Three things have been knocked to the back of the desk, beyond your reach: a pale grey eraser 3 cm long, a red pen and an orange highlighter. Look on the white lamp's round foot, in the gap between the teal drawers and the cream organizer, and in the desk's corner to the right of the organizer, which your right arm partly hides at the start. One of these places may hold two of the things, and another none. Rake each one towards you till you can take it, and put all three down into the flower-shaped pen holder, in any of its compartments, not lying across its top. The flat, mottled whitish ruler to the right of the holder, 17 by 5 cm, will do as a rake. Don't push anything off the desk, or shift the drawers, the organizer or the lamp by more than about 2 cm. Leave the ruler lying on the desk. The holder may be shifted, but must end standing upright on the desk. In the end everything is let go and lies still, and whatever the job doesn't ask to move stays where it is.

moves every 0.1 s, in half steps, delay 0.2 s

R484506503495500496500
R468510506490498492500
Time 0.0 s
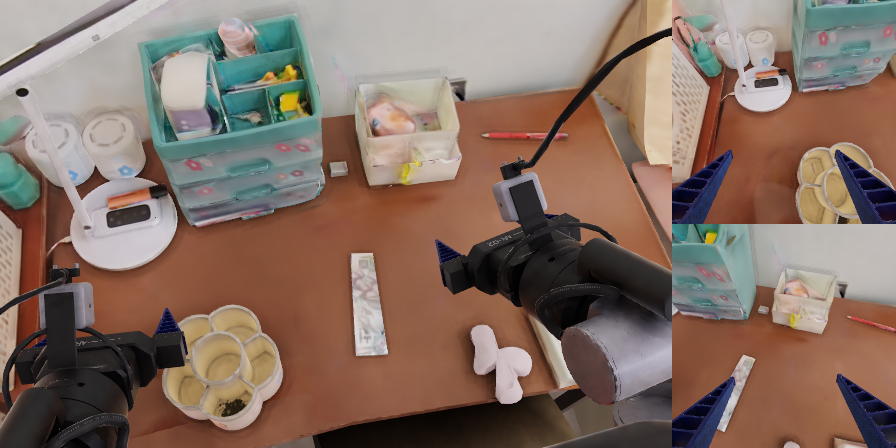C561 R542664339469559575592499539104e577659241 L435665311490559580599501512103e452660205

R439520507488496473487e492484580
R423530508488498454487e479474601
R423534496508494439475
R442538485523494430481
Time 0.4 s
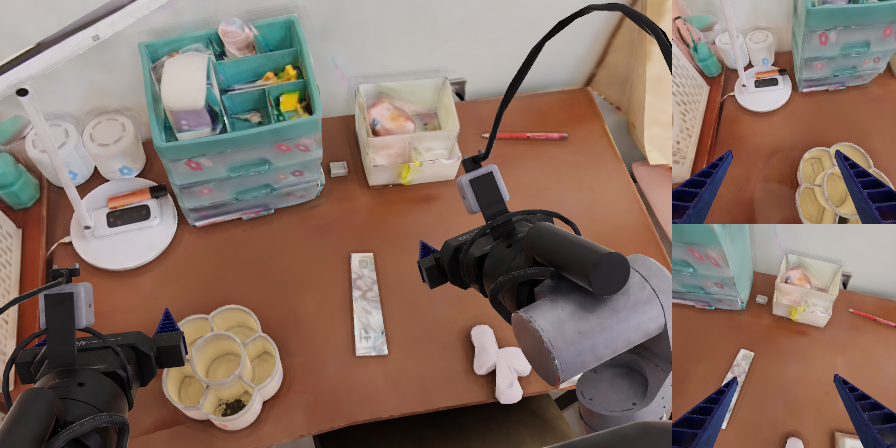C561 R535668341479568570592488539095e575657250 L435665311490559580599501512103e452660205

R453558457534496442489e498506487
R462566443546496456500e515514461
R470590425537500489500
R465604417527504521500
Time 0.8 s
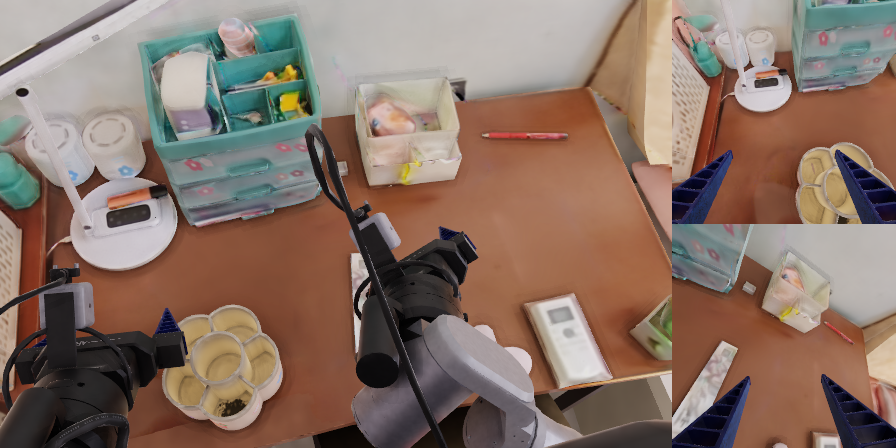C561 R525675337508554584578444529073e571656254 L435665311490559580599501512103e452660205

R468606426503512547500
R464606437485514563500e510504463
R469588460473520563500e506502489
R471584473463520553500
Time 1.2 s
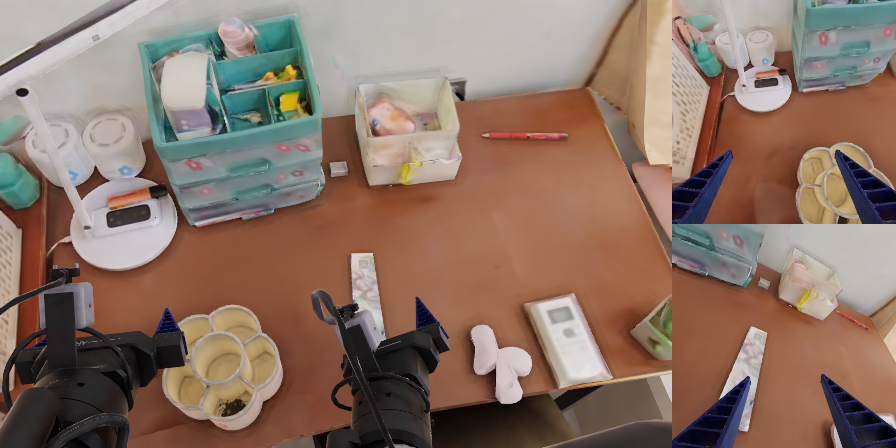C561 R517695322503544590591461516073e574659241 L435665311490559580599501512103e452660205

R478552491472518539500
R489536496480512523500
R496518499490506511500e507496523
R502504501e511496525
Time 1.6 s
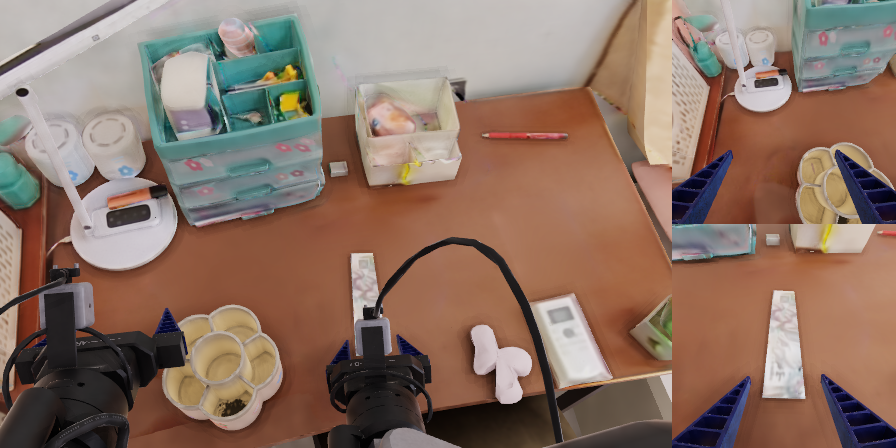C561 R511710317496562578600497508073e574659240 L435665311490559580599501512103e452660205

hold
hold
hold
hold
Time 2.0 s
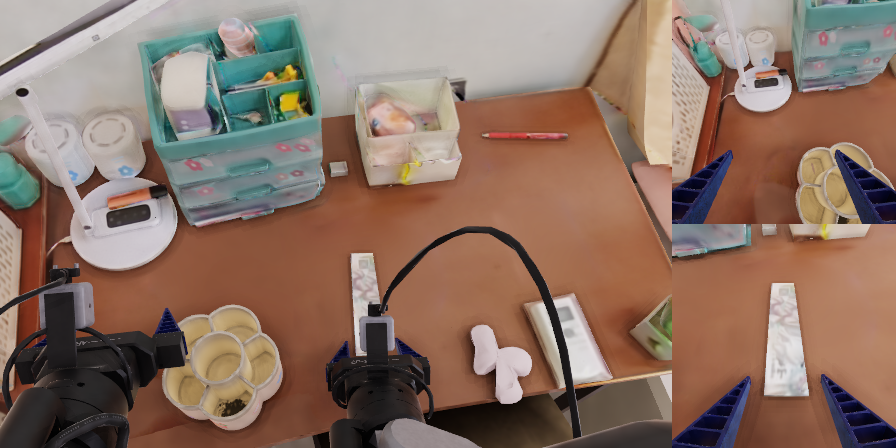C561 R511711317495564577600500506073e575659242 L435665311490559580599501512103e452660205

R499504497
R499510497
R501512498499498497500e508496521
R501512498e510494527
R499508502
R501510498
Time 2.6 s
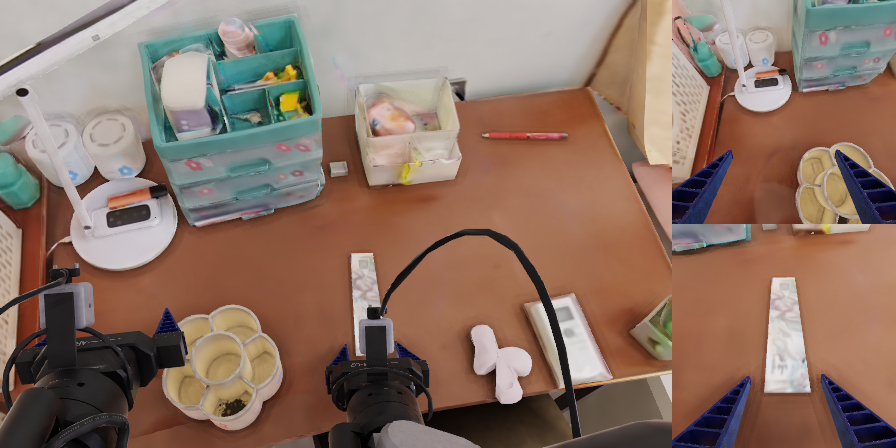C561 R511713316495565576600500507073e575658244 L435665311490559580599501512103e452660205

R501510498
R500512500e506496519
R501512498e507494523
R501510503
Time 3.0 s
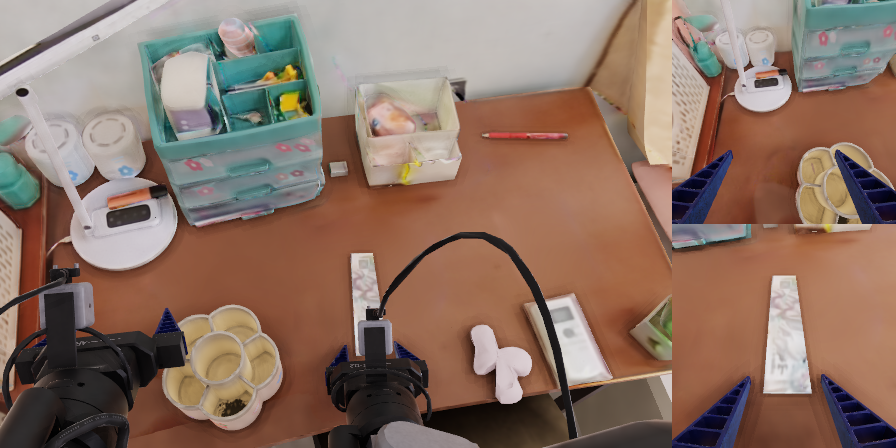C561 R511715316495565576600500507073e575658246 L435665311490559580599501512103e452660205

R500512500
R500500500
R500500500500500500500
hold
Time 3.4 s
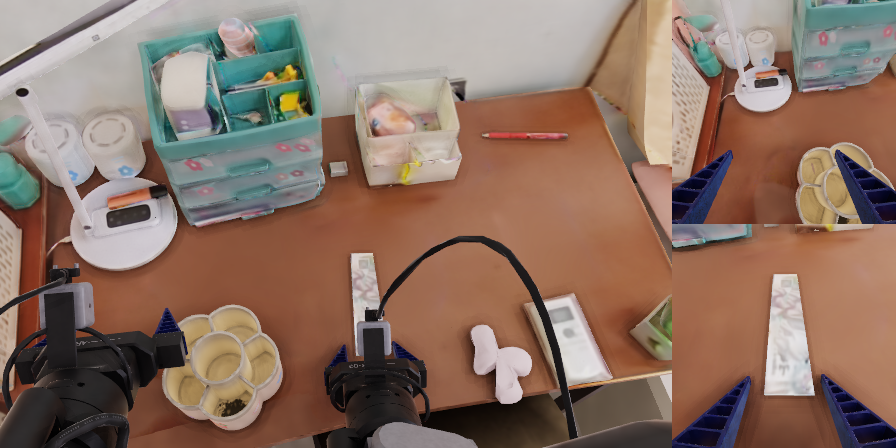C561 R511715317495564577600500507072e576657249 L435665311490559580599501512103e452660205

hold
R502502501500500500460
R502502501500500500460
R501502498500500500460
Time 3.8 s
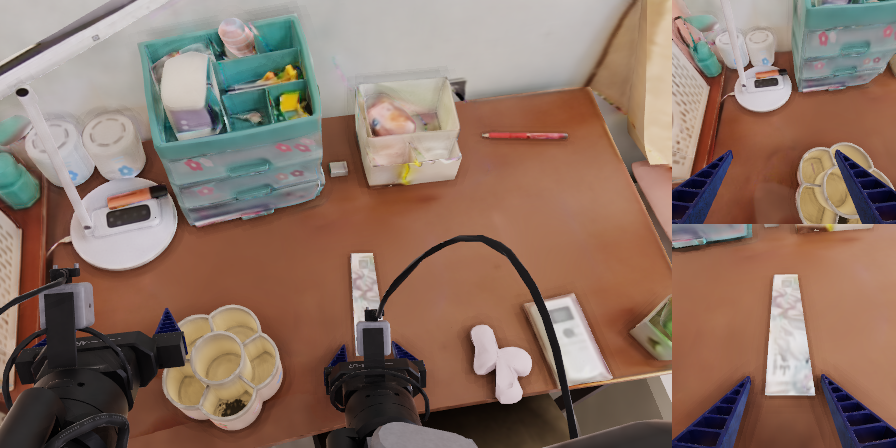C561 R510715317494564577600500507065e576657249 L435665311490559580599501512103e452660205

R501502498500500500470
R500502500500500500470
R500502500500500500470
hold
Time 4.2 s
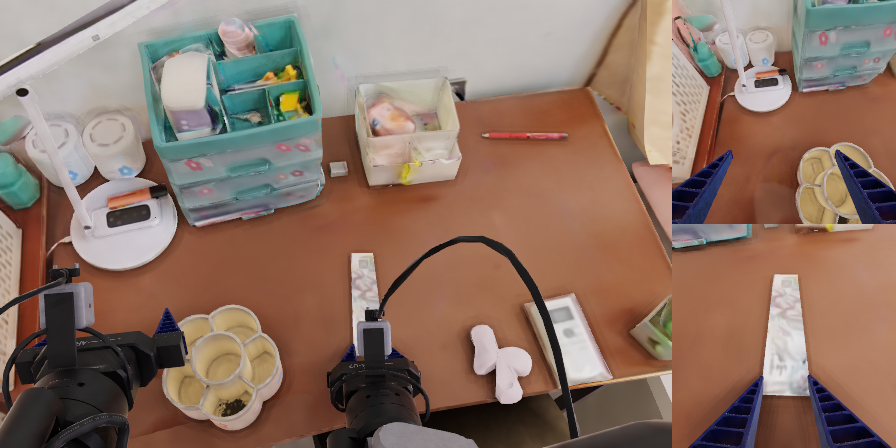C561 R511715317494564577600500507046e576657249 L435665311490559580599501512103e452660205

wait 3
R501490498
R502480501
R513458519502510513490
R523442537504522527490
R544442565504536546490e544492508
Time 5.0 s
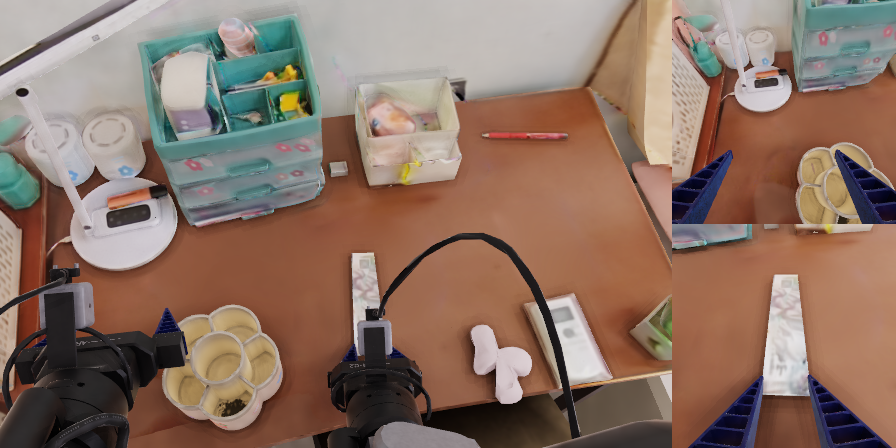C561 R511713317494564577600502506046e577657249 L435665311490559580599501512103e452660205

R556448584504546563490e552490503
R572450595507550568490
R570454593504550569490
R577456593504550571490
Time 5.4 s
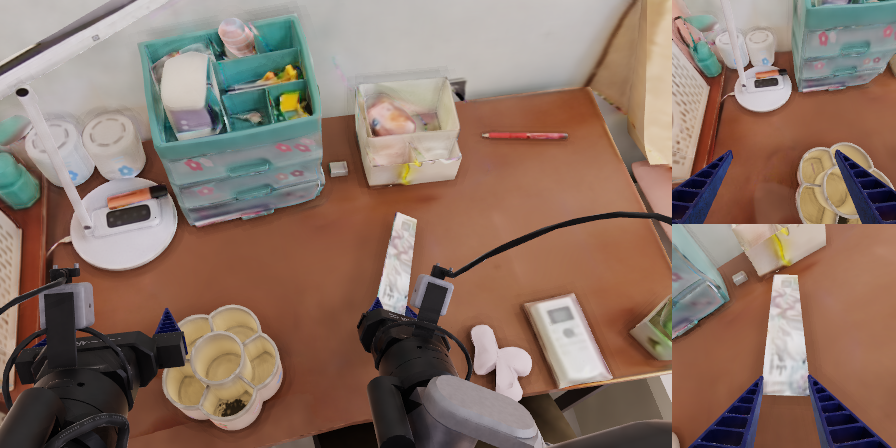C561 R521703331493560580590538479046e585656249 L435665311490559580599501512103e452660205

R577452593506550571490
R581452592506548571490
R581450592505546573490
R585446592507546574490
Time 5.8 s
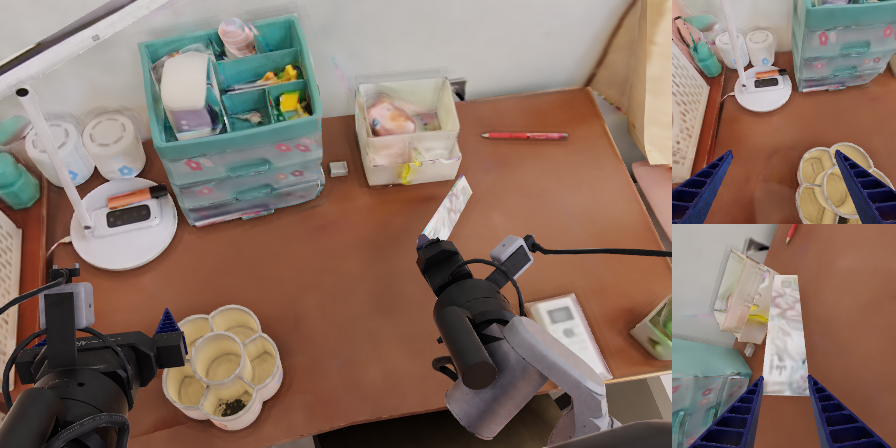C561 R535694350492554584545577455046e590655246 L435665311490559580599501512103e452660205

R583442593510548573490e477506507
R582444589508546572490
R580440590509542575490
R582446589508542577490
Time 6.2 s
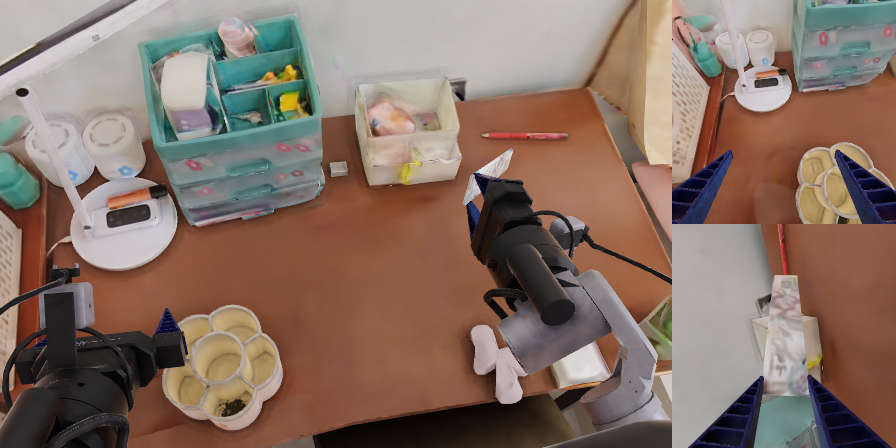C561 R551683369494546588481586454046e588655247 L435665311490559580599501512103e452660205

R582456584506540578490
R583472580502538577490
R584482578500538576490
R577498572496538575490
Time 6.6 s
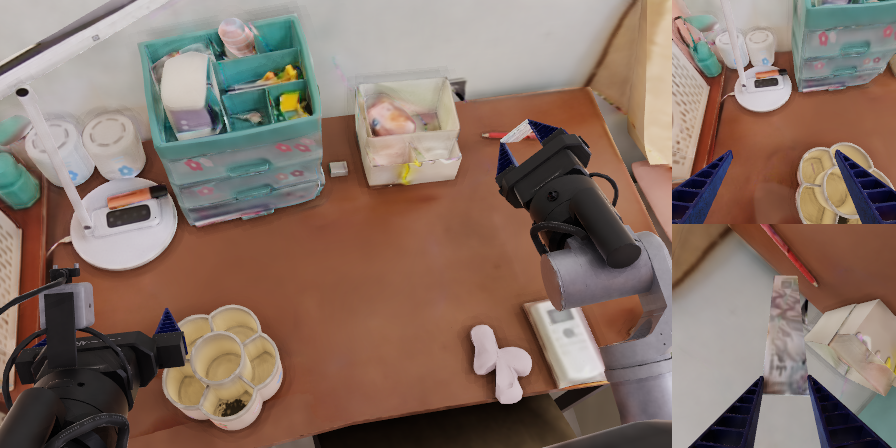C561 R568674386496540592425559471046e583654255 L435665311490559580599501512103e452660205

R573508566493536571490
R554510547494526549490
R535506533498518531490
R514502515499508516490
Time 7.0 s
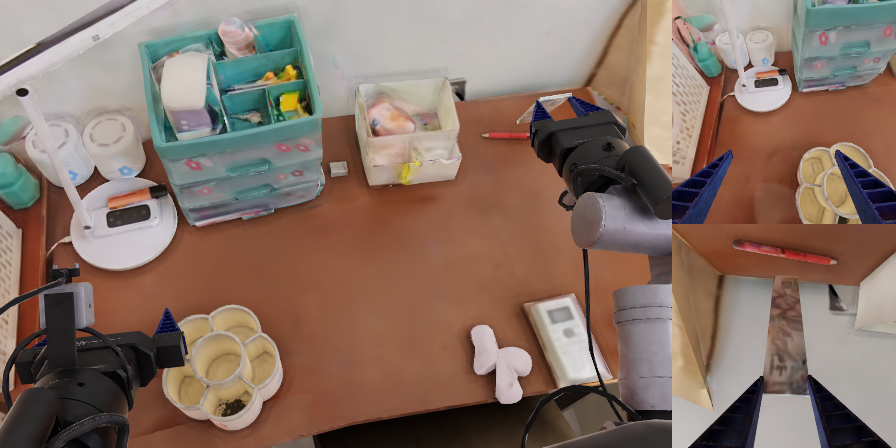C561 R583674400499542591401512493046e580650267 L435665311490559580599501512103e452660205

R504496506e509496505
R501494503
hold
hold
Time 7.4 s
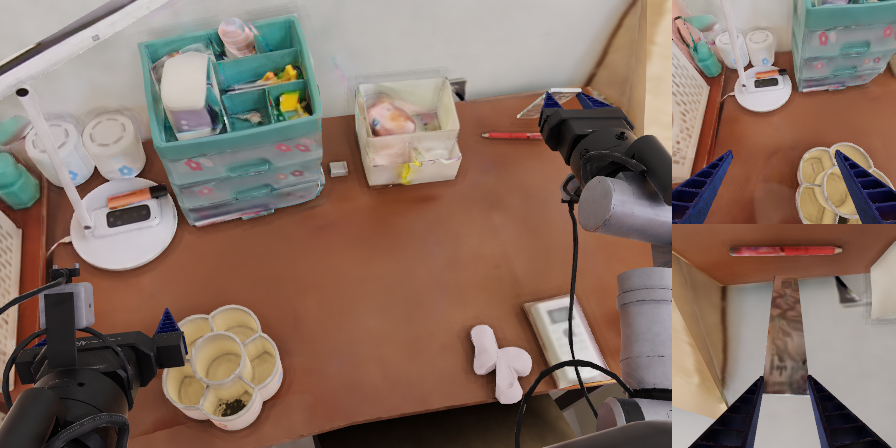C561 R586675403499543590400501499046e580647271 L435665311490559580599501512103e452660205

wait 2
R499506502
R499516502499500497490
R496528501
R495532503499498497490
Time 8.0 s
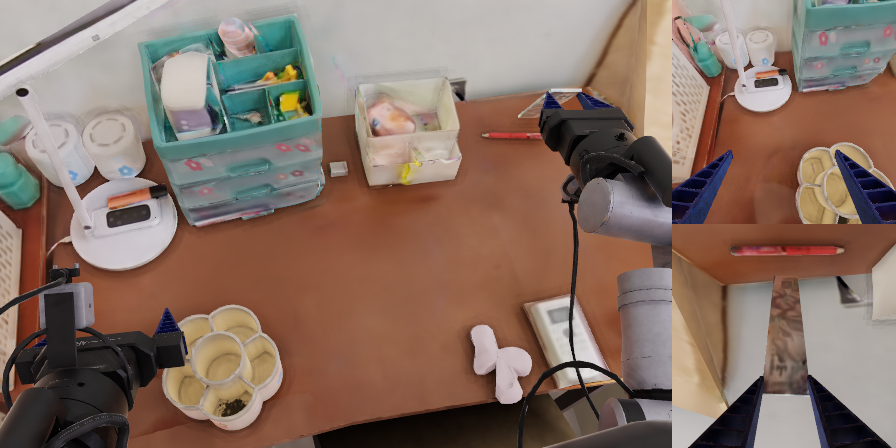C561 R586676403500543590400501499046e580647271 L435665311490559580599501512103e452660205

R498524493
R501512484
R500502468498498499490
R501500454497496501490
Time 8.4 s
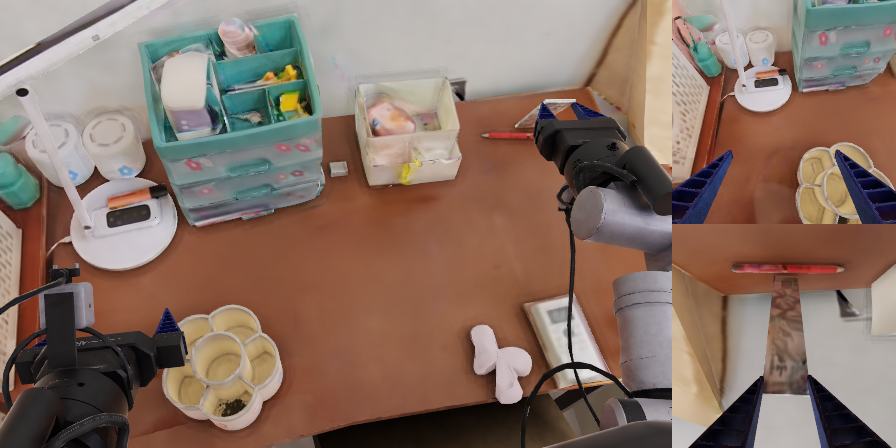C561 R586681402500543590400503498046e581647270 L435665311490559580599501512103e452660205

R506496439498496499490e528526440
R507498429498494499490
R508498414496492499490
R511496404496492499490
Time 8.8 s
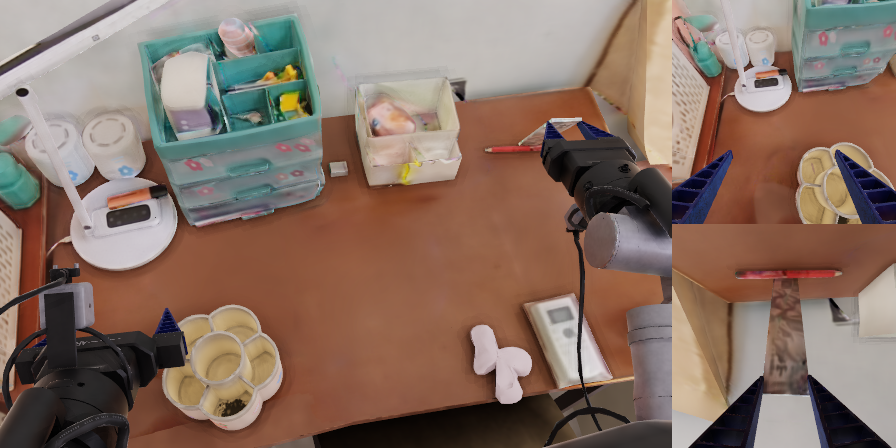C561 R587681392497545589400502496046e584652260 L435665311490559580599501512103e452660205

R511496398496492499490
R512498394496492499490
R514496395496494499490
R514496395494494498490
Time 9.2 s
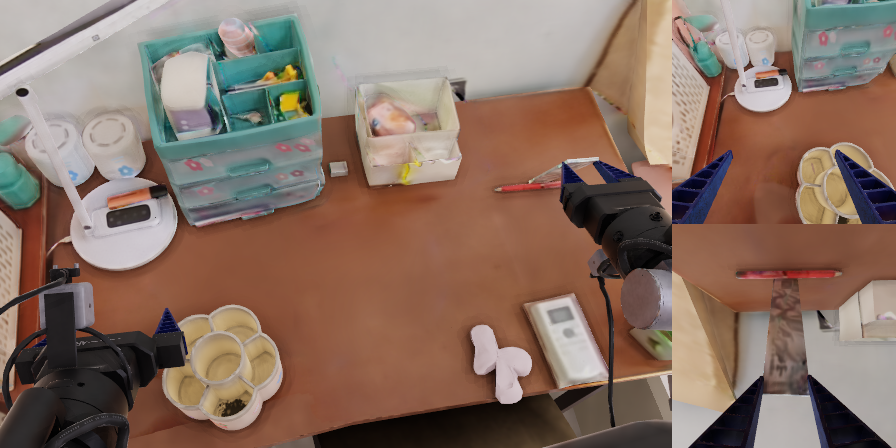C561 R589681372492548588400502490046e592655241 L435665311490559580599501512103e452660205

R513496405496494499490
R516496415497496497490
R511498434
R508498450498498499490
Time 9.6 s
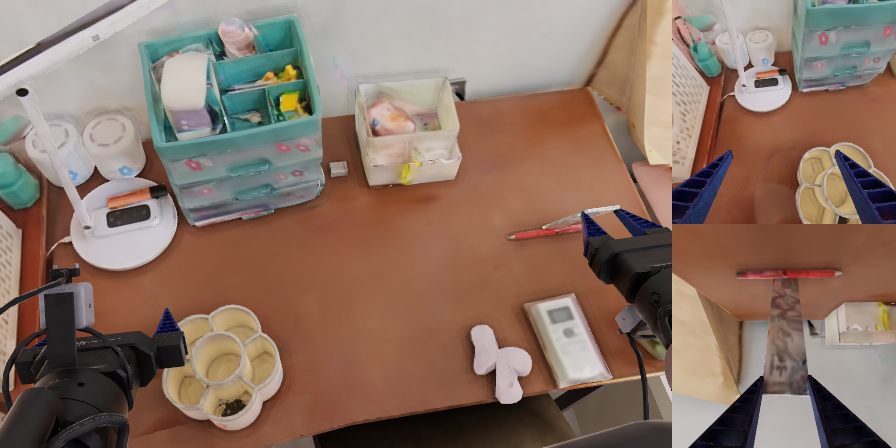C561 R592680351489550586401502486046e597653223 L435665311490559580599501512103e452660205

R503486478e520484479
R502474501
R494466511
R495464515
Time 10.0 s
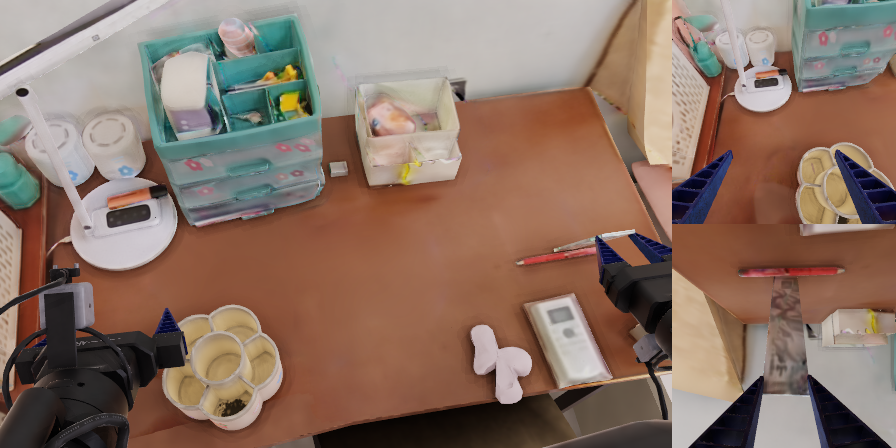C561 R594679343489552585401503485046e600650215 L435665311490559580599501512103e452660205

R496476511
R499490504
hold
hold
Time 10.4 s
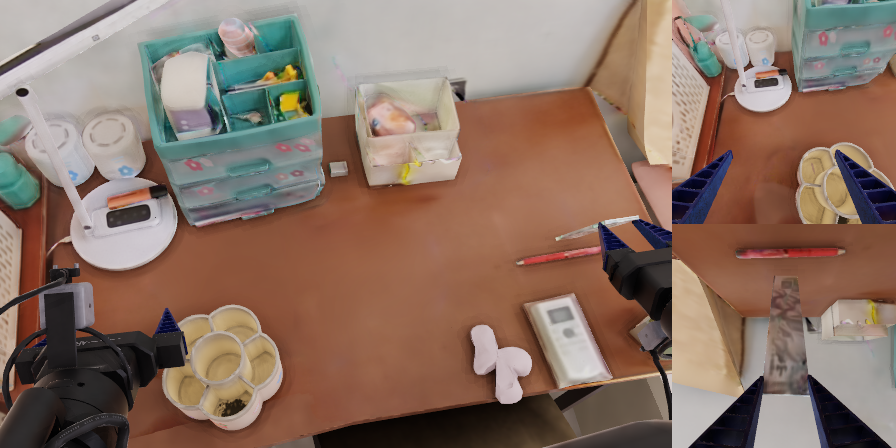C561 R593674345489551585401503485046e602650217 L435665311490559580599501512103e452660205

R480490508505494504490
R463482517510486508490
R428472533519474513490
R400462547526466517490
R386462553528470522490
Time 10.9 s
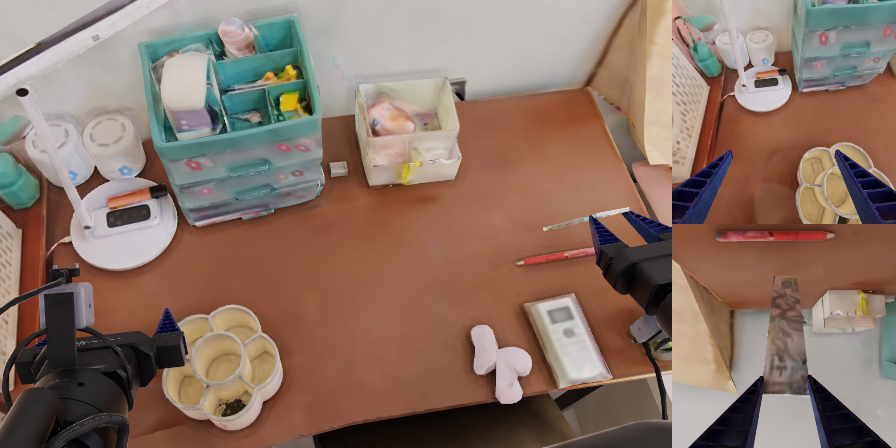C561 R587670348480545587403500477046e605649219 L435665311490559580599501512103e452660205

R382466556528474522490
R377470558525484521490
R380476561521492520490e448532580
R373470565518498523490e412546574
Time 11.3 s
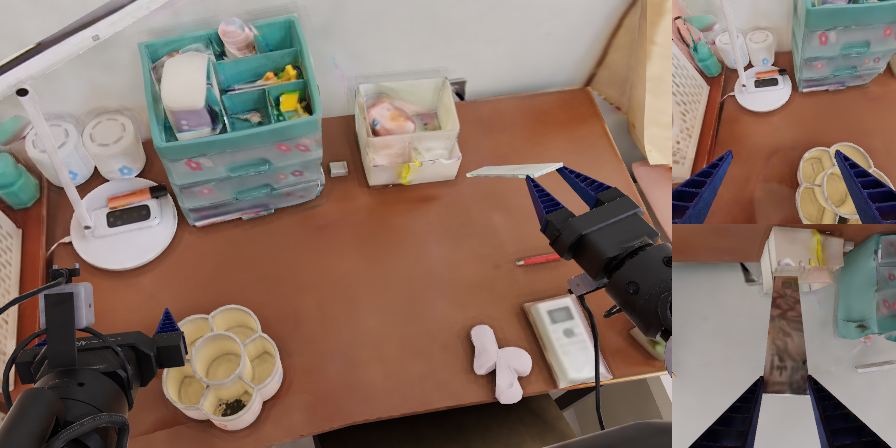C561 R563661360457521588410493457046e611646232 L435665311490559580599501512103e452660205

R379470573513506523490
R375478572509508518490
R381488574503512511490
R399508557492512504490e314518527
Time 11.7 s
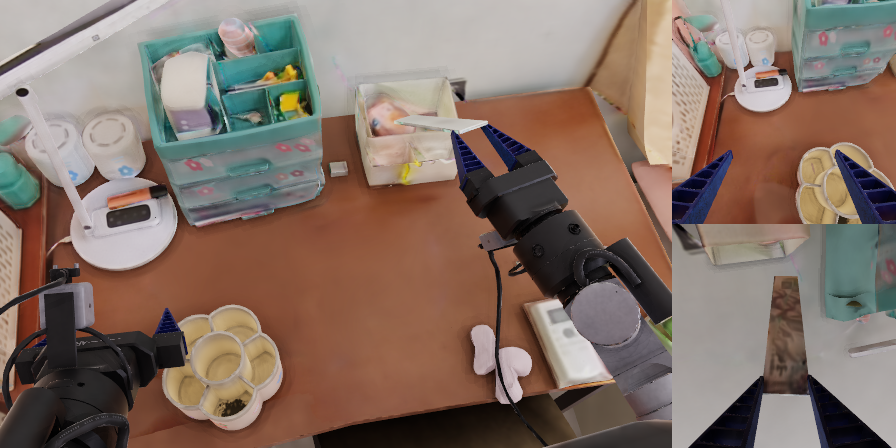C561 R538655373456503590411485457046e594653247 L435665311490559580599501512103e452660205

R455510527492506504490e419500515 Le500500500
R494506511e489498509 Le500500500
Re505498504 Le500500500
Re508500503 Le500500500
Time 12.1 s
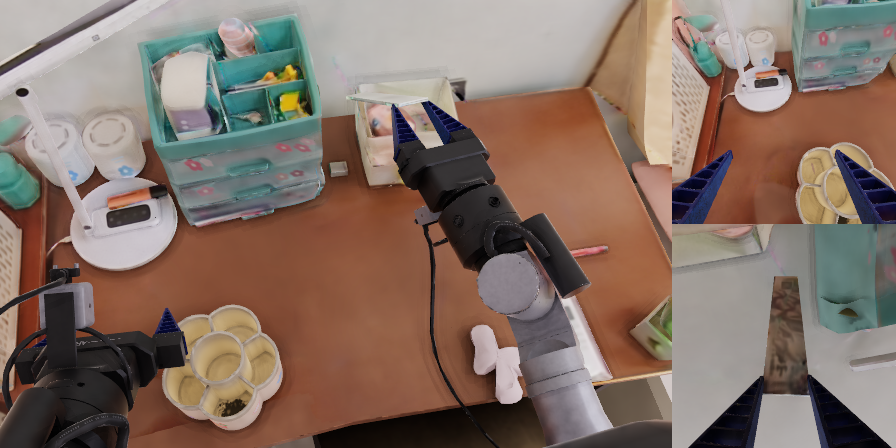C561 R523655382461504592409482462046e568657252 L435665311490559580599501512103e452660205

R482508504497502497490
R482510503e478498501 Le500500500
R491502501e503498505 Le500500500
Re511500504 Le500500500
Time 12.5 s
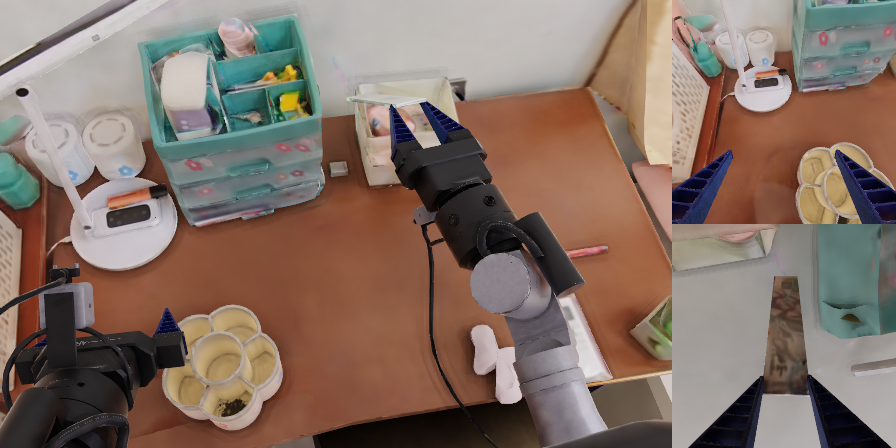C561 R521657383462505592409482464046e566656253 L435665311490559580599501512103e452660205

R496502499e506500502 Le500500500
R476516509492500497490
R476516509494500498490e485496512 Le500500500
R488502504e506498508 Le500500500
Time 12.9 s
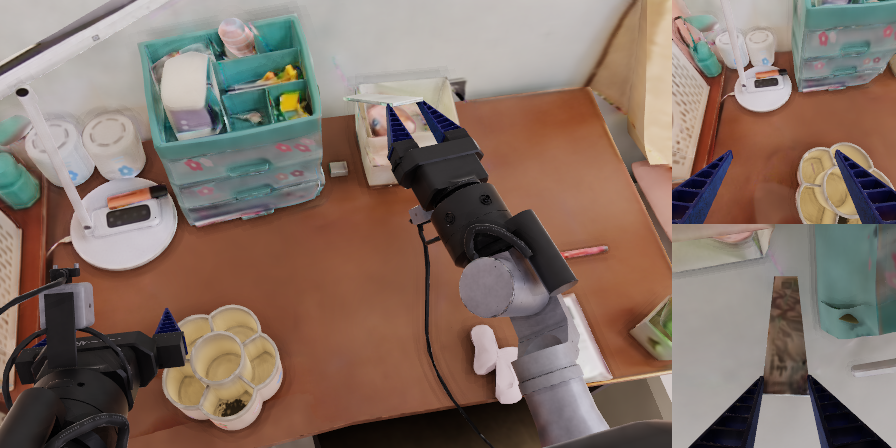C561 R521657384463507592408482464046e567656253 L435665311490559580599501512103e452660205

Re509500503 Le500500500
Re506500502 Le500500500
Re506500502 Le500500500
Re506500502 Le500500500
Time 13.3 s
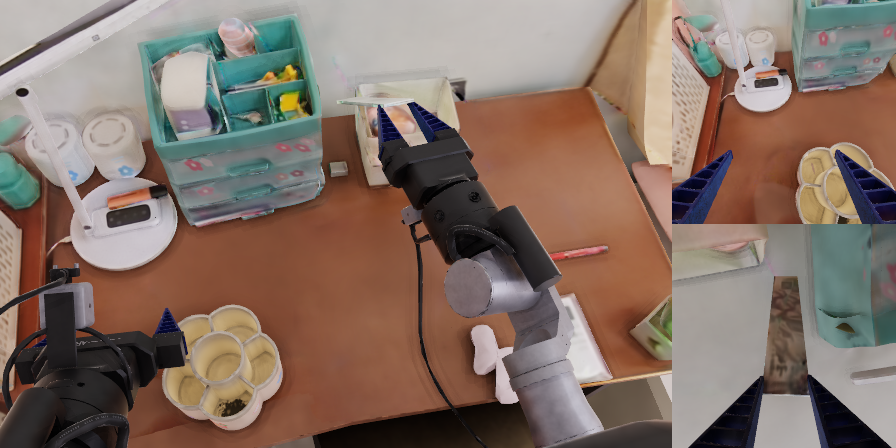C561 R518658384462508592408482464046e565656255 L435665311490559580599501512103e452660205

Re506500502 Le500500500
Re506500502 Le500500500
Re506500502 Le500500500
Re506500502 Le500500500
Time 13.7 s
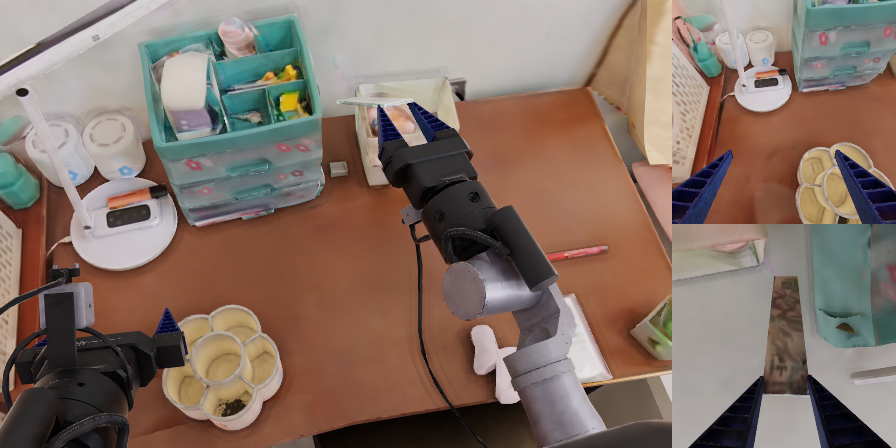C561 R518659384462508592408482464046e566656255 L435665311490559580599501512103e452660205

Re506500502 Le500500500
Re506500502 Le500500500
Re506500502 Le500500500
Re506500502 Le500500500
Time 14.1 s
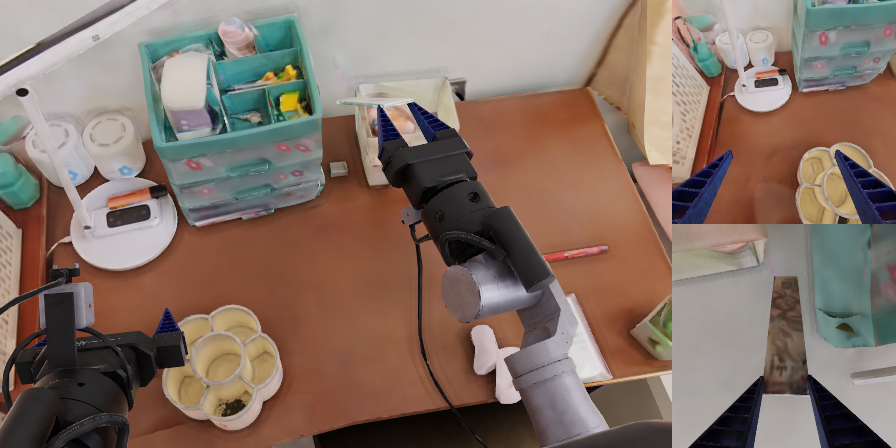C561 R518659384462508592408482464046e567656255 L435665311490559580599501512103e452660205

Re506500502 Le500500500
Re506500502 Le500500500
Re506500502 Le500500500
R476510509495504496490
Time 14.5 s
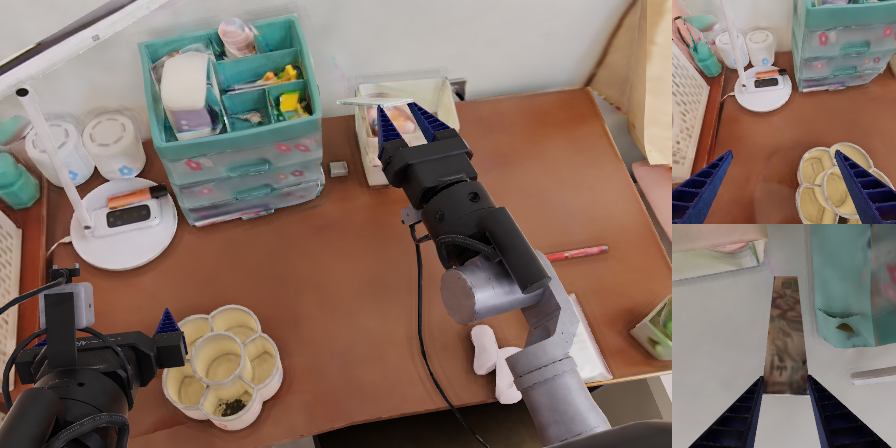C561 R518659384462508592408482464046e567655256 L435665311490559580599501512103e452660205

R476510509495504496490e470496507 Le500500500
R486498504e496498507 Le500500500
R504498501e509500503 Le500500500
Re506500502 Le500500500
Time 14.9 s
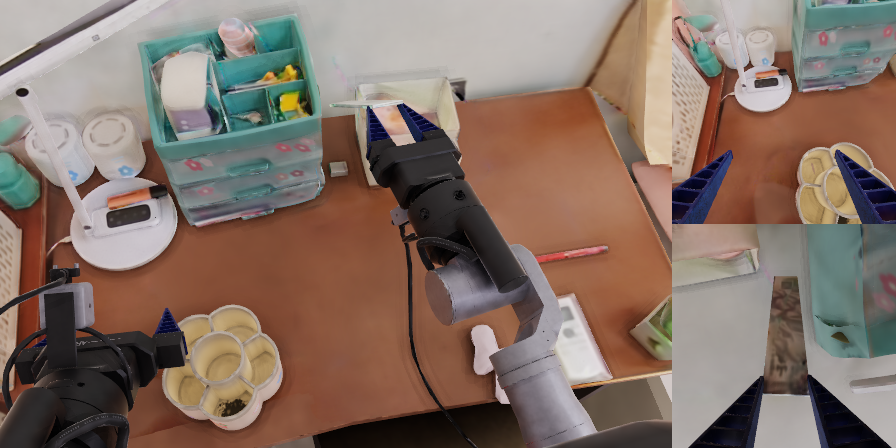C561 R515660385464511593408482466046e563655256 L435665311490559580599501512103e452660205

Re506500502 Le500500500
R500496500
R500496500
hold
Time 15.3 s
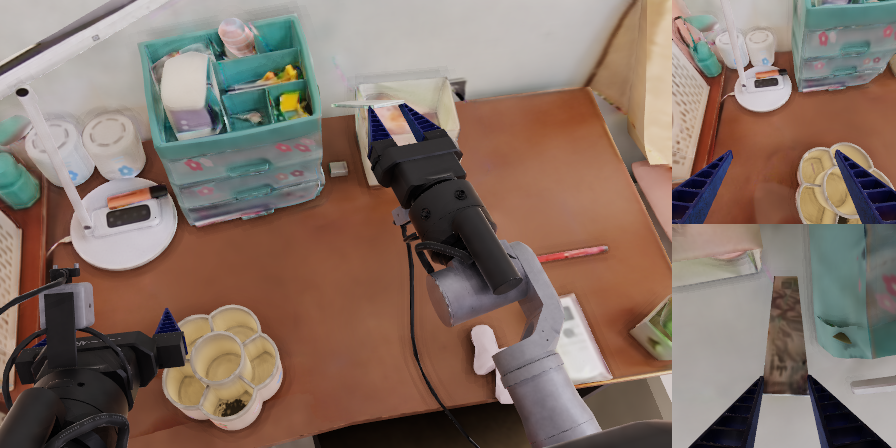C561 R515660385464511593407482466046e565655257 L435665311490559580599501512103e452660205

hold
hold
R496510501497500497490
R496510501e495498503 Le500500500
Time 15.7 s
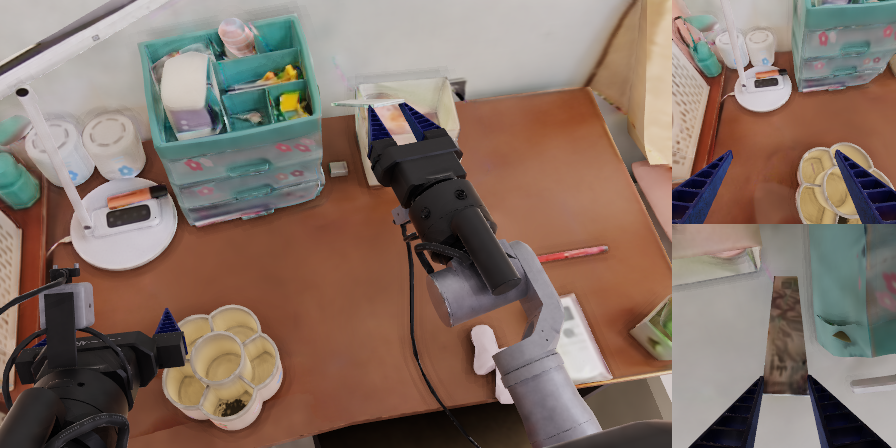C561 R515660385464511593407482466046e565655257 L435665311490559580599501512103e452660205

R489512503495502496490
R491508501e494498504 Le500500500
R496502501e506498506 Le500500500
Re509500505 Le500500500
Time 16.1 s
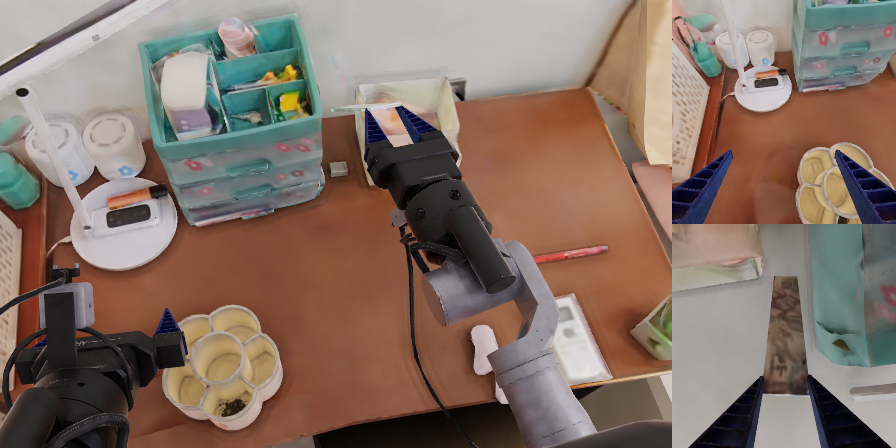C561 R514662385465514593407484468046e563655257 L435665311490559580599501512103e452660205

Re505500504 Le500500500
R483526501491500491490
R483526501491500491490e489496507 Le500500500
R489506501e498498506 Le500500500
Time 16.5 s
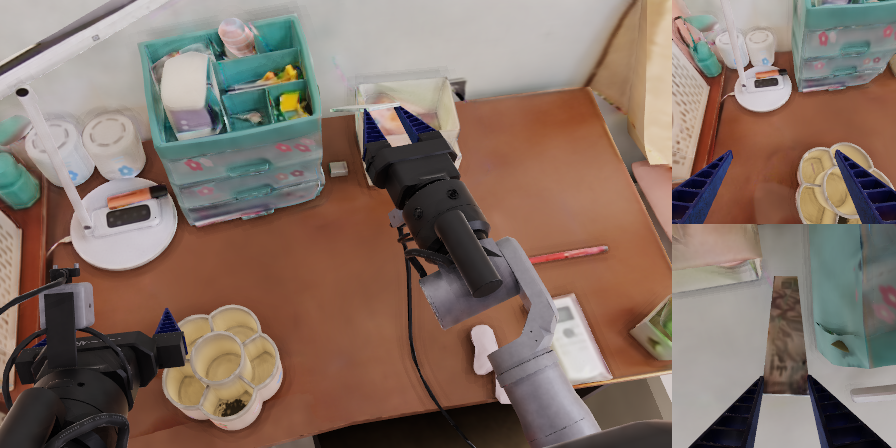C561 R514663386466516593406485468046e564655258 L435665311490559580599501512103e452660205

R484524503491502491490
R472546501482504484490
R477528499489502490490e492492516 Le500500500
R485528501489502490490e503490522
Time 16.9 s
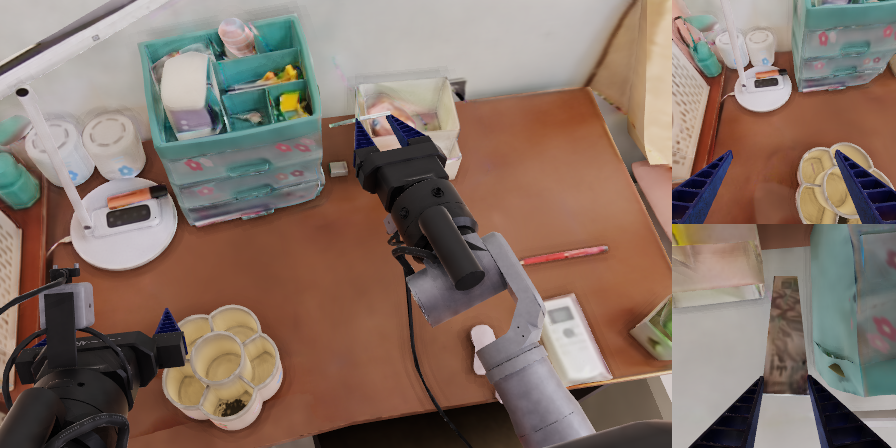C561 R510669386468526591405490470046e562654259 L435665311490559580599501512103e452660205

R487530502489502488490
R484518499494500494490
R496508501e511496512
Re513498511
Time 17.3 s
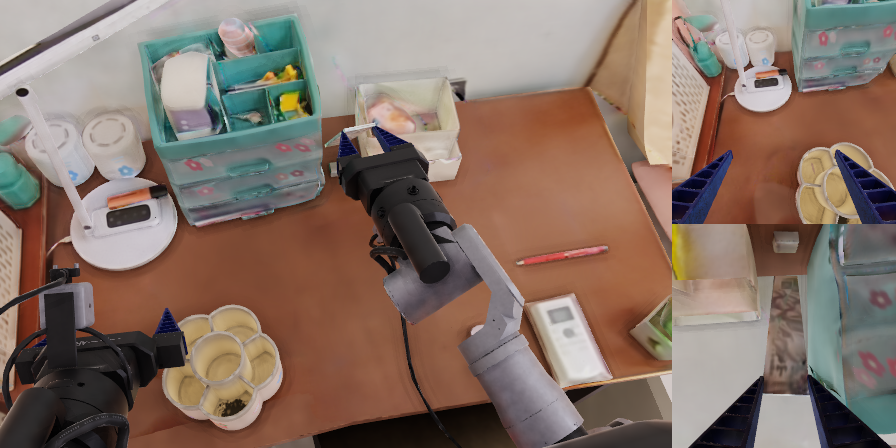C561 R506675385471535589404494471046e560652262 L435665311490559580599501512103e452660205

hold
hold
hold
hold
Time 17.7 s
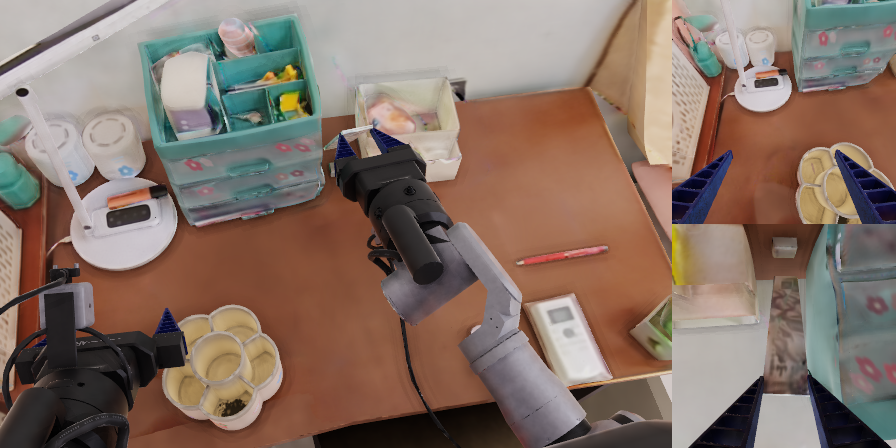C561 R506676385471536589404495471046e561652263 L435665311490559580599501512103e452660205

hold
hold
R501508503
R503516505498498499490
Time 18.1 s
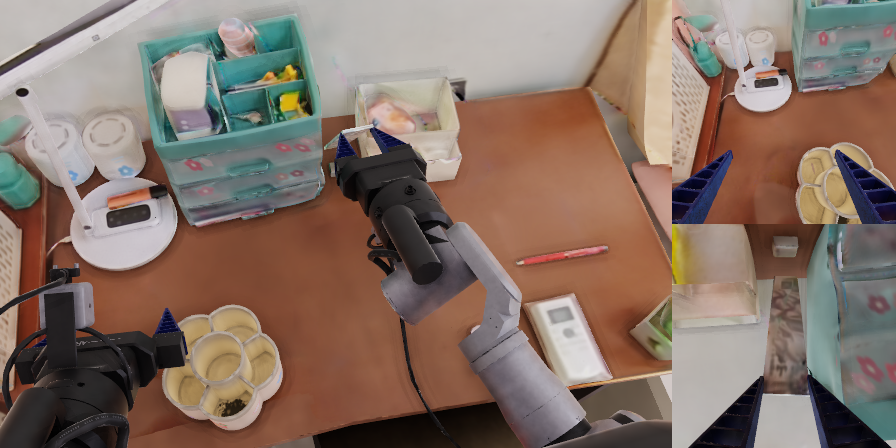C561 R506676386472536589404494472046e561651264 L435665311490559580599501512103e452660205

R503526503
R501530503
R501526492e515500505
R505514485498500499490e527502501
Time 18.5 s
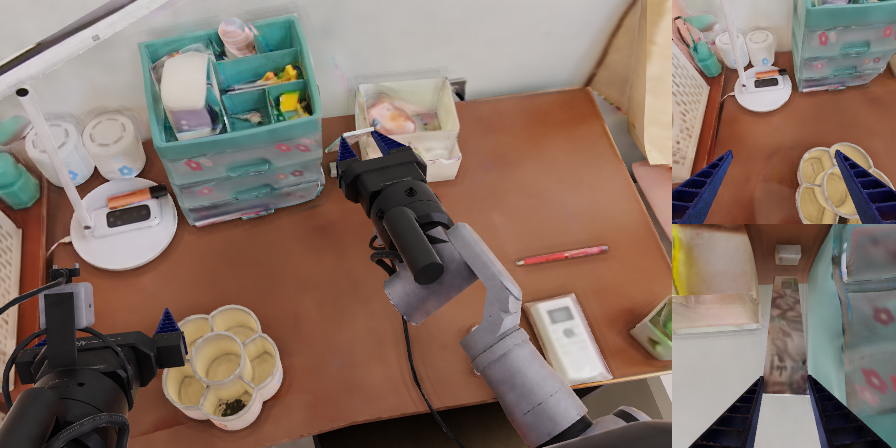C561 R506679386471537588405495471046e562651264 L435665311490559580599501512103e452660205

R507504466498496493490
R509498454497496495490
R514496439497496495490
R516496427497496495490
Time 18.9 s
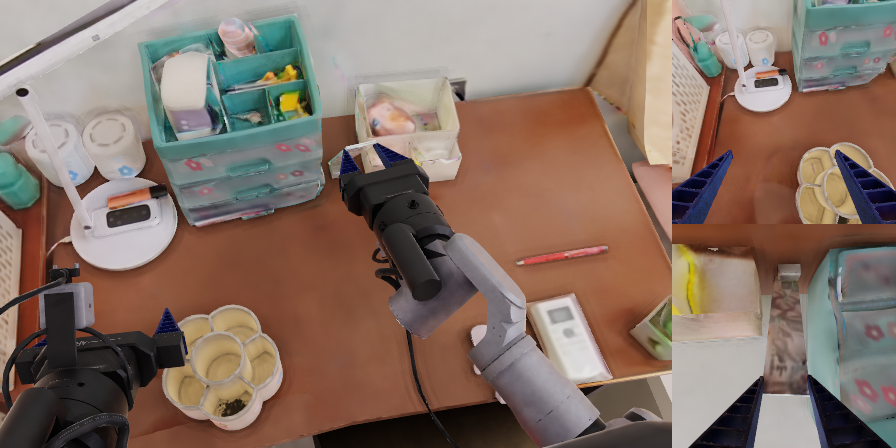C561 R508682382471539588405496470046e567652262 L435665311490559580599501512103e452660205

R518494413496496494490
R521494404494496492490
R525492401494496494490
R529492400493498496490e559502442
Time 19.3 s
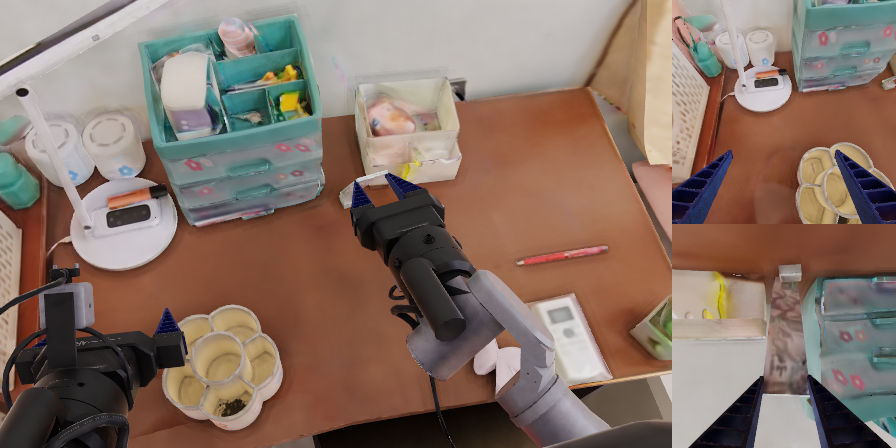C561 R512681366471543586405500468046e576656252 L435665311490559580599501512103e452660205

R533492401493498496490e558498439
R531492401492498497490
R531494401490500499490
R533494401491500497490
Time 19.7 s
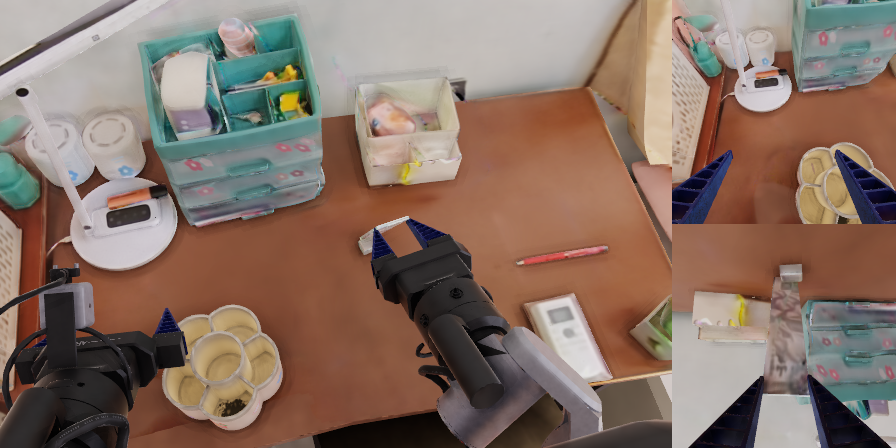C561 R519680346472549583406503467046e587657239 L435665311490559580599501512103e452660205

R528494415492502497490
R523496423494502500490
R518496441496502501490
R515498454496502499490
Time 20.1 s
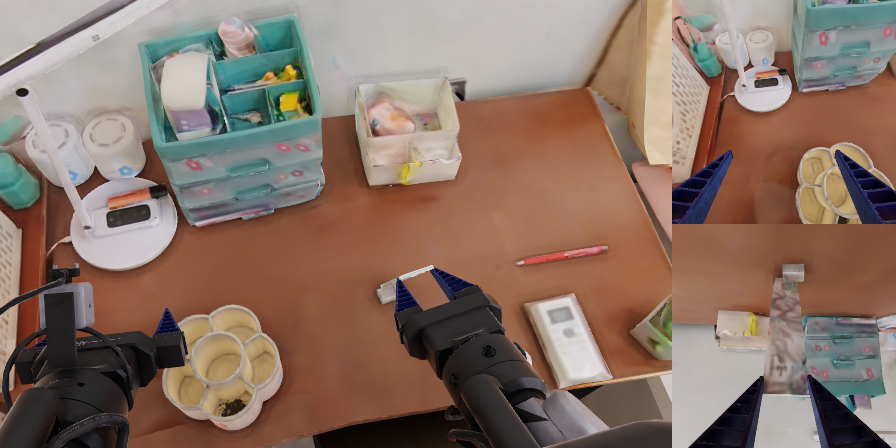C561 R525679327474554580406503467046e594655225 L435665311490559580599501512103e452660205

R504484480
R498474499
R494464513
R495462515
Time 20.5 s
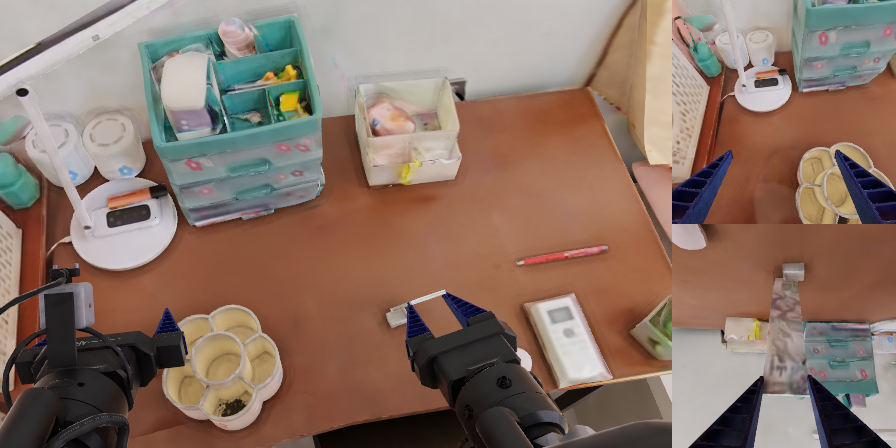C561 R527678320475556579405503468046e595653219 L435665311490559580599501512103e452660205

R497474509
R499490504
hold
hold
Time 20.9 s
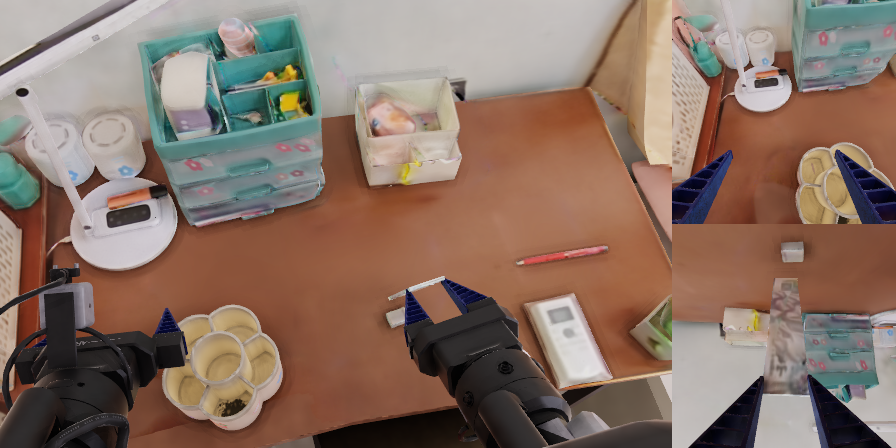C561 R526672322475556579405503468046e594655223 L435665311490559580599501512103e452660205

R495494515493502508490 L508500509503506509500
R491488528488502517490 L513500517509512518500
R484476554480504535490 L530502529518524535490e463490454
R481476570469504549490 L539502540523534550490e446486446
R482474578465502556490 L556510542525542557476
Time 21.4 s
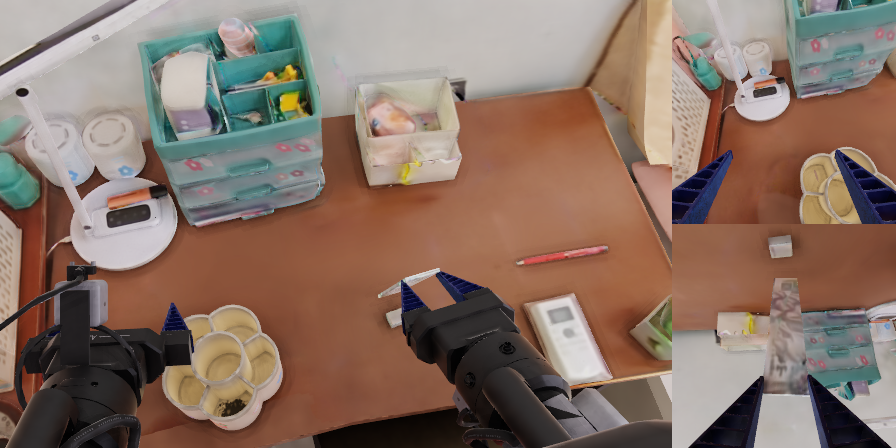C561 R524672325469559574406489469046e593655229 L437664315489552584599511506101e451659202

R484480575462500563490 L555508544528544560480
R491486573462502570490 L555512537529546558486
R497492573463504572490e492496537 L553510537531548559495
R495496566467504575490e475504523 L550510533529550558500
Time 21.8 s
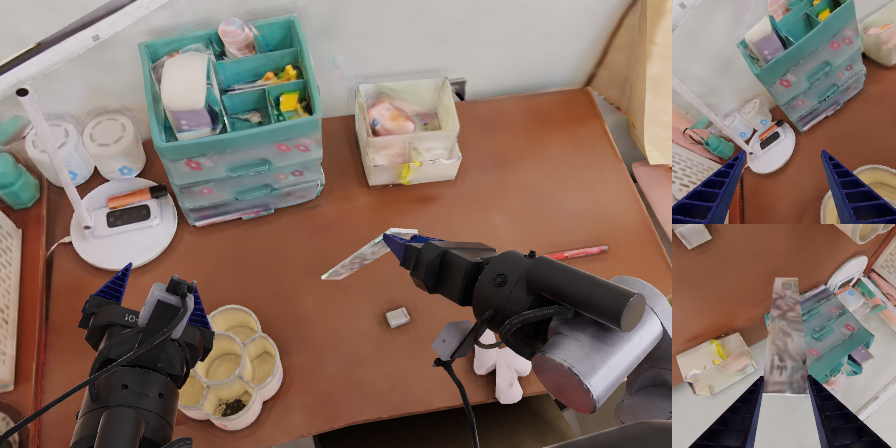C561 R517667339440557556422441477046e594654244 L447663324500529596583553484075e441656195

R489496559467506580490 L550506533529550558500
R479504539470504577490 L547502530530552556500
R467508523474500571490 L547504528530554556500
R470510509479498552490 L541502528528550554500
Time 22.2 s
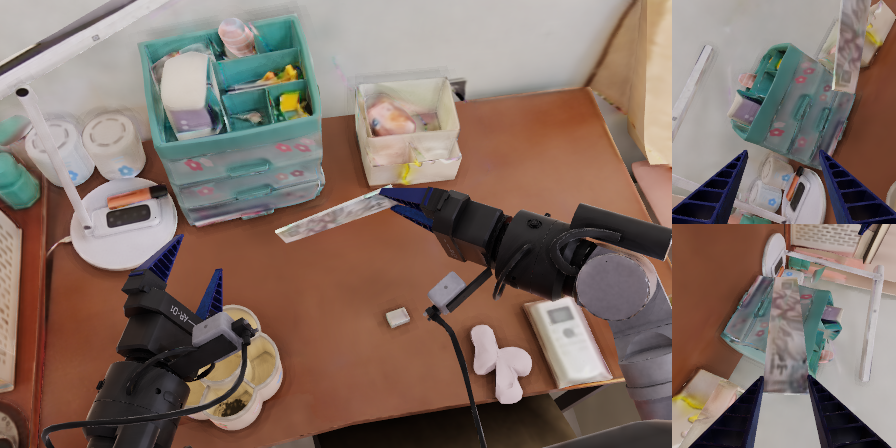C561 R513664350415526546468405496046e589654250 L459663331527511595545586477072e425648199

R478510501485498533490 L539500528525548551500
R489504501495500515490e500498506 L527500520518534535500
Re520496504 L514500515511522523500
R501504498 L509502505504510512500
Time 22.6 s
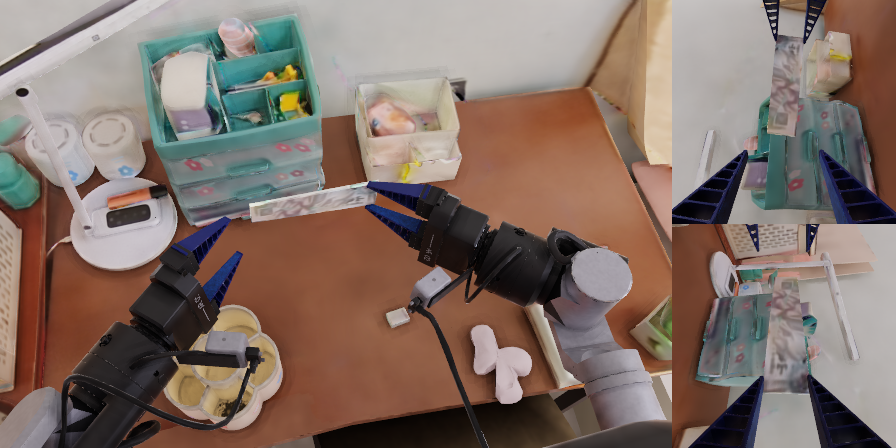C561 R508665352410502543502400508046e580656252 L468662336556508582504599487072e413637215

R501504496
hold
hold
hold
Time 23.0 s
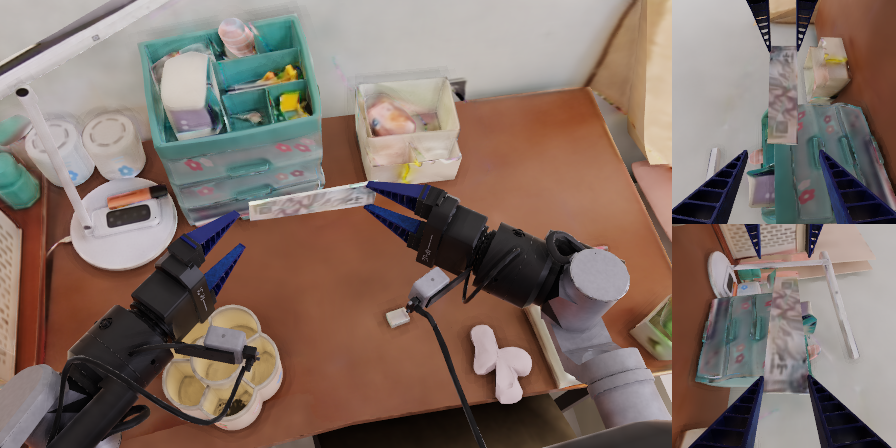C561 R508666352410501543502400508046e582655253 L469662338561510579495599491072e412634220

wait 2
L507502511
L516502522
L527500534
L531502540
L525502534
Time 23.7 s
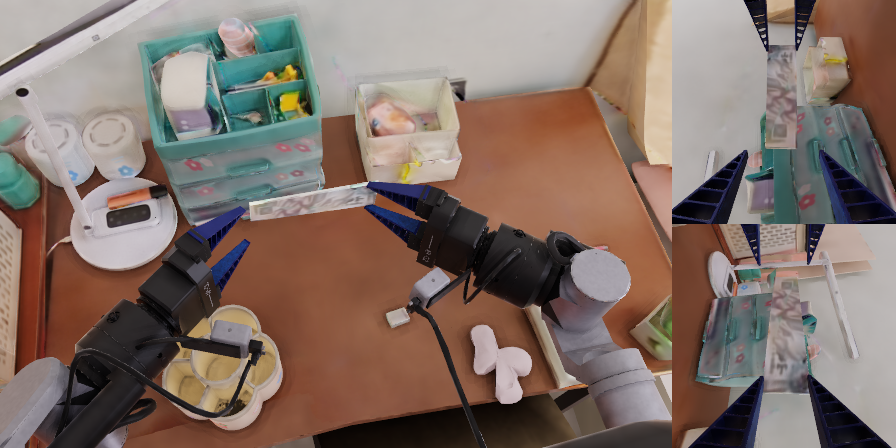C561 R508666352410501543503400508046e582655253 L471663340561511579495599491072e413635222

L517502525
L506502513500500500460
L503500503501500498460
L502498501499500497460
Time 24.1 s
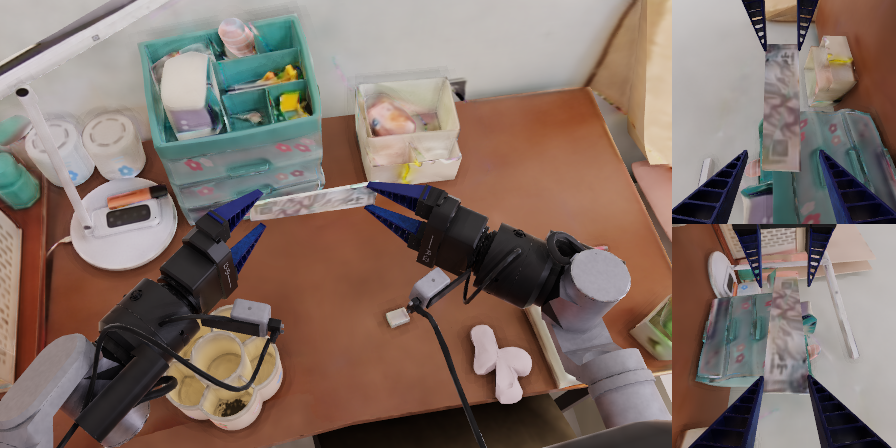C561 R508666352410501543503400508046e582655253 L475663346561510579495599491066e416636228

L502498501498500499474
L500500500500500500478
L500500500501500498478
L500500500500500500478
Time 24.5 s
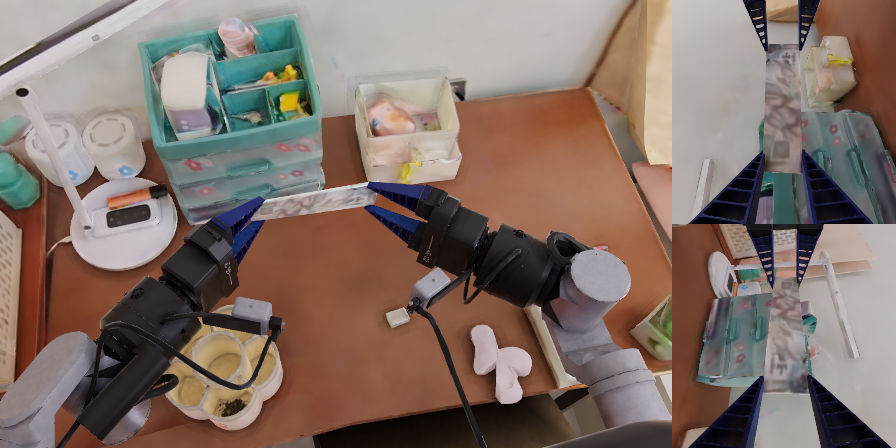C561 R508666352410501543503400509046e583655252 L476663346561510578495599491037e417636228

hold
hold
hold
hold
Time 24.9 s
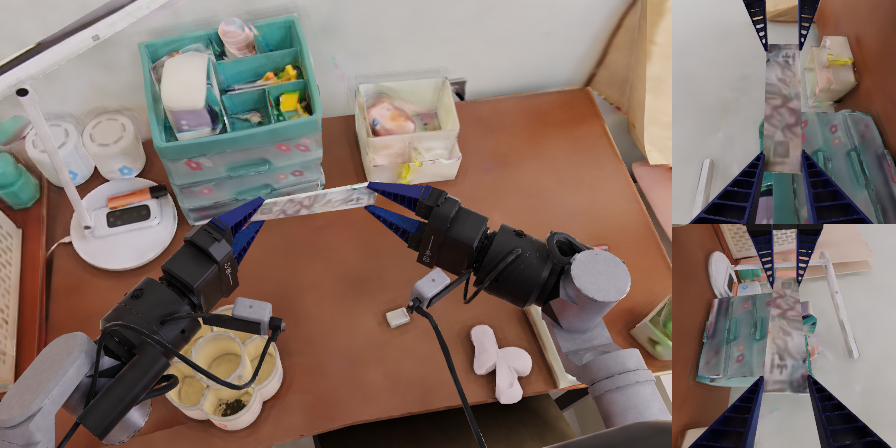C561 R508666352410501543502400509046e583655252 L476663346561510578495599491037e417636228

R498500499500500500520
R498500499500500500520
R500500500500500500515
hold
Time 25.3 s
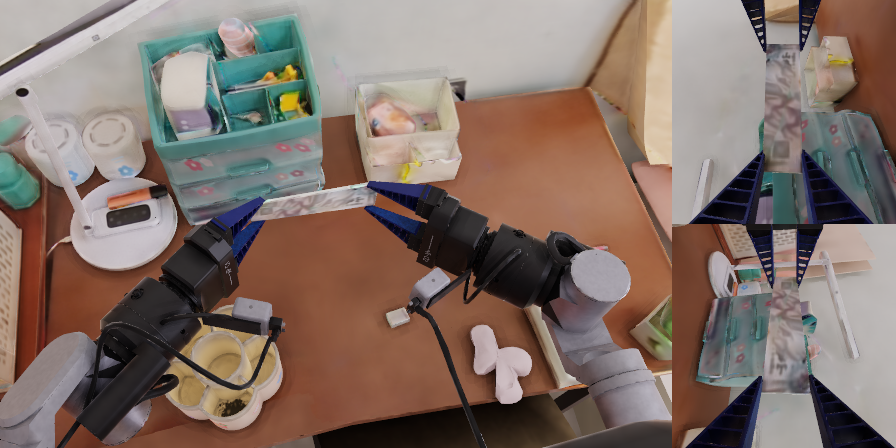C561 R508666352410501543503400508055e583655252 L476663346561510578495599491037e417636228

hold
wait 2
R509500497
R520500492
R537500483501500496500 L487500502501500511490
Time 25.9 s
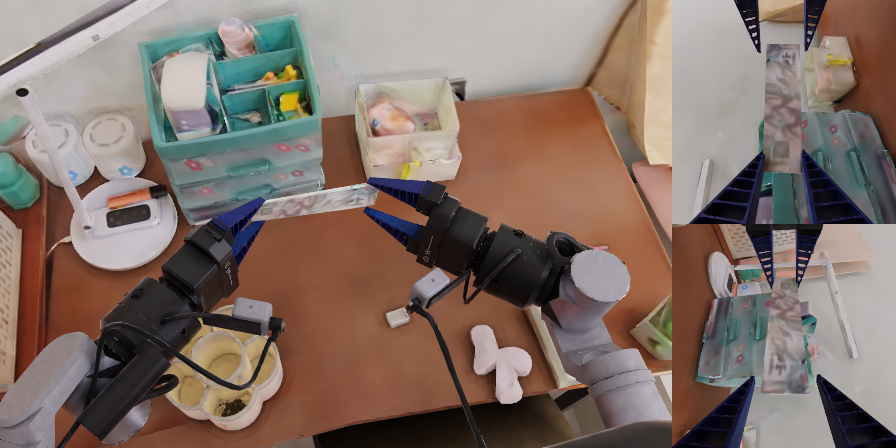C561 R508665351410501543503400508064e583655252 L476663346561510578495599491037e416636228

R551502475504500493500 L472498501501500522490
R544504477520498473500e558490479 L442498502502498545490
R528508480530496455500e564482485 L420502501501496566490
R508506482542492442500 L399502498504496577490
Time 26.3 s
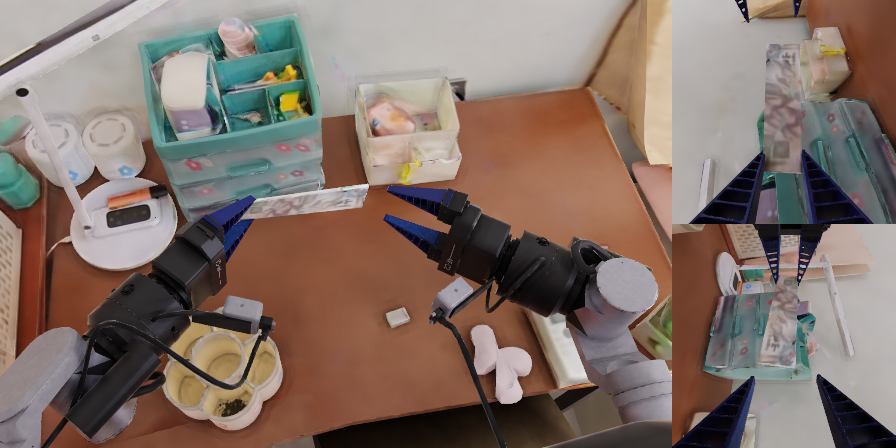C561 R516666348410505543496400505064e588655249 L470664347559518579482598491037e412630229

R501506484551490435500 L395506492504498582490
R498504487558488433500 L387504492506498584490
R496504486561488438500 L387496492506500582490
R494506485562486441494 L395490511507496580490
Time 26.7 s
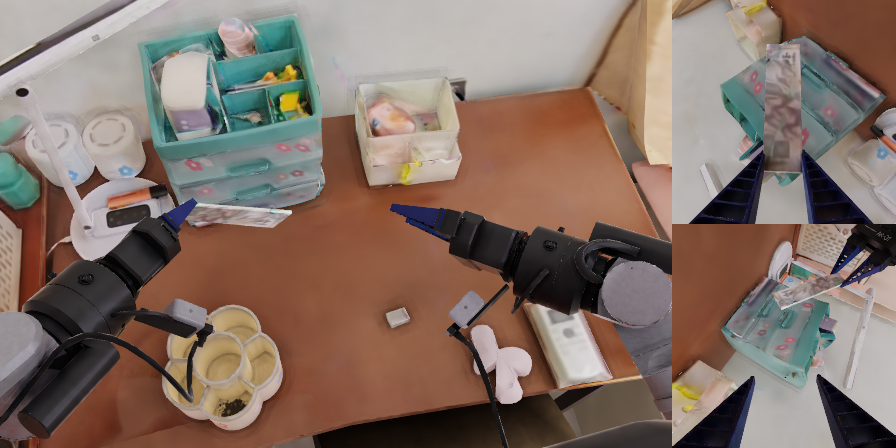C561 R519668346416530545454416471064e600651247 L448664346537544582432573492037e402607231

R495508484562484441494 L403486531510492577490
R497508484563482443489e503504480 L430498565513488563490
R496508486564480447492e499506477 L445516589513482551490
R498510487563478449495 L465530598509480537490e575540597
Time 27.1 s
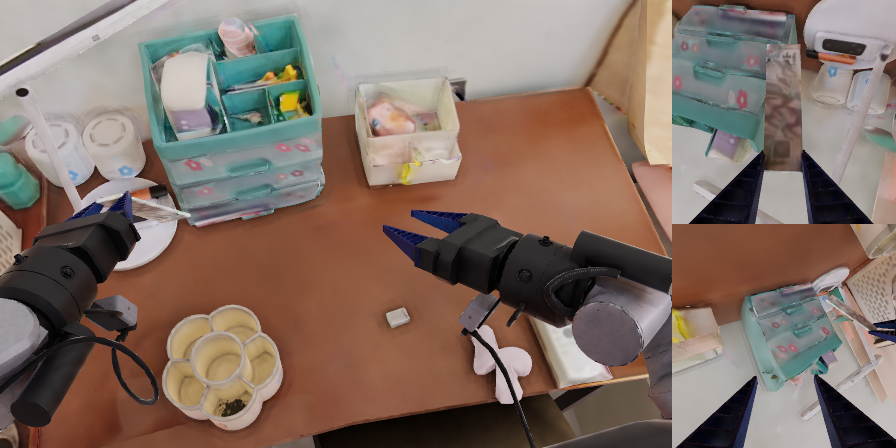C561 R519670344428543555431467436057e604649246 L426662351504550586404525490037e404592238

R498514487563478449500 L472538598509478524490e592552592
R498518487565476450500 L484528575508486515490
R499520485567472451500 L483520545503490509490
R503524486564470452500 L485514518501494504490
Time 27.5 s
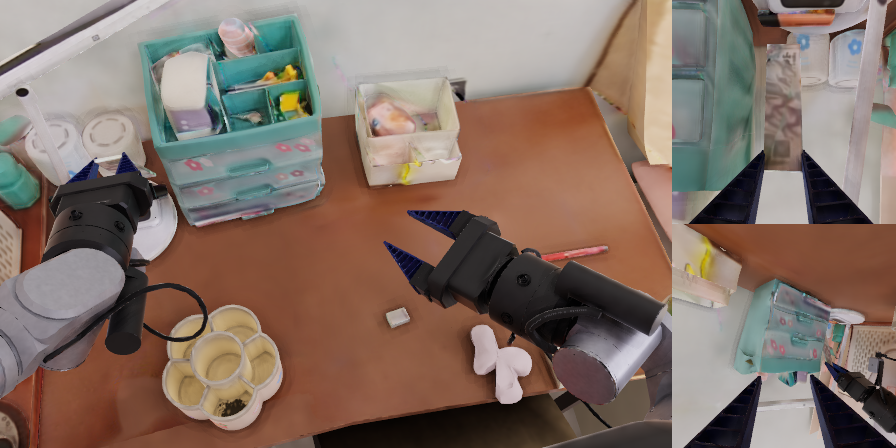C561 R518671342435540565442530424051e607648243 L420668371482542589402503478037e418600255

R503526486564470454500e535468522 L499508504
R500526487566468454500e532462536 L498504499
R502528488565466456500 L500504500
R503530486563462456500 L500504500
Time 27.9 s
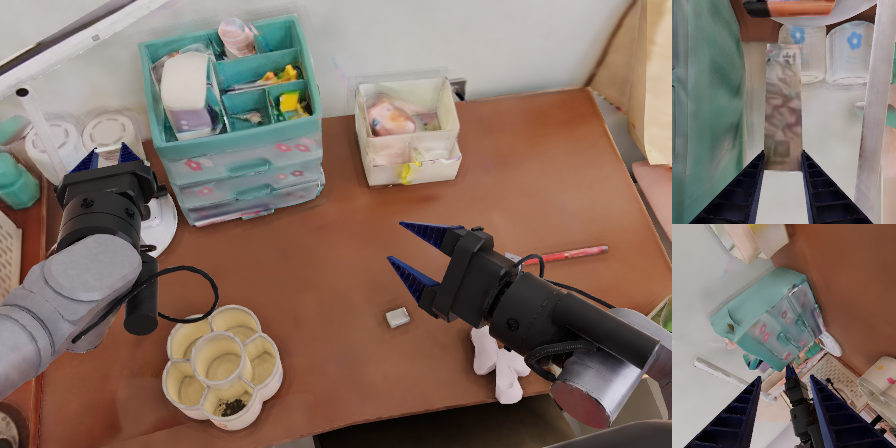C561 R518674339433528568477580445051e614641247 L418670375477541588403500475037e423604259

R504532487563460456500 L501504498
R504532489565458456500
R506534489563456458500
R508536490560454459500e491460565
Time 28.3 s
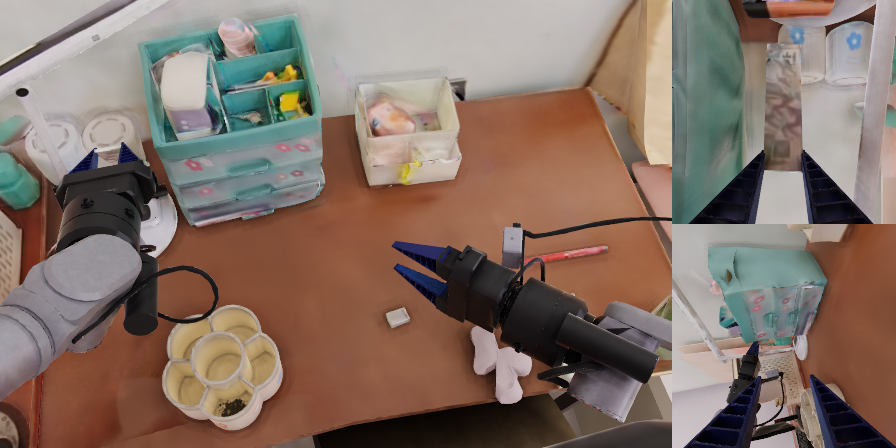C561 R518679336421519559517598490051e618633257 L418670375477541588403500475037e423604259

R507536492560452459500e485464565
R507538492558448460500
R509538492557446462500
R512538496556446459500
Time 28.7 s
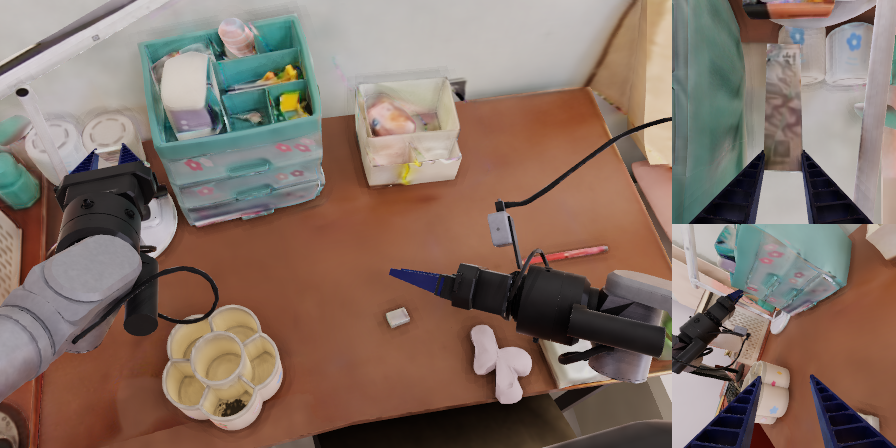C561 R519686333410522537538581544051e616626270 L418670375477541588403500475037e423604259

R508540494553444461500
R508540494551440462500
R508542494547438461500
R508542496546436458500
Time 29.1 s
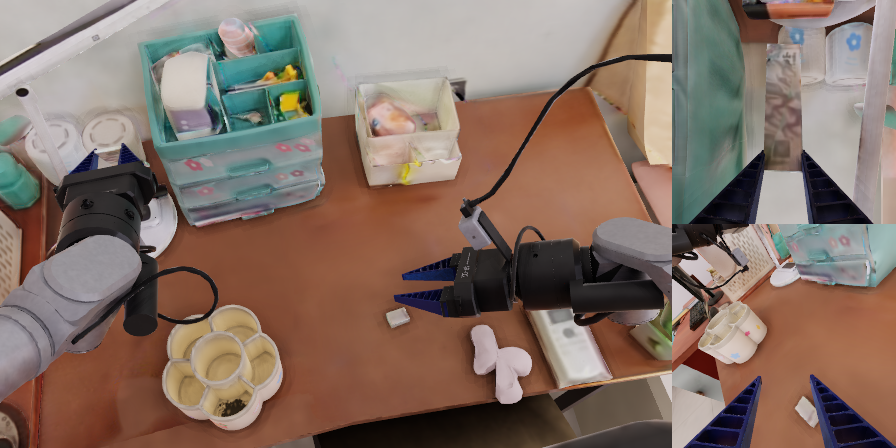C561 R520695331409539510528543586051e609621281 L418670374477541588403500475037e423604259

R508542496544436458500
R508542494537436460500
R508540494530438460500
R507530498521458469500
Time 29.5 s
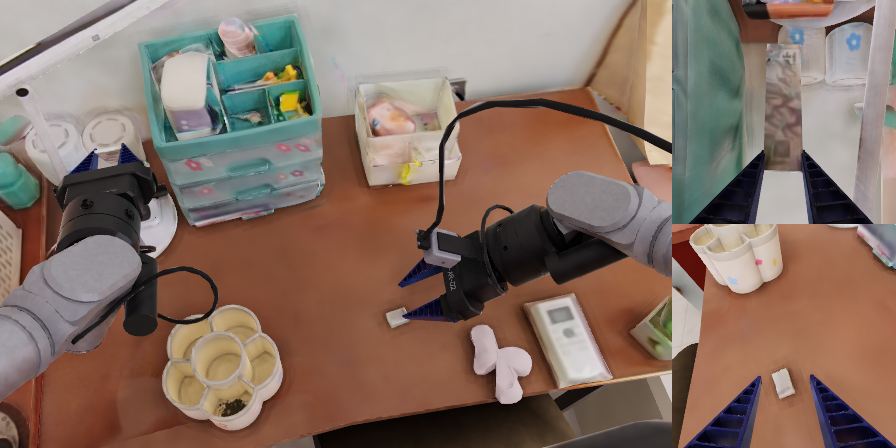C561 R522704329426566486489509599051e598615291 L418670374477541588403500475037e423604259

R504518499515472480500
R504510499508486490500
hold
hold
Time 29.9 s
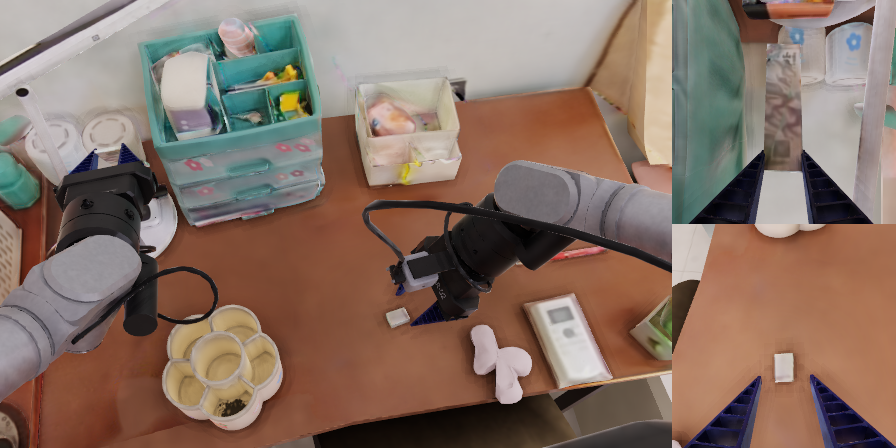C561 R524710328446582479463500593051e588612296 L418670374477541588403500475037e423604259

hold
R501506498500502500500 L496500492
R499510496 L492500485498498499490
R501518492498504499500 L491512484
R500522494 L495524490
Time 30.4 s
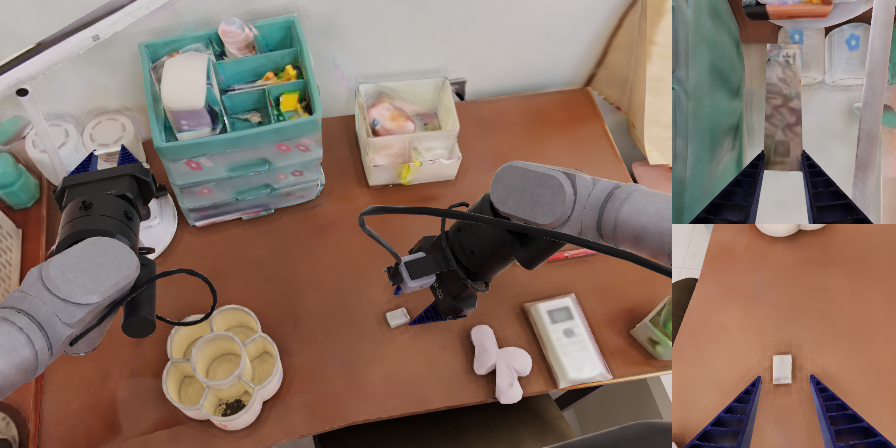C561 R523710328447582479462499593051e588612296 L417670373477541588403500475037e423604258

R501520496 L496530492
R502514501 L501528498
R502506501 L505514491499498497490
L506504481
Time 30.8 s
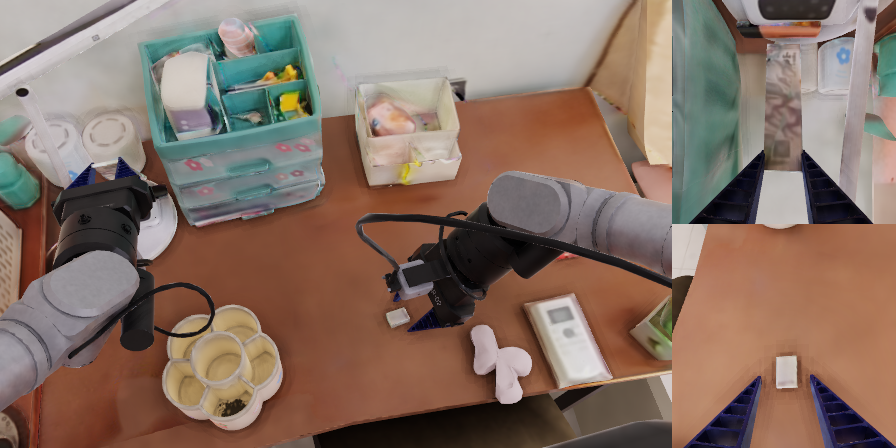C561 R523714327447582479463500593051e587614296 L416675371477542588403500474036e422606257

R500500500500500500460 L509496472498496499490
R500500500499500502460 L515494463498494499490
R500500500499500502464 L521494454498496499490
R500502500500502500482 L524494447496496499490
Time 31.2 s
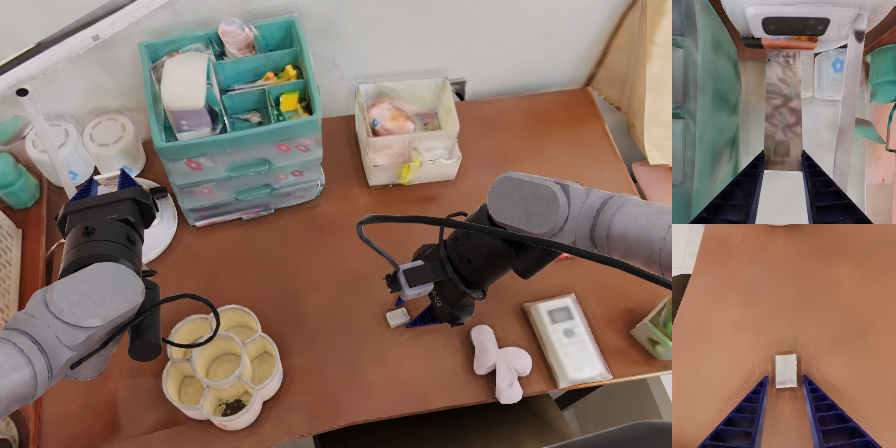C561 R523714327447582479463500593028e587614295 L417676366475543587404501471036e420605256

R500502500500502500483 L523498442494498498490
R500500500500500500483 L525498443496498499490
L522502440496500499490
L526504441494502498490
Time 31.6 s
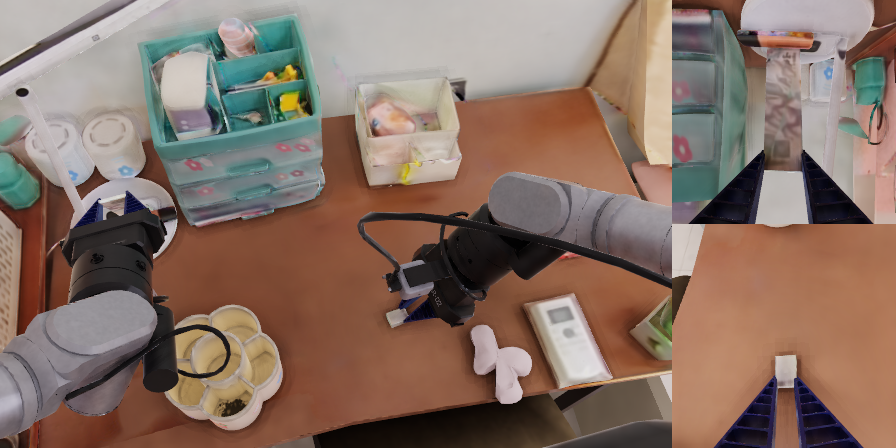C561 R523714327446582479464500593018e587614295 L421675355472545585405501468036e415601253

L518506439494504500490
L521506437494508498490
L515510442494508498490
L514512446494508498490
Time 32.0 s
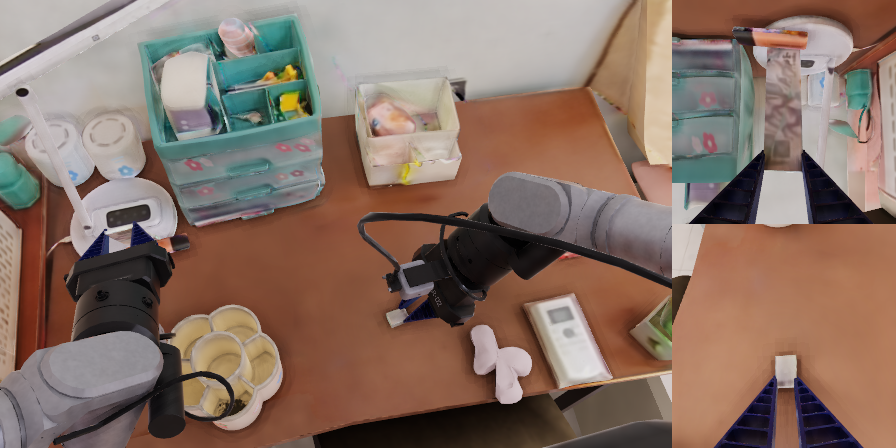C561 R523714327446582479464500593018e587614295 L426675343475548584404501471036e411598248

L508506465496506501490
L501498484
L499486502e493496489
L497478509e494492492
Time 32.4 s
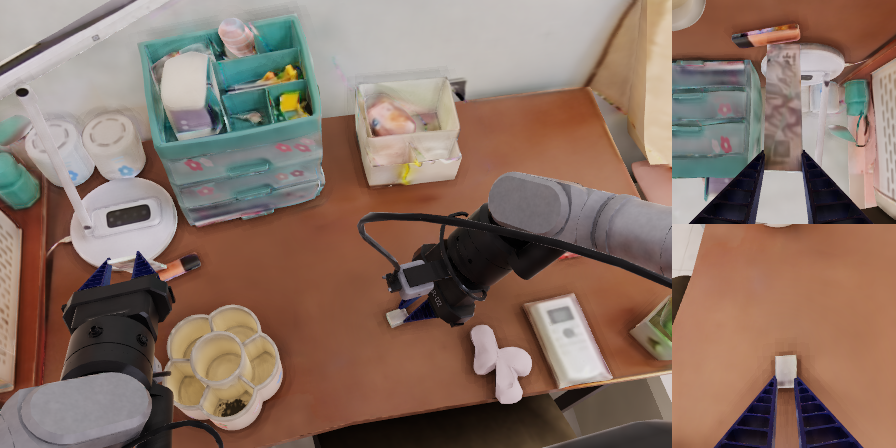C561 R523714327446582479464500593018e587614295 L428676334479551583403501475037e407596244

L497486508
L499496504
hold
hold
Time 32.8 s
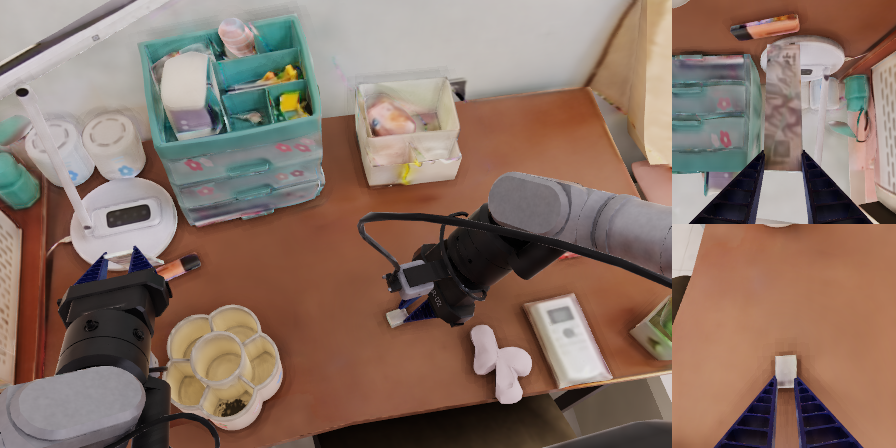C561 R523714327446582479464500593018e587614295 L428674335479551583403500475036e406595243

hold
L502488507500500494490
L507478511500502487490
L511478529498496487490
L514490540494492487490
L513498542496492494490
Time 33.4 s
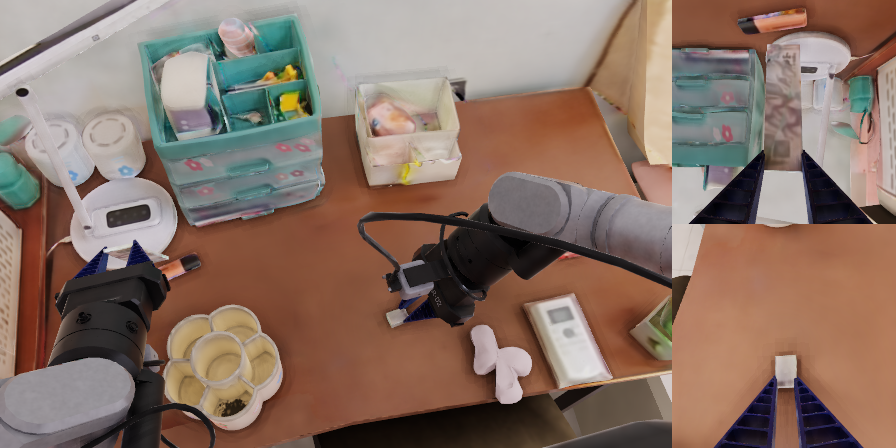C561 R523714327446582479464500593018e587614295 L428672337482553583403506475036e406594242

L502508532496492501490
L503508516
L500500506e509492511
Le506492506
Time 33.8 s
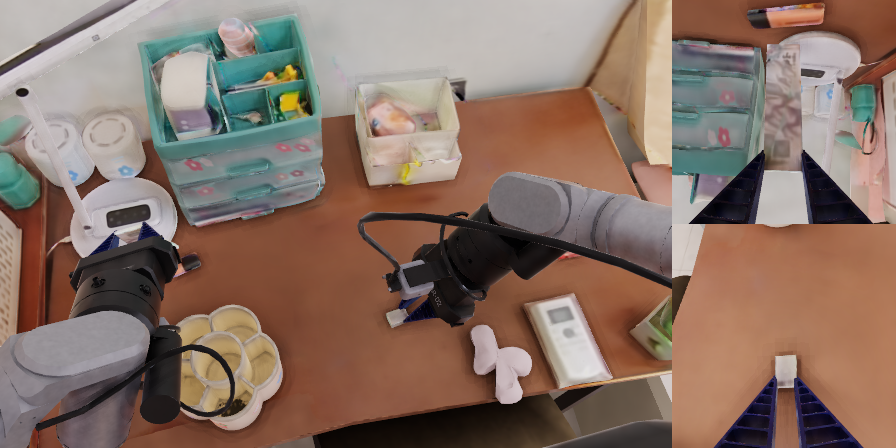C561 R523714327446582479464500593018e587614295 L430672343479557579405508469036e410593248

hold
hold
hold
L503506505497498501490
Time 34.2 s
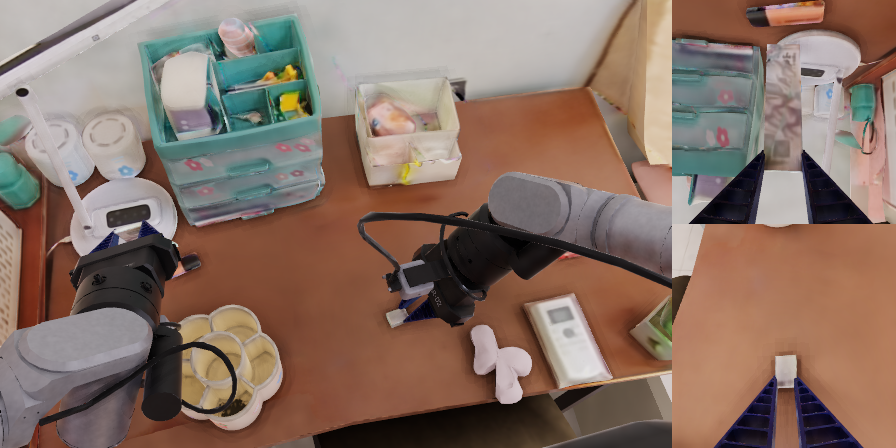C561 R523714327446582479464500593018e587614295 L430673344479557579405508469036e411592249

L503512511495494503490
L501522511495494503490
L499528510495496503490
L496526499497502501490
L497520491497508501490
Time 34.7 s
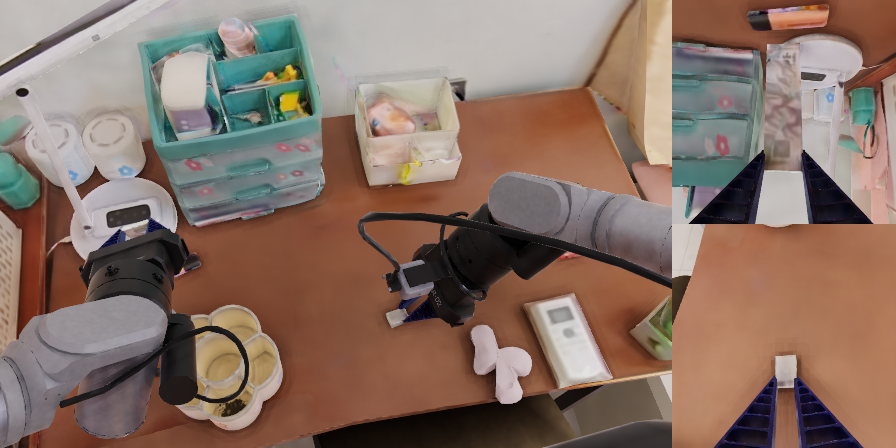C561 R523714327446582479464500593018e587614295 L431675346476559577406506466037e414593252

L497514476499520502490e477492475
L506506468501534504490
L500510449498536506490
L502508444501538504490
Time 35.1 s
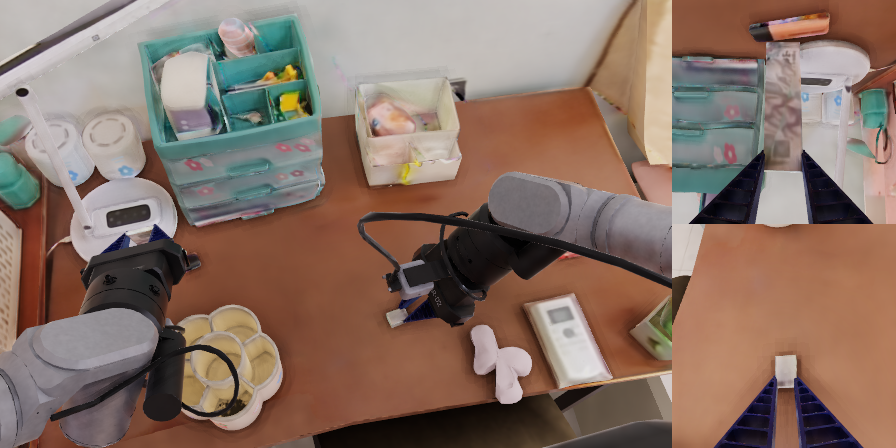C561 R523714327446582479464500593018e587614295 L432678344485558580403505478037e412594249

L500510430501524503490
L499510422501508503490
L511508428502482501490
L511508436503458499490
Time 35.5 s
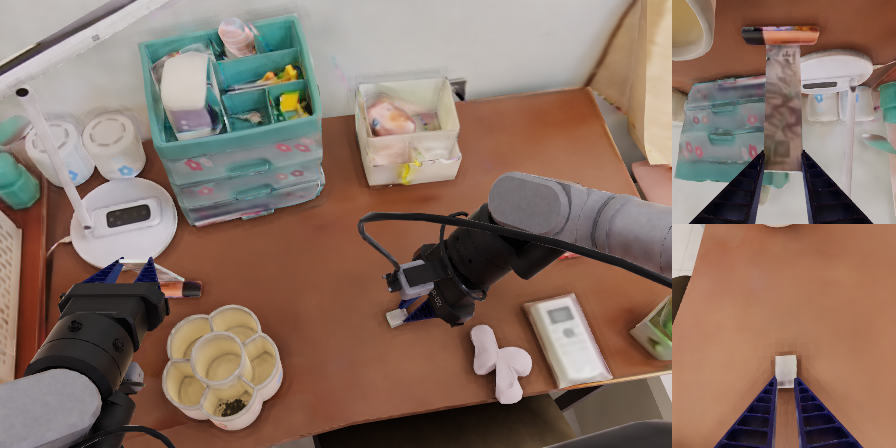C561 R523714327446582479464500593018e587614295 L432678333500557582400501500037e404593239

L529508451501454498490e527554539
L527504463501452498490e544562552
L527502475501454498490
L525502481500458500490
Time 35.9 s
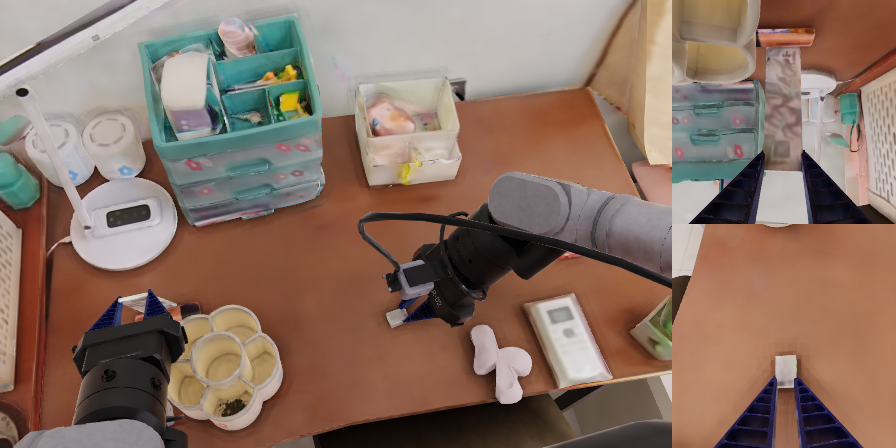C561 R523714327446582479464500593018e587614295 L433679321475555580405500470037e407600242

L512488496502476501490
L500476506503490499490
L488468511e502460513
L491464514e501450515
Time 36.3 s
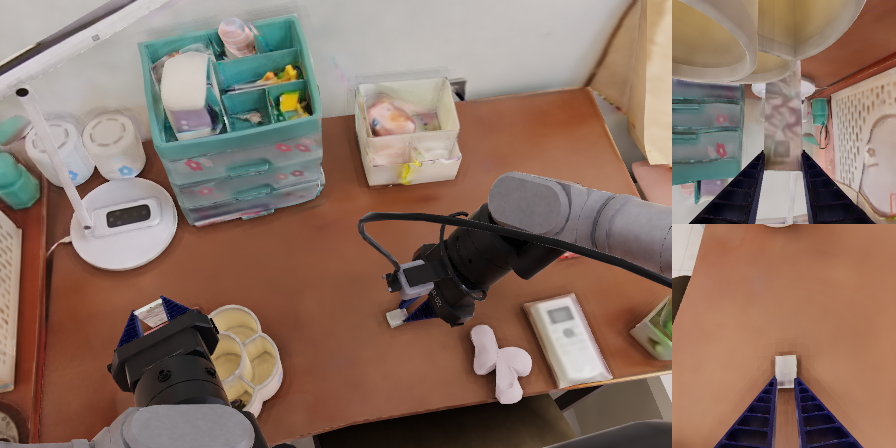C561 R523714327446582479464500593018e587614295 L437678318457554572414501449037e416607251

L495478509
L497494501
L499502497
hold
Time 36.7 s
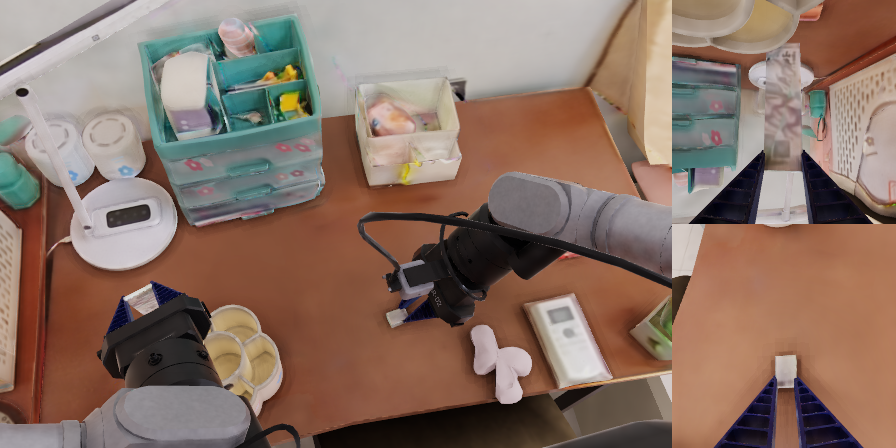C561 R523714327446582479464500593018e587614295 L436673321456554572415501447037e416602253

hold
R500492500 L492500499505494491490
R500482500 L485500501513486481490
R492464497506488502490 L474502502523472461490
R483452494512478502490 L465506503533460446490
R464454488520458504490 L461514497535454438490
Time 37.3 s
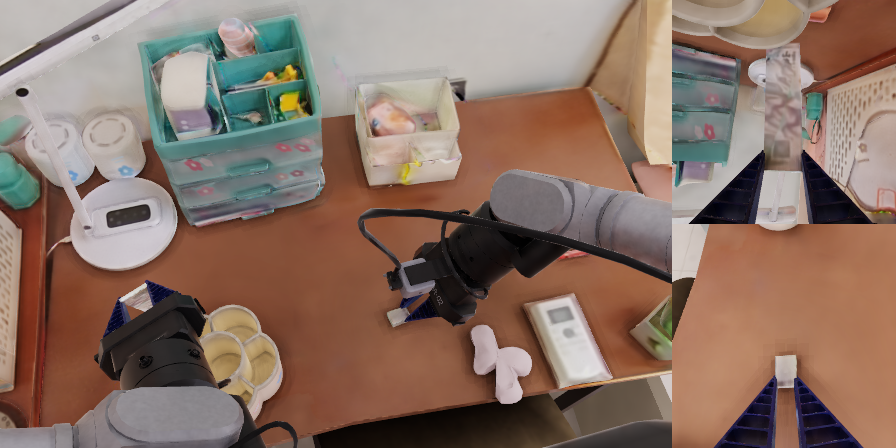C561 R523712327447582479463500593018e588612296 L434673321457554572420515442037e414603251

R451462482527438507490 L465524492535452434490
R442466477531430508490 L467536485529452432490
R438466477535426509490 L471542480527452431490
R437466475535424509490 L472548476525452430490
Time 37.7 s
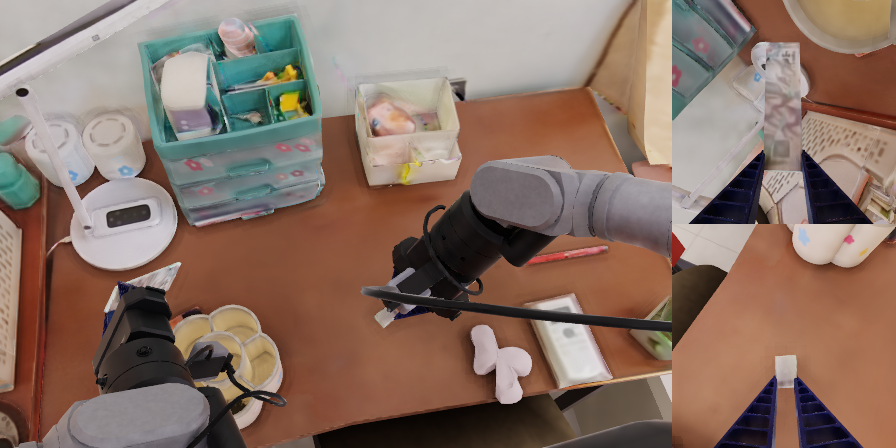C561 R517704324453584475433484572018e586607298 L428676320459556572462562431037e409608243

R439466475533424509490 L475550475523452430490e478534438
R439466475533424509490 L473550472523450430490e480532434
R440468478535426508490 L473550472523448430490
R441468476535424508490 L472548472523450432490
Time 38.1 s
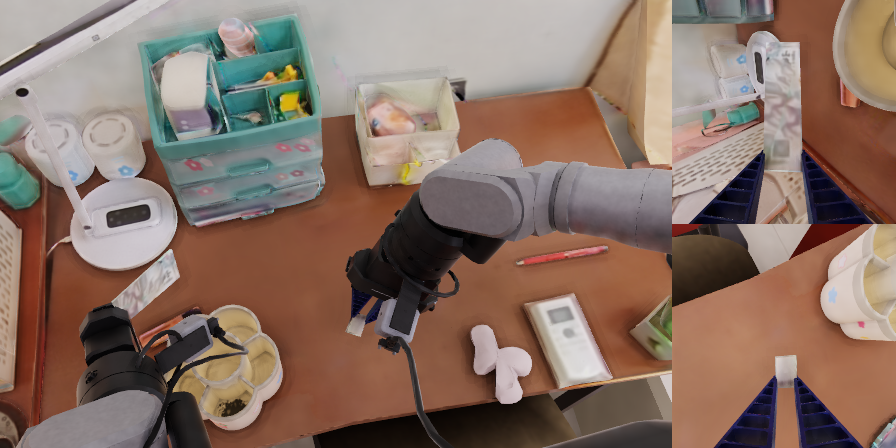C561 R505698320463589473407467519018e579603300 L423686316465563570525578443036e404614232

R441468476535424508490 L471544473523450432490
R441468476535424508490 L469544473523448432490
R441466474534424507490 L469542473524446434490
R443468475534424507490 L470544469521448435490e502530429
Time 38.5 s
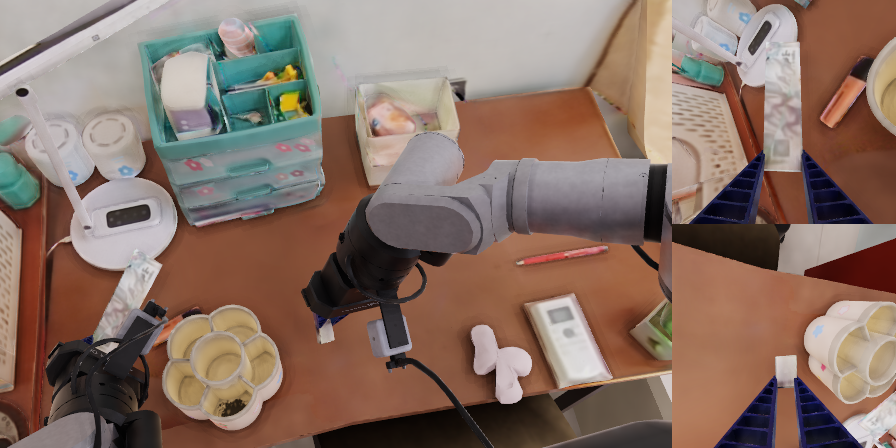C561 R493692315472594479416466457018e570599301 L419695311474567570579556476036e401617219

R441468476535424508490 L473546468520448435490e509532429
R441468474535426508490 L477550473515458450490
R441468474535426508490 L482554479509472465490
R452480480528438503490 L489552488504486480490
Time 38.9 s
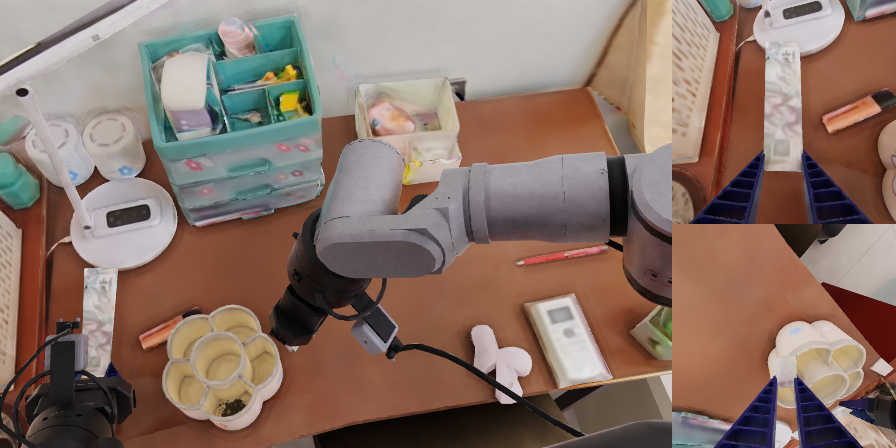C561 R481686311477597490456480412018e562595301 L414704306479566572598512517036e402623207

R462492481522452503490 L492546493499494496490
R480502491514474503490 L496528499
R491508495506490502490 L499518497
R496506499 L499508497500500500520
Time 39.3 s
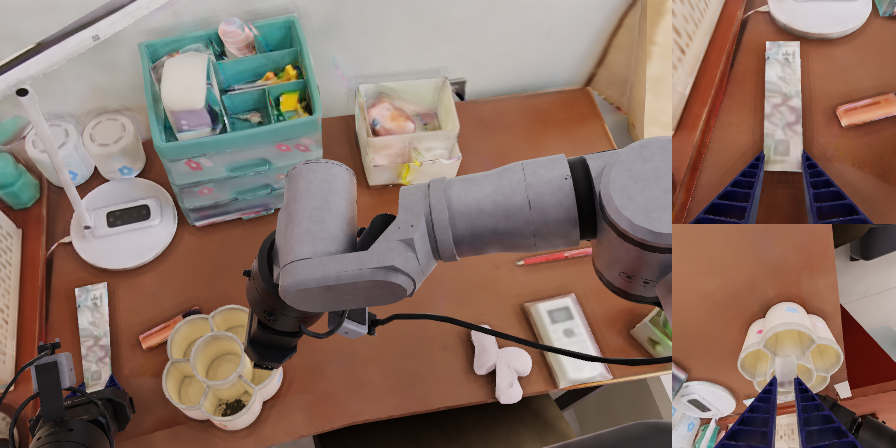C561 R472683307476597499496498400018e555592300 L412713304481567572597500526036e405628203

L501504498500500500520
L499504497500500500515
L499502497
L501502498
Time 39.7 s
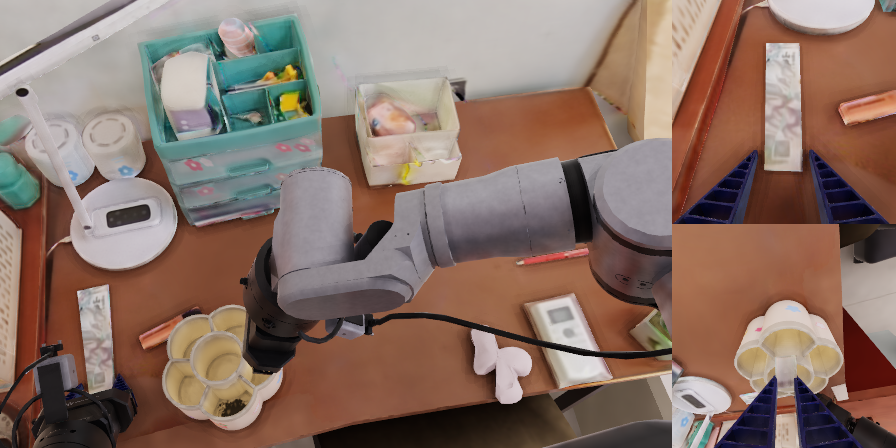C561 R472684306476597501499500400018e555593300 L412714304481567572597500526054e406629203

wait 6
R499506497 L501492496
R499514497500498500490 L502482494
R499528497 L503466492499494496500
R501536498 L504454493497488491500
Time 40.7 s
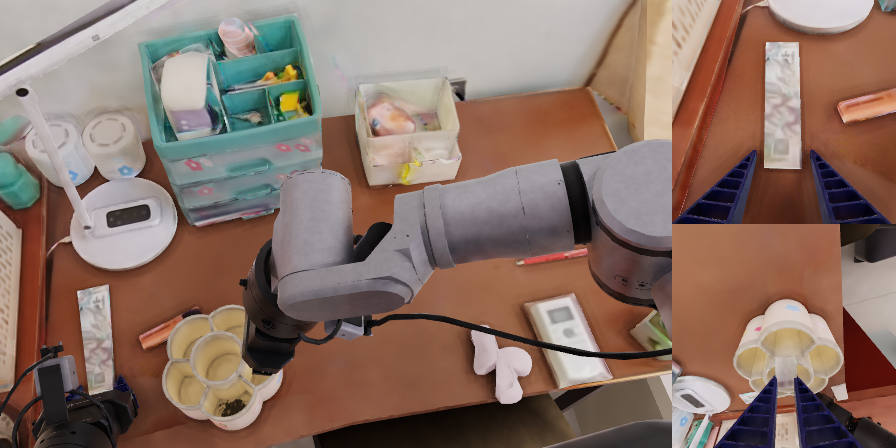C561 R471684306475597500499500400018e554594300 L413714304481567572596500526055e405629203

R503542499 L512460508492470479500
R502544501 L517470525489452469500
R502544501 L525478540488442460500
R503542499 L524486542485436457500
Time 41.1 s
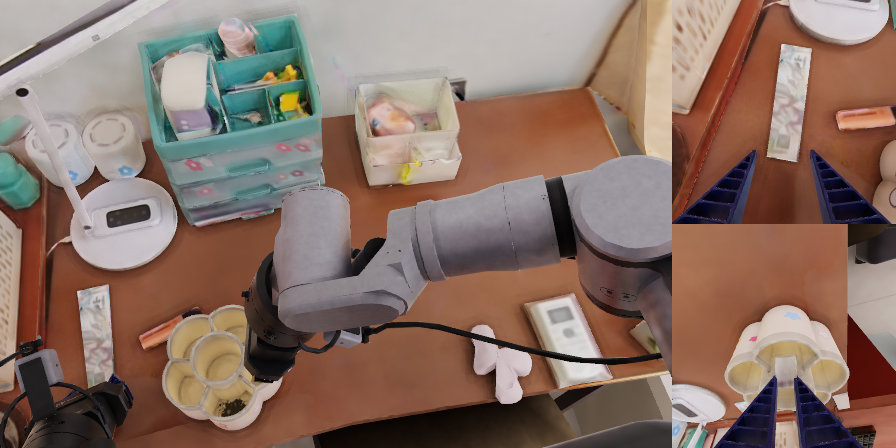C561 R471692306475597500500500400018e553598299 L413708302476573564589491544055e404626206

R504538499 L518486542480432458500e541536581
R502530501 L518488540478432457500e546530585
R502522501 L519486538481432456500
R502516501 L518486534479432455500
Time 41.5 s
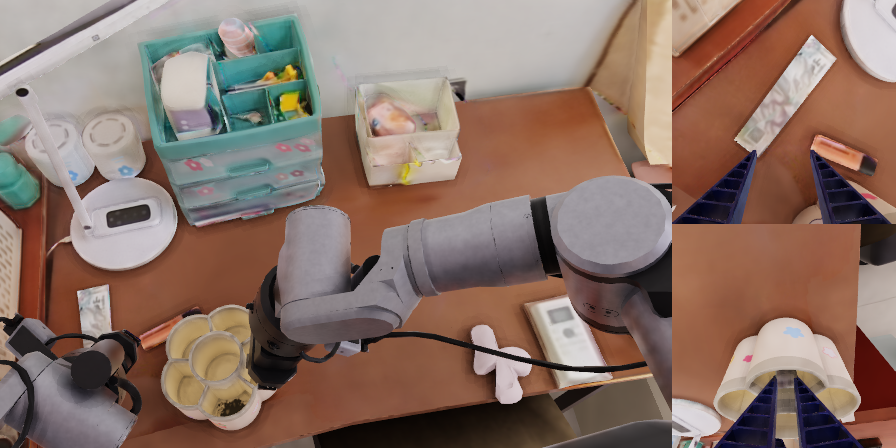C561 R471700306475597500500500400018e552602298 L419706309477589540552477582055e411632221

R502508501 L522496530479432455500
L523504531481430456500
R502502501501498498514 L527518528482434458500
R502502501501498498507 L527526526484436461500
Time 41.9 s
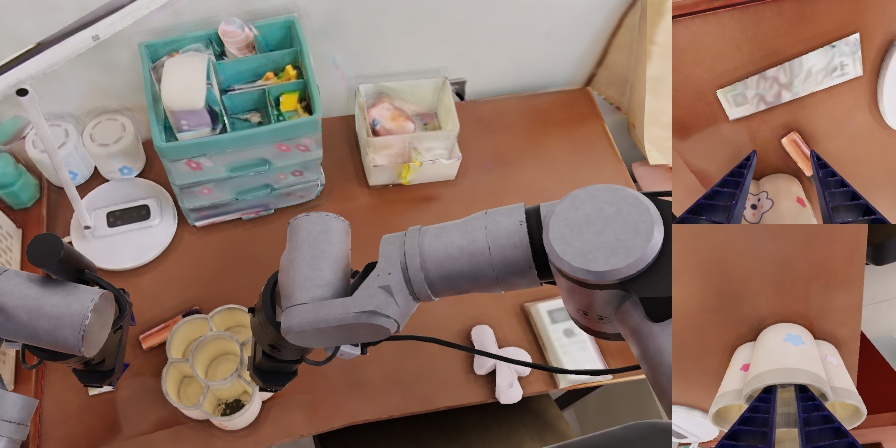C561 R471702306475597500500500400018e551604298 L424705315494598517497482598055e420632238

L522524518488454473500
L513518513493470483500
L506508508497486491500
L501500504
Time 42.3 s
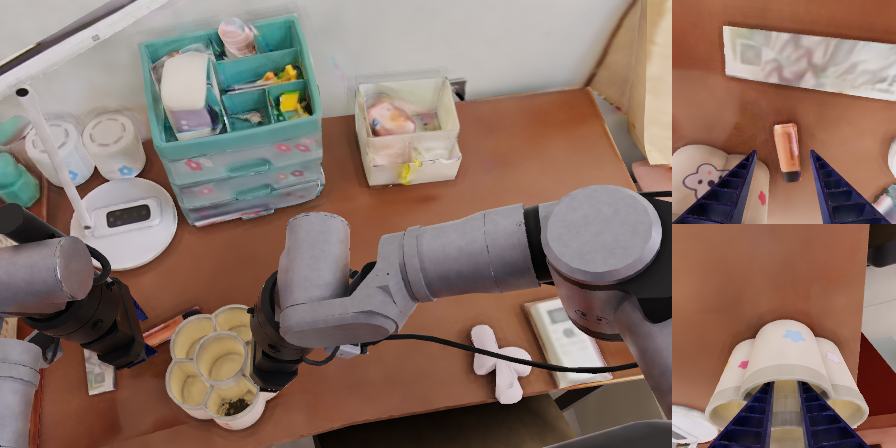C561 R471702306476597500501500400025e551604298 L429710319513599509457498590055e427630248

L501496504
L503498505
L501498504
L501498504
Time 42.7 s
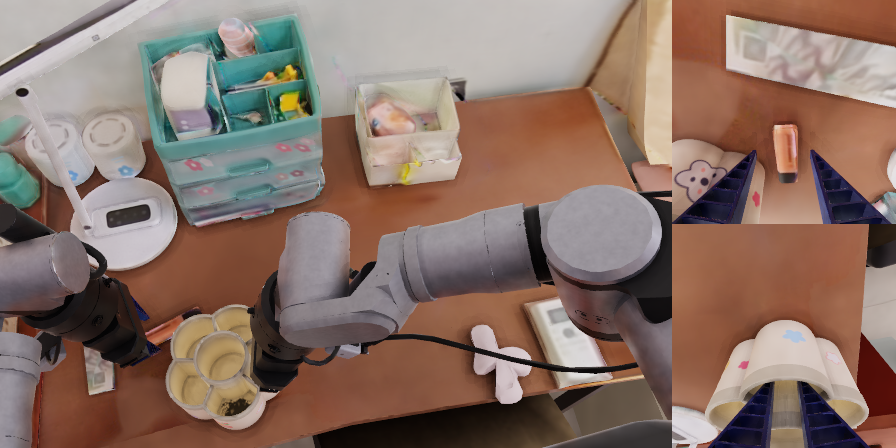C561 R471702306476597500501500400025e551604298 L430711319516598508453500588055e429629250

hold
hold
hold
hold
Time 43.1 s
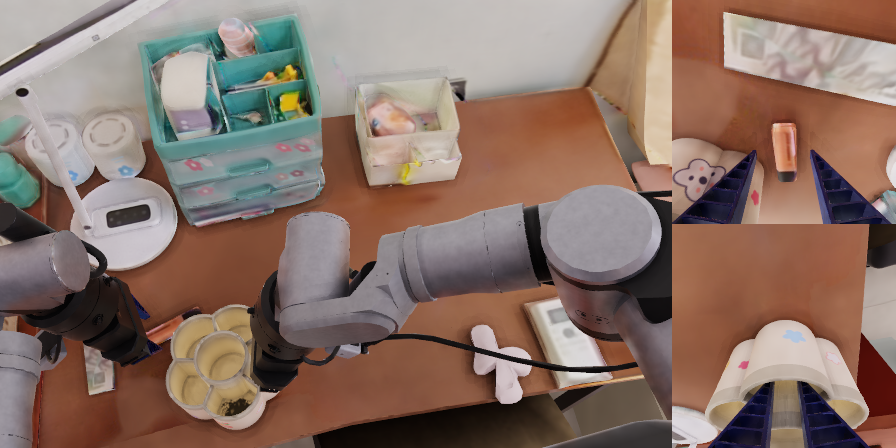C561 R471702306476597500501500400025e551604298 L430711320516598508453500588055e429629250

R500488500 L500506500500498500500
R500478500 L498512499500496500500
R499454502499502502500 L497518497
R500436500 L495524496499496502500
R524442516497522497500 L497520497
R547458528494540492500 L499516496
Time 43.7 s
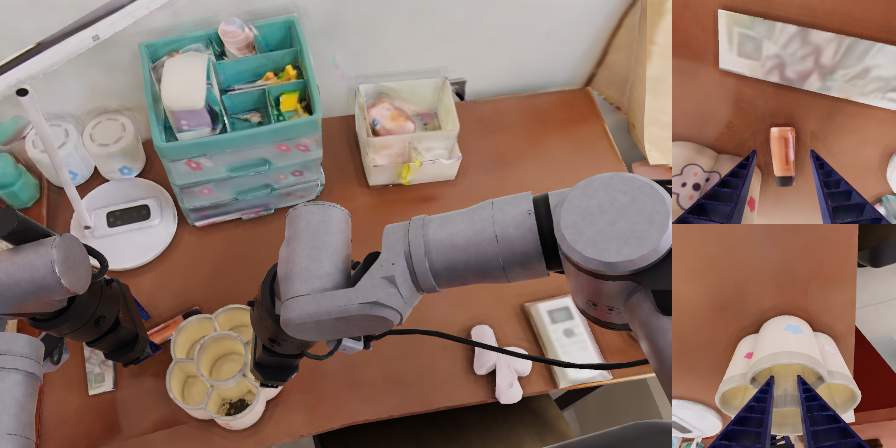C561 R472696306477597500500500400025e553600299 L430713320516598509452500588055e429629251

R583482549494562487500 L497510495
R605500558492578485500 L499504497
R618514563495584484510 L499502497500500500460
R615518559497586484510 L498502499500500500460
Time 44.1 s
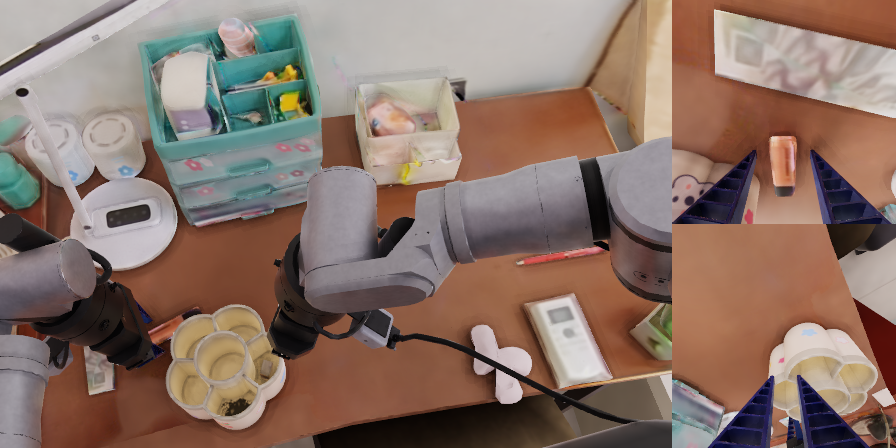C561 R485689314484599503462497408025e560593301 L429715320515598509451500587055e430630251

R616524556499586485510 L498502499500500500460
R618528556501586485505 L499502497498500499477
R621528555503588486500 L499502497498500499479
R619528554506588487500 L499502497499500502479
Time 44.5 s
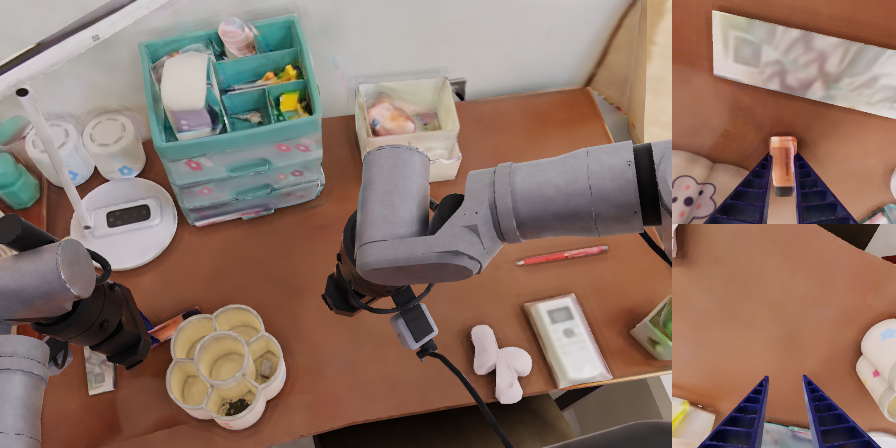C561 R509693327499600507413503450037e568591302 L429715320515598509451500587022e430630251

R620526552508588488500 L501500498499500502479
R622524551510588489500
R621524549514588490500e533532496
R623524543516588491500e532538494
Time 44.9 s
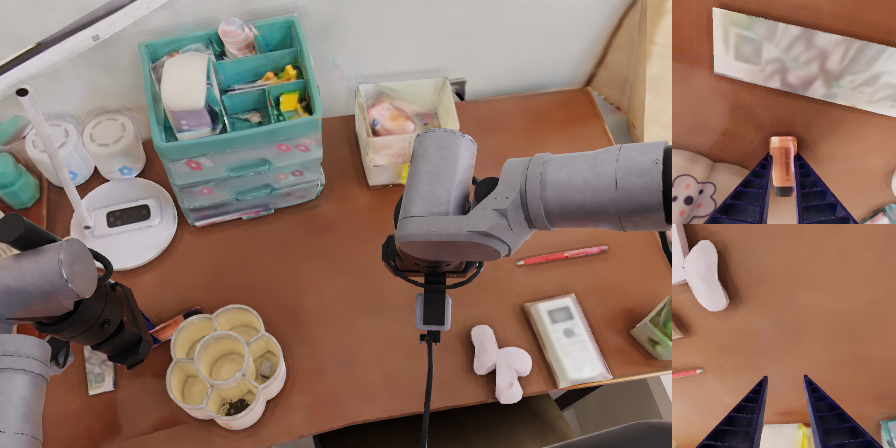C561 R534699339513599508402512515038e573593302 L430715320515598509451500587022e430630251

R621528534517588493500
R623530535520588492500
R621534528521584492500
R617534522521580492500
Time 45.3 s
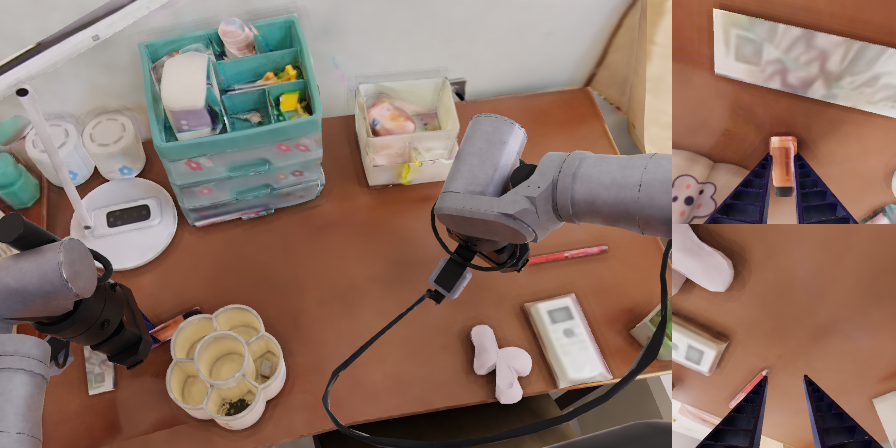C561 R560704348525597507434511574038e578599301 L430715320515598509451500587022e430630251

R586528514517556493500
R558520509512536496500
R524510504504516499500
R508504501
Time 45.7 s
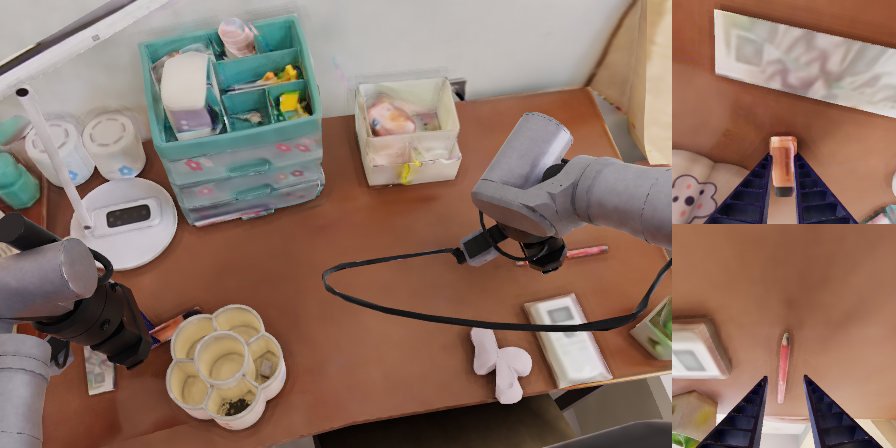C561 R581709352533594506477501597038e580606299 L430715320515599509451500587022e430630251

R496502499
hold
hold
hold
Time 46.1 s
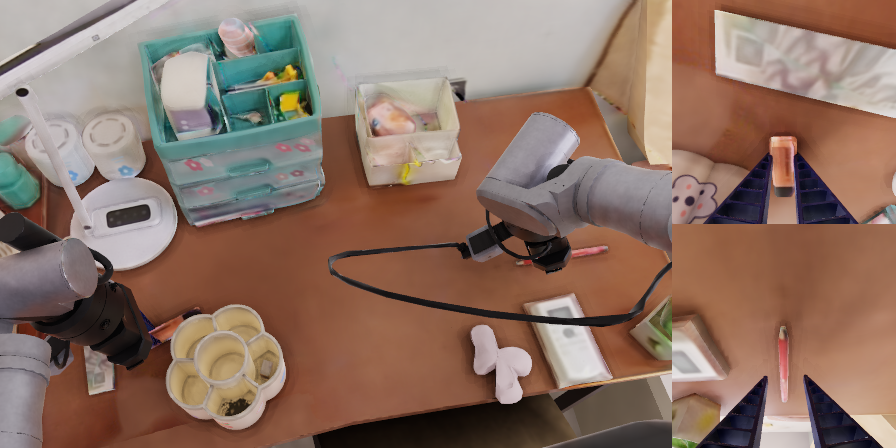C561 R583710352534594506482500598038e579607299 L430715320515599509451500587022e430630251

R499508497 L500490500
R499514497500502500500 L500480500
R501520498500504500500 L494458511511508506490
R502522501 L491440520518514510490
R502518501 L484430530534530524490
R502512501 L480424542547542537490
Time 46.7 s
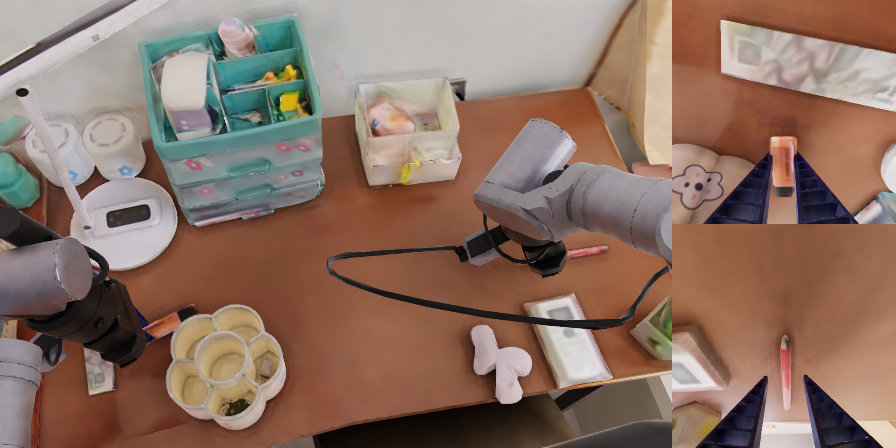C561 R582713352533594505483500599038e578609299 L428709320512599512454495589022e427631247

R502506501 L487426532550546546490
L498426525553548551490
R499500502500500500462 L515428507549548554490
R499500502500500500462 L525428494544548557490e482520414
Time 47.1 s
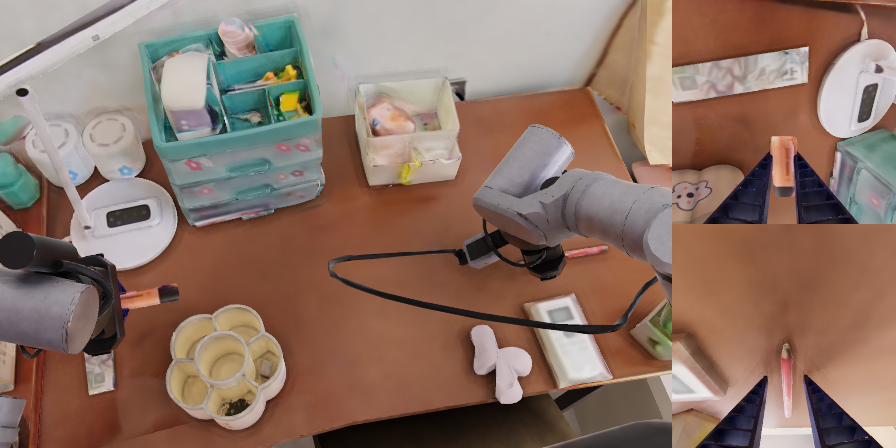C561 R583715351534594505484500599038e577612298 L422694328490590543488456589022e418634233

R500500500500502500477 L547428480539546559490e494522424
R500500500500500500493 L556428470536540563490
R500500500500500500493 L579434459525536570490
R500500500500500500493 L590442450517530575490
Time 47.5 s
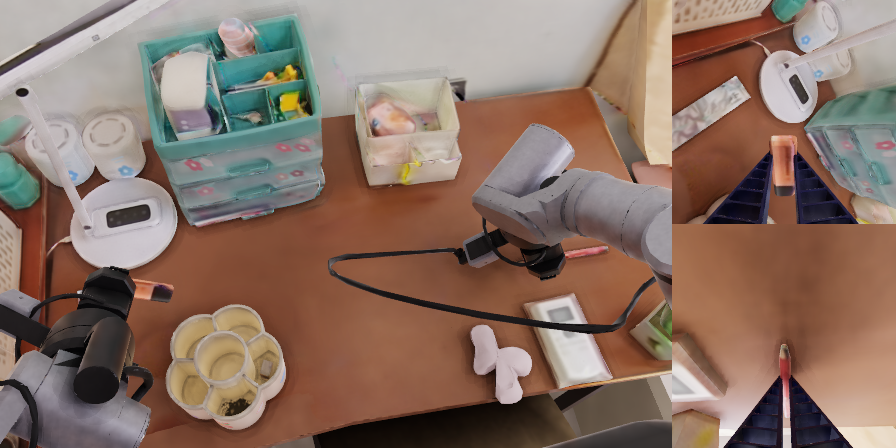C561 R583715352533594505484500599008e576612298 L426678326473562574540437567022e414638217

L609462444503524575490
L612480436492516575490
L604496448489510559490e592560522
L586516457484504547490e597558505
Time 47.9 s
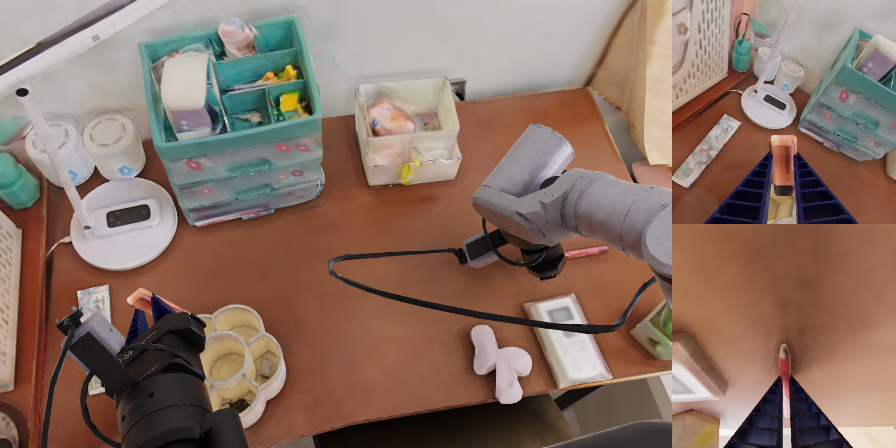C561 R583715352533594505484500599008e576612298 L443667315460535584580470551021e421645214

L547524472489500528490
L525522489495500509490
L505510497e518510485
L504504499e514508484
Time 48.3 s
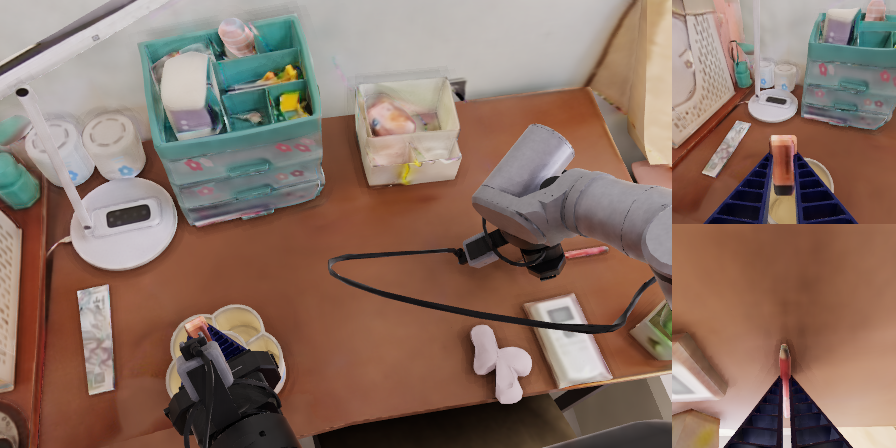C561 R583715352533594505484500599008e576612298 L457669308453529583587499550021e436654216

hold
hold
hold
hold
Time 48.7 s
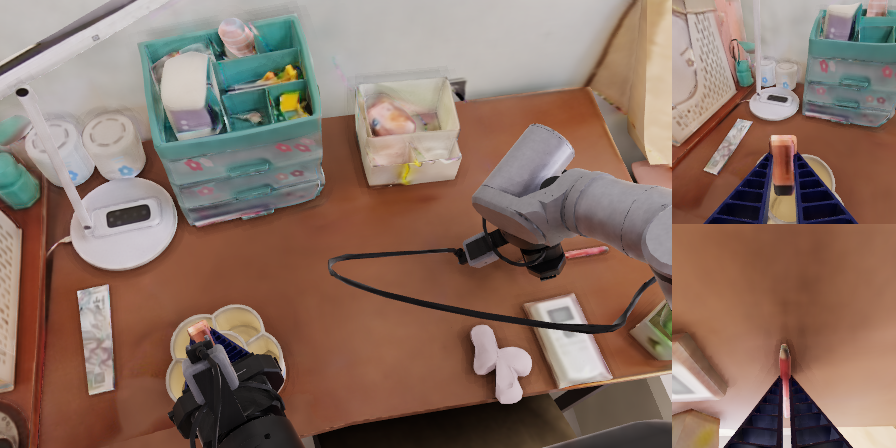C561 R583715352533594505484500599008e576612298 L457669307452529583586500550021e438655214

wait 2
L504504501
L506506502
L508518503
L508528503e522512472
L504540499e522514465
L497550495
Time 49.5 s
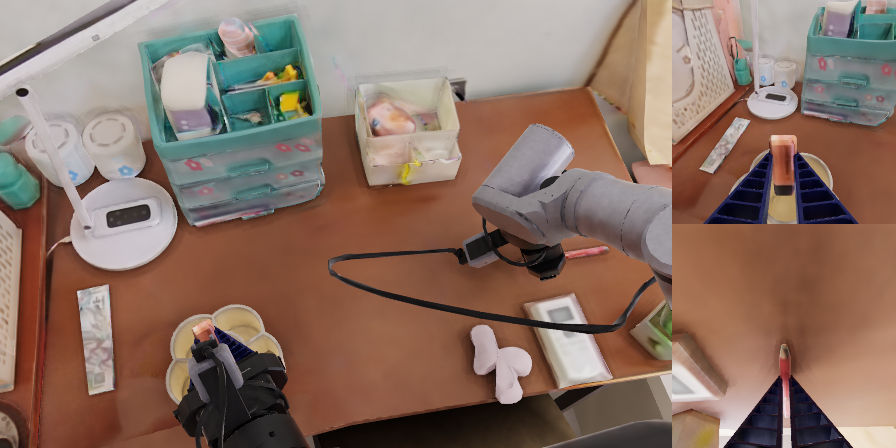C561 R583715352533594505484500599008e576612298 L459672308452528583587499550022e439655214

L496554499
L500558500
L501554498
L501548498
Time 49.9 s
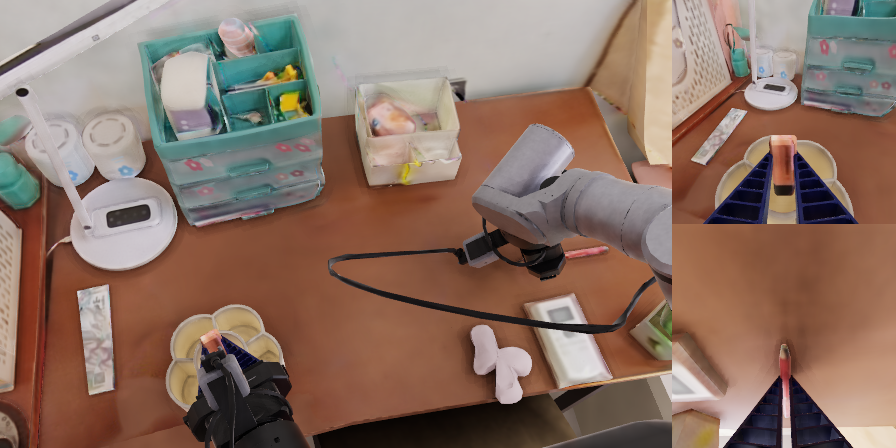C561 R583715352533594505484500599009e576612298 L459682308452529583586499550022e442657210

L501532498
L501518498
L503506499500502500522
L503502499500502500522
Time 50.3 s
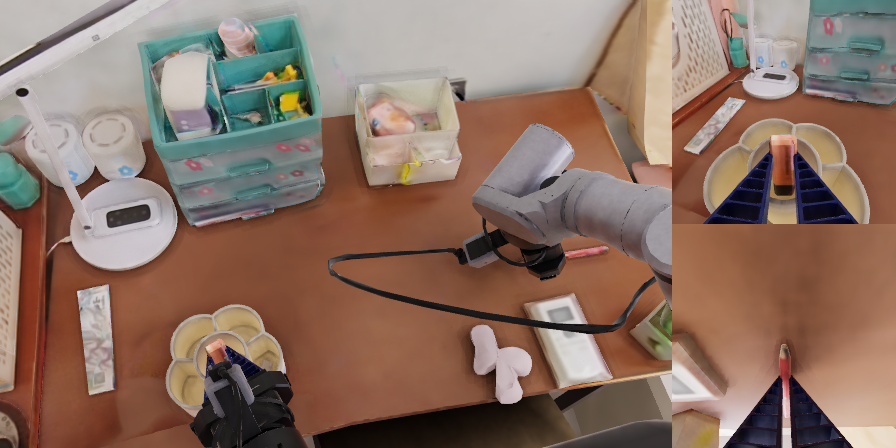C561 R583715352533594505484500599009e576612298 L459690308452529583586500550022e443657209

L500500500500500500517
hold
hold
hold
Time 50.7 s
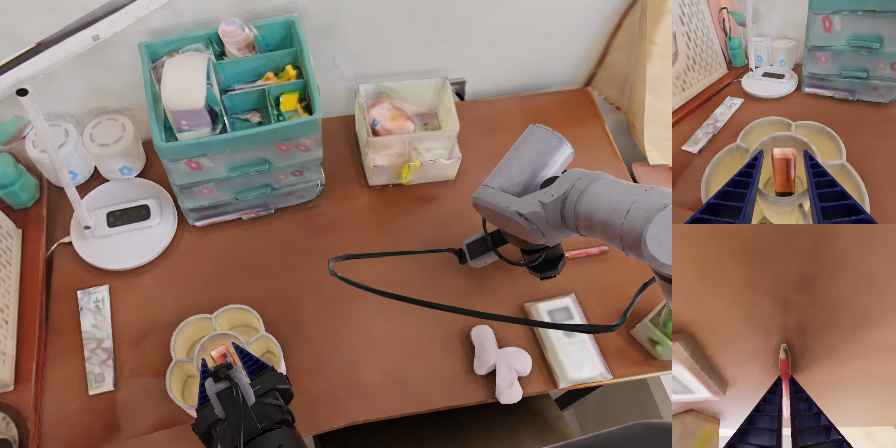C561 R583715352533594505484500599009e576612298 L459691308453529583587500550042e443657209

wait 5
R500490500 L504494493
R498478499 L509488486
R478458497498500506493 L514476471
R458448492496498513493 L516468459
R418446485492498529493 L480464464
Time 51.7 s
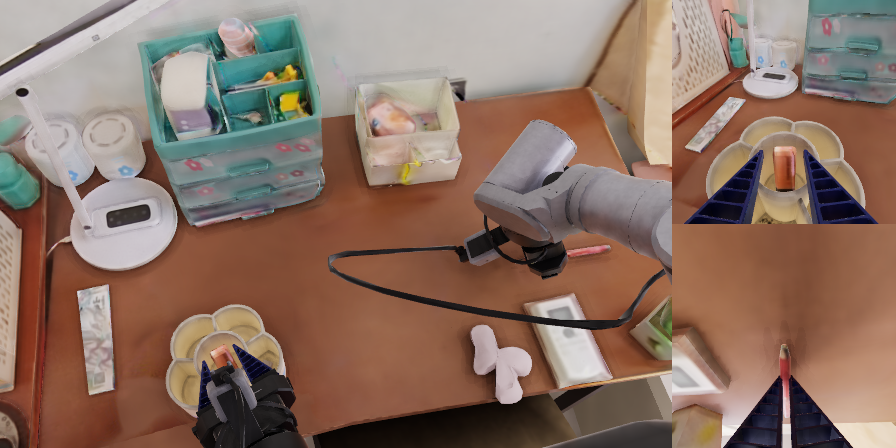C561 R582712351533594505485501599008e578609299 L460689306452529583587500550042e442657208

R387450477487498538493 L444462473
R373450475487496544493 L403460482503500499500
R372450474489496547493 L383458491
R372448472489496545492 L372454491
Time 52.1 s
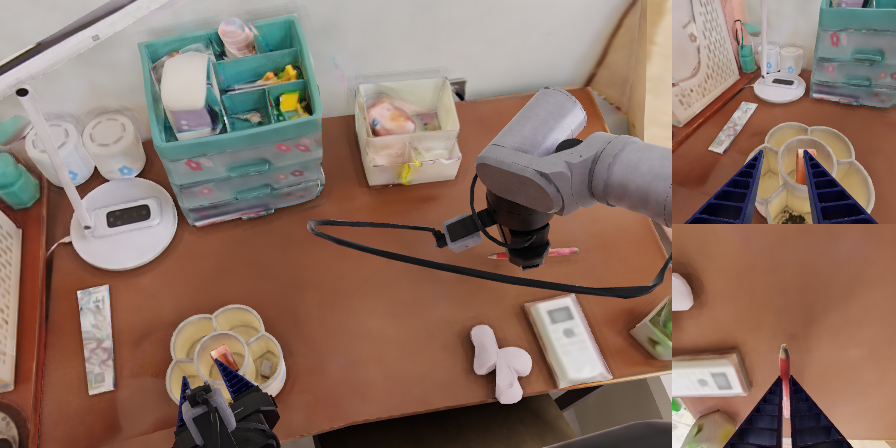C561 R564702347511599498483504599009e583601300 L453681299453529583587499550042e435654202

R371448470489496545492 L376452492e410422453
R373448468489496545492 L380454492e422416455
R376448467489496545493 L386454489
R377448465491496546493 L418464492499500502500
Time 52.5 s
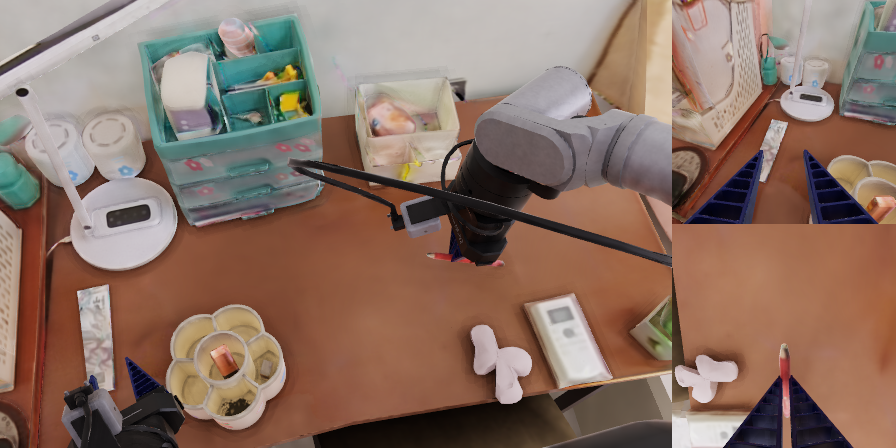C561 R537692341478597489479506598009e586598299 L427673298453529583587498549042e415640194

R377448465491498546492 L449476496
R377448463491498547493 L479490499
R377446463491498547492 L494496500
R380446462491498546492
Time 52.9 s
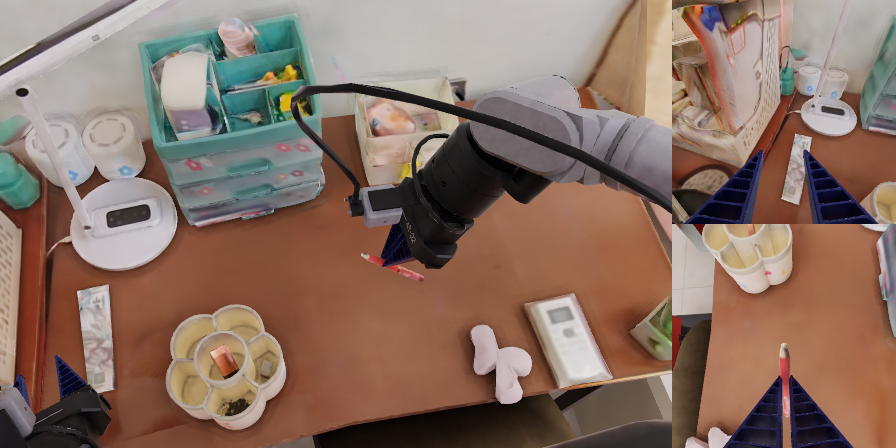C561 R511681334447583482476506597009e587601299 L412667296453529583587499550042e405626190

R380444462491500546492
R380444460491500546492
R381442458494500544492
R400456465494502538493
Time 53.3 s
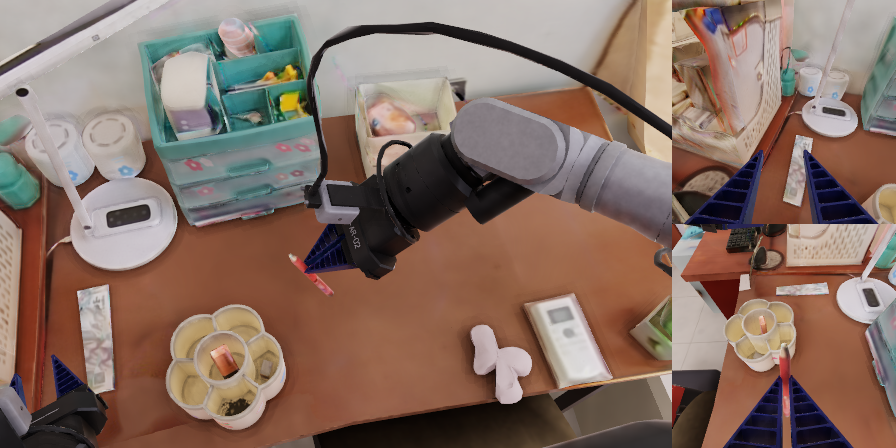C561 R485669326422559477474503596009e584608298 L412667296453529583587499550042e405625190

R418470468494502532492
R453492482496502518493
R481504494499500508493
R495504503
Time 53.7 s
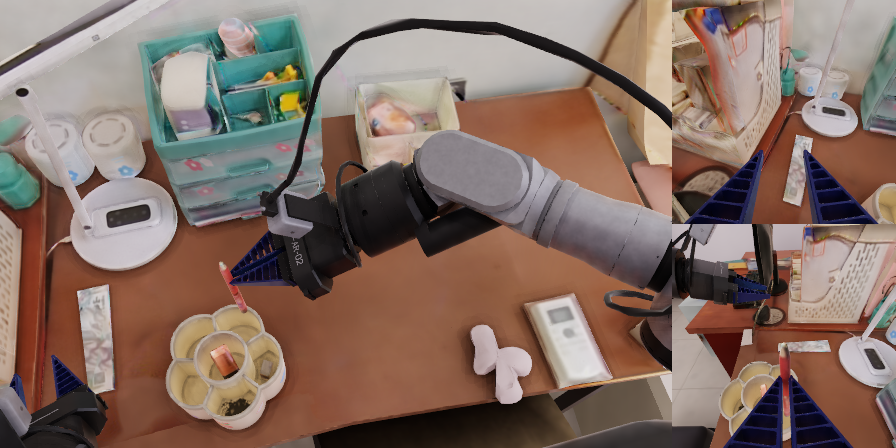C561 R465661319410536476474500597008e579617296 L412667296453529583587499550042e405625190

hold
hold
hold
hold
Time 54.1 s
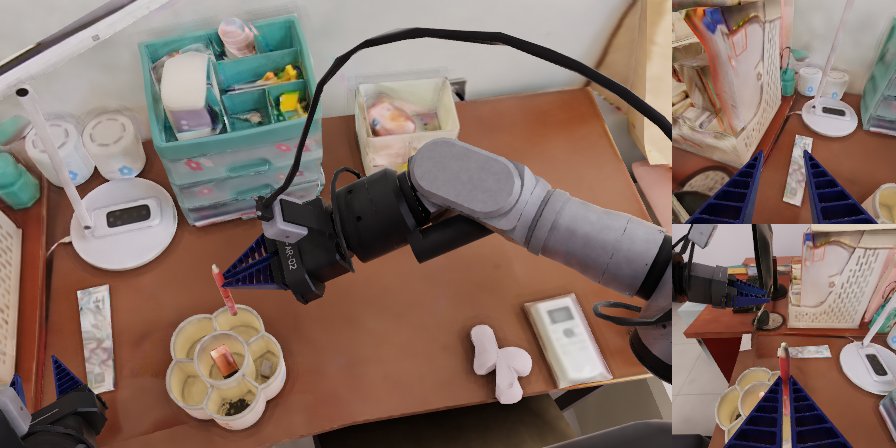C561 R464662319409534476474500597008e577620295 L412667296453529583587499550042e405625190

R499504497
R499510496
R499524496
R499538497
R501550498
R502556501
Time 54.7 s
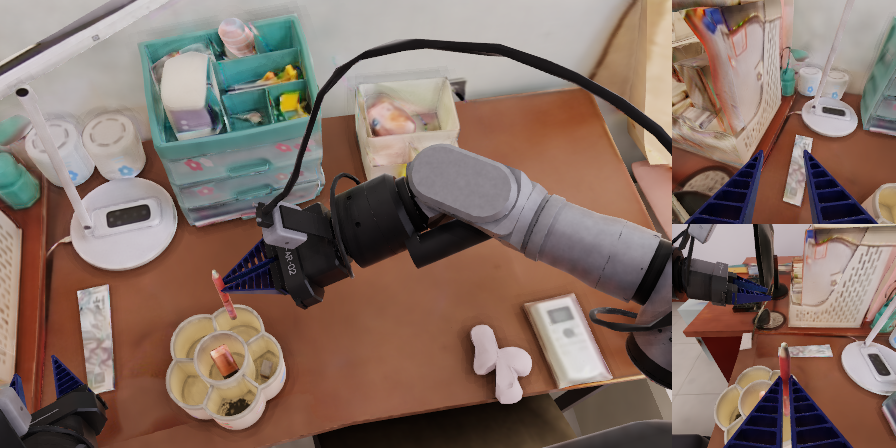C561 R463665318409534476474499597008e576621294 L412667296453529583587499550042e405625190

R502562501
R502566501
R502562501
R501554503
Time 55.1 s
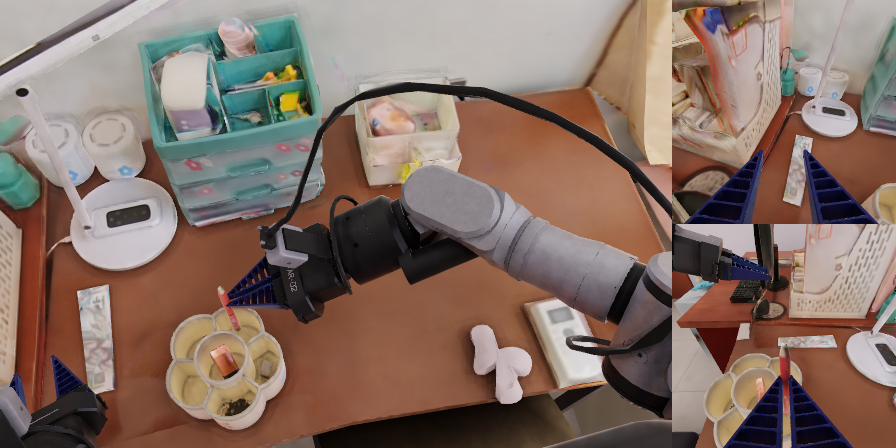C561 R463676318409534475474499596008e572627291 L412667296453529583587499550042e405625190

R501536504
R503522503
R501508503500502500522
R500502500500500500522
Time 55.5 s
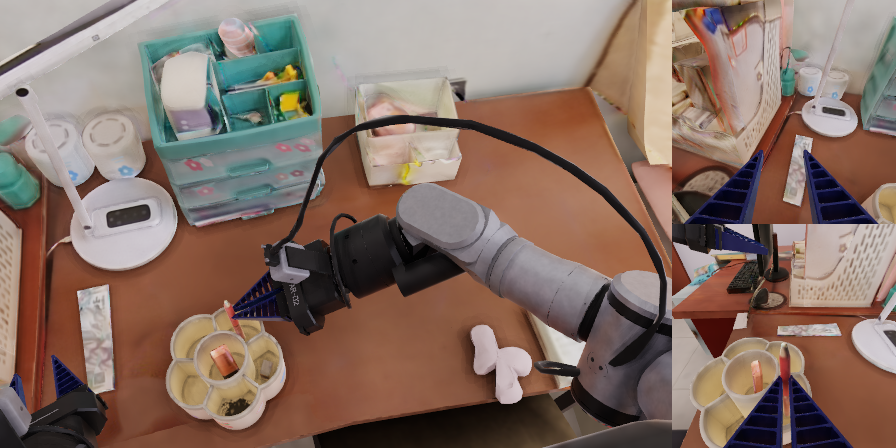C561 R463686318409534476474499597008e566630289 L412667296453529583587499550042e405625190

R500500500500500500515
hold
hold
hold
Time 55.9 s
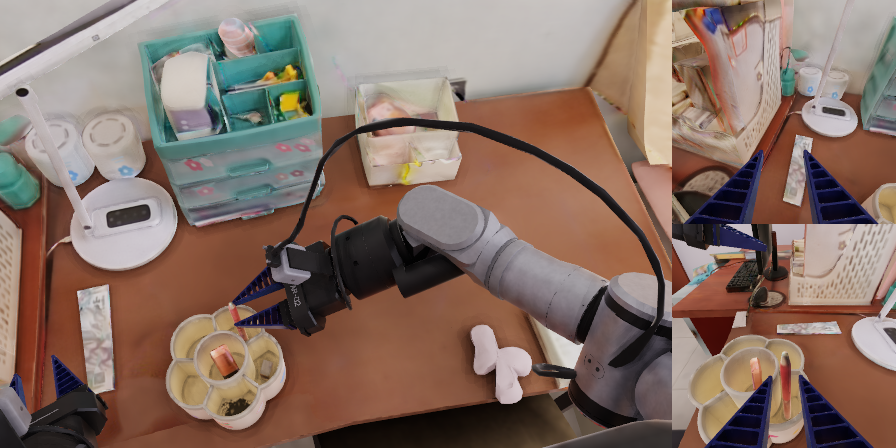C561 R463687318409534476474500597028e566631289 L412667296453529583587499550042e405625190

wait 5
R508494501
R516488503
R534476507
R547464511
R558450515
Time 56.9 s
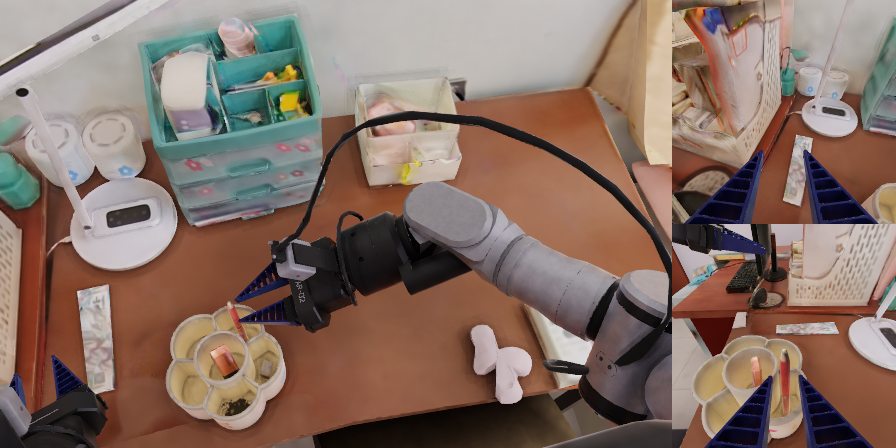C561 R466684319409534476475500597028e570630289 L412667296453529583587499550042e405625190

R565440513
R569436515
R567436514
R547452509
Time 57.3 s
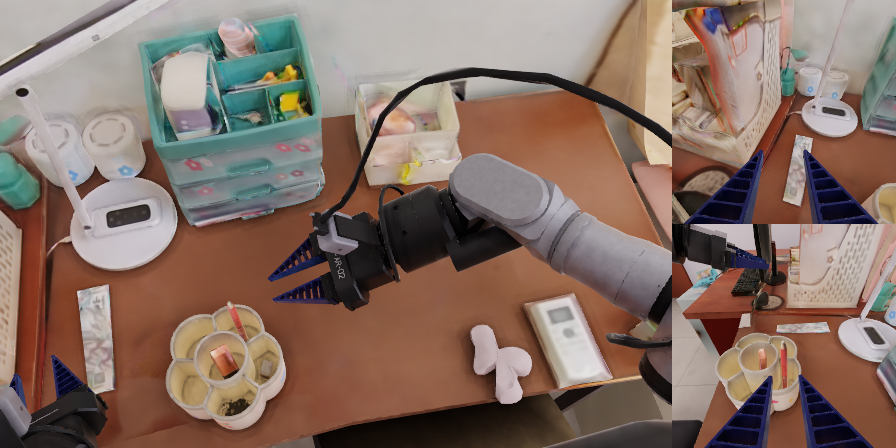C561 R479674323409534477475500597028e583625291 L412667296453529583587499550042e405625190

R532470506
R515486499
R504496499
hold
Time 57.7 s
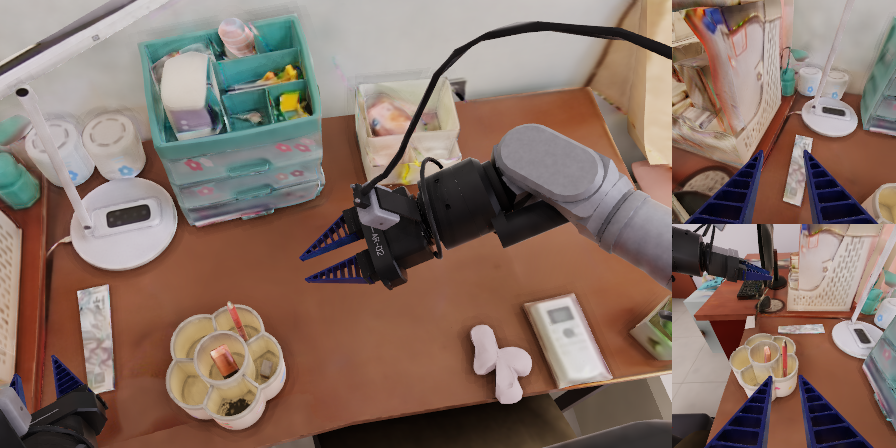C561 R488665325409534476475499597028e591620291 L412667296453529583587499550042e405625190

hold
hold
hold
hold
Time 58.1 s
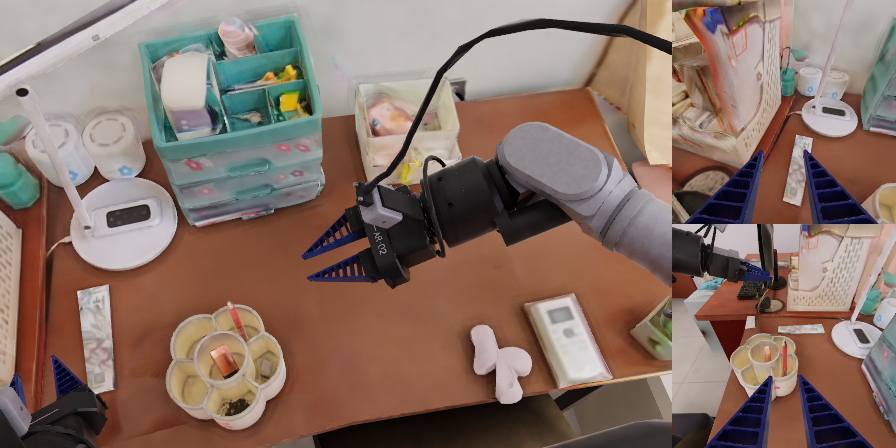C561 R488665325409534476475499597028e592620291 L412667296453529583587499550042e405625190

hold
hold
hold
hold
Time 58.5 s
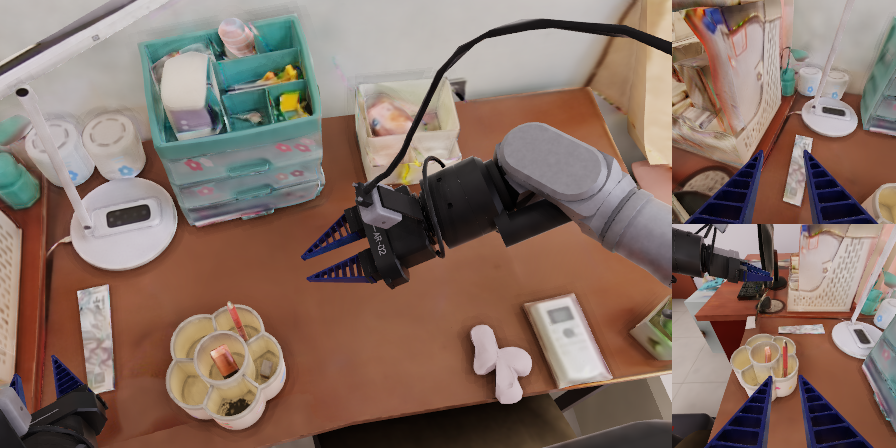C561 R488665325409534476474499597028e592620291 L412667296453529583587499550042e405625190

hold
hold
hold
hold
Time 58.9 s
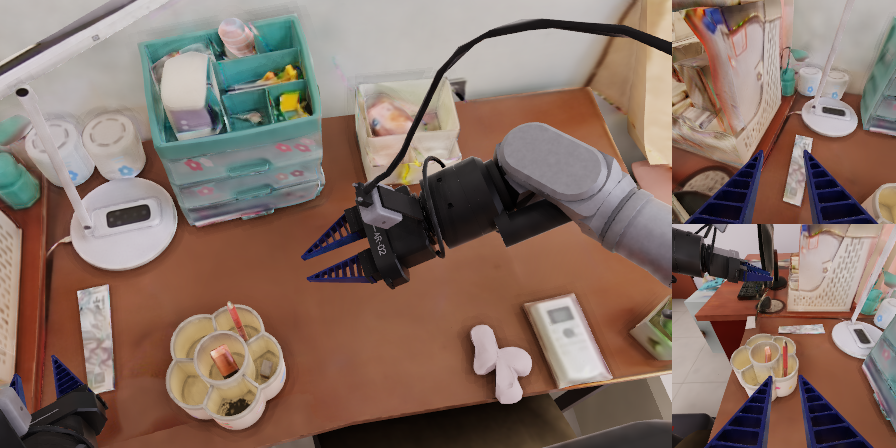C561 R488665325409534476474499597028e592620291 L412667296453529583587499550042e405625190

done
